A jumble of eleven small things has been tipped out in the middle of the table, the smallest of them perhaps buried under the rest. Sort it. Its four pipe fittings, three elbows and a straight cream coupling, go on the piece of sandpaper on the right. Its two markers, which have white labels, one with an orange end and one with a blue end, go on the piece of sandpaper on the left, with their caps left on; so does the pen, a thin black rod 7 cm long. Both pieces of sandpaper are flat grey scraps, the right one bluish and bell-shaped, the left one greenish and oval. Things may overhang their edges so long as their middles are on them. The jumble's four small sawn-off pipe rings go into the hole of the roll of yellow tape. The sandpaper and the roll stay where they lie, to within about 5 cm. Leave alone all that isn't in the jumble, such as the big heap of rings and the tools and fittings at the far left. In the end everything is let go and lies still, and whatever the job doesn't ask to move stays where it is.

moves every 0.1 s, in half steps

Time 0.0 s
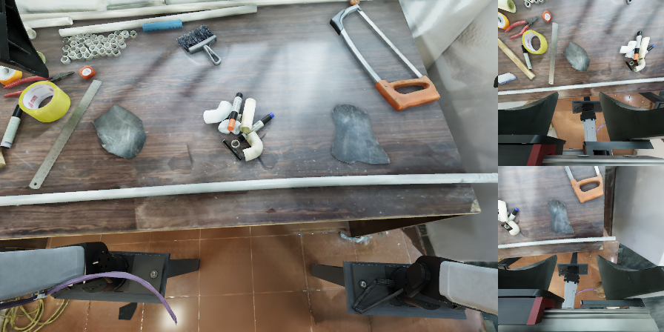C570 R592566303501589545600502496087 L417565311500588547600502496087

L510508500500502500500
L520516501498506501500
L544538501496514501500
L567552498498520501500
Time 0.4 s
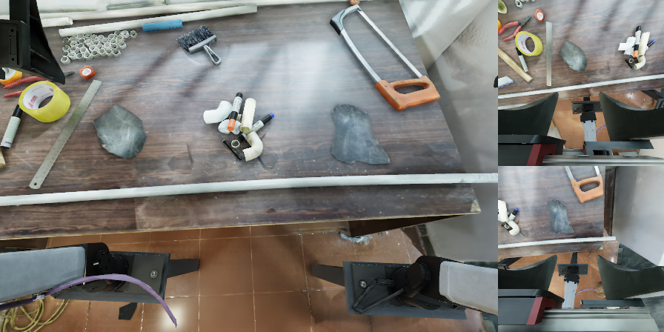C570 R592566303501589545600502496087 L422570312504590544599502489087

L590570494498526501500
L601578491498528501500
L608584491496528501494
L606586492496526501494
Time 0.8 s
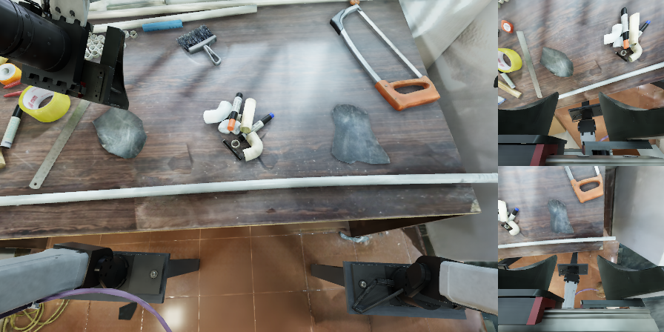C570 R592566303501589545600502496087 L441585312512591541595502469083

L606588492497526499480
L606588492497526499483
L606588492497526499475
L609594496496526501484
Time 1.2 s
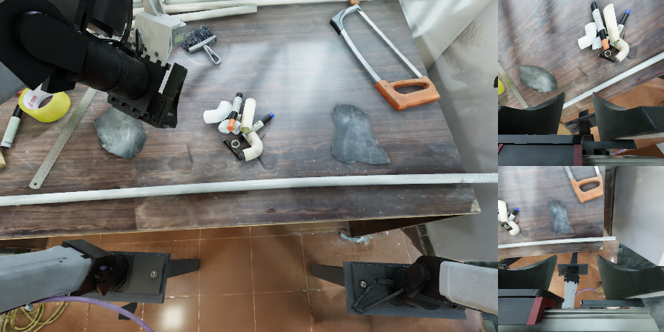C570 R592566303501589545600502496087 L461599312521590538587501451054

L608598494494524502476
L606598495494524502483
L590584494496520501487
L579572494496516501500
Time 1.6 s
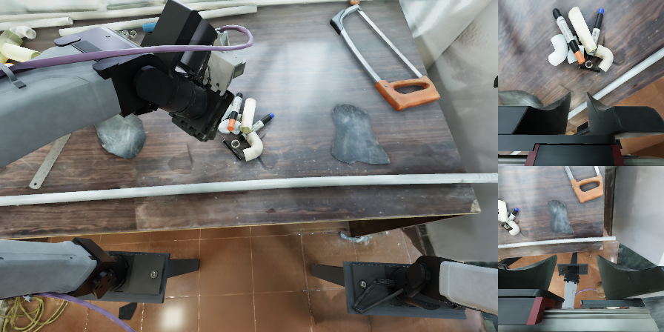C570 R592566303501589545600502496087 L479614312527590533578500438031

L553550493496508501500
L538536496498504501500
L519520496
L508512497
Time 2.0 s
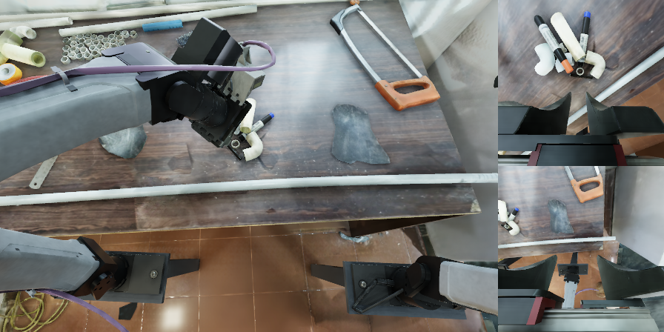C570 R592566303501589545600502496087 L486619312528591532575500434030

L501510497
L500510500
L502510499
L502510499
L501508497
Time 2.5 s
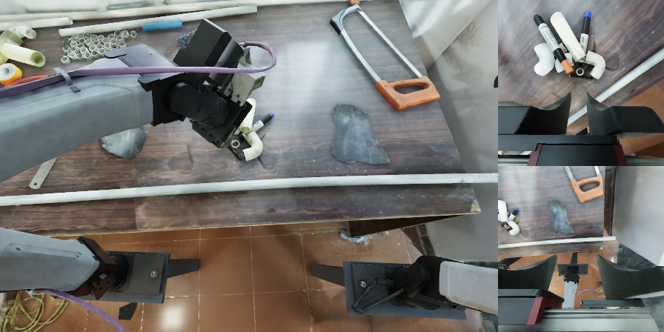C570 R592566303501589545600502496087 L486620312527591532576500435030

L499506498
hold
hold
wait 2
L499498496507506500500
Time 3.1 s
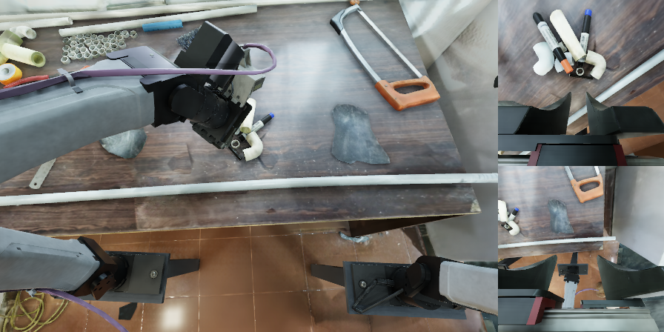C570 R592566303501589545600502496087 L486620312527591532576500435030

L499498488514512500500
L499498484524520500500
L498486487536524499500
L507500507529518500500
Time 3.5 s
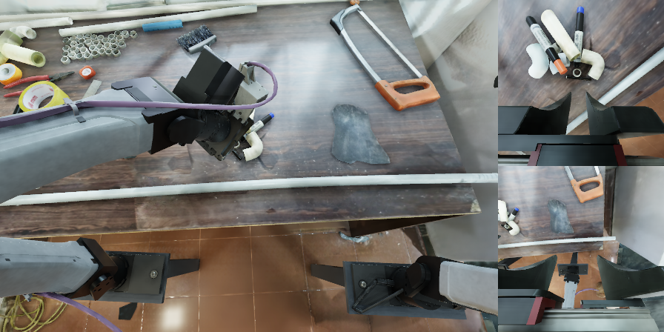C570 R592566303501589545600502496087 L487624310531587539571507430030

L513524525518512502500
L513542533508506504500
L508556526502504506500
L506548520499504506500
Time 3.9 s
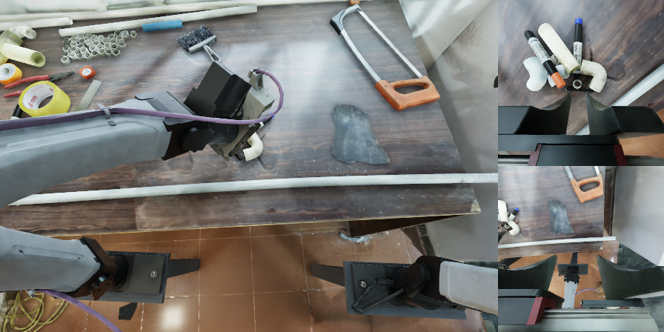C570 R592566303501589545600502496087 L490631314532584543569510428030

L506536520
L506526520
L508520519
L506508515
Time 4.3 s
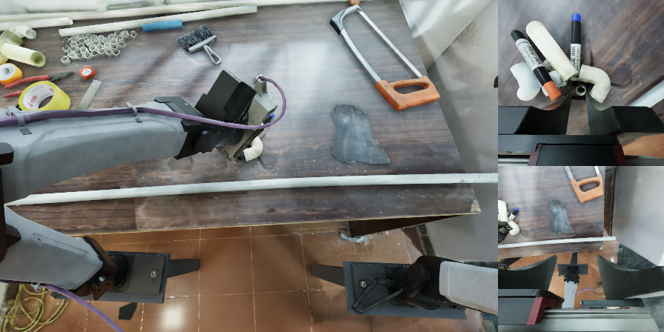C570 R592566303501589545600502496087 L492636316531585542568511428030

L504500512
L502496511
L502496511
L501496509
L501496509
L501496509
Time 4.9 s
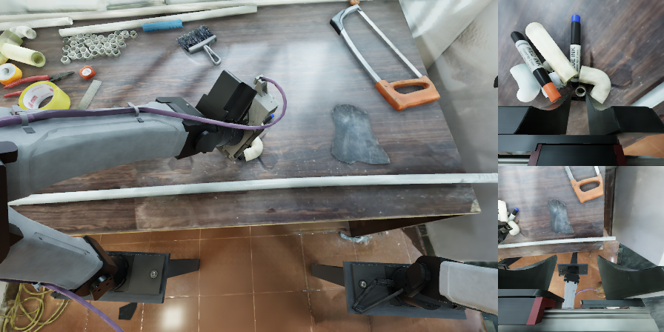C570 R592566303501589545600502496087 L492636316531585542567511427030

L501496509
L501496509
L500496507
L502496506502498499470
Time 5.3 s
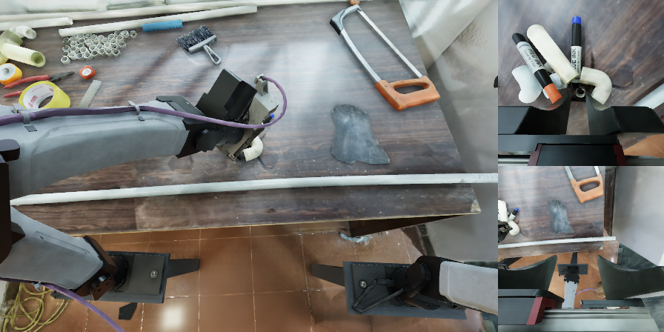C570 R592566303501589545600502496087 L492636317531585542567512427025

L501496504502498499470
L502496503502500499481
L502496503502500499481
L501496502502500499481
R488508501499498498500 L501496502
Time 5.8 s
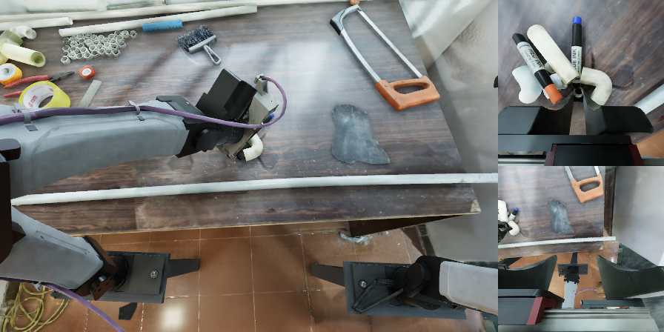C570 R592566303500590544600502496087 L492636317532585542567512427020

R476516504497494499500 L501496502
R444534507495488496500 L501482502
R419546512494484495500 L500468500
R392560509491482494500 L500430500
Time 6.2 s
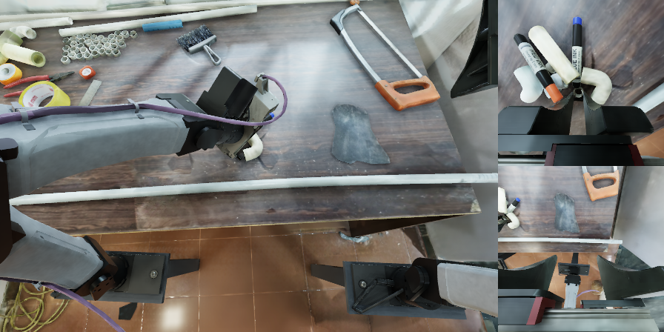C570 R580574305496592539600501507087 L492636316530586541567512427020

R385564509493482493500 L501396502
R380568510493482493500 L498376508504496492490
R380572512493484493500 L494372516508494490490
R378580516490484492490 L446404520499482488490
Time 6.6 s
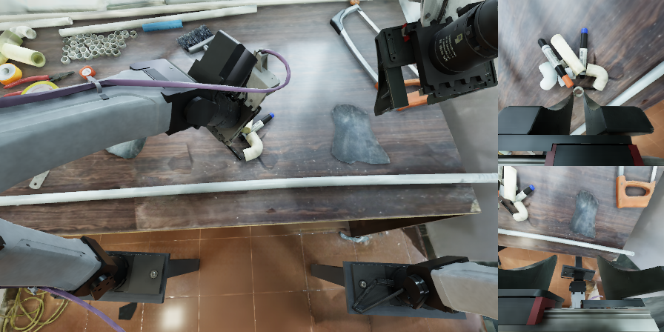C570 R558586307492594533597499524085 L489621318528587541569511428020

R378586516487482492490 L405434524490470490490
R378584516488482494485 L371458528485460489490
R376582517489482495490 L367466529484458487490
R374580519491482497485 L364470525484456487490
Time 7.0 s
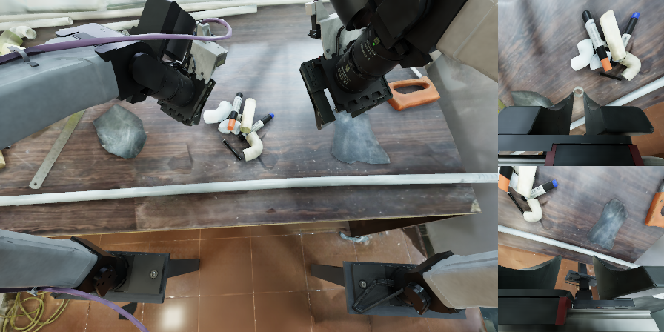C570 R536602309491597523592499539066 L465617324519591538585505447020

R369576522492480498490 L367470526485456486490
R364564528496480501485 L368472527488456489490
R358558530498480504490 L367476529488458489490
R370550526499482506495 L367486529487458492490
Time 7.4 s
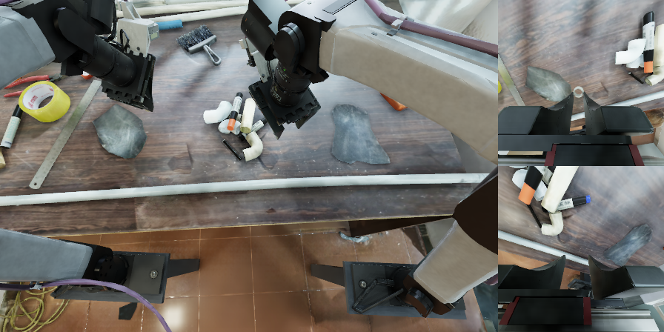C570 R515616312492598516586499551049 L438613330511593535597498474020

R382542523500486507500 L364498528485458493490
R413524519500492507500 L366502527485458493490
R433510515503494508500 L365500530487458495490
R459498511503498508500 L363500531489456495490
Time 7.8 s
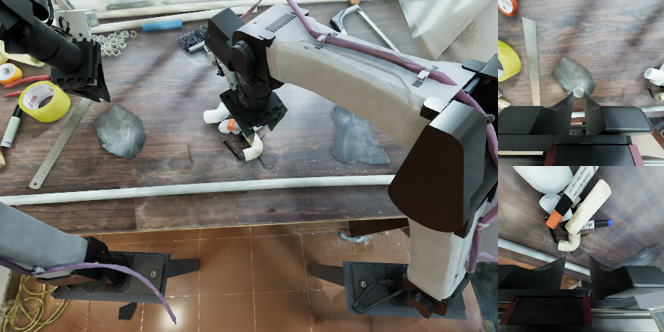C570 R503623315490599514583500556049 L411614335503595530600496502020

R473492507502500506500 L362500532492456498490
R480490506 L361502530493454500490
R482492505 L360504529494454502490
R485494503 L358508530494454502490
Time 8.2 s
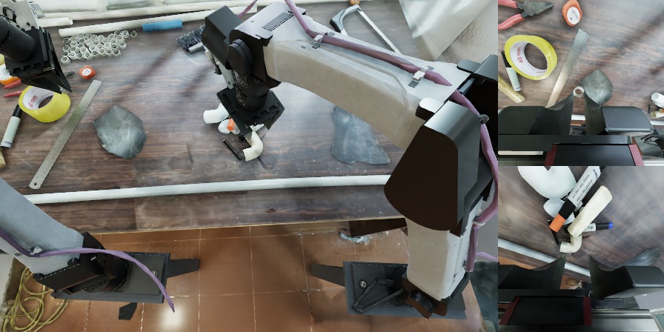C570 R502622315489598515583501556049 L386614341496596527596496527020

R487494502 L357510528495452503490
R488494501 L367512526498456504490
R492496498 L379514522498460504490
R496498498 L415510515497472502490
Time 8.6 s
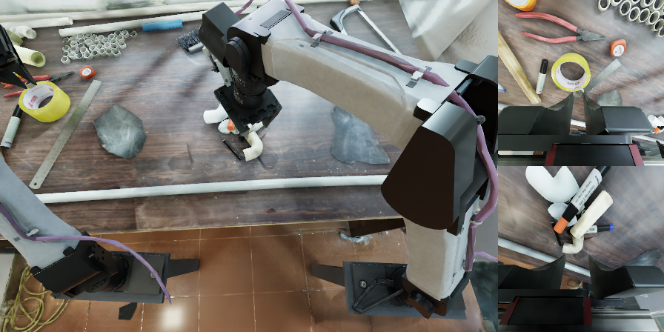C570 R501621316488598515583502556049 L362616346488596524588499547020

L445510511498480501490
L479506505498488501490
L497502502500492500490
L503500498
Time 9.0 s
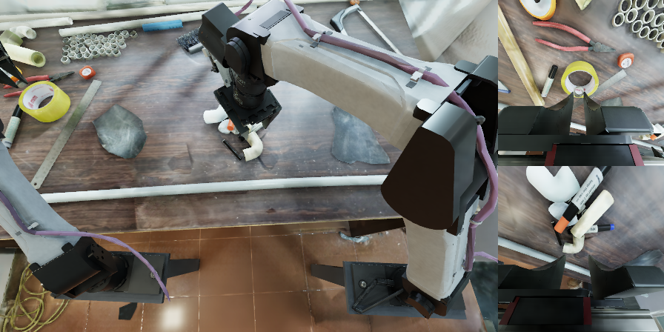C570 R500622316488598515583502556049 L356617347486596524585499552020

L505502497
L503502498
L505502497
L503502498
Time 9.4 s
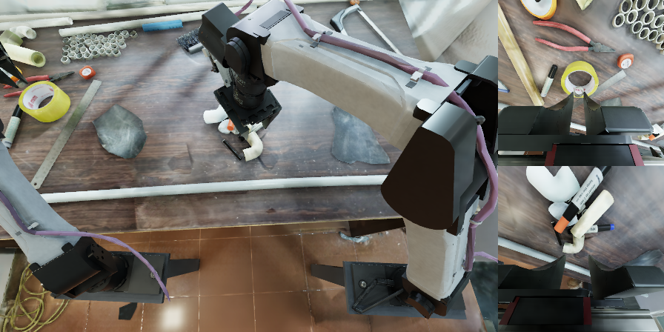C570 R500622315488598515583502556049 L356617347486596524585499553020

L503502498
L503500498
L503502498
L503502498
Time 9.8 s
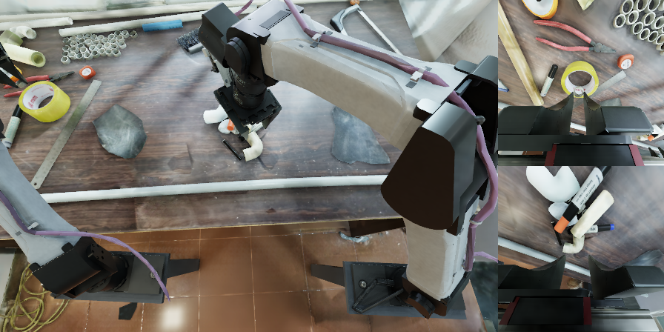C570 R500621316488598515583502556049 L356617347486596524584499554020

L503500498
L503500498
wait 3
R497516502 L500512500497502499490
R496530505 L500524500496502498490
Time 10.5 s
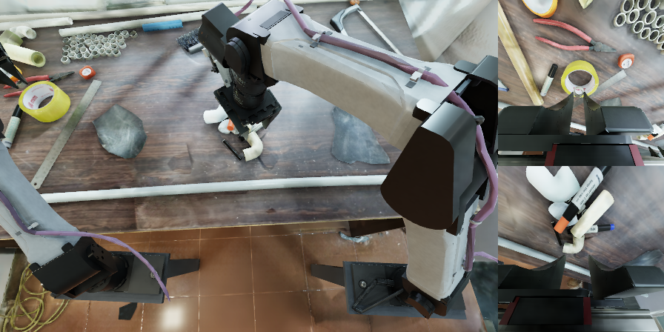C570 R500622316488598515583502556049 L357617347486596523584499554020

R494552509 L497552499493500497490
R496570508 L497580499492500496490
R503574501 L499586498492502496490
R508570497497500495500 L502576496495502496490
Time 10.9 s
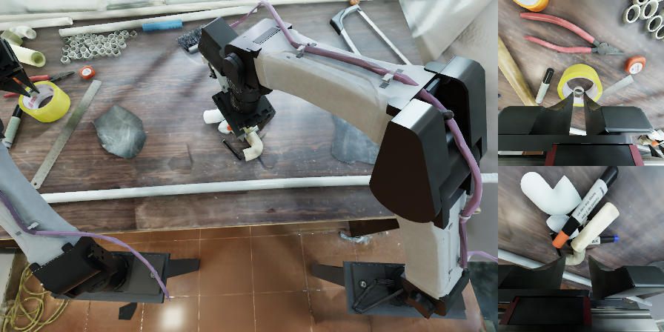C570 R498630318486598517583502556049 L356628347487597521584499554020

R506556498 L501556497
R506548498 L502540496
R508536497 L498516501
R510528493497500495500
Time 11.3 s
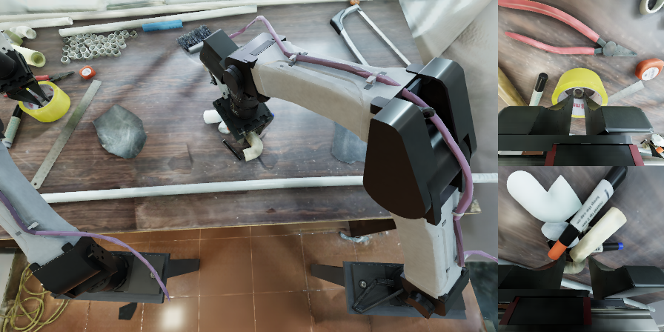C570 R497635319486598517583502556049 L357635346489598518584499554020

R510520493 L497496502
R510516493 L497496502
R510516493 L497496502
R508516494 L497492502
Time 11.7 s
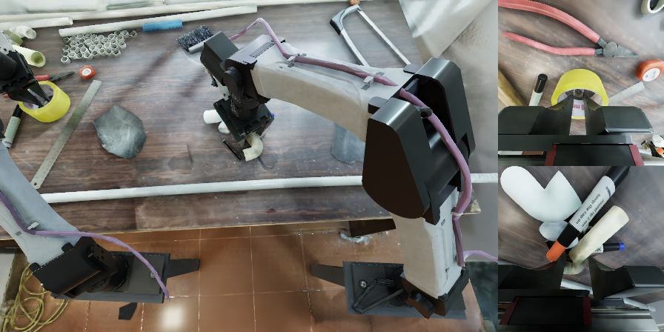C570 R498636318487598516583502556049 L357635346489598519584499554020

R507512495 L497490502501500502514
R505506497 L498490501501500502509
R504504499 L498490501501500502507
L498490501
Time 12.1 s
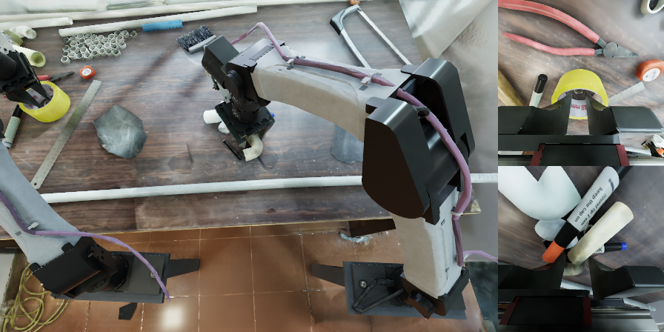C570 R498637318488598515583502556049 L357635346489598519584499554029

L498490501
L498492501
L498492501
R501500502500500500460 L498492501
R501500502500500500460 L497492502
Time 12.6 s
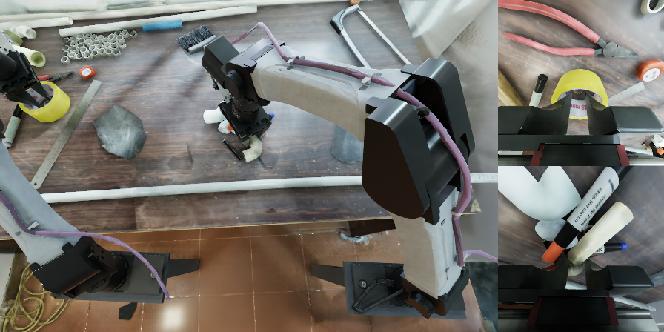C570 R498637318488598515583502556030 L357635346489598519584499554029

R501500502500500500469 L498492501
R501500502500500500472 L498492504
R500500500500500500472 L498492504
R500500500500500500472 L498492504
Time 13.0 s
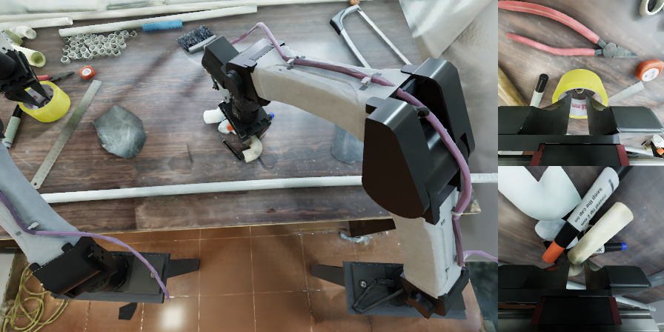C570 R498637318488598515583502556029 L357635347488597519584500554029

R500484500 L499482503503500501500
R500468500 L500472500504500502500
R498426501 L499438503508500504500
R493386507 L499408503509500506500
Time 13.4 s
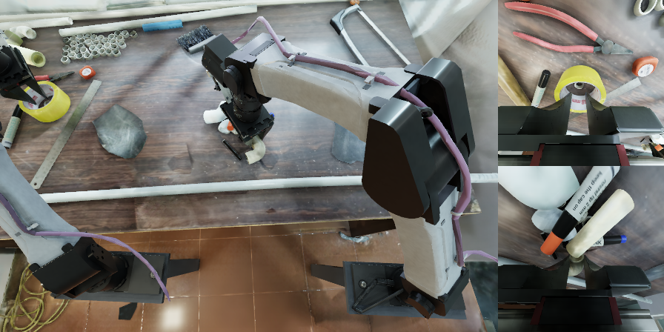C570 R500633316491599511583501556029 L357630346488597519584500554029

R499378520508502509490 L517406500508514509500
R515388521511506509490 L535418498506526513500
R569414523507516507490 L582450478493554515500
R613420534511526509490 L627486466481580515500
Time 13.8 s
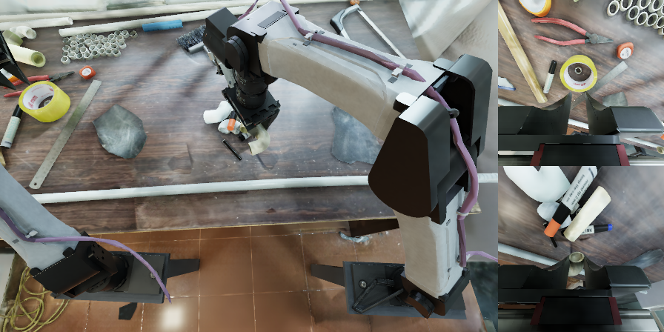C570 R506624317492599511586501552029 L363614344484595525591505541029

R651432539512534511490 L654512459473600517500
R661448537511536509490 L657522457470608516500
R661462530510534508490 L650522453471610518500
R659472526507532507490 L644522452474610518500
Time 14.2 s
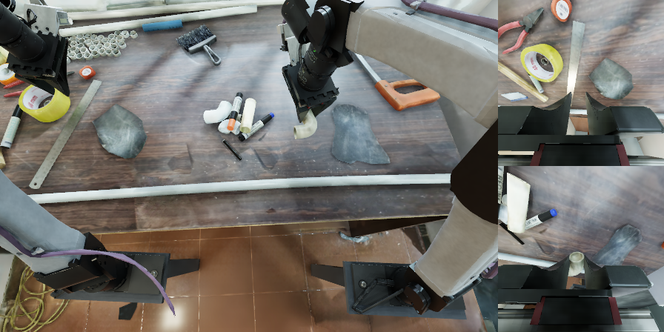C570 R534620324494598516595501531029 L391614338489597520598514485029

R658472525509530506490 L643520450475610517500
R657470528510530508490 L642520453475610517500
R645470524510528508490 L642520453476610514500
R632470523511524509490 L644522452476610511500
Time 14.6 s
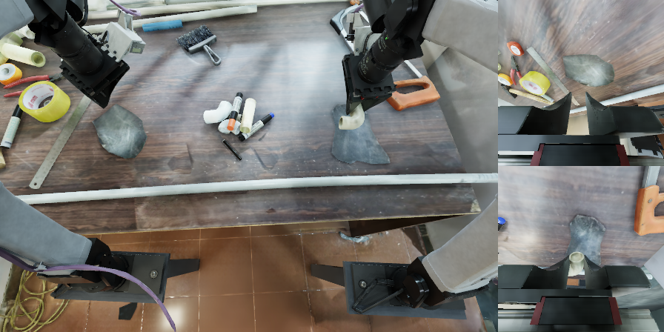C570 R562621329496598518599502510029 L418614331491598516570518431029

R593472516510516508490 L643524447475610510500
R561470511512508506490 L644524445475610510500
R523470506511502505490 L646524443477610509500
R504468502509498506490 L646524443478610508500
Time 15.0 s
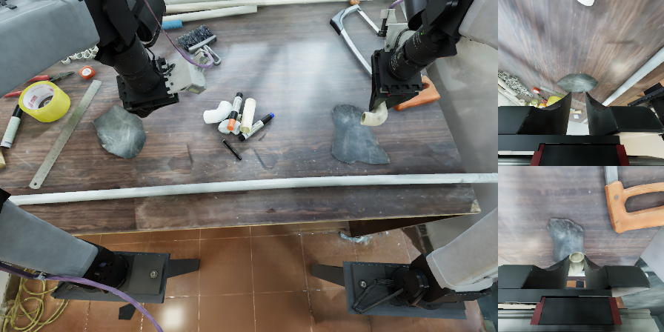C570 R572621331496598520600503504029 L445614324495599512518513402029

R496468501508498504490 L644524442477610506500
R497468502509498503490 L643524443479610505500
R498468501509500503490 L646530443480610502500
R498468501509500503490 L652534449480608499500
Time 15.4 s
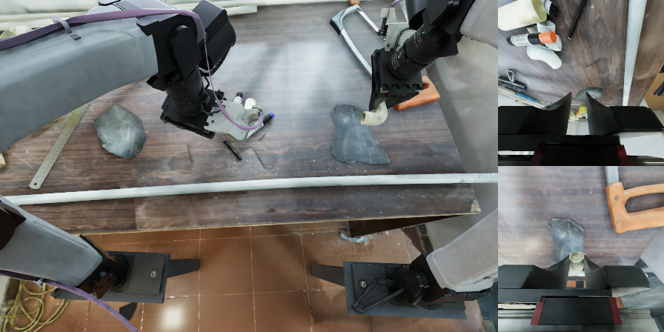C570 R572620331496598521600504504029 L469614315498600509460508409029

R498472501507500503490 L637548456480592499500
R500482500 L618564460481576501500
R500494500 L581568469482552502500
L557562478484534501500
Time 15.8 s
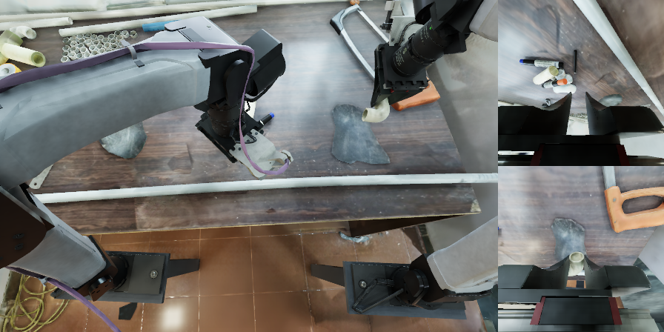C570 R572617331495597523600505504029 L486618309499600505428503430029

L535548488487518499500
L523540491488510501500
L518536490488506501500
R502498503 L515536490488504501500
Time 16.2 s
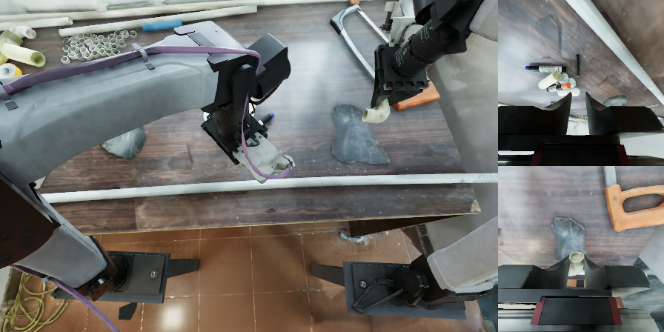C570 R572617330494597523600505504029 L488619309500600505425503434029

R501498504 L514536488488504501500
R501498504 L514536488488502501500
R499498503 L511530488491502501500
R499498503 L507518493493500500500
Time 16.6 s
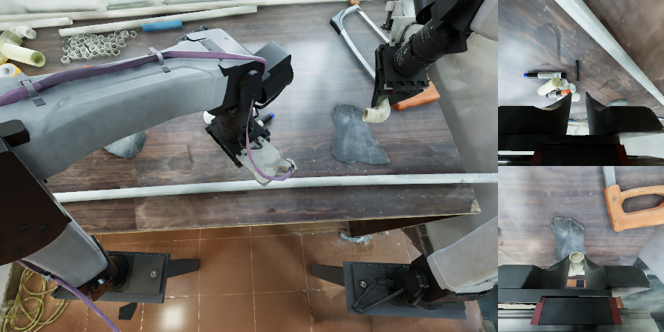C570 R572617331495597523600505504029 L489623308500600501424500435029

L504508495
L501504497
hold
hold
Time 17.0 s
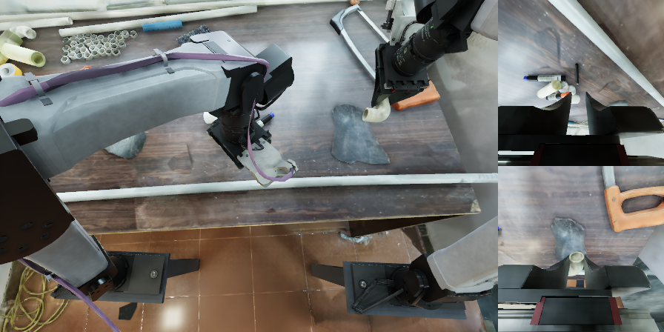C570 R572617331495597523600505504029 L490623307500600499424500435029

hold
L499514503
L501530504503500501500
L499554503
L489576495
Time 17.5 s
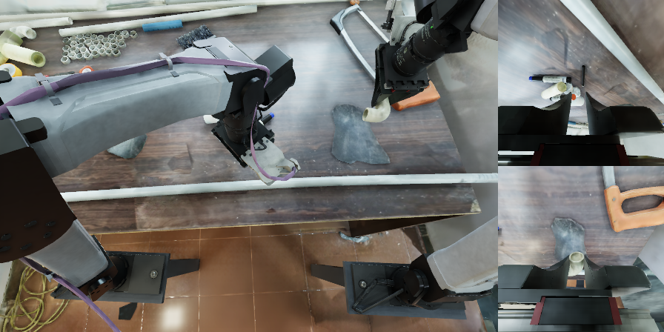C570 R572617331495597523600505504029 L492627310504600503424504435029

L483578490494500509500
L482568488494500509500
R501512502 L483554490497500507500
R501524502 L483546490
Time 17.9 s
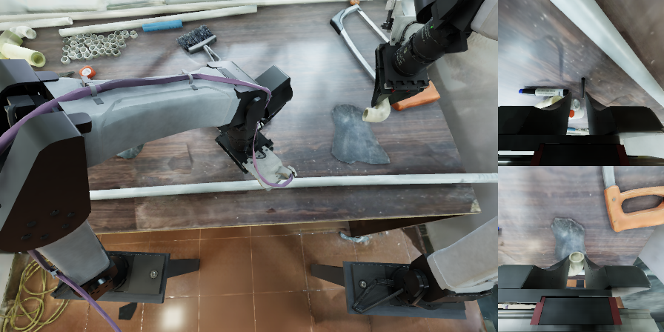C570 R572617331494597524600505504029 L492636310503600502424503435029

R503556501 L482534488497500507500
R504588495 L482524488496500508500
R505600482491500501490 L484516491497500507500
R505596479488500501490 L484514491
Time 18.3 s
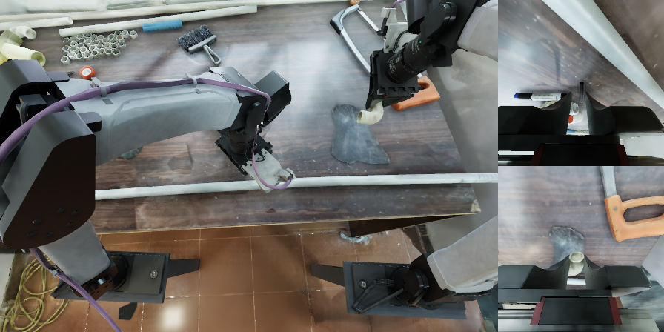C570 R572625334494596529600505505029 L492638309502600501424502435029

R504584478488500501490 L486512490
R501576477487500499490 L486512490
R501558477487500499490 L488510494
R501548480488500501490 L493506497
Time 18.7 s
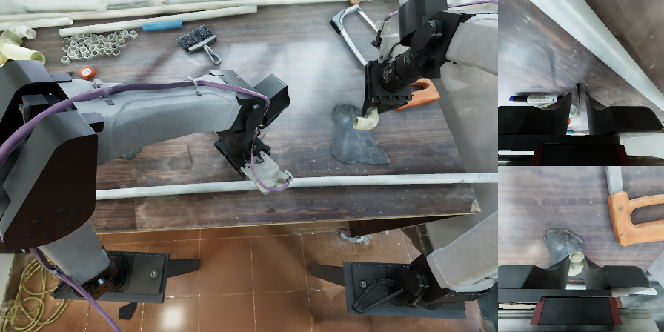C570 R572630333494596528600505504029 L491640308501600500424500435029

R501540480490500500490 L494504499
R501540480490500500490 L494502499
R501540480490500500490 L494502499501500502472
R502538482490500500490 L496502501500500500472
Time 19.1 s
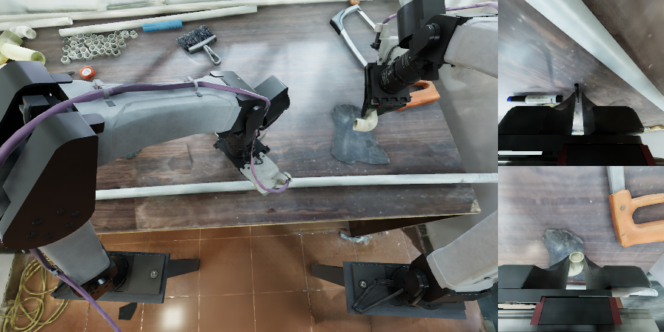C570 R572632333494596527600505504029 L490640308499600500424499435009

R500532483490500500490 L501502502499500498488
R500520490493500500490 L501502502499500498494
R501508497 L501502502501500497494
L502502503501500497494
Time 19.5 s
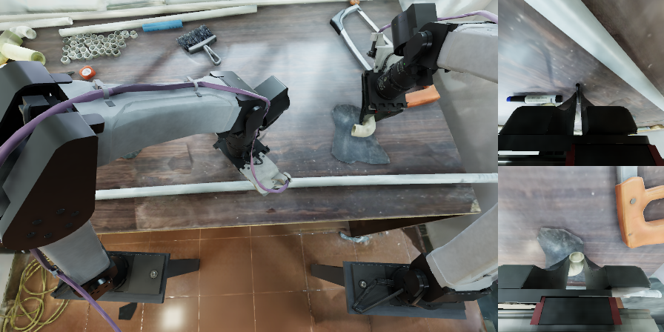C570 R573635331494597524600505504029 L490640308499600500424499435007

R500500500500500500514
R500500500500500500512
R500500500500500500511
hold
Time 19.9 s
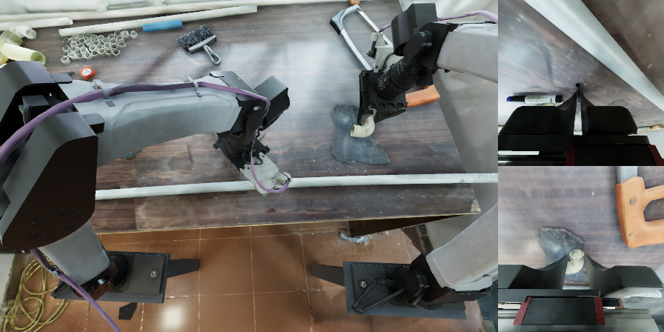C570 R573635331494597524600505504040 L490640308499600500424499435007

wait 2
L501490502
L501476502
R500486500 L501440502
R500470500 L505402504
R500432500 L511378516506496491494
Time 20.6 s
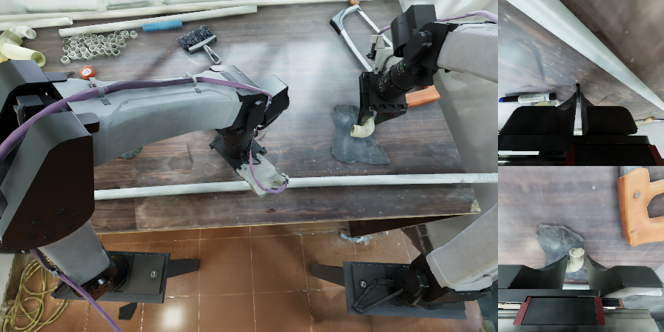C570 R573635329495598520600505504040 L487635305493600495424492435007

R500392510 L515368526511492485494
R488374525513494501500 L474388533513464484494
R476374529518490502500 L433412537513438486494
R428396523519468504500 L387438544509410489494
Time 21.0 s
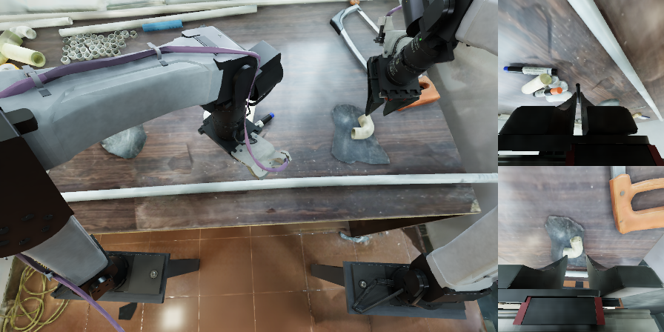C570 R572622330494598518600505506040 L481623310496600498437496423007

R384418515519448504500 L364456543509394492494
R342440507517430503500 L353470533507386493494
R331452502516424506500 L353476530505382494494
R333464504516422506500 L353476530508380494494
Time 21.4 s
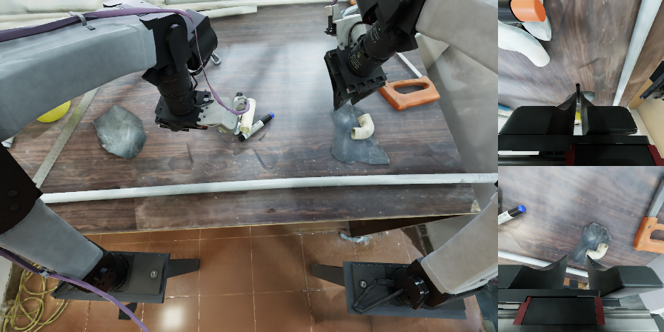C570 R548616330486597521591505541040 L456622317497600497491496400007

R336478501513422505500 L357476533508382494494
R334490498512422504505 L357476533509382496494
R332492496515422504505 L360478536511382495494
R331486498519422506505 L372478540511392495494
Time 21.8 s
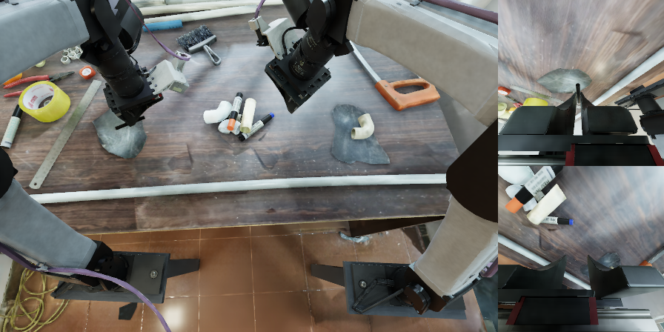C570 R521616330476595518567503574045 L429621322498600498551499414007

R331484498522422507500 L385484538508400497494
R329486499525422507500 L421486530505426497494
R331492498525422507500 L448486524505446497494
R350502497523434506500 L477482516506468498494
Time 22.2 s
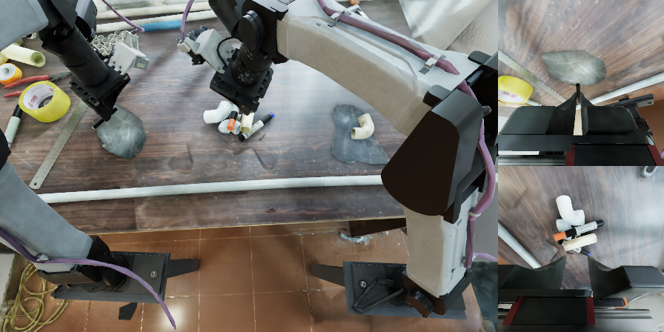C570 R494617330466592517532495595047 L415622326499600498579500439007

R370510495521444505500 L490482514508482497494
R410510496515462504500 L496482512506490498494
R435506501511474505500 L496482512506494498494
R461494503508486504500 L496482512506494498494
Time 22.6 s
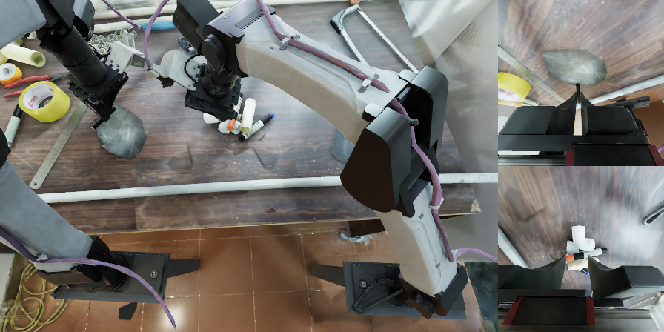C570 R481622329463592515513489599047 L415622326499600498581500442007

R472486502506492505500 L496482512506494498494
R477482499505494507500 L497484509505496497494
R479482498505494507500 L498490504
R479482498503496505500 L501494502
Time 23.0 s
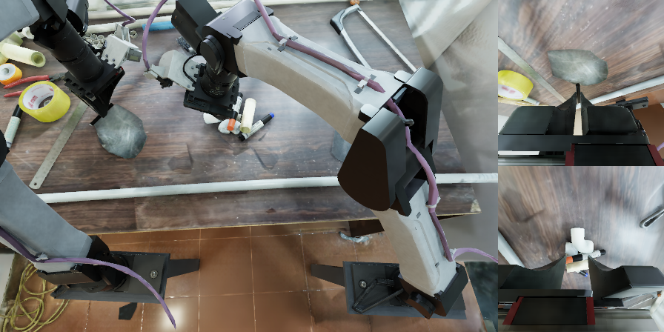C570 R480622330462591515512488599047 L414620327499600500583501444007

R479482495503496505500 L503496501
R482484495503496505500 L503496501
R491494494
R496496498
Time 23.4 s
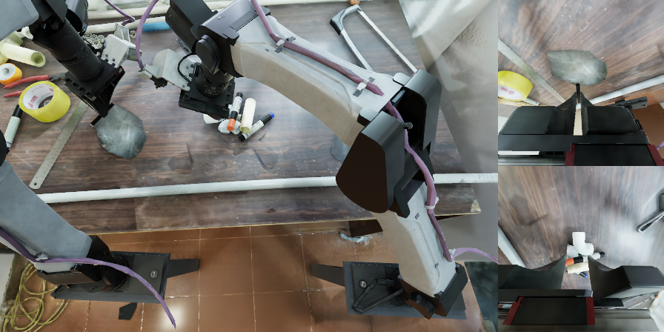C570 R478620329460591515510487599047 L414620327500600500583500444007

R498494501
R499496503
R499496503
R499496503
R501496502
R501496502
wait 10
R494498502
R486498505
R475496510
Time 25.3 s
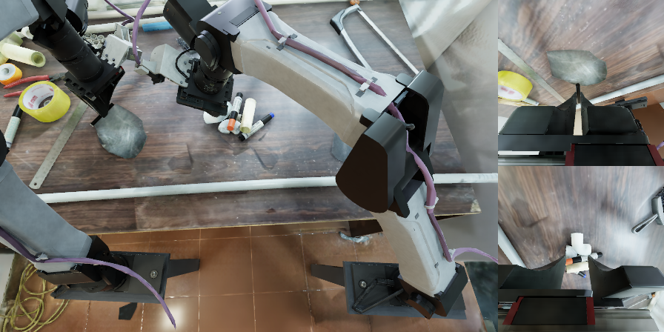C570 R477617331458589518510485598047 L414620327500600500583500444007

R470512509499502498500
R472548505494502495500
R477570499492502491500
R482588498492502491500 L498510501
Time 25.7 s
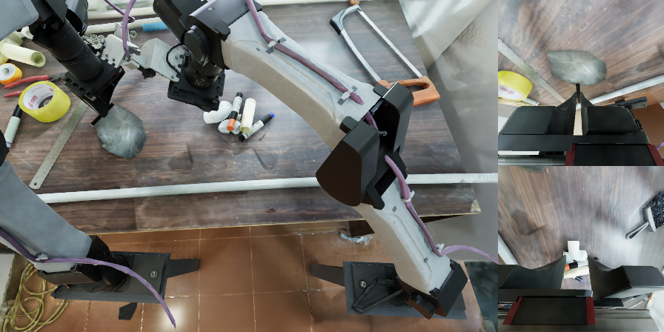C570 R472618333457589518510485598047 L414620327500600500583500444007

R486594497493504493500 L497522499
R489588495494504495500 L497554495
R503592486492504491500 L496584491
R506582484492504491500 L496590481493500500494
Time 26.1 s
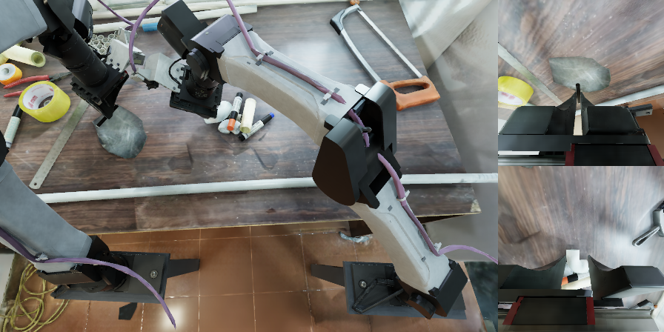C570 R470628334457588518510485598047 L414626329500600505583503444007

R506568484492502491500 L498582480490498500494
R504540488495502493500 L496572481488498501494
R502530489497502495500 L498568480487498499494
R504530488495502493500 L497560478486500500494
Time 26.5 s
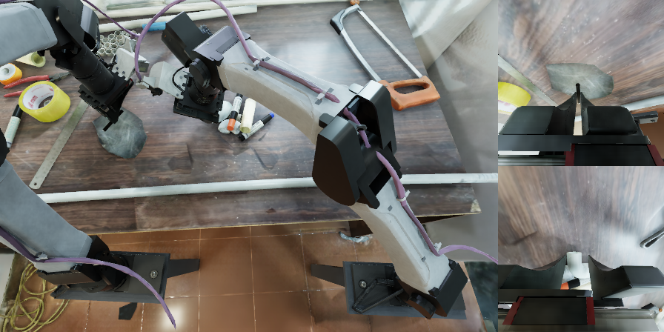C570 R470632334458589517510486598047 L414631330500600506583504444007

R504526488495502493500 L497552475486498500494
R502522489497502495500 L497546478487498499494
R502522489497502495500 L497544478487498499494
R503522491497502495500 L497542478487500499494
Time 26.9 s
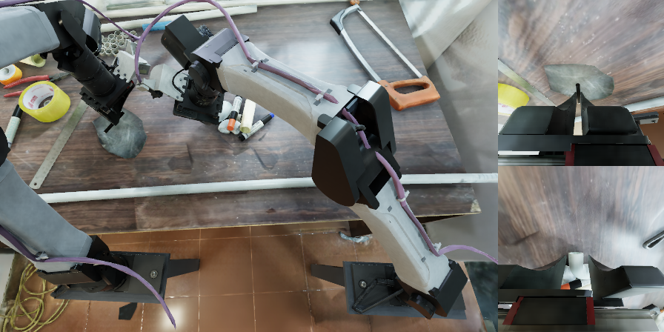C570 R470633333458589516510486599047 L414632329500600506583503444007

R504518495497504495500 L497542478487500499494
R506516498498504497460 L498534482488500501514
R506514501498502497460 L499520491493500500512
R504514499498500497469 L499508498498500501509
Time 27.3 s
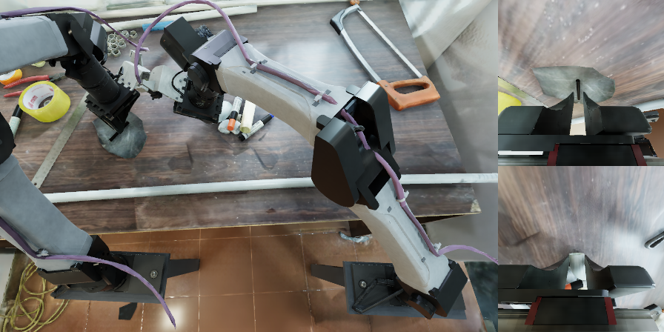C570 R470633332459589517511487599032 L414637327500600500583500444018

R504514499498500497469
R504512499498500497469
R504512499
R503496501500500500490
R503482501
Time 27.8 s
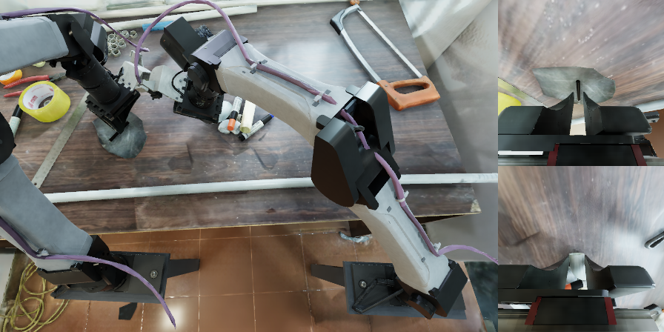C570 R470633332459590517511487599032 L414637327500600501583500444018

R503442501506500505490 L499486498
R499402503510500510490 L499474498
R514382500511506512490 L500438500
R526360502516512516490 L499402506
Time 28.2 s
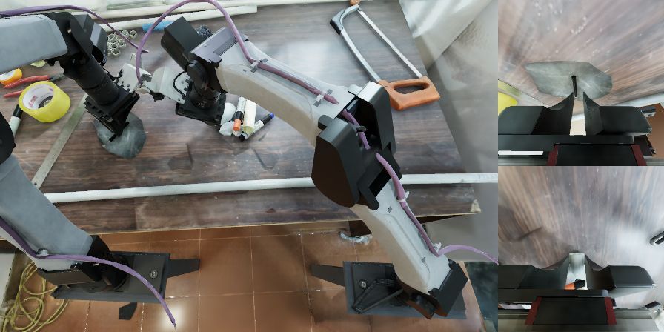C570 R473632330462591515511489599032 L414635324501600495583496444018

R569360498515528514490 L507386524513498501500
R608370494512542511490 L516384530517496500500
R645396492509556506490 L560404531518488502500
R663420497508566504490 L599424531520480501500
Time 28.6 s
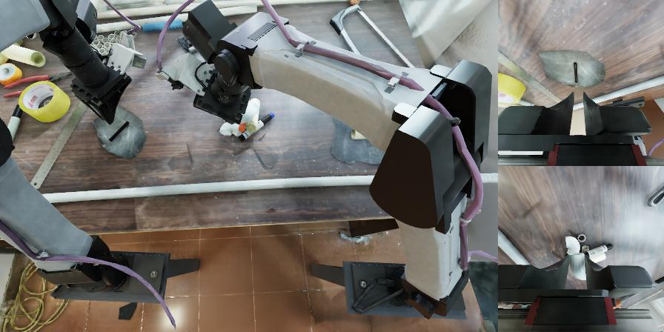C570 R490622326466592522530488595032 L417623326500600496584498446018

R670438492509568503490 L641446532519474499500
R667444489511570502490 L655458527518466498500
R665444486515568504490 L657466528515460497500
R665444489518568505490 L658476525511456495500
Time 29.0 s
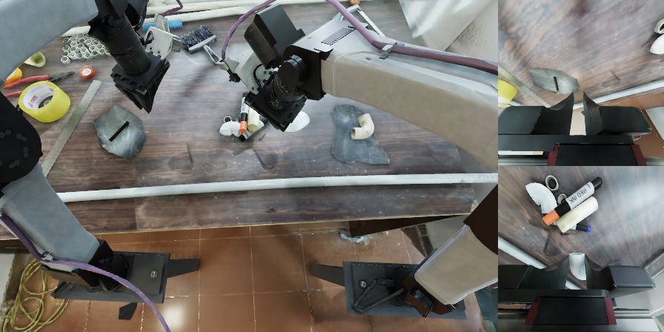C570 R518621321480593530560487579032 L442618331500600504589501454018

R666446488522568507490 L660488524508456494506
R665450489522568507490 L659494519507456495506
R665454486525568507490 L659496519507456495506
R665458486527566508490 L657498520508456494500
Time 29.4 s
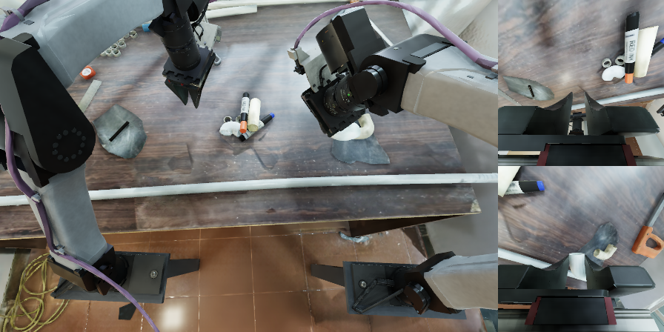C570 R546619317493591540584483552033 L468619334502600506595500469025

R654460484529560507490 L635508519507460495500
R644462483528556505490 L613516517505466497500
R604466489525540505490 L578516512504474499500
R574468495522528504490 L553512510504480499500
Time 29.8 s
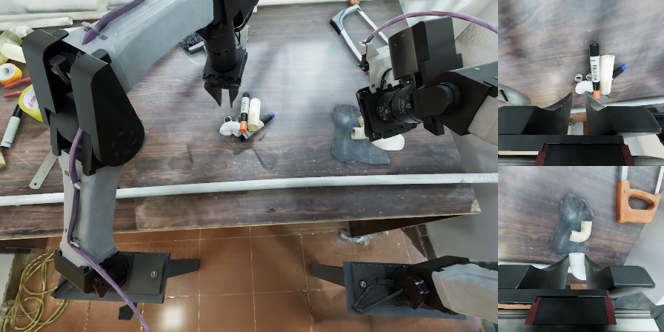C570 R566618314504588547594481527033 L484623336502600508598499480026

R539470500518514502490 L531500506504486499500
R518472502516508501490 L516492506504490499500
R511470505516504501490 L512490504504494499500
R508470504514504503490 L511490502
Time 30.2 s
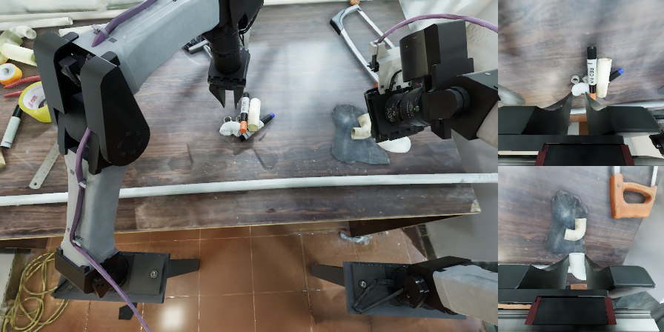C570 R570618314506587548596481522033 L486625336502600508599499486026

R508470504514504503490 L511490502
R509468506516504501490 L509490503
R506474505513502501490 L508490502
R506484501507502500490 L507496500
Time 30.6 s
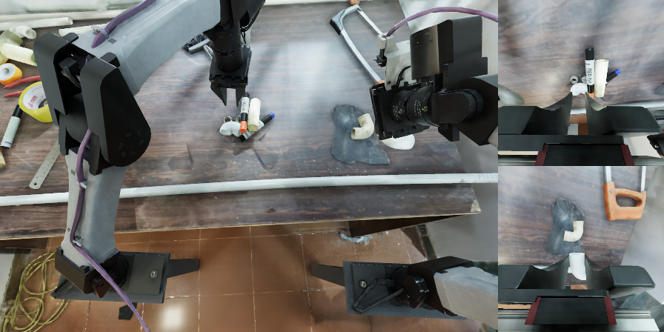C570 R570614314506584553596481520033 L487623337502600510599499486026

R504496499
hold
hold
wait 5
L501488509501500497500
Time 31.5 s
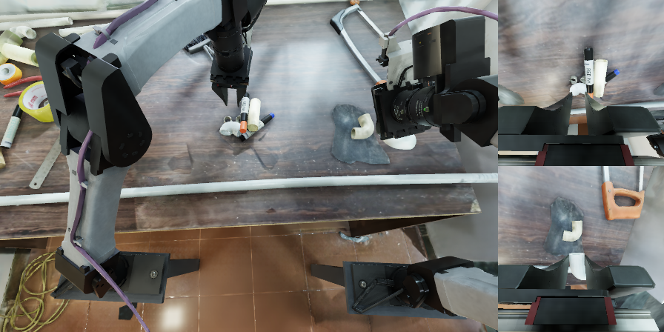C570 R571614314506584553596480519033 L488623337502600510599499487026

L503478515503498493500
L515480550506492474500
L526488577508488458500
L523496576503488459500
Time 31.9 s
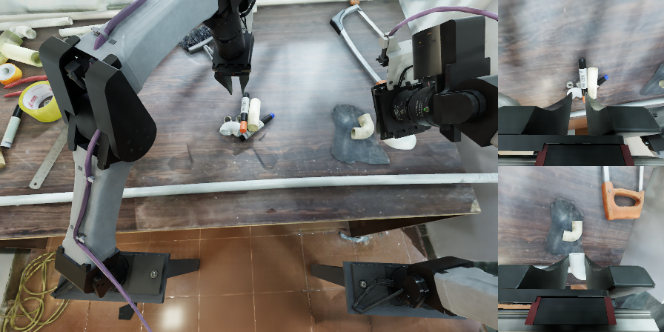C570 R571614314506584554596480519033 L491620345512598515599490489026

L516502559499490467500
L522500531500496476500
L525496512504500481500
L523494509504500485500
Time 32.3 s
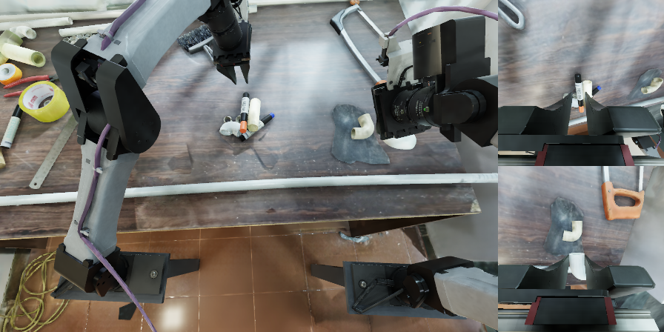C570 R571614314506584554596480519032 L493622352521596518598480492026

L514496495499500491500
R500506500511498505490 L513508498495500493500
R500512500522496507490 L513530501492500496500
R501536494533492513490 L510552500489500498500
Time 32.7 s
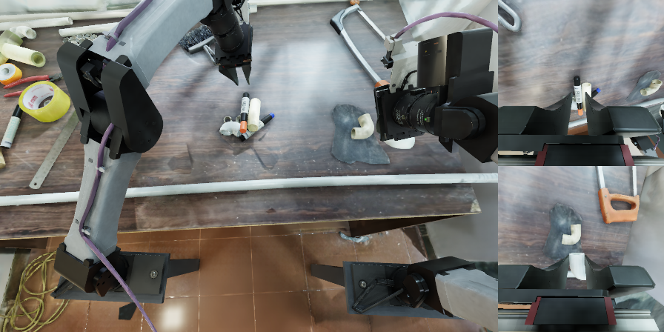C570 R572615316505577563597481516032 L494625353522596518598479493026

R497556492540488516490 L507568495486500500500
R496578483520488511490 L505560494490500500500
R492590481499488506490 L506546498495502496500
R489574491492490503490 L505538497
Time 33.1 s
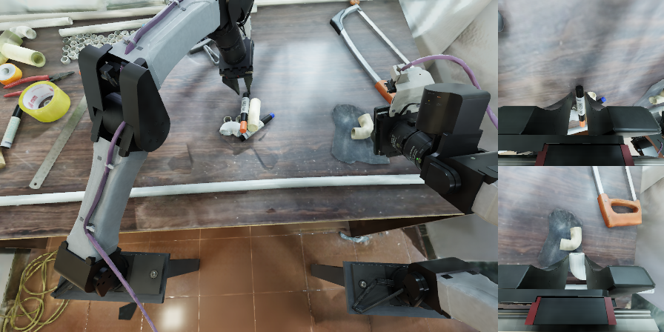C570 R573625316500565576598483514032 L494634353520597514598481494026

R490564492491492501490 L503534491495502496500
R490542492491492501490 L503522491495502496500
R490528492491492501490 L503510491
R492518496494492502490 L504504492
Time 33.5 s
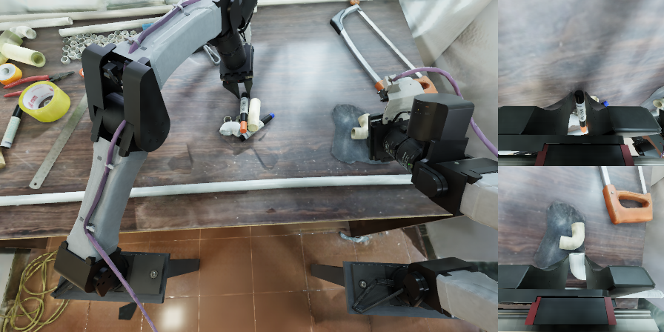C570 R572629315499566575597484515032 L494638353520597513598481494026

R492516496494494502490 L504504492
R492516496494494502490 L504502492
R492516496494494502490 L505500494
R493512497496494501514 L503498493
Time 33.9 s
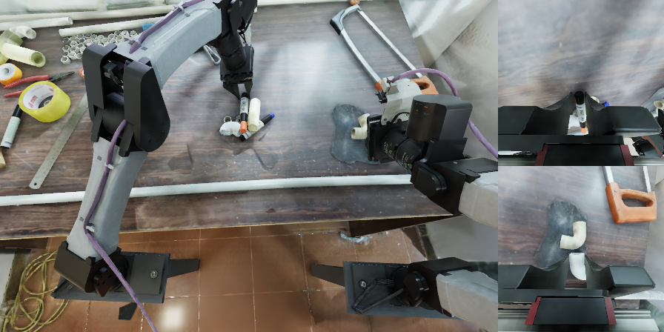C570 R572631315498567574597484517033 L494638353520597513598481494026

R494508499497496499513 L503498493
R496504498497498499511 L503498493
L503498493
L503498493
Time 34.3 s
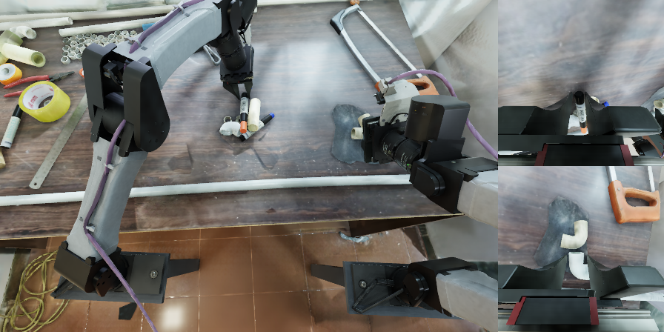C570 R572631314497568573597484518044 L494638353520597513598481494026

L503498493
L503498493
L503498493
R500484500 L503498493498502497474
R501470502 L503498493498502497474
R500430510 L504484495499500496481
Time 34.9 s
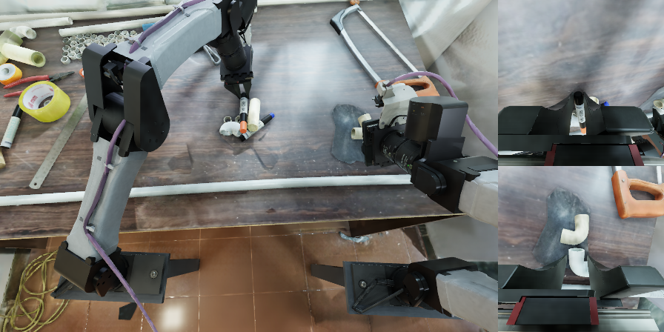C570 R572632312498572569597485519044 L494638353520597513598480494020

R497396517511500502500 L501468494501500494481
R463388535509504506500 L502430496507500493481
R431400545501506509500 L502394496512500489490
R390434552486512512500 L488374496518504490490
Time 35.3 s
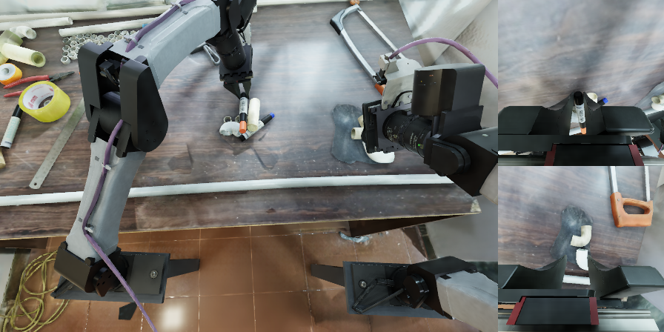C570 R564619314495575566597487523044 L494635351522597512598479494020

R369464554476522514500 L474366498524506489490
R356478555473528514500 L428394484527516496490
R353478558474534515500 L386426476527524501490
R351476562476536514500 L346454467524530510490
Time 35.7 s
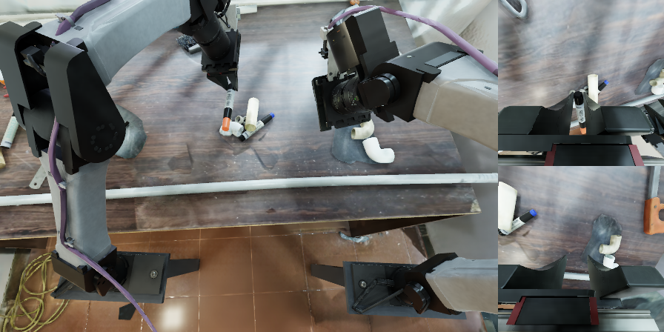C570 R540617320496589546598495519044 L484622347525595521596478485020

R346478562476536514500 L332468468526534513490
R343488562476534514500 L337474464527538515490
R339498560476534514500 L340474462529542517490
R357516550479530515500 L341474464529544517490
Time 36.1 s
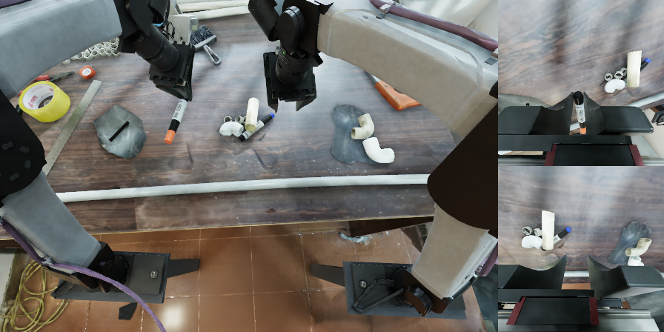C570 R516617329499596529600499507044 L457622340522594526594487470020

R373530541483526514500 L341474464527546518490
R411530525491518511500 L354478467527544518490
R438526519497514509500 L369480471527542518490
R465510509500510507500 L406480480522536514490
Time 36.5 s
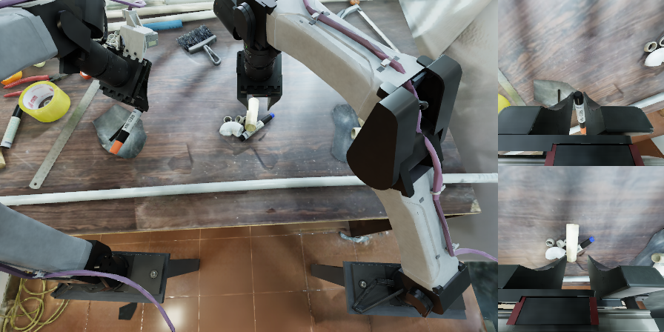C570 R503623333498598522600503499044 L433621334519593532589498454020

R478500508502508506500 L436480488517530510490
R487498502 L467480498513522505490
R489500502 L485480503511514502490
R491500501 L493478505510508500490
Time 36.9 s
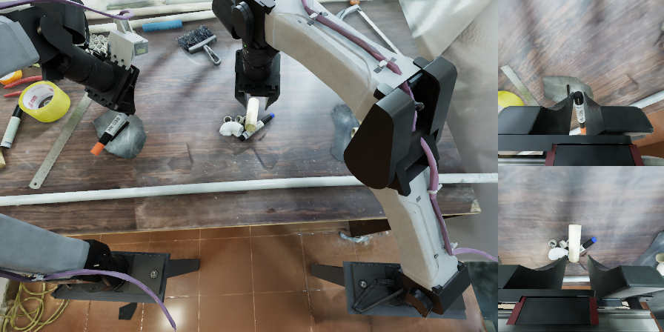C570 R502623333497597522600504497044 L428621332519593532584501446020

R491500501 L495478503510504500490
R493502500 L495478503510502500490
R494502499 L493478505507502500490
R497502499 L495482503507500500490
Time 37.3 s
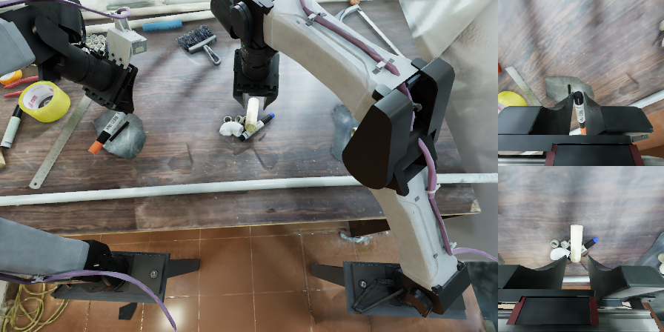C570 R501623333496597523600505496044 L428620333520592535583503445020

L495490503
L499494503
hold
hold
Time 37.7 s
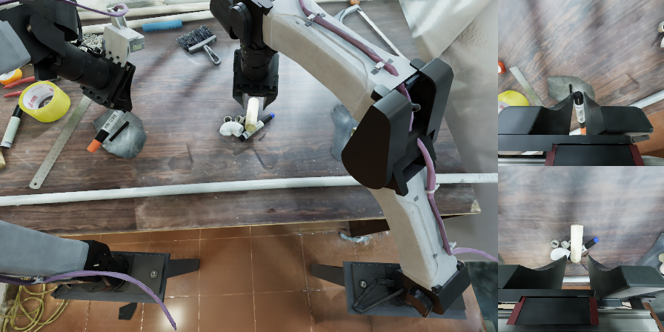C570 R501623333496597523600505496044 L427618333520591536583504445020

hold
R503500508496502505500
R505500514493506515500
R503510522485510525500
R508518529482512530500
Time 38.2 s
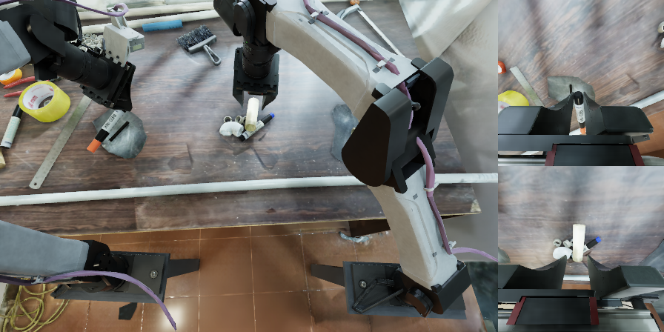C570 R500623334491598518599511494044 L427618333520591536583504445020

R503536529484510523500 L500512500
R495548521487506514500 L498522501
R486546512493502507500 L497548499
R486542507496500505500 L498570497
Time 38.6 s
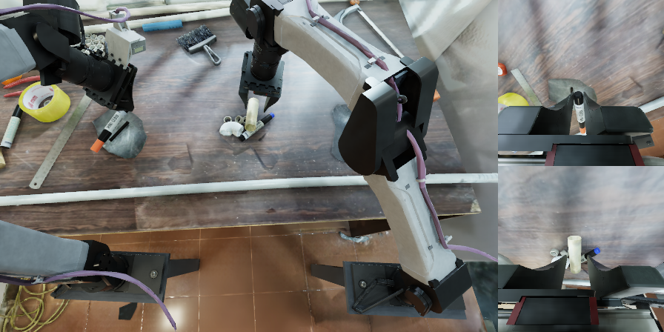C570 R501631337487598512598515488044 L427621335519590540583506445020

R488532508 L497578492492500498490
R492530506 L498578489489502498490
R497526499 L499566491490502500490
R500526493493500500500 L502554492490502500490
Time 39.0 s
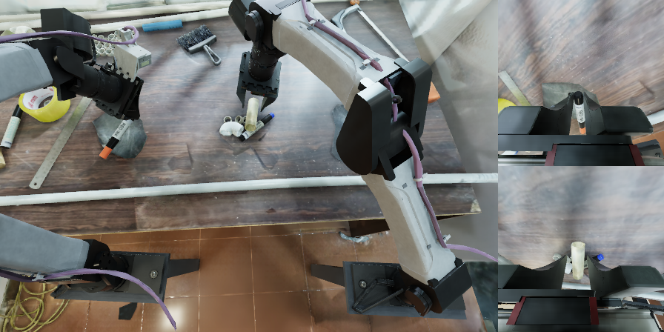C570 R500633339485598515598517489044 L427630334520590539583506445020

R502522492493500497500 L503538493492500498490
R501518494 L503530493493500500490
R501508497 L503526493493500500490
L503524493493502500490
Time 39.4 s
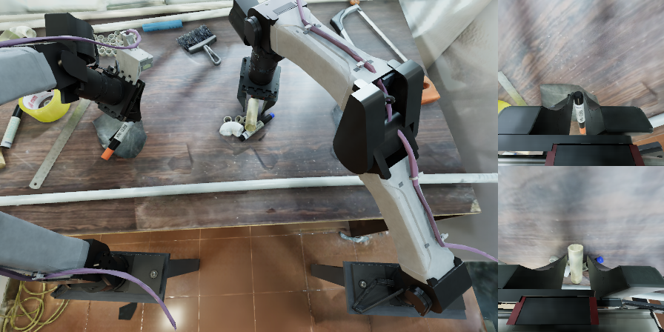C570 R500636339486598512598515488044 L427631334520590539583506445020

L503522493493502500490
L503522493493500500490
R499498498499500503460 L503518493493500500514
R499498498499500503460 L502512496496500501513
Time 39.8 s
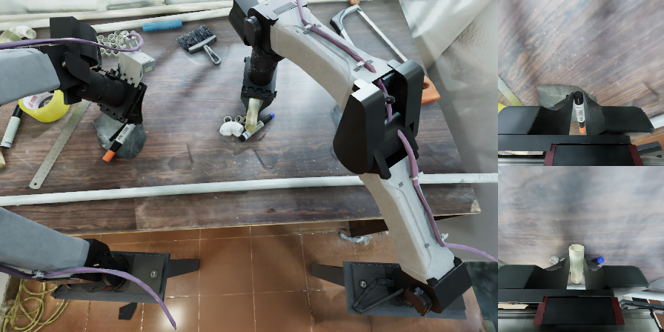C570 R500636338485598512598516488027 L427634334520591537583504445026

R500498500500500500474 L502506499497500499510
R502500499500500500474
R501498502500500500474
hold
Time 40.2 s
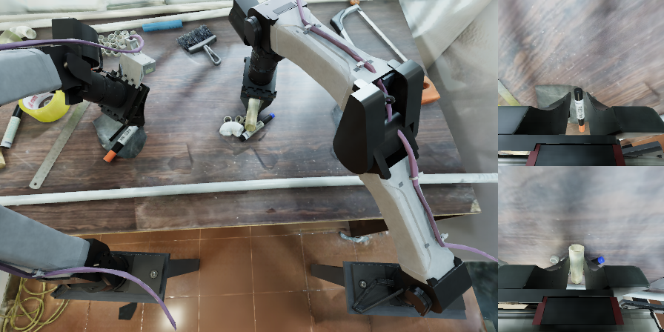C570 R500636338485598512598516488028 L427634334520591536583504445031

R501484502504500502490
R501470502505500504490
R503438501509500506490 L500484500
R503408501514502510490 L500470500
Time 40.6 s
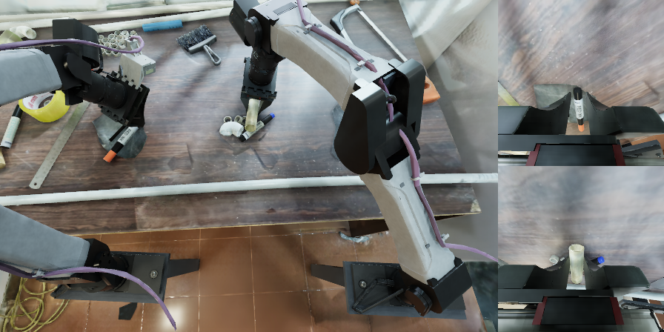C570 R500635338485598512598516488028 L427635332520592534583502445031

R535396505517506508490 L506442505
R564394509518508505490 L510412518507502503500
R610420514517514496490 L548410520507506507500
R651450522514520488490 L588416519505508511500
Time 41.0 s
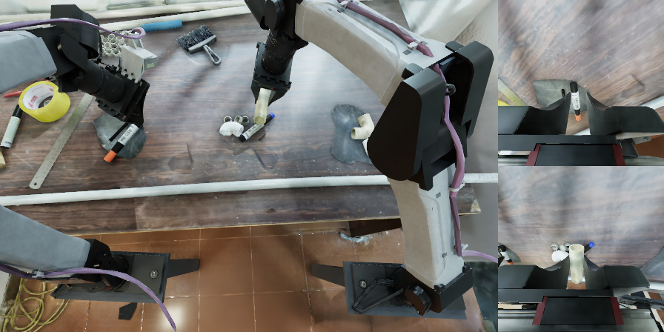C570 R509623337483597517597519484028 L432628331520594527581499442031

R676474522511522480490 L627438512499510516500
R682482521511520478490 L638456507495508518500
R678480518515518475490 L640476506492506520500
R674476516515516475490 L638492500486504522500
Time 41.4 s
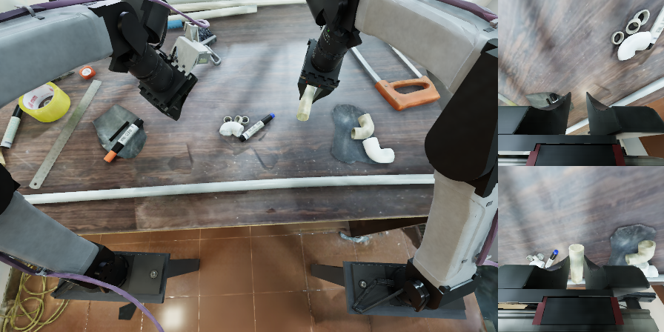C570 R536624340495598520595511471028 L457623329515597518573501431031

R663474514515514475490 L639494501486502522500
R653476514515514475490 L643490506489502520500
R618478509512508479490 L645494507490504517500
R587476506510504483490 L647500508490504514500
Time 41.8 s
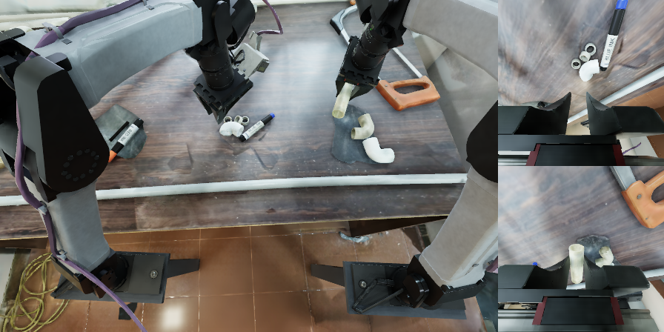C570 R557624341505597524593504463028 L483623327506600504567499425031

R551476504508500487490 L628516509494502512495
R529474504509498492490 L608528508497500509495
R521474502507498493490 L571526507500498507500
R519474504508500494490 L544520511
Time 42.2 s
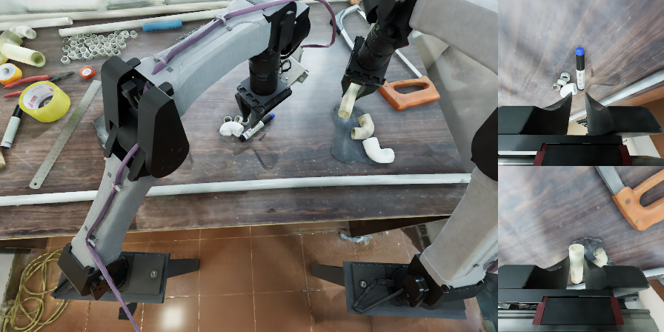C570 R560625342507597524593503463028 L501629326501600497564497423027

R519474504508500494490 L520506511506496501500
R518474502508500494490 L507496510506496501500
R517478503507500495490 L501492509506496501500
R512486504 L500494507504498502500
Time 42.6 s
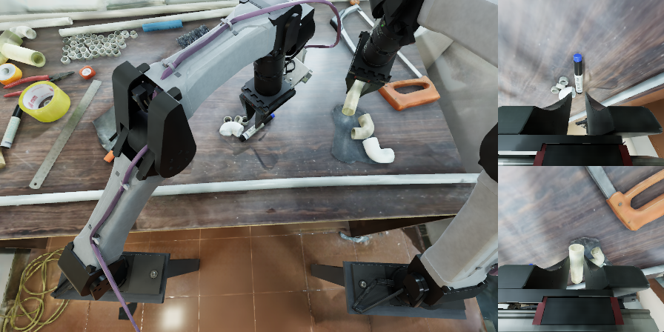C570 R562621342508596527593502464028 L502630327502600498564497423027

R507498500 L499496506
L500498507
L499498506
L498498504
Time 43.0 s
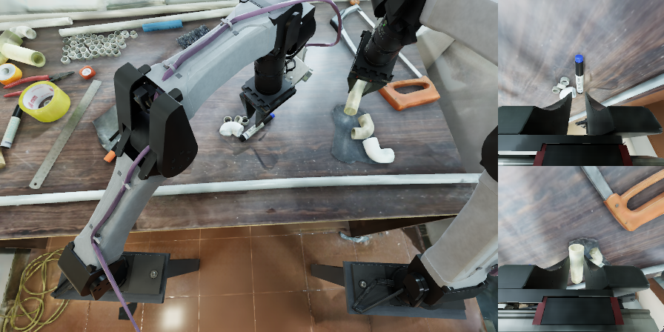C570 R563621342509596527593501464028 L502629327501600499565498424027

hold
hold
hold
hold
L503514498500498500505
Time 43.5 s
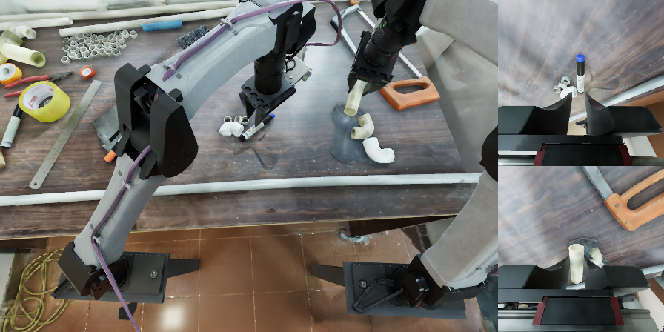C570 R563621342509596527593501464028 L502629328500600499565499424028

L505528497502498499505
R500516500 L502542492
R501532502497502499490 L496538488
R503554498 L500518493
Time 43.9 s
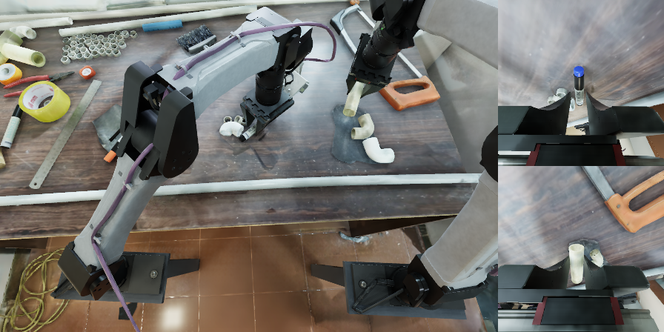C570 R562623343509595529593502464028 L502639327499600498566499425031

R502572499 L502508499
R503576493493500500490
R503570491490500500490
R502556492490500500490
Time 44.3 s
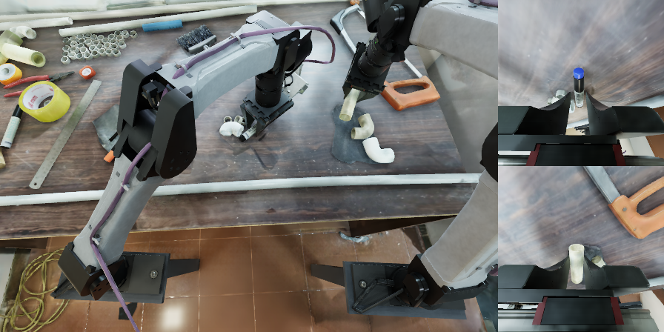C570 R563629343509595531593503464028 L502640327499600498566500425031

R502546492489500498490
R500538493489500498490
R500536493490500500490
R500534493490500500490
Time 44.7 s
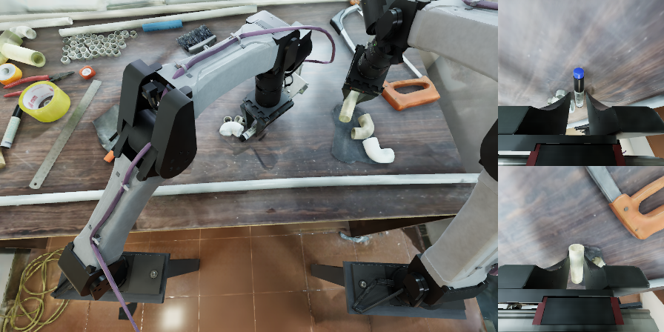C570 R563631343509595530593503463028 L502640327499600498566500425031

R500534493490500500490
R499528496492500498514 L501498497502500499469
R501516497496500501513 L501498497502500499469
R500502500498500501511 L499498498502500499485
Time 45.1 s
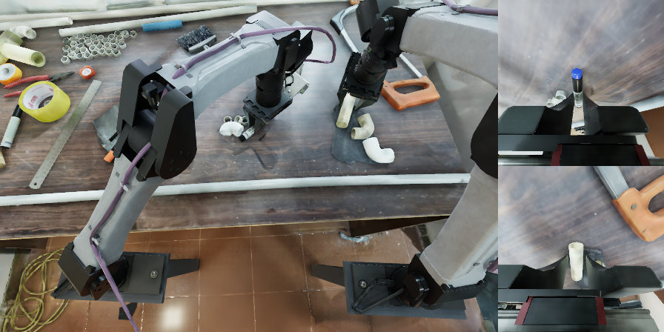C570 R563635342509596526593501463039 L503640327499600499566500425016

L498498497500500500485
L498498497500500500485
L498498497
R498498501 L498482497
R497498502 L498466497501500497490
R497484502 L497434499504500495490
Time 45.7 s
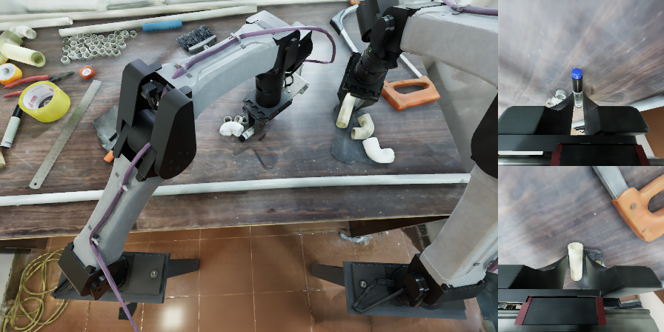C570 R563635342510596525593500463039 L502639326498600498566500425016

R497470502 L498402501507500493490
R496440505 L469394512510494490490
R496414508 L437400521514488488490
R473414507505476497500 L385422516509482492490
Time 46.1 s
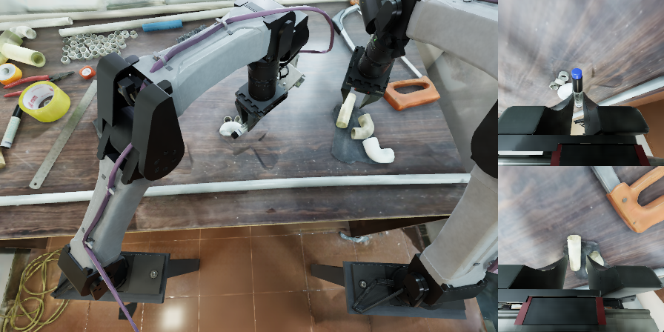C570 R563628340510597521593498464039 L496629325499600499568500427016

R446422503504454495500 L346446523507478493490
R416444490499422488500 L327466520502478496490
R387462481495398486500 L328474514502480496490
R380480474491384484500 L334478512503482498490
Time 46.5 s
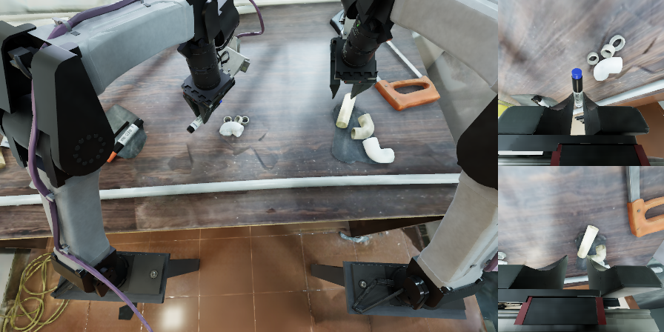C570 R551620338507597522600493501039 L467627328499600498580499439016

R381494472490378482500 L335476511503484498490
R386506472490376482500 L337476513505484497490
R386508469489374484500 L335478514505486497490
R386504469491374484505 L334478512506486498490
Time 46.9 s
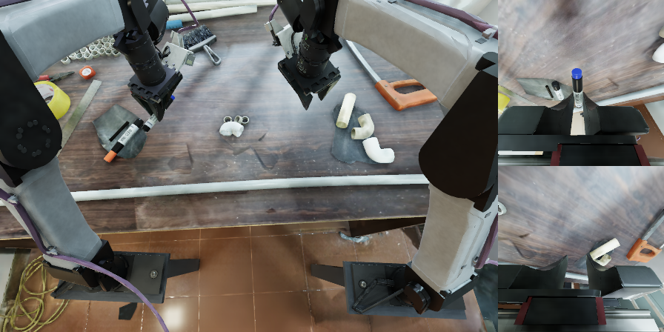C570 R533620333502598519579486559040 L439627330500600496588499452016

R383502471493374486505 L335480511504486499490
R382500470495372486505 L347480511506488501490
R380502471496372488500 L356480509506490501490
R381502468498372489500 L394480512506496501490
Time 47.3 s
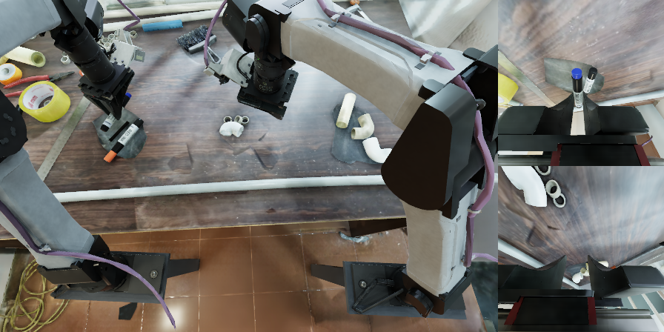C570 R514620329498599517527484595046 L414627331500600497593499463016

R379504469498372489500 L424482516506500501490
R378508467499372491505 L461490510
R375512467502370492505 L483496507
R384520466501384494500 L492496506
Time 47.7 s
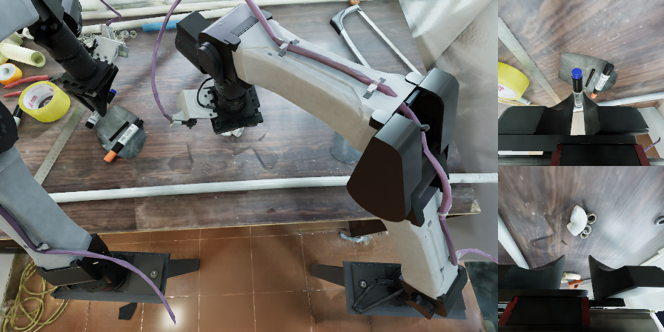C570 R495622324493599514464485592050 L407626332499600499593501463016

R392526467501396494500 L492494506
R419526473501424497500 L492494506
R442526479501446497500 L492494506
R464514486500468500500 L493496505
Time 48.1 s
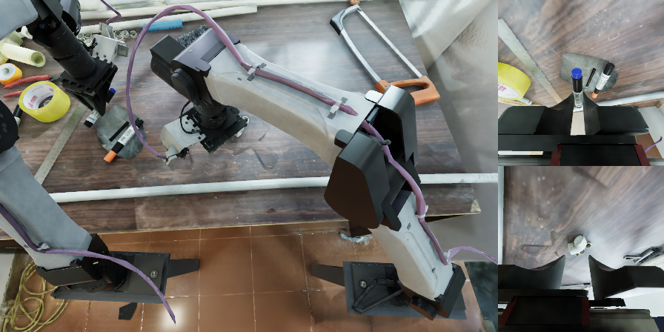C570 R485626321492599511433487573050 L407625332499600499593501462016

R474506491499482503500 L495498503
R479502490499490503500
R479500490499492503500
R482502491499494503500
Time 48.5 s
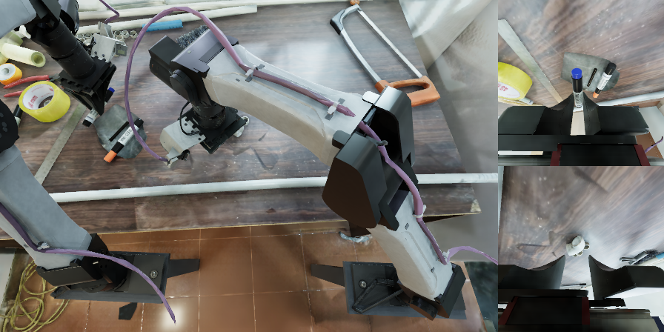C570 R484626322492599511430486570050 L406625332499600499592501462016

R482504488
R486504487
R490504492
R494500499
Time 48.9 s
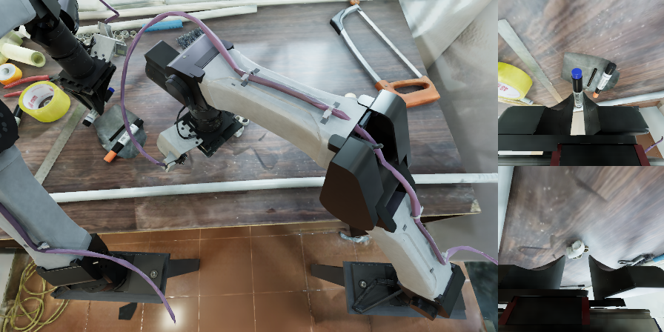C570 R482626320491599510428486569050 L406625332499600499592501462016

hold
hold
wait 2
R504500502499512503500
R505500504498522504500
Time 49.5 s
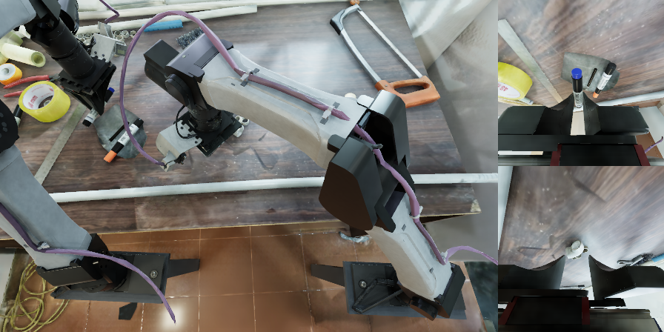C570 R481626320491599510429486569050 L406625332499600499592501462016

R511498509496552508507
R516498516494578512506
R523498516492598513500
R531500517490608514500
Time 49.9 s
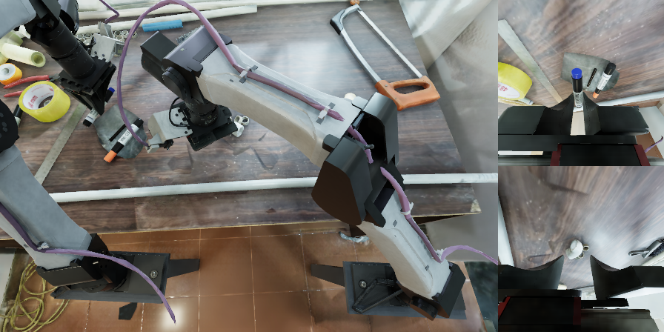C570 R481626322488598512456483588057 L406625332499600499592501462016

R529514517492590510500
R522528514495568506500
R516540509496542501500
R510546510498526501500
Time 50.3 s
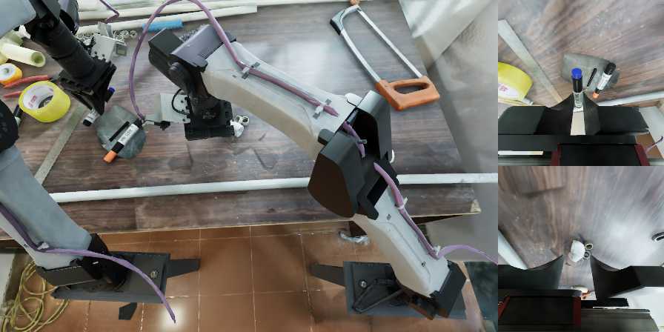C570 R482629323487598513485485598057 L406625332499600499592501462016

R512546511499516498500 L499516498
R519546506497512495500 L499530498
R519534506498510494500 L499554496
R521526505498508494500 L500574490
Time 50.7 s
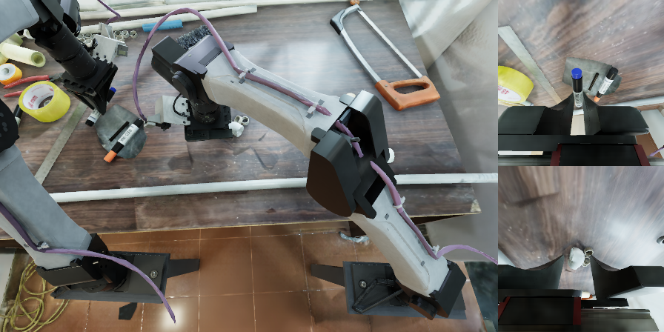C570 R481633324486598514488485598057 L406628334498600501593502462016

R521520505498508494500 L501572484493500497490
R521516505498508494500 L502560482493500497490
R521516505498508494500 L501534484
R521514505498508494500 L503520486
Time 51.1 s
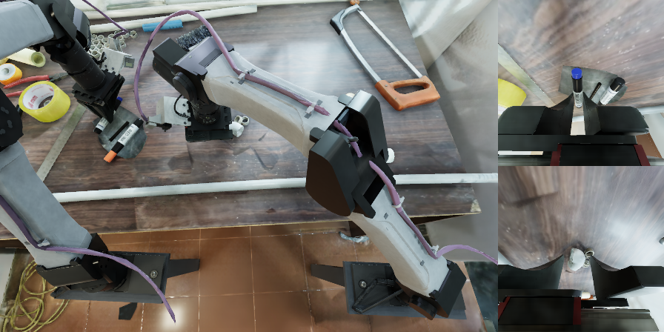C570 R482634324486598513488485598057 L406636333499600500593501462016

R518512505499506496500 L504514488
R513508501499504496500 L504514488
R507504500501502497460 L504512488
R501498502502502499460 L502514489
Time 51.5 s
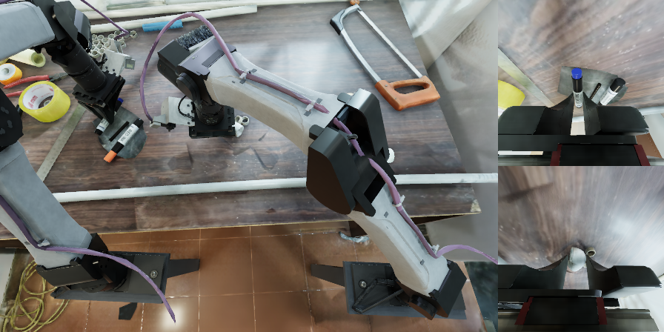C570 R484636324489599513491486599037 L406637333499600499593500462016

R500498500500500500462 L502508492
R500498500500500500467 L502504496
R500498500500500500467
R500498500500500500467
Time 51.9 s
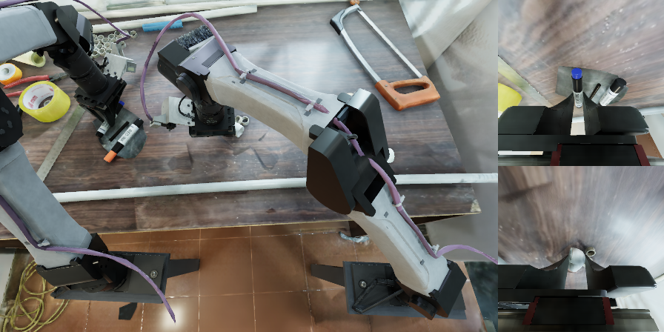C570 R484636324489599513491486599034 L406638332500600498593500462016

R500484500 L500498500500500500514
R500472500501500502490 L500498500500500500512
R498444501503500505490 L500498500500500500510
R498420504507502507490
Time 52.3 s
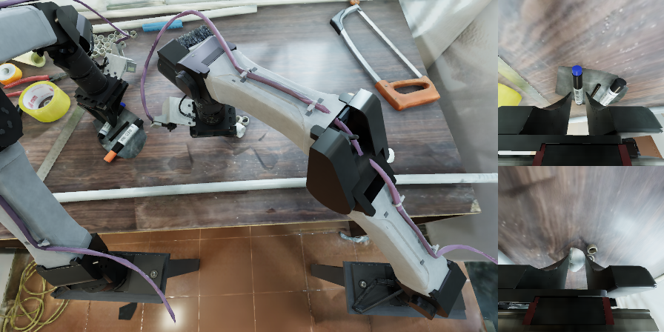C570 R485634323491599511491488599034 L406638332500600498593500462027

R528412502505522511490 L500484500
R559414501505540514490 L500470500
R606420492499564513490 L508446504503502501500
R627424490499580516490 L515422511506504501500
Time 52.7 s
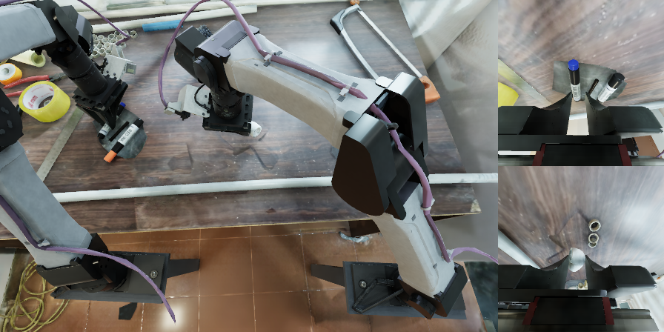C570 R498628321494599510512491599034 L407636329500600494593497462027

R640436484499588516490 L558422521510518500500
R639450477497592514490 L599428524513532501500
R637458474496592512490 L644444522513546498500
R633462474496594512490 L660456521513550498500
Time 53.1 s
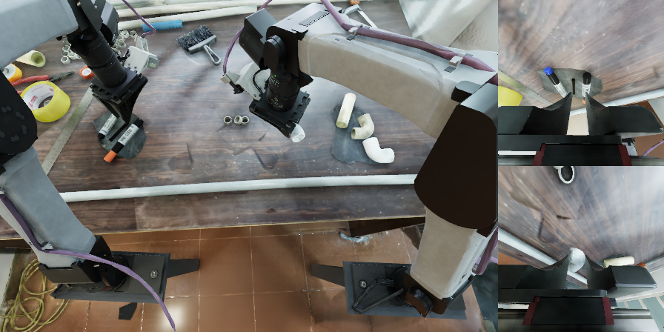C570 R525625318497600508557495582034 L423630331500600494584497446027

R632464477500594510490 L661464515511550498506
R632464477502592511490 L658468515509548496506
R619466479504584509490 L658470515509548496507
R607468482506576508490 L660482514507548495500
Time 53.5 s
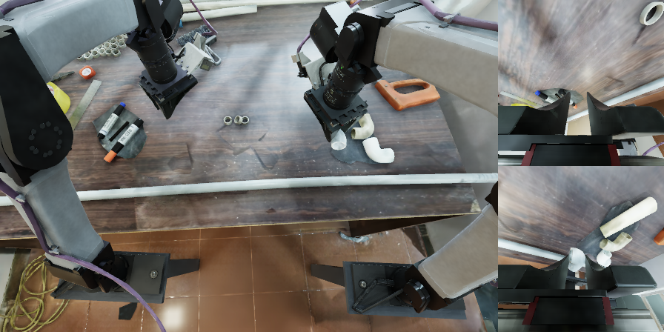C570 R549623313500600505589498545034 L451626332500600499565499424035

R571472490507556507490 L660500506501548497506
R546476493509540506490 L659510505499548498500
R517476496509520506490 L639516504499542498500
R502476499508510504490 L621520507501534497500
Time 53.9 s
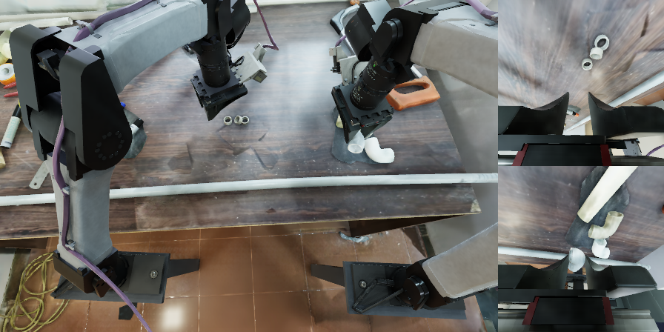C570 R557622311501600504597498526034 L477628333501600497543497410040

R497476502508504504490 L582520507501522497500
R497476502508502504490 L555518506502514499500
R497476502508500504490 L530508501500508500500
R497476502509500503490 L517500503
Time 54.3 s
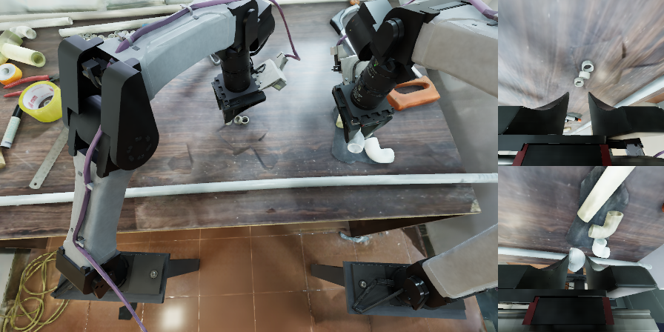C570 R557622312500600505597498525034 L485632333501600497536497407040

R497478502508500504490 L509496503
R498486501505500504490 L509496503
L508498502
L508500502
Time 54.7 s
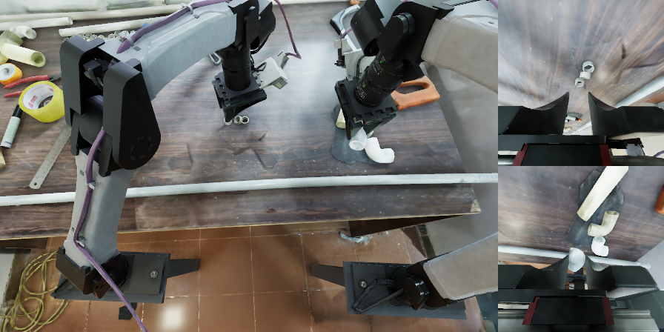C570 R557619312500600509597498524034 L485631334501600498536497407040

L504500499
hold
hold
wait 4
R501506502503500491490 L500510500502498499500
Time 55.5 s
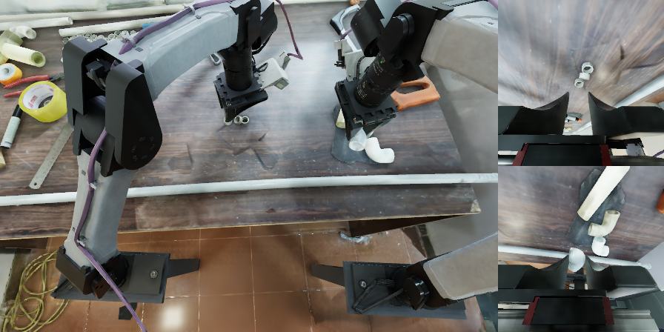C570 R557620312499600508597499524034 L486631333501600497535497406040

R501512502505500482490 L502520499502496499500
R503534501506502469490 L499534496
R504554502508502458490 L497542492498494501500
R507566500505504465490 L496540491497494502500
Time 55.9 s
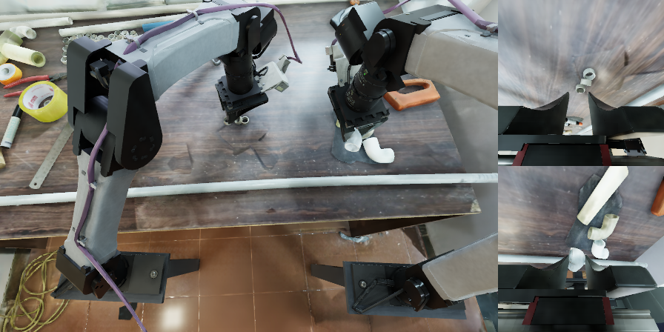C570 R555624313509599514596488525034 L487635334502600499536498407040

R513572498499504474490 L496538488497494502500
R517564496496504481490 L496530488497496502500
R511552495495502486490 L495522489498496504500
R507536495496502488490 L496516491
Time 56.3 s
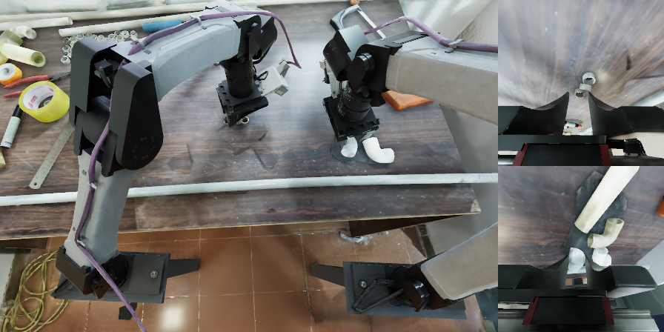C570 R557631313514598514596483523034 L487638334502600499536498407040

R504526495496502491490 L494514492
R505520497496500491490 L492514491
R504518495496500491490 L493512493
R504520495496500491490 L495506496
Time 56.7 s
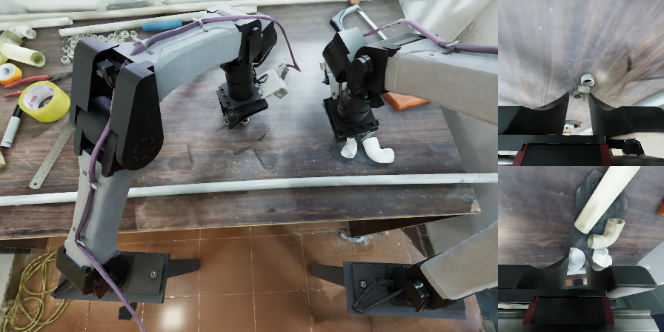C570 R557632313515598514596482522034 L487639333501600498537497407040

R502518496496500491490 L497502499
R502516496497500492514
R502508499498500494513
R503502501501500497511
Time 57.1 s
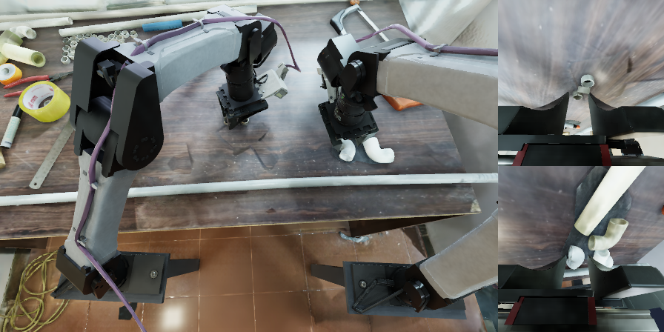C570 R557634312518597513595479523046 L487639333501600498538498407040

hold
hold
hold
L497500499497500499460
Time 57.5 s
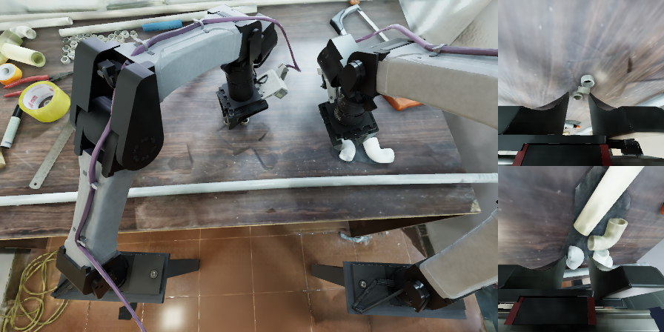C570 R558634312519597513595479523046 L486640333501600498538498407030

L497500499499500498460
L500500500499500498482
L501500497499500498481
L501500497499500498481
R499490498
R499478498
R499444498 L501486497
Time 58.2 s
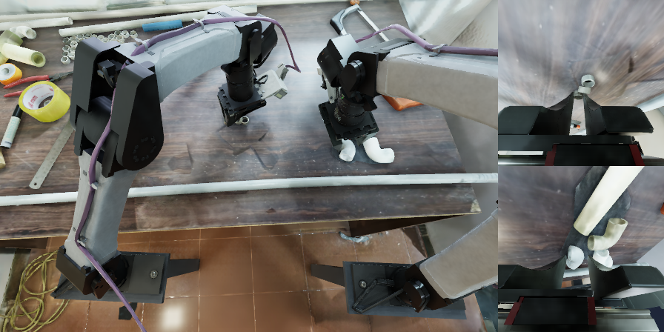C570 R558633311520597511595478523046 L486640333500600498538498407020

R498410504 L501472497
R494370509527512515500 L499444498
R493344507552524530500 L501416504
R497340492564534541500 L476408521510484493490
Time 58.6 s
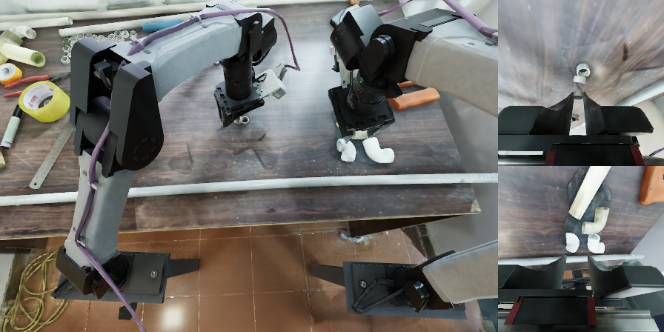C570 R558616311515596523597482516046 L484635330497600494538496408020

R502360474561538546500 L444414529515470494490
R505412475541532538500 L394426529515450497490
R501448480526524531500 L358432530517436500490
R498476489512514521500 L343442530520430501490
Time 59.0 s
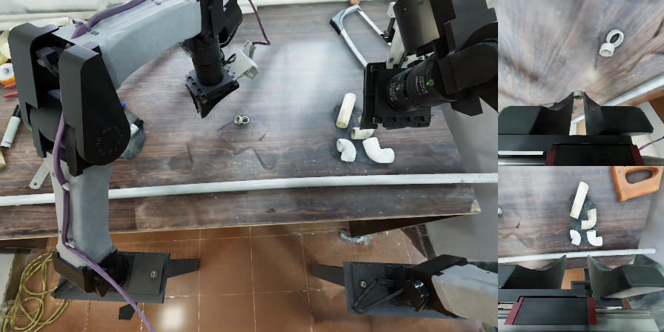C570 R558602308504590544600496498046 L467628333499600496560498420020

R499488491505508514500 L343452530521428502490
R498488497504504509500 L346454526519430504490
R499488496505502507500 L347456525521430505490
R501486497505502507500 L347456525522430504490
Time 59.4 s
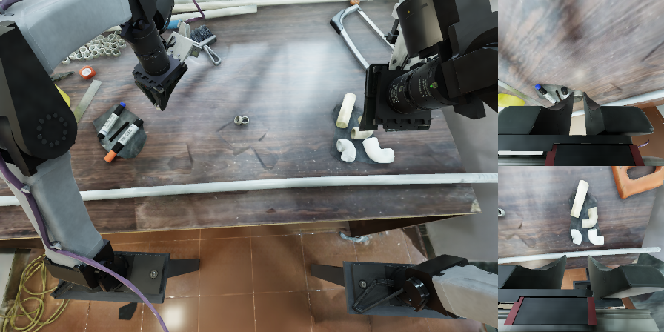C570 R558602307503590544600498497046 L441626337497600501585503448020

R501486497505502507500 L344456525522430504490
R500486500505502507500 L343456523522430504490
R499492498 L342458524522432504490
L342460524524432503490
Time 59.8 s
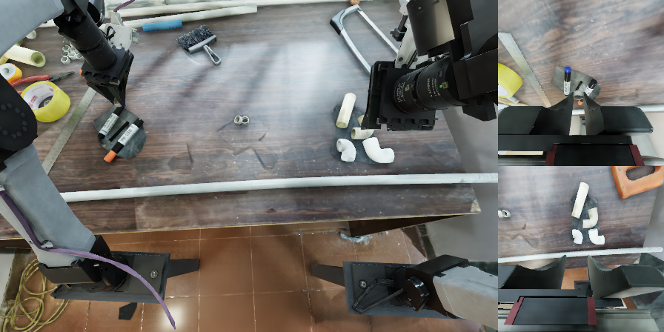C570 R558600307501589546600501496046 L414625339495600505599506484020

L342458531526434502490
L342458538527436503490
L342470538523436501490
L345490532518438498490
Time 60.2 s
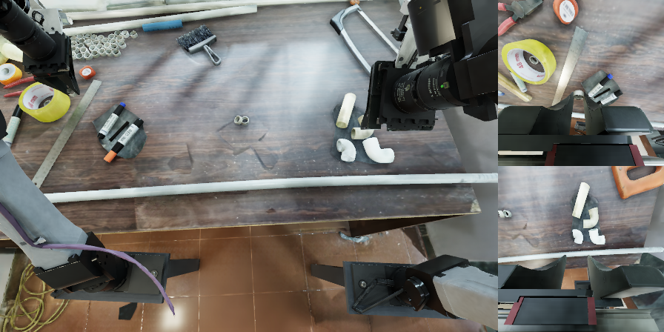C570 R558600307500589546600502496046 L386620343490598515598507520020

L346500523514440495490
L359500522515446494490
L375498523517454496490
L413496521514468495490
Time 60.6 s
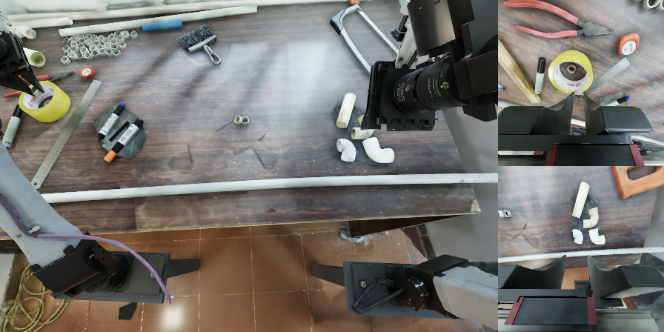C570 R558600307500589546600502496046 L362621345487598517588503547020

L440496519512478496490
L473494517509488499490
L487490514507494500490
L494490509504496499490
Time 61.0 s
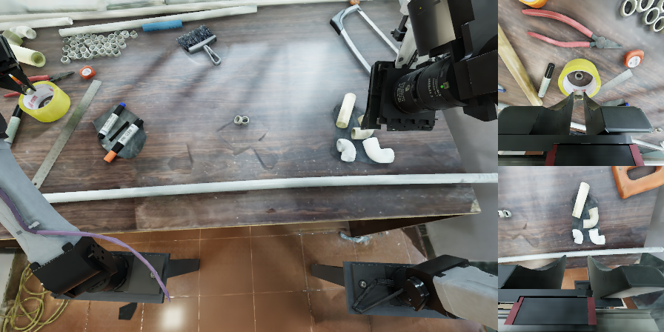C570 R558600307500589546600502496046 L358622346487597518585501553020

L495490506504496499490
L495494506
L495494506
L495494503
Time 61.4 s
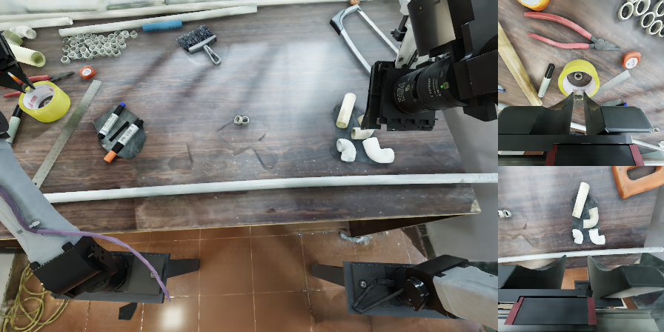C570 R558600307500589546600502496046 L358621347487597519585501553020

L496498501
L496498501
L497498499
hold
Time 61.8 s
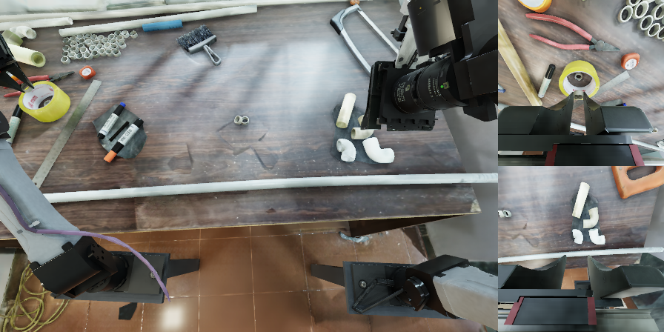C570 R558600307500589546600502496046 L357621347487597520584500554020

hold
hold
L499516503
L502530506
L503554505
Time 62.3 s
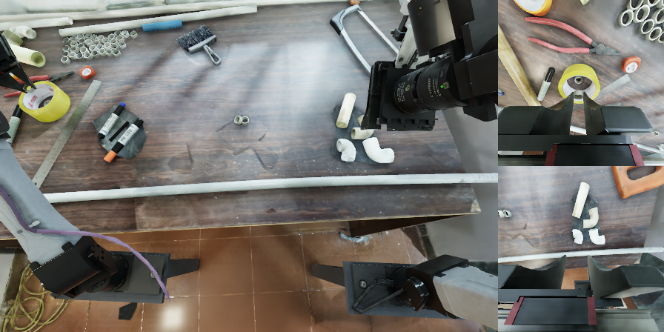C570 R558600307500589546600502496046 L356625348487597520584500554020

L507564500
L508548497
L508526497
L507502500
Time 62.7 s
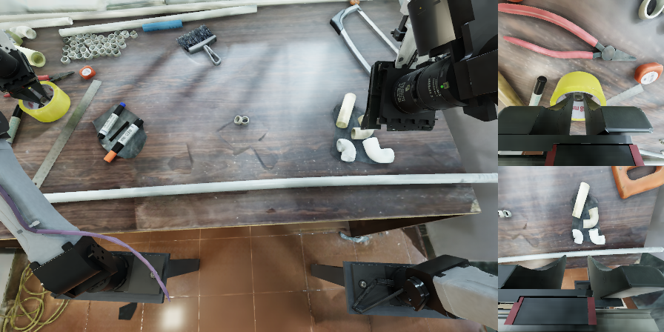C570 R558600307500589546600502496046 L357636348488598518584500554020

L506486501
L506482501
L506482501
L506482501
L506482501
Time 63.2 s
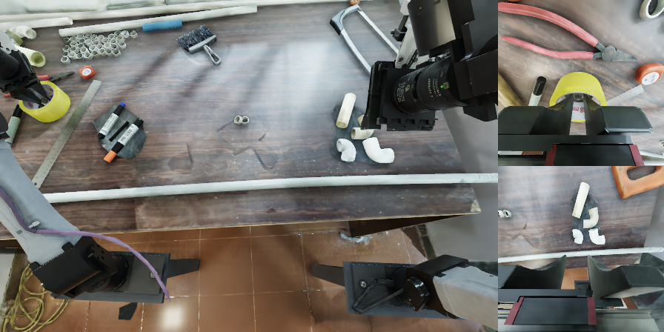C570 R558600307500589546600502496046 L357636347488598518584500554020

L506482501504502502514
L504482502504502502508
L502482503504502502506
L499484506
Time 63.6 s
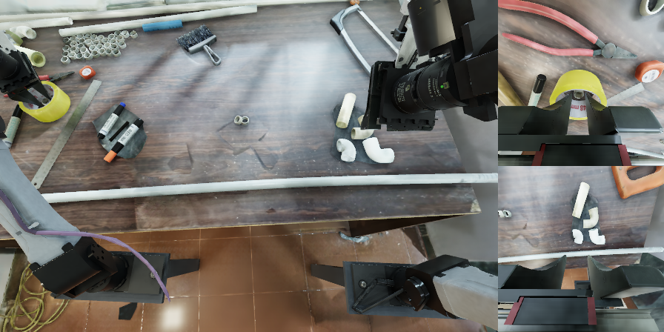C570 R558600307500589546600502496046 L357635347488597519584500555027

L498488504
L499494503
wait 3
L500486500
L500472500501500502500
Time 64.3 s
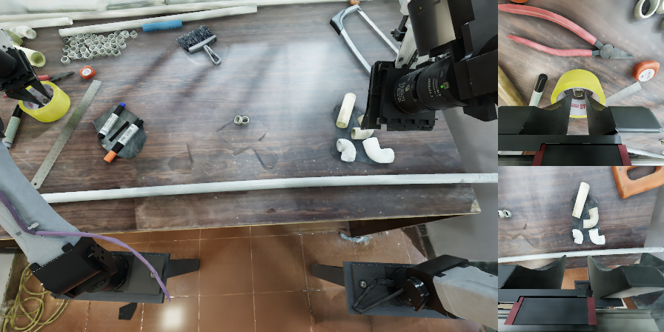C570 R558600307500589546600502496046 L357634347488597519584500554027

L498436501506500505500
L495398506511500509500
L513388508512510511500
L532398507509518513500
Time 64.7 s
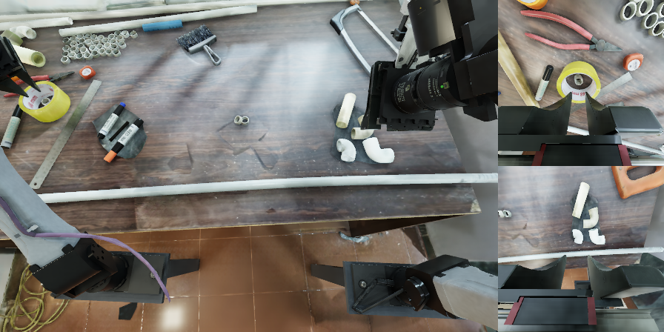C570 R558600307500589546600502496046 L358622347486596523585500553027

L584436498496540512500
L627474488485558513500
L652504481477572513500
L652514478476576514500
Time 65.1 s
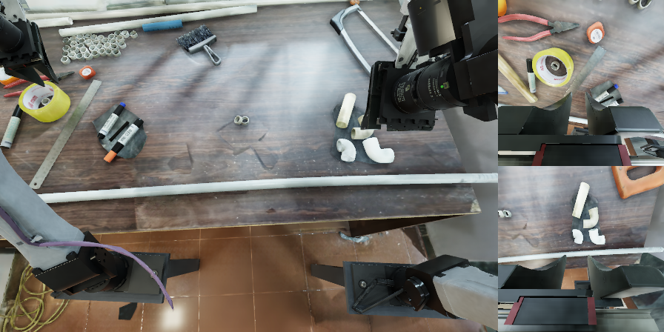C570 R558600307500589546600502496046 L381615346489597523597505525027

L644514476477576516500
L638512475478576518500
L639510477480576516500
L641510478481576515500
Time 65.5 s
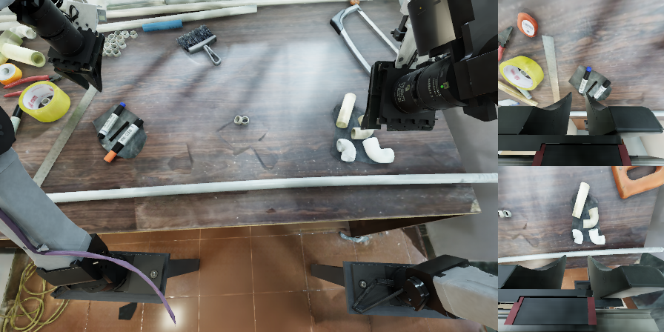C570 R558600307500589546600502496046 L409616343493598518598510481027

L641512476480576514506
L639512472480576514506
L640512471482578512506
L640510474484578511500
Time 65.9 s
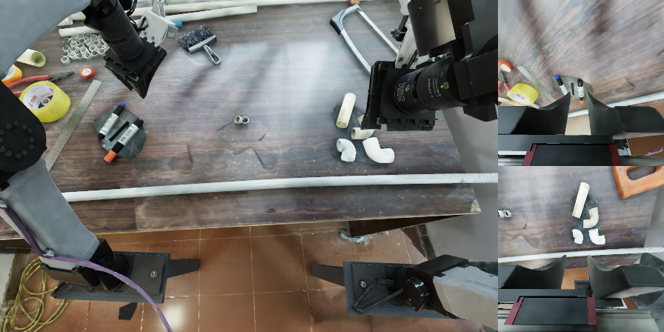C570 R558600307500589546600502496046 L437617340496599513580511441034

L640512474482578510500
L642514480484576509500
L647520491485576506506
L649532490482578505506
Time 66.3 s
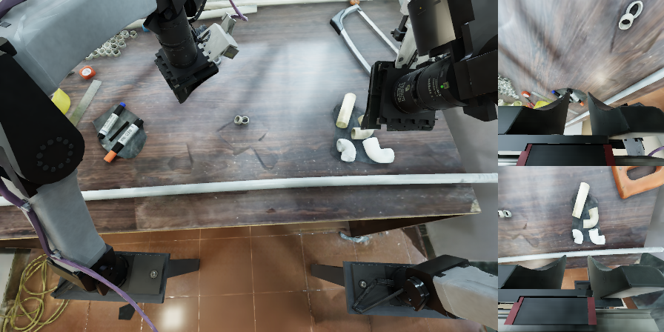C570 R558600307500589546600502496046 L463614336498600510548509413039

L649552487482576505500
L649564487484574501500
L626580489486560500500
L600592490485548503500
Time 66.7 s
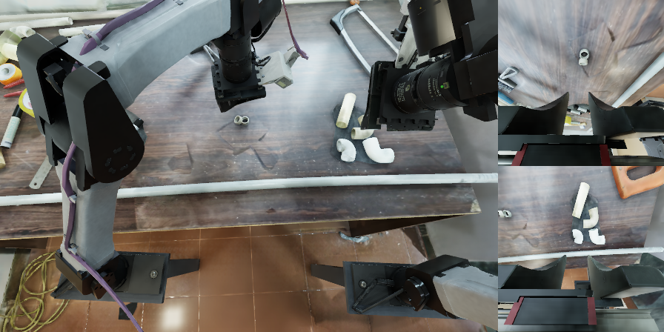C570 R558600307500589546600502496046 L488620332501600505512505401040

L560586492486530505500
L538576498491518504500
L517554503494510502500
L507542503493504505500
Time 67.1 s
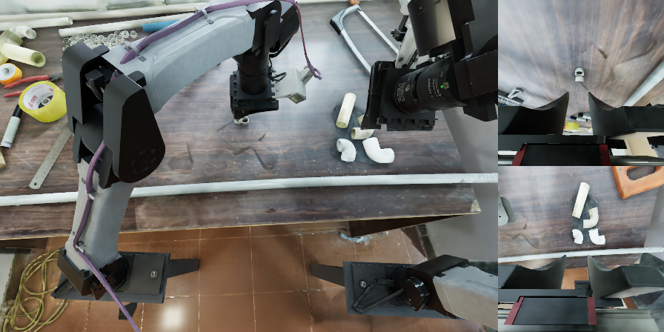C570 R558600307500589546600502496046 L494626332502600504502504400040

L501540497492502506500
L499540496492502506500
L498540497492502506500
L498540497490502507500
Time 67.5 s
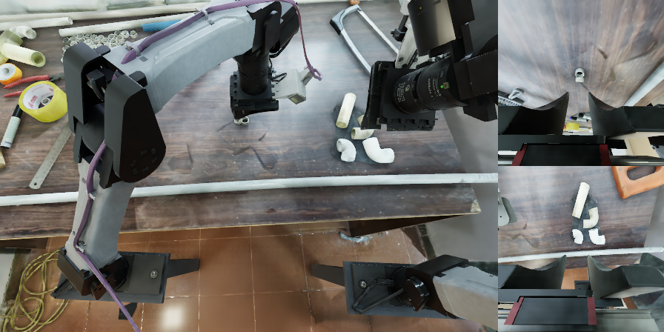C570 R558600307500589546600502496046 L494628332502600503502503400040

L498536497492500506500
L499524498495500503500
hold
L503494501
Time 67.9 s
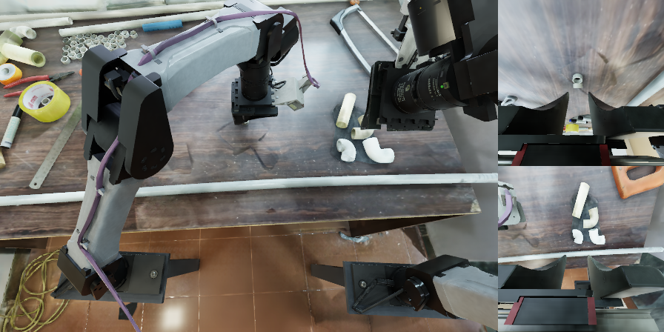C570 R558600307500589546600502496046 L494632331499600500501500400040

L503494501
L501494502
L501494502
L501494502
L501496502
L501496502
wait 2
L500506500
L500514500
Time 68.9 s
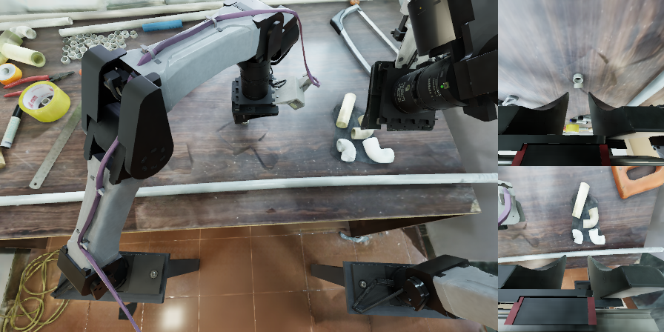C570 R558600307500589546600502496046 L494632332500600500501500400040

L499526498
L498536497
L492540491
L492540491495500503500
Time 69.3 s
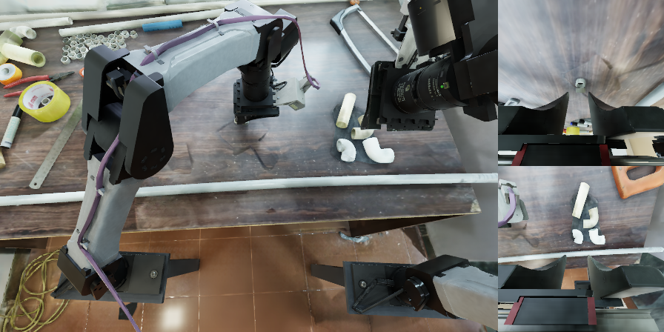C570 R558600307500589546600502496046 L495634333502600502501502400040

L490532490495500503500
L492526488495500503500
L492522488495500503500
L493518490495500503500
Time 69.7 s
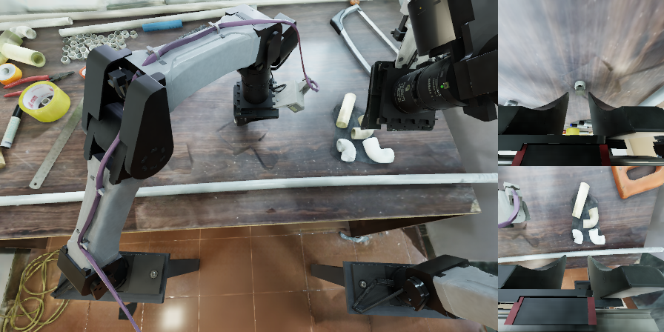C570 R558600307500589546600502496046 L495636333501600502501502400040

L492518491495500503500
L492518491
L494516492
L497512495
L498508497
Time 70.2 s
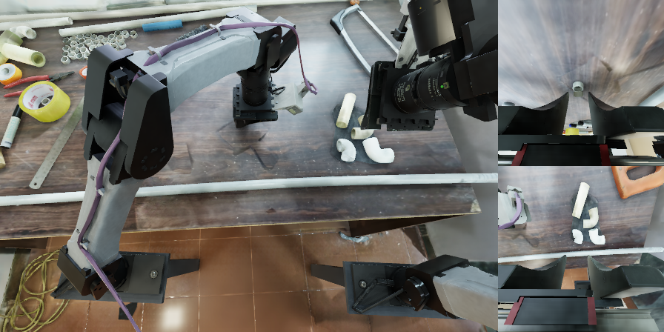C570 R558600307500589546600502496046 L494637332501600500501500400040

L499508498
L499506498498500501460
L500504500500500500460
L500502500500500500482
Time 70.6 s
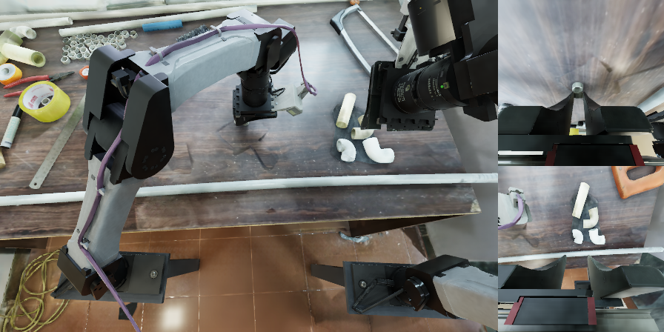C570 R558600307500589546600502496046 L494638332500600500501500400019

L500502500500500500482
L500502500500500500482
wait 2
L500486500
L500472500
L496444501500498500490
L495414506503496498490
L461412517509476496490
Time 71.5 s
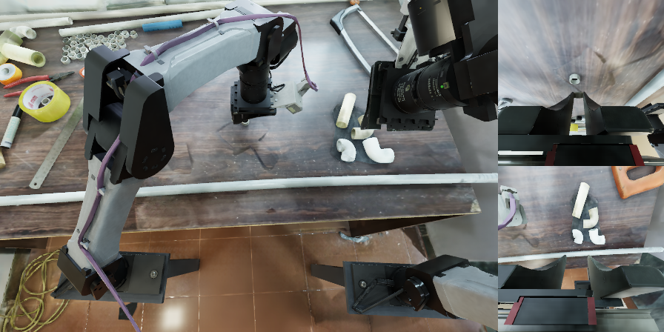C570 R558600307500589546600502496046 L493633330498600497502497400020

L424422523512456496490
L372430525514434500490
L342426528519420499490
L333430530523414501490
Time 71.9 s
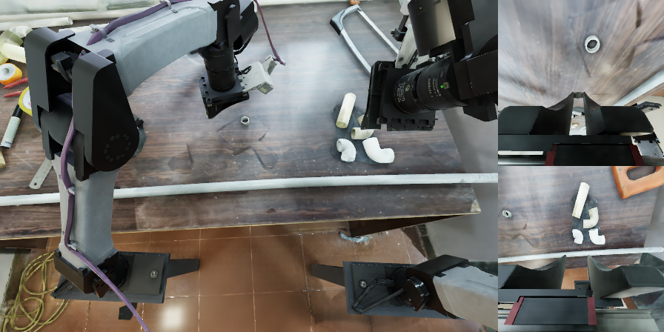C570 R558600307500589546600502496046 L473629333498600497533498406020

L334436527523412501490
L334444524522414504490
L335448521522414504490
L334448520522414504490
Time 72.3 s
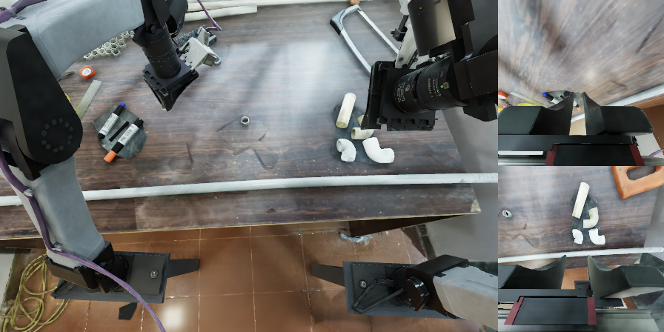C570 R558600307500589546600502496046 L445626337497600502571503430020

L334446520524414503490
L334446520524414503490
L334448520524416503490
L334450520524416503490
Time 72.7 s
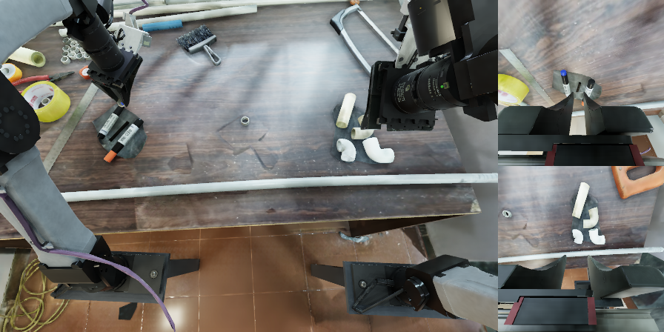C570 R558600307500589546600502496046 L417625339496600506595506468020

L336448526527418503490
L334450534528420502490
L336462533526422502490
L335482529520424498490
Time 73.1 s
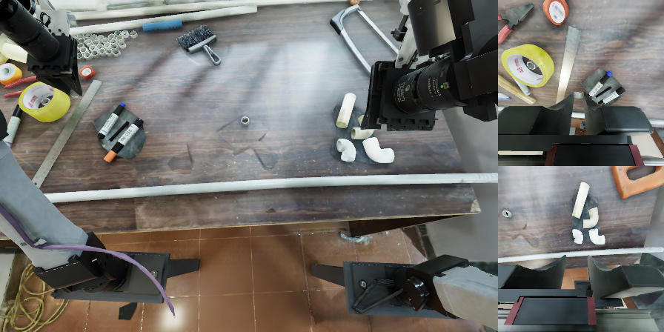C570 R558600307500589546600502496046 L388620343491598516599508511020

L337490525519426496490
L353490519520434494490
L366488517521440495490
L404484515517456496490
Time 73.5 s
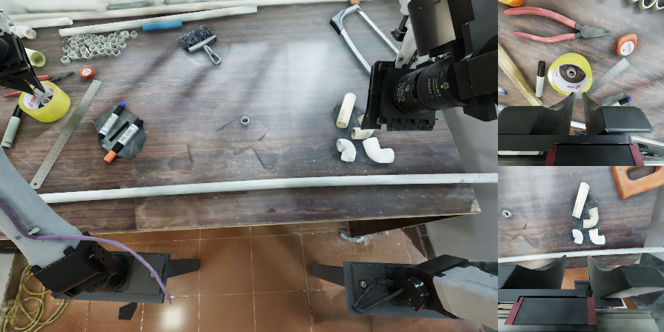C570 R558600307500589546600502496046 L362622345487597520590503544020

L437484514513470498490
L471482510509482499490
L488478508507490500490
L493476505506494501490
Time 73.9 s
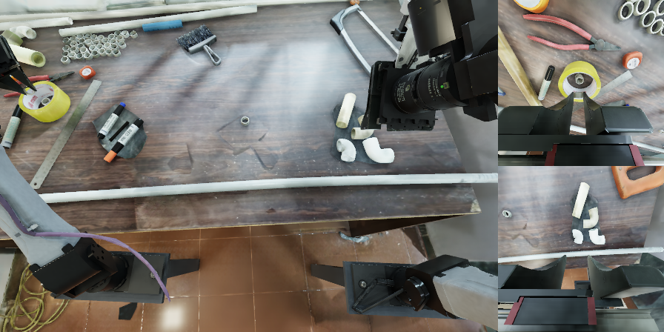C570 R558600307500589546600502496046 L357623347487597522586500552020

L492478503504494502490
L494478502504494502490
L493480500504494502490
L493484500
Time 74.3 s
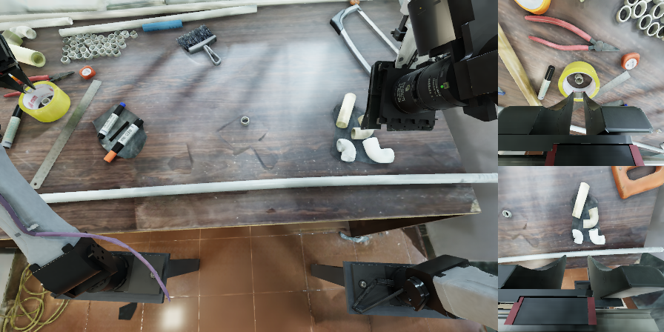C570 R558600307500589546600502496046 L357622347486597522585500553020

L493486500
L494488499
L496494498
L498498497
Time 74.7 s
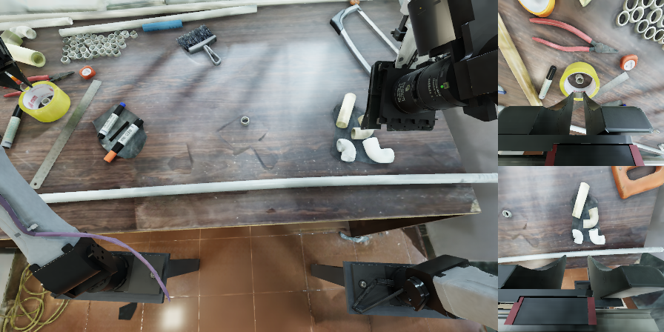C570 R558600307500589546600502496046 L357620347486596523584499554020

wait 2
L496508508507500507490
L491520518516500513490
L496536512515500511490
L502532503511500509490
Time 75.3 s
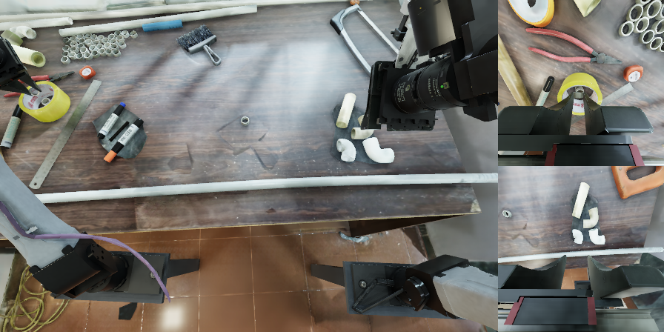C570 R558600307500589546600502496046 L354629350481594530584499554020

L506520501507502507490
L508512497
L507494500
L506480501505502504490
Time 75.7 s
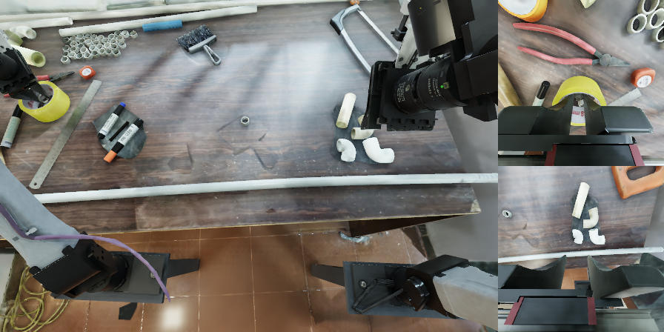C570 R558600307500589546600502496046 L355635350481593530584499554020

L504474502505502504490
L504474502505502504490
L504474502505502504490
L504474502503502505490
L502476503503502505514
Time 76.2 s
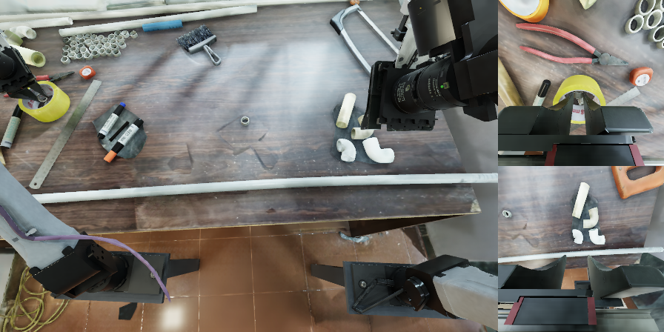C570 R558600307500589546600502496046 L355633350480593531584499554020

L503484505502502503508
L503494501501500502506
hold
L502504499
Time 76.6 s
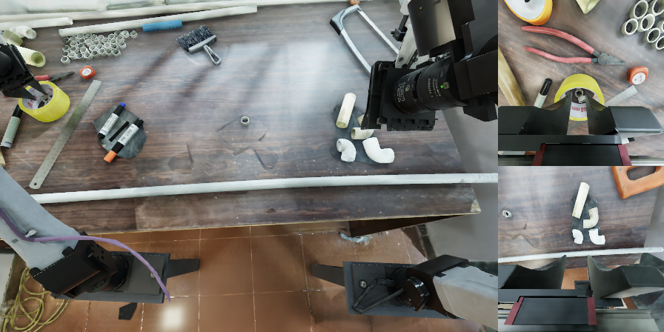C570 R558600307500589546600502496046 L355631350480592532584499554027

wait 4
L500486500
L501470502
L501434502
L496400508
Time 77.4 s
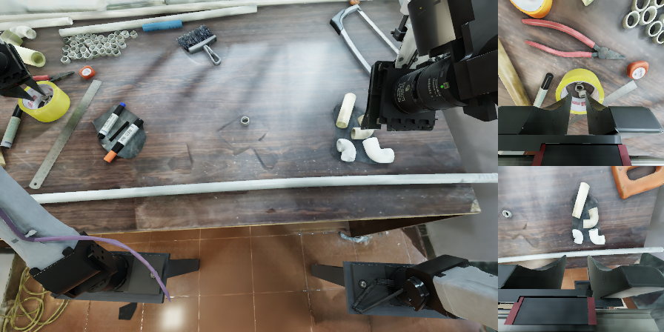C570 R558600307500589546600502496046 L356629348481594529584500554027

L522400511505508507500
L553422507500518507500
L609458496490532507500
L644480491486542507500
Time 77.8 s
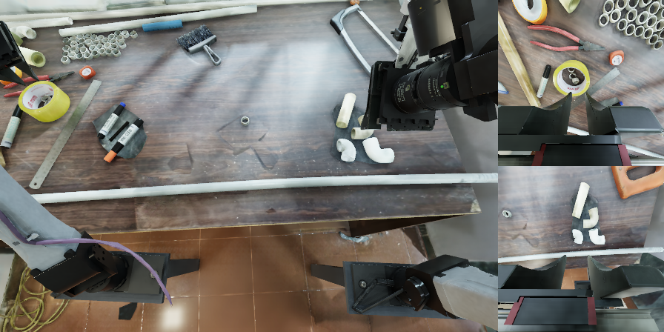C570 R558600307500589546600502496046 L366615348481593530589503546027

L662498481480548506500
L659506480478550508500
L655510478480550509500
L653512475480550509500
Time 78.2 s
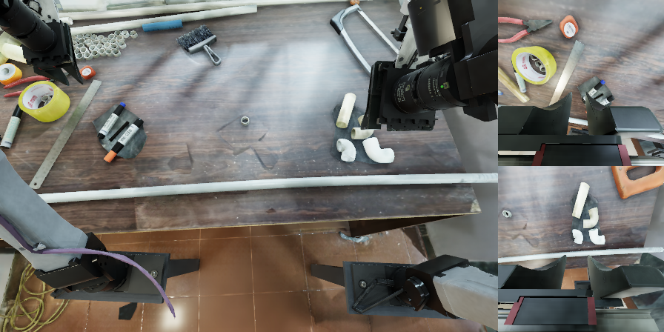C570 R558600307500589546600502496046 L396615347486596526598509519027

L653510472480550506500
L652508471480548506500
L652510471481548504506
L655510471481548504506
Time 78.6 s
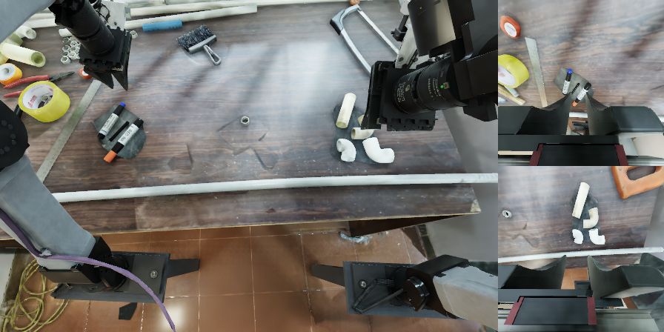C570 R558600307500589546600502496046 L424616343490597520599512489031

L655510471482548502506
L654512477482548502500
L655512485484548501500
L657522489484550501500
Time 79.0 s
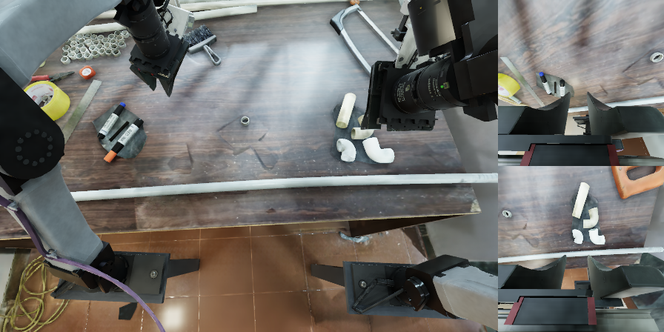C570 R558600307500589546600502496046 L452613339494598516591512461035

L660534485481550501506
L660536482480550499506
L660552485482548498500
L657568484481546496500
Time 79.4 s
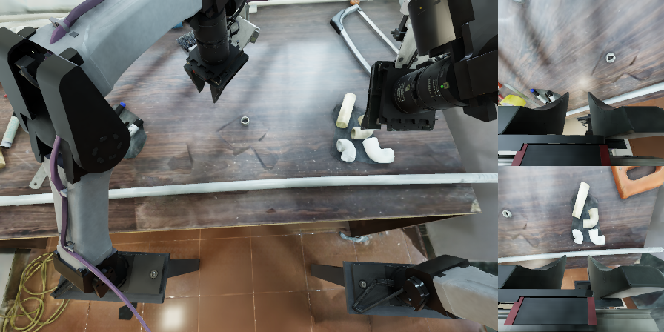C570 R558600307500589546600502496046 L479616337497599512577510437040

L628594482479538498500
L601610484478528500500
L559598486481518501500
L533580492486510500500
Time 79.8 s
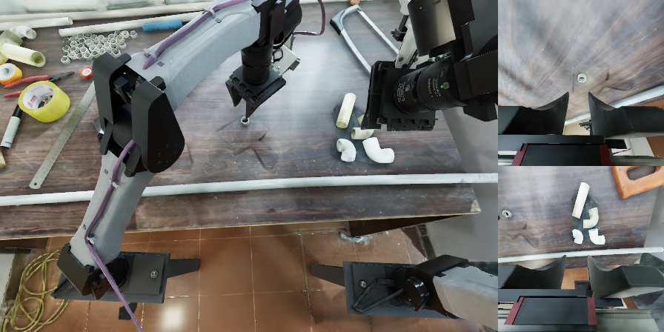C570 R558600307500589546600502496046 L496628334498600506567506426040

L514552495488504501500
L509540496490502500500
L507540495488502501500
L504538492489502502500
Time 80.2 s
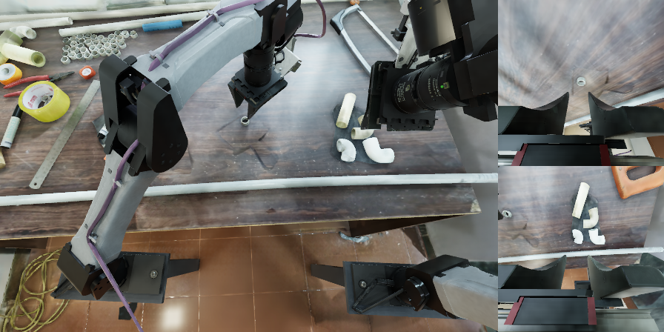C570 R558600307500589546600502496046 L496629335499600506566506425040

L504536492489502502500
L502536492489502502500
L501532494491502501500
L501518494493502500500
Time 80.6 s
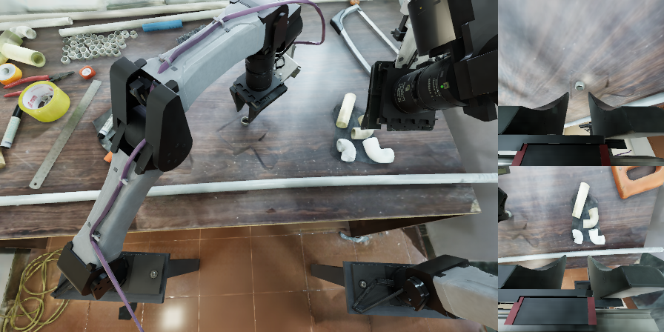C570 R558600307500589546600502496046 L497634334498600503566503425040

L501506497
hold
hold
hold
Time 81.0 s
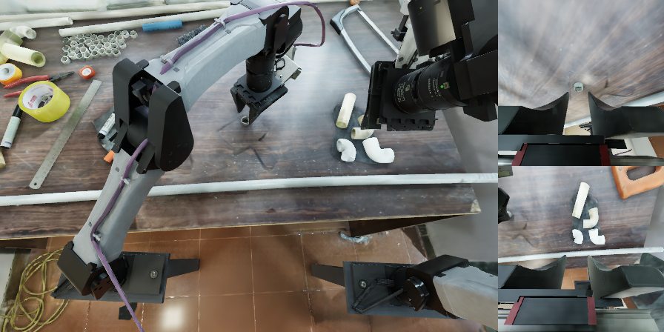C570 R558600307500589546600502496046 L497634334498600502565502424040

hold
L500502500500506500500
L500506500500512500500
L499516498499518498500
L495526496497520499500
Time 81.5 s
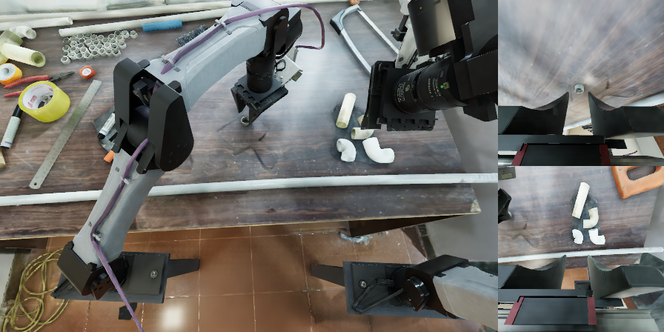C570 R558600307500589546600502496046 L497636334499600501561502421040

L493528493497516499500
L497518495499510498500
L498502497
L498498497
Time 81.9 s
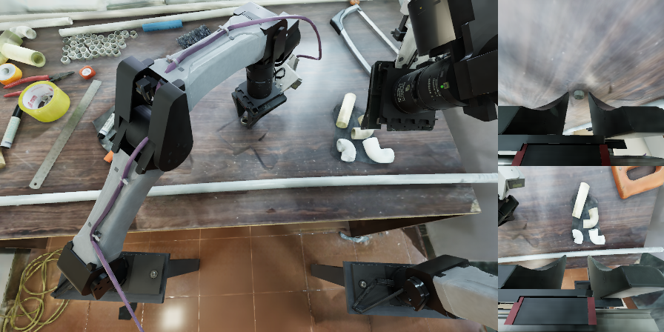C570 R558600307500589546600502496046 L497639334499600500557501418040

L498498497
L498498497
L498498497
L498498497
L497498495
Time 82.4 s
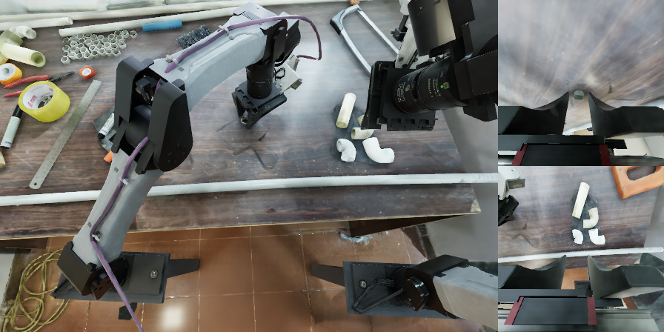C570 R558600307500589546600502496046 L497639334499600500556501417040

L497498495
L498498497
L497500495
L498498497500500500460
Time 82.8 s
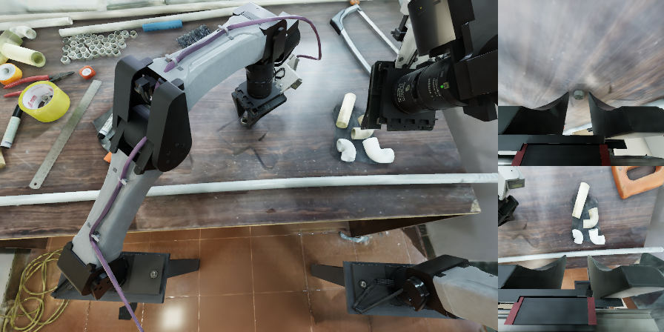C570 R558600307500589546600502496046 L497639333500600500556500417030

L498498497500498500460
L494498499501500502482
L494498499502500503482
L494498499502500503482
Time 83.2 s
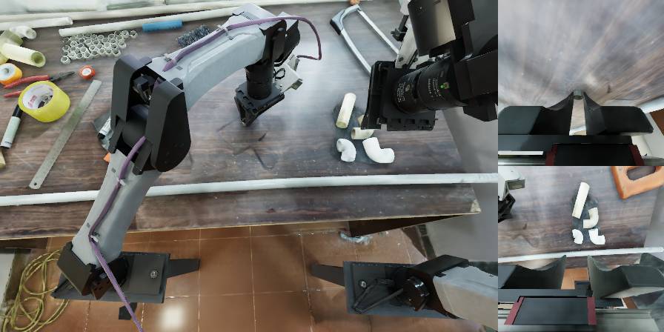C570 R558600307500589546600502496046 L497640333501600500556500417020

L493498500
L496500501
L497484502
L497468502
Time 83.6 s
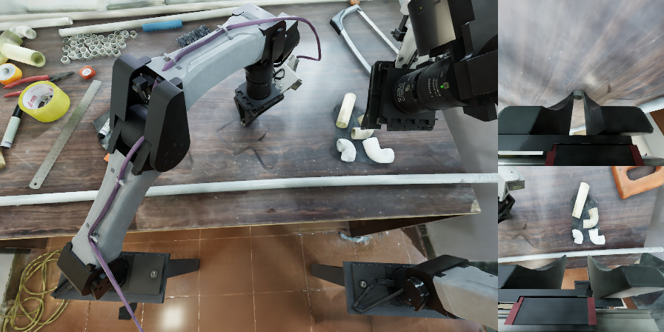C570 R558600307500589546600502496046 L497639332499600499556499417020

L496438505506498498490
L500412514512496492490
L462410519514482493490
L426406527519468492490
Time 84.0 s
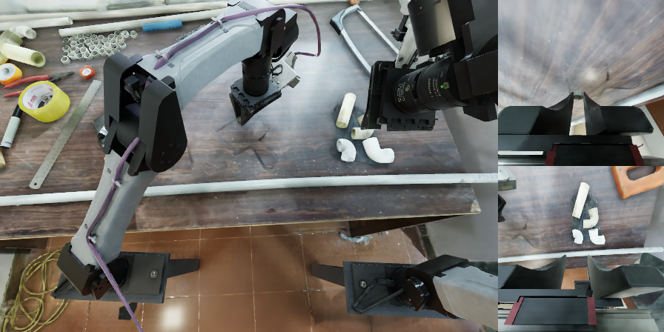C570 R558600307500589546600502496046 L493633331498600498558500419020

L375418533518452495490
L345440536518442498490
L333460530513438501490
L336470523511438502490
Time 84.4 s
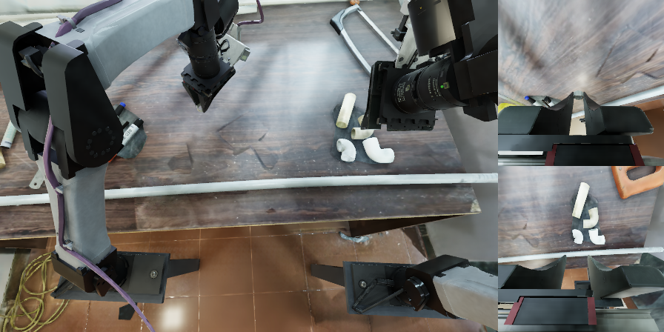C570 R558600307500589546600502496046 L467625335498600504580504439020

L342470524514438500490
L343466526516440499490
L341464527516440499490
L341464527516440499490
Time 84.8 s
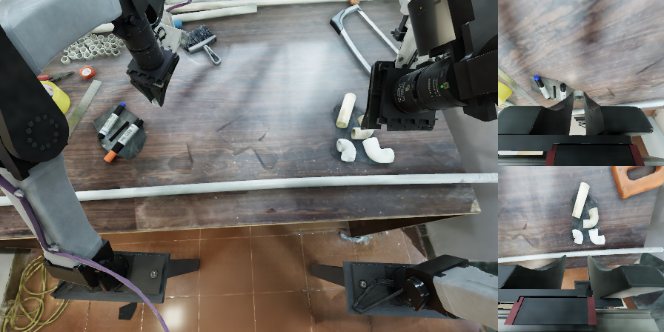C570 R558600307500589546600502496046 L439623339495600507595507469020

L340468525517440500490
L340470525519442499490
L339470524519444499490
L339470524519444499490
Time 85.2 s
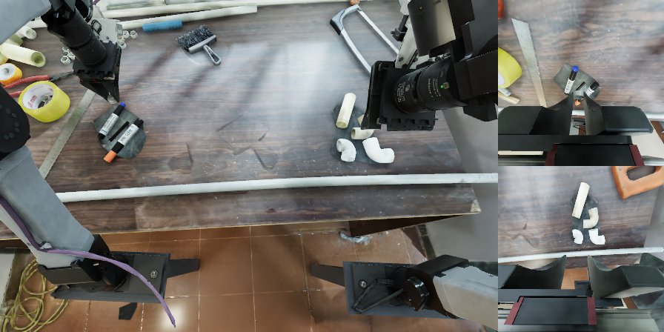C570 R558600307500589546600502496046 L410622340493599509600507501020

L340470532522446500490
L339474541523446499490
L339494538519448496490
L340510532515450494490
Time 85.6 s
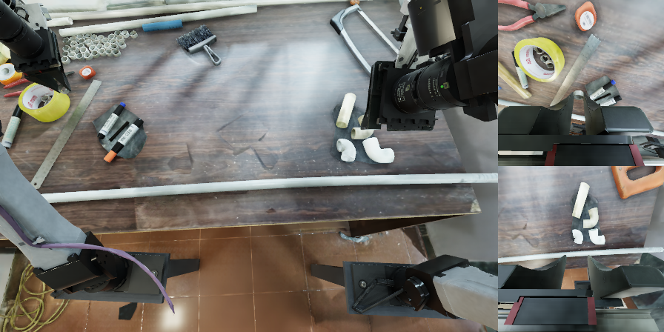C570 R558600307500589546600502496046 L381618344486597518595507532020

L354514528514456493490
L368512527517460493490
L406508526514472493490
L438506523513480494490
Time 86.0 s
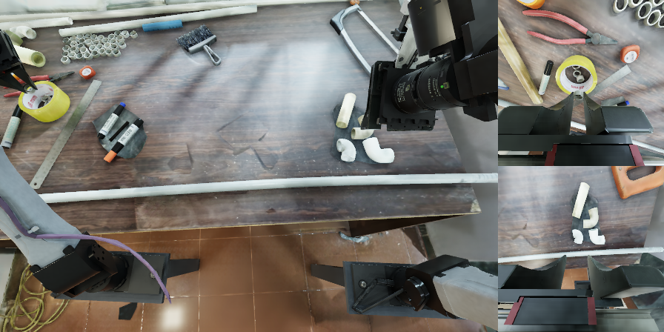C570 R558600307500589546600502496046 L359620346483597520586504551020

L472504519508490494490
L492502517507496495490
L497502514507498495490
L498502511507498495490
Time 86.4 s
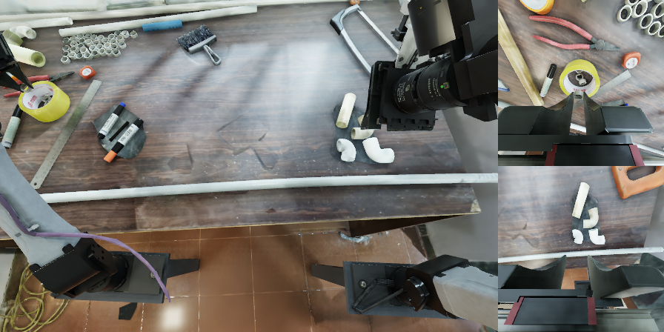C570 R558600307500589546600502496046 L357620346484596521585503553020

L498502511505498497490
L498502511505498497490
L495502511
L497502507
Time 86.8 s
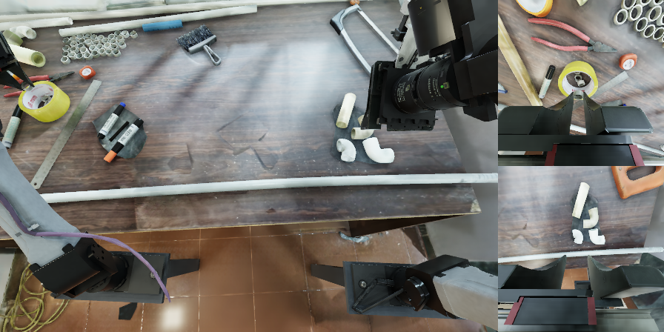C570 R558600307501589546600502496046 L358620348485596522585501553020

L497502502
hold
hold
hold
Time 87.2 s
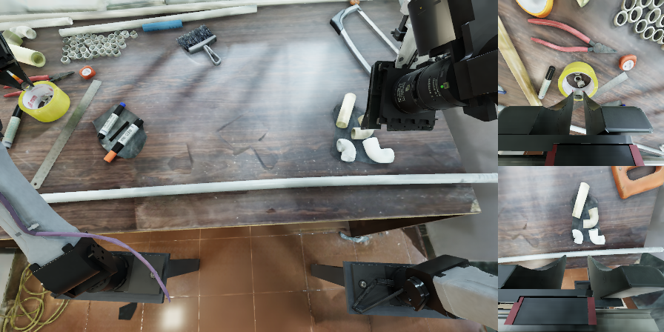C570 R558600307501589546600502496046 L357620348485596523585500553020

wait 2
L500516500496500498490
L502530499494498495490
L502552496492498496490
L504564492492500496490
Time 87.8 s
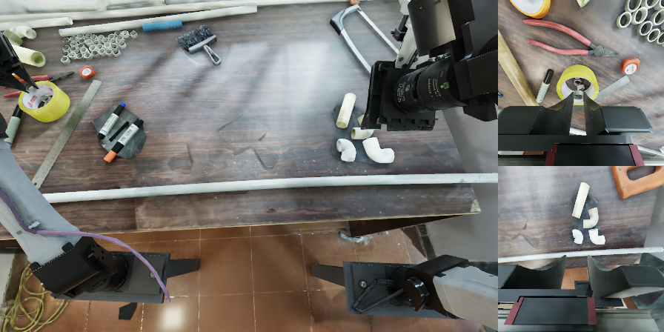C570 R558600307501589546600502496046 L357625349486596522584500554020

L506558491495500496490
L509550484493500497490
L508526487
L506506488
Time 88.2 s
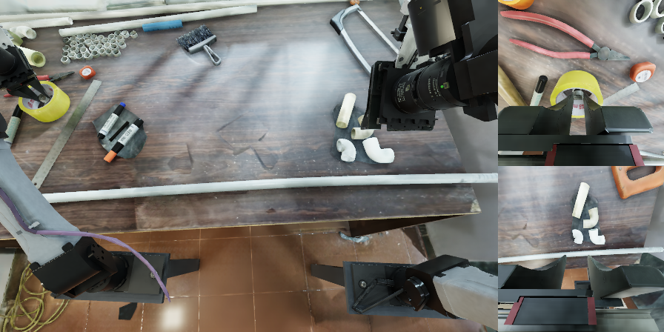C570 R558600307501589546600502496046 L357634349487597520584500554020

L504494492
L504492492
L504492492
L504492492
L504488495500500500514
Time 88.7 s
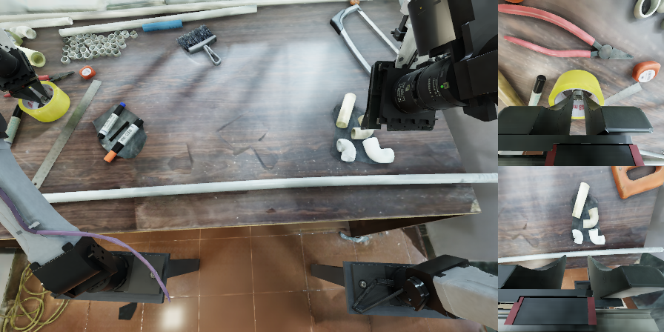C570 R558600307501589546600502496046 L358635348488597519584500554020

L501484497501500502508
L500482500501500502506
L500484500
L500484500
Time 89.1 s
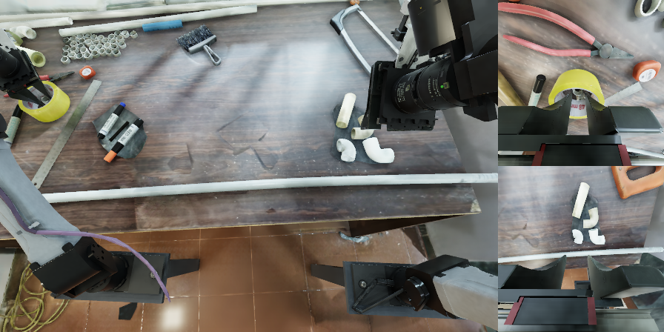C570 R558600307501589546600502496046 L358635347488597519584500554028

L498484501
L498488501
L498494501
L498496504
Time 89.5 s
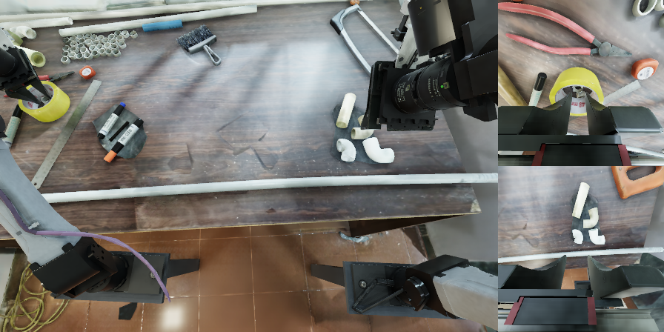C570 R558600307501589546600502496046 L358633347488597519584500554028

L498480504504500502500
L498464504505500504500
L498426504509500506500
L496396505513500508500
L494400509515500507500
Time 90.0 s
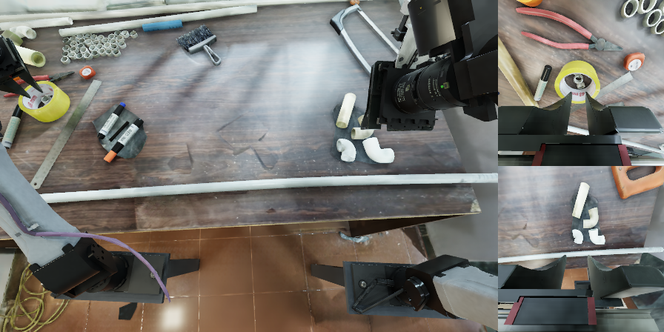C570 R558600307501589546600502496046 L358622347486597521584500554028

L495420511513500508500
L496462508508500504500
L498494501
L500508500
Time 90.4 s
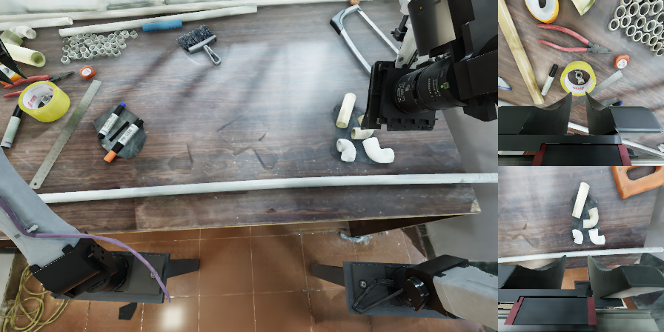C570 R558600307501589546600502496046 L357614348483595526584500554027

L500508500
L500508500
L500508500
L500508500
L500508500
L500508500
L500508500
L500508500
L500508500
L500508500
L500508500
L499508498
L500508500
L500508500
L500508500
L499506498
L499506498
L500506500
L500506500
L500506500
L500506500
L500506500
L500506500
L500506500
L500506500
L499506498
L500504500
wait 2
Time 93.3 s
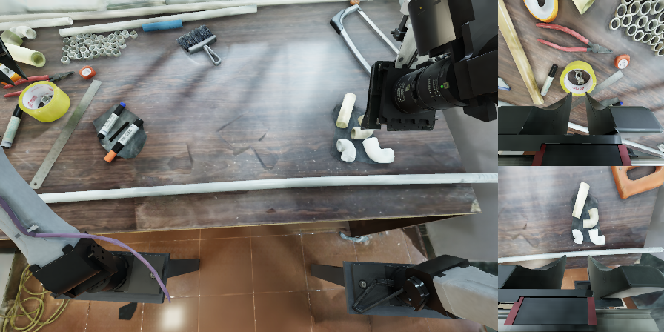C570 R558600307501589546600502496046 L357615348483595526584500554027

hold
hold
hold
hold
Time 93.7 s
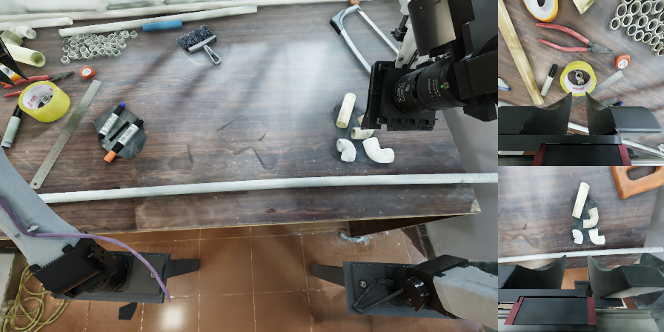C570 R558600307501589546600502496046 L357615348483595526584500554027

done
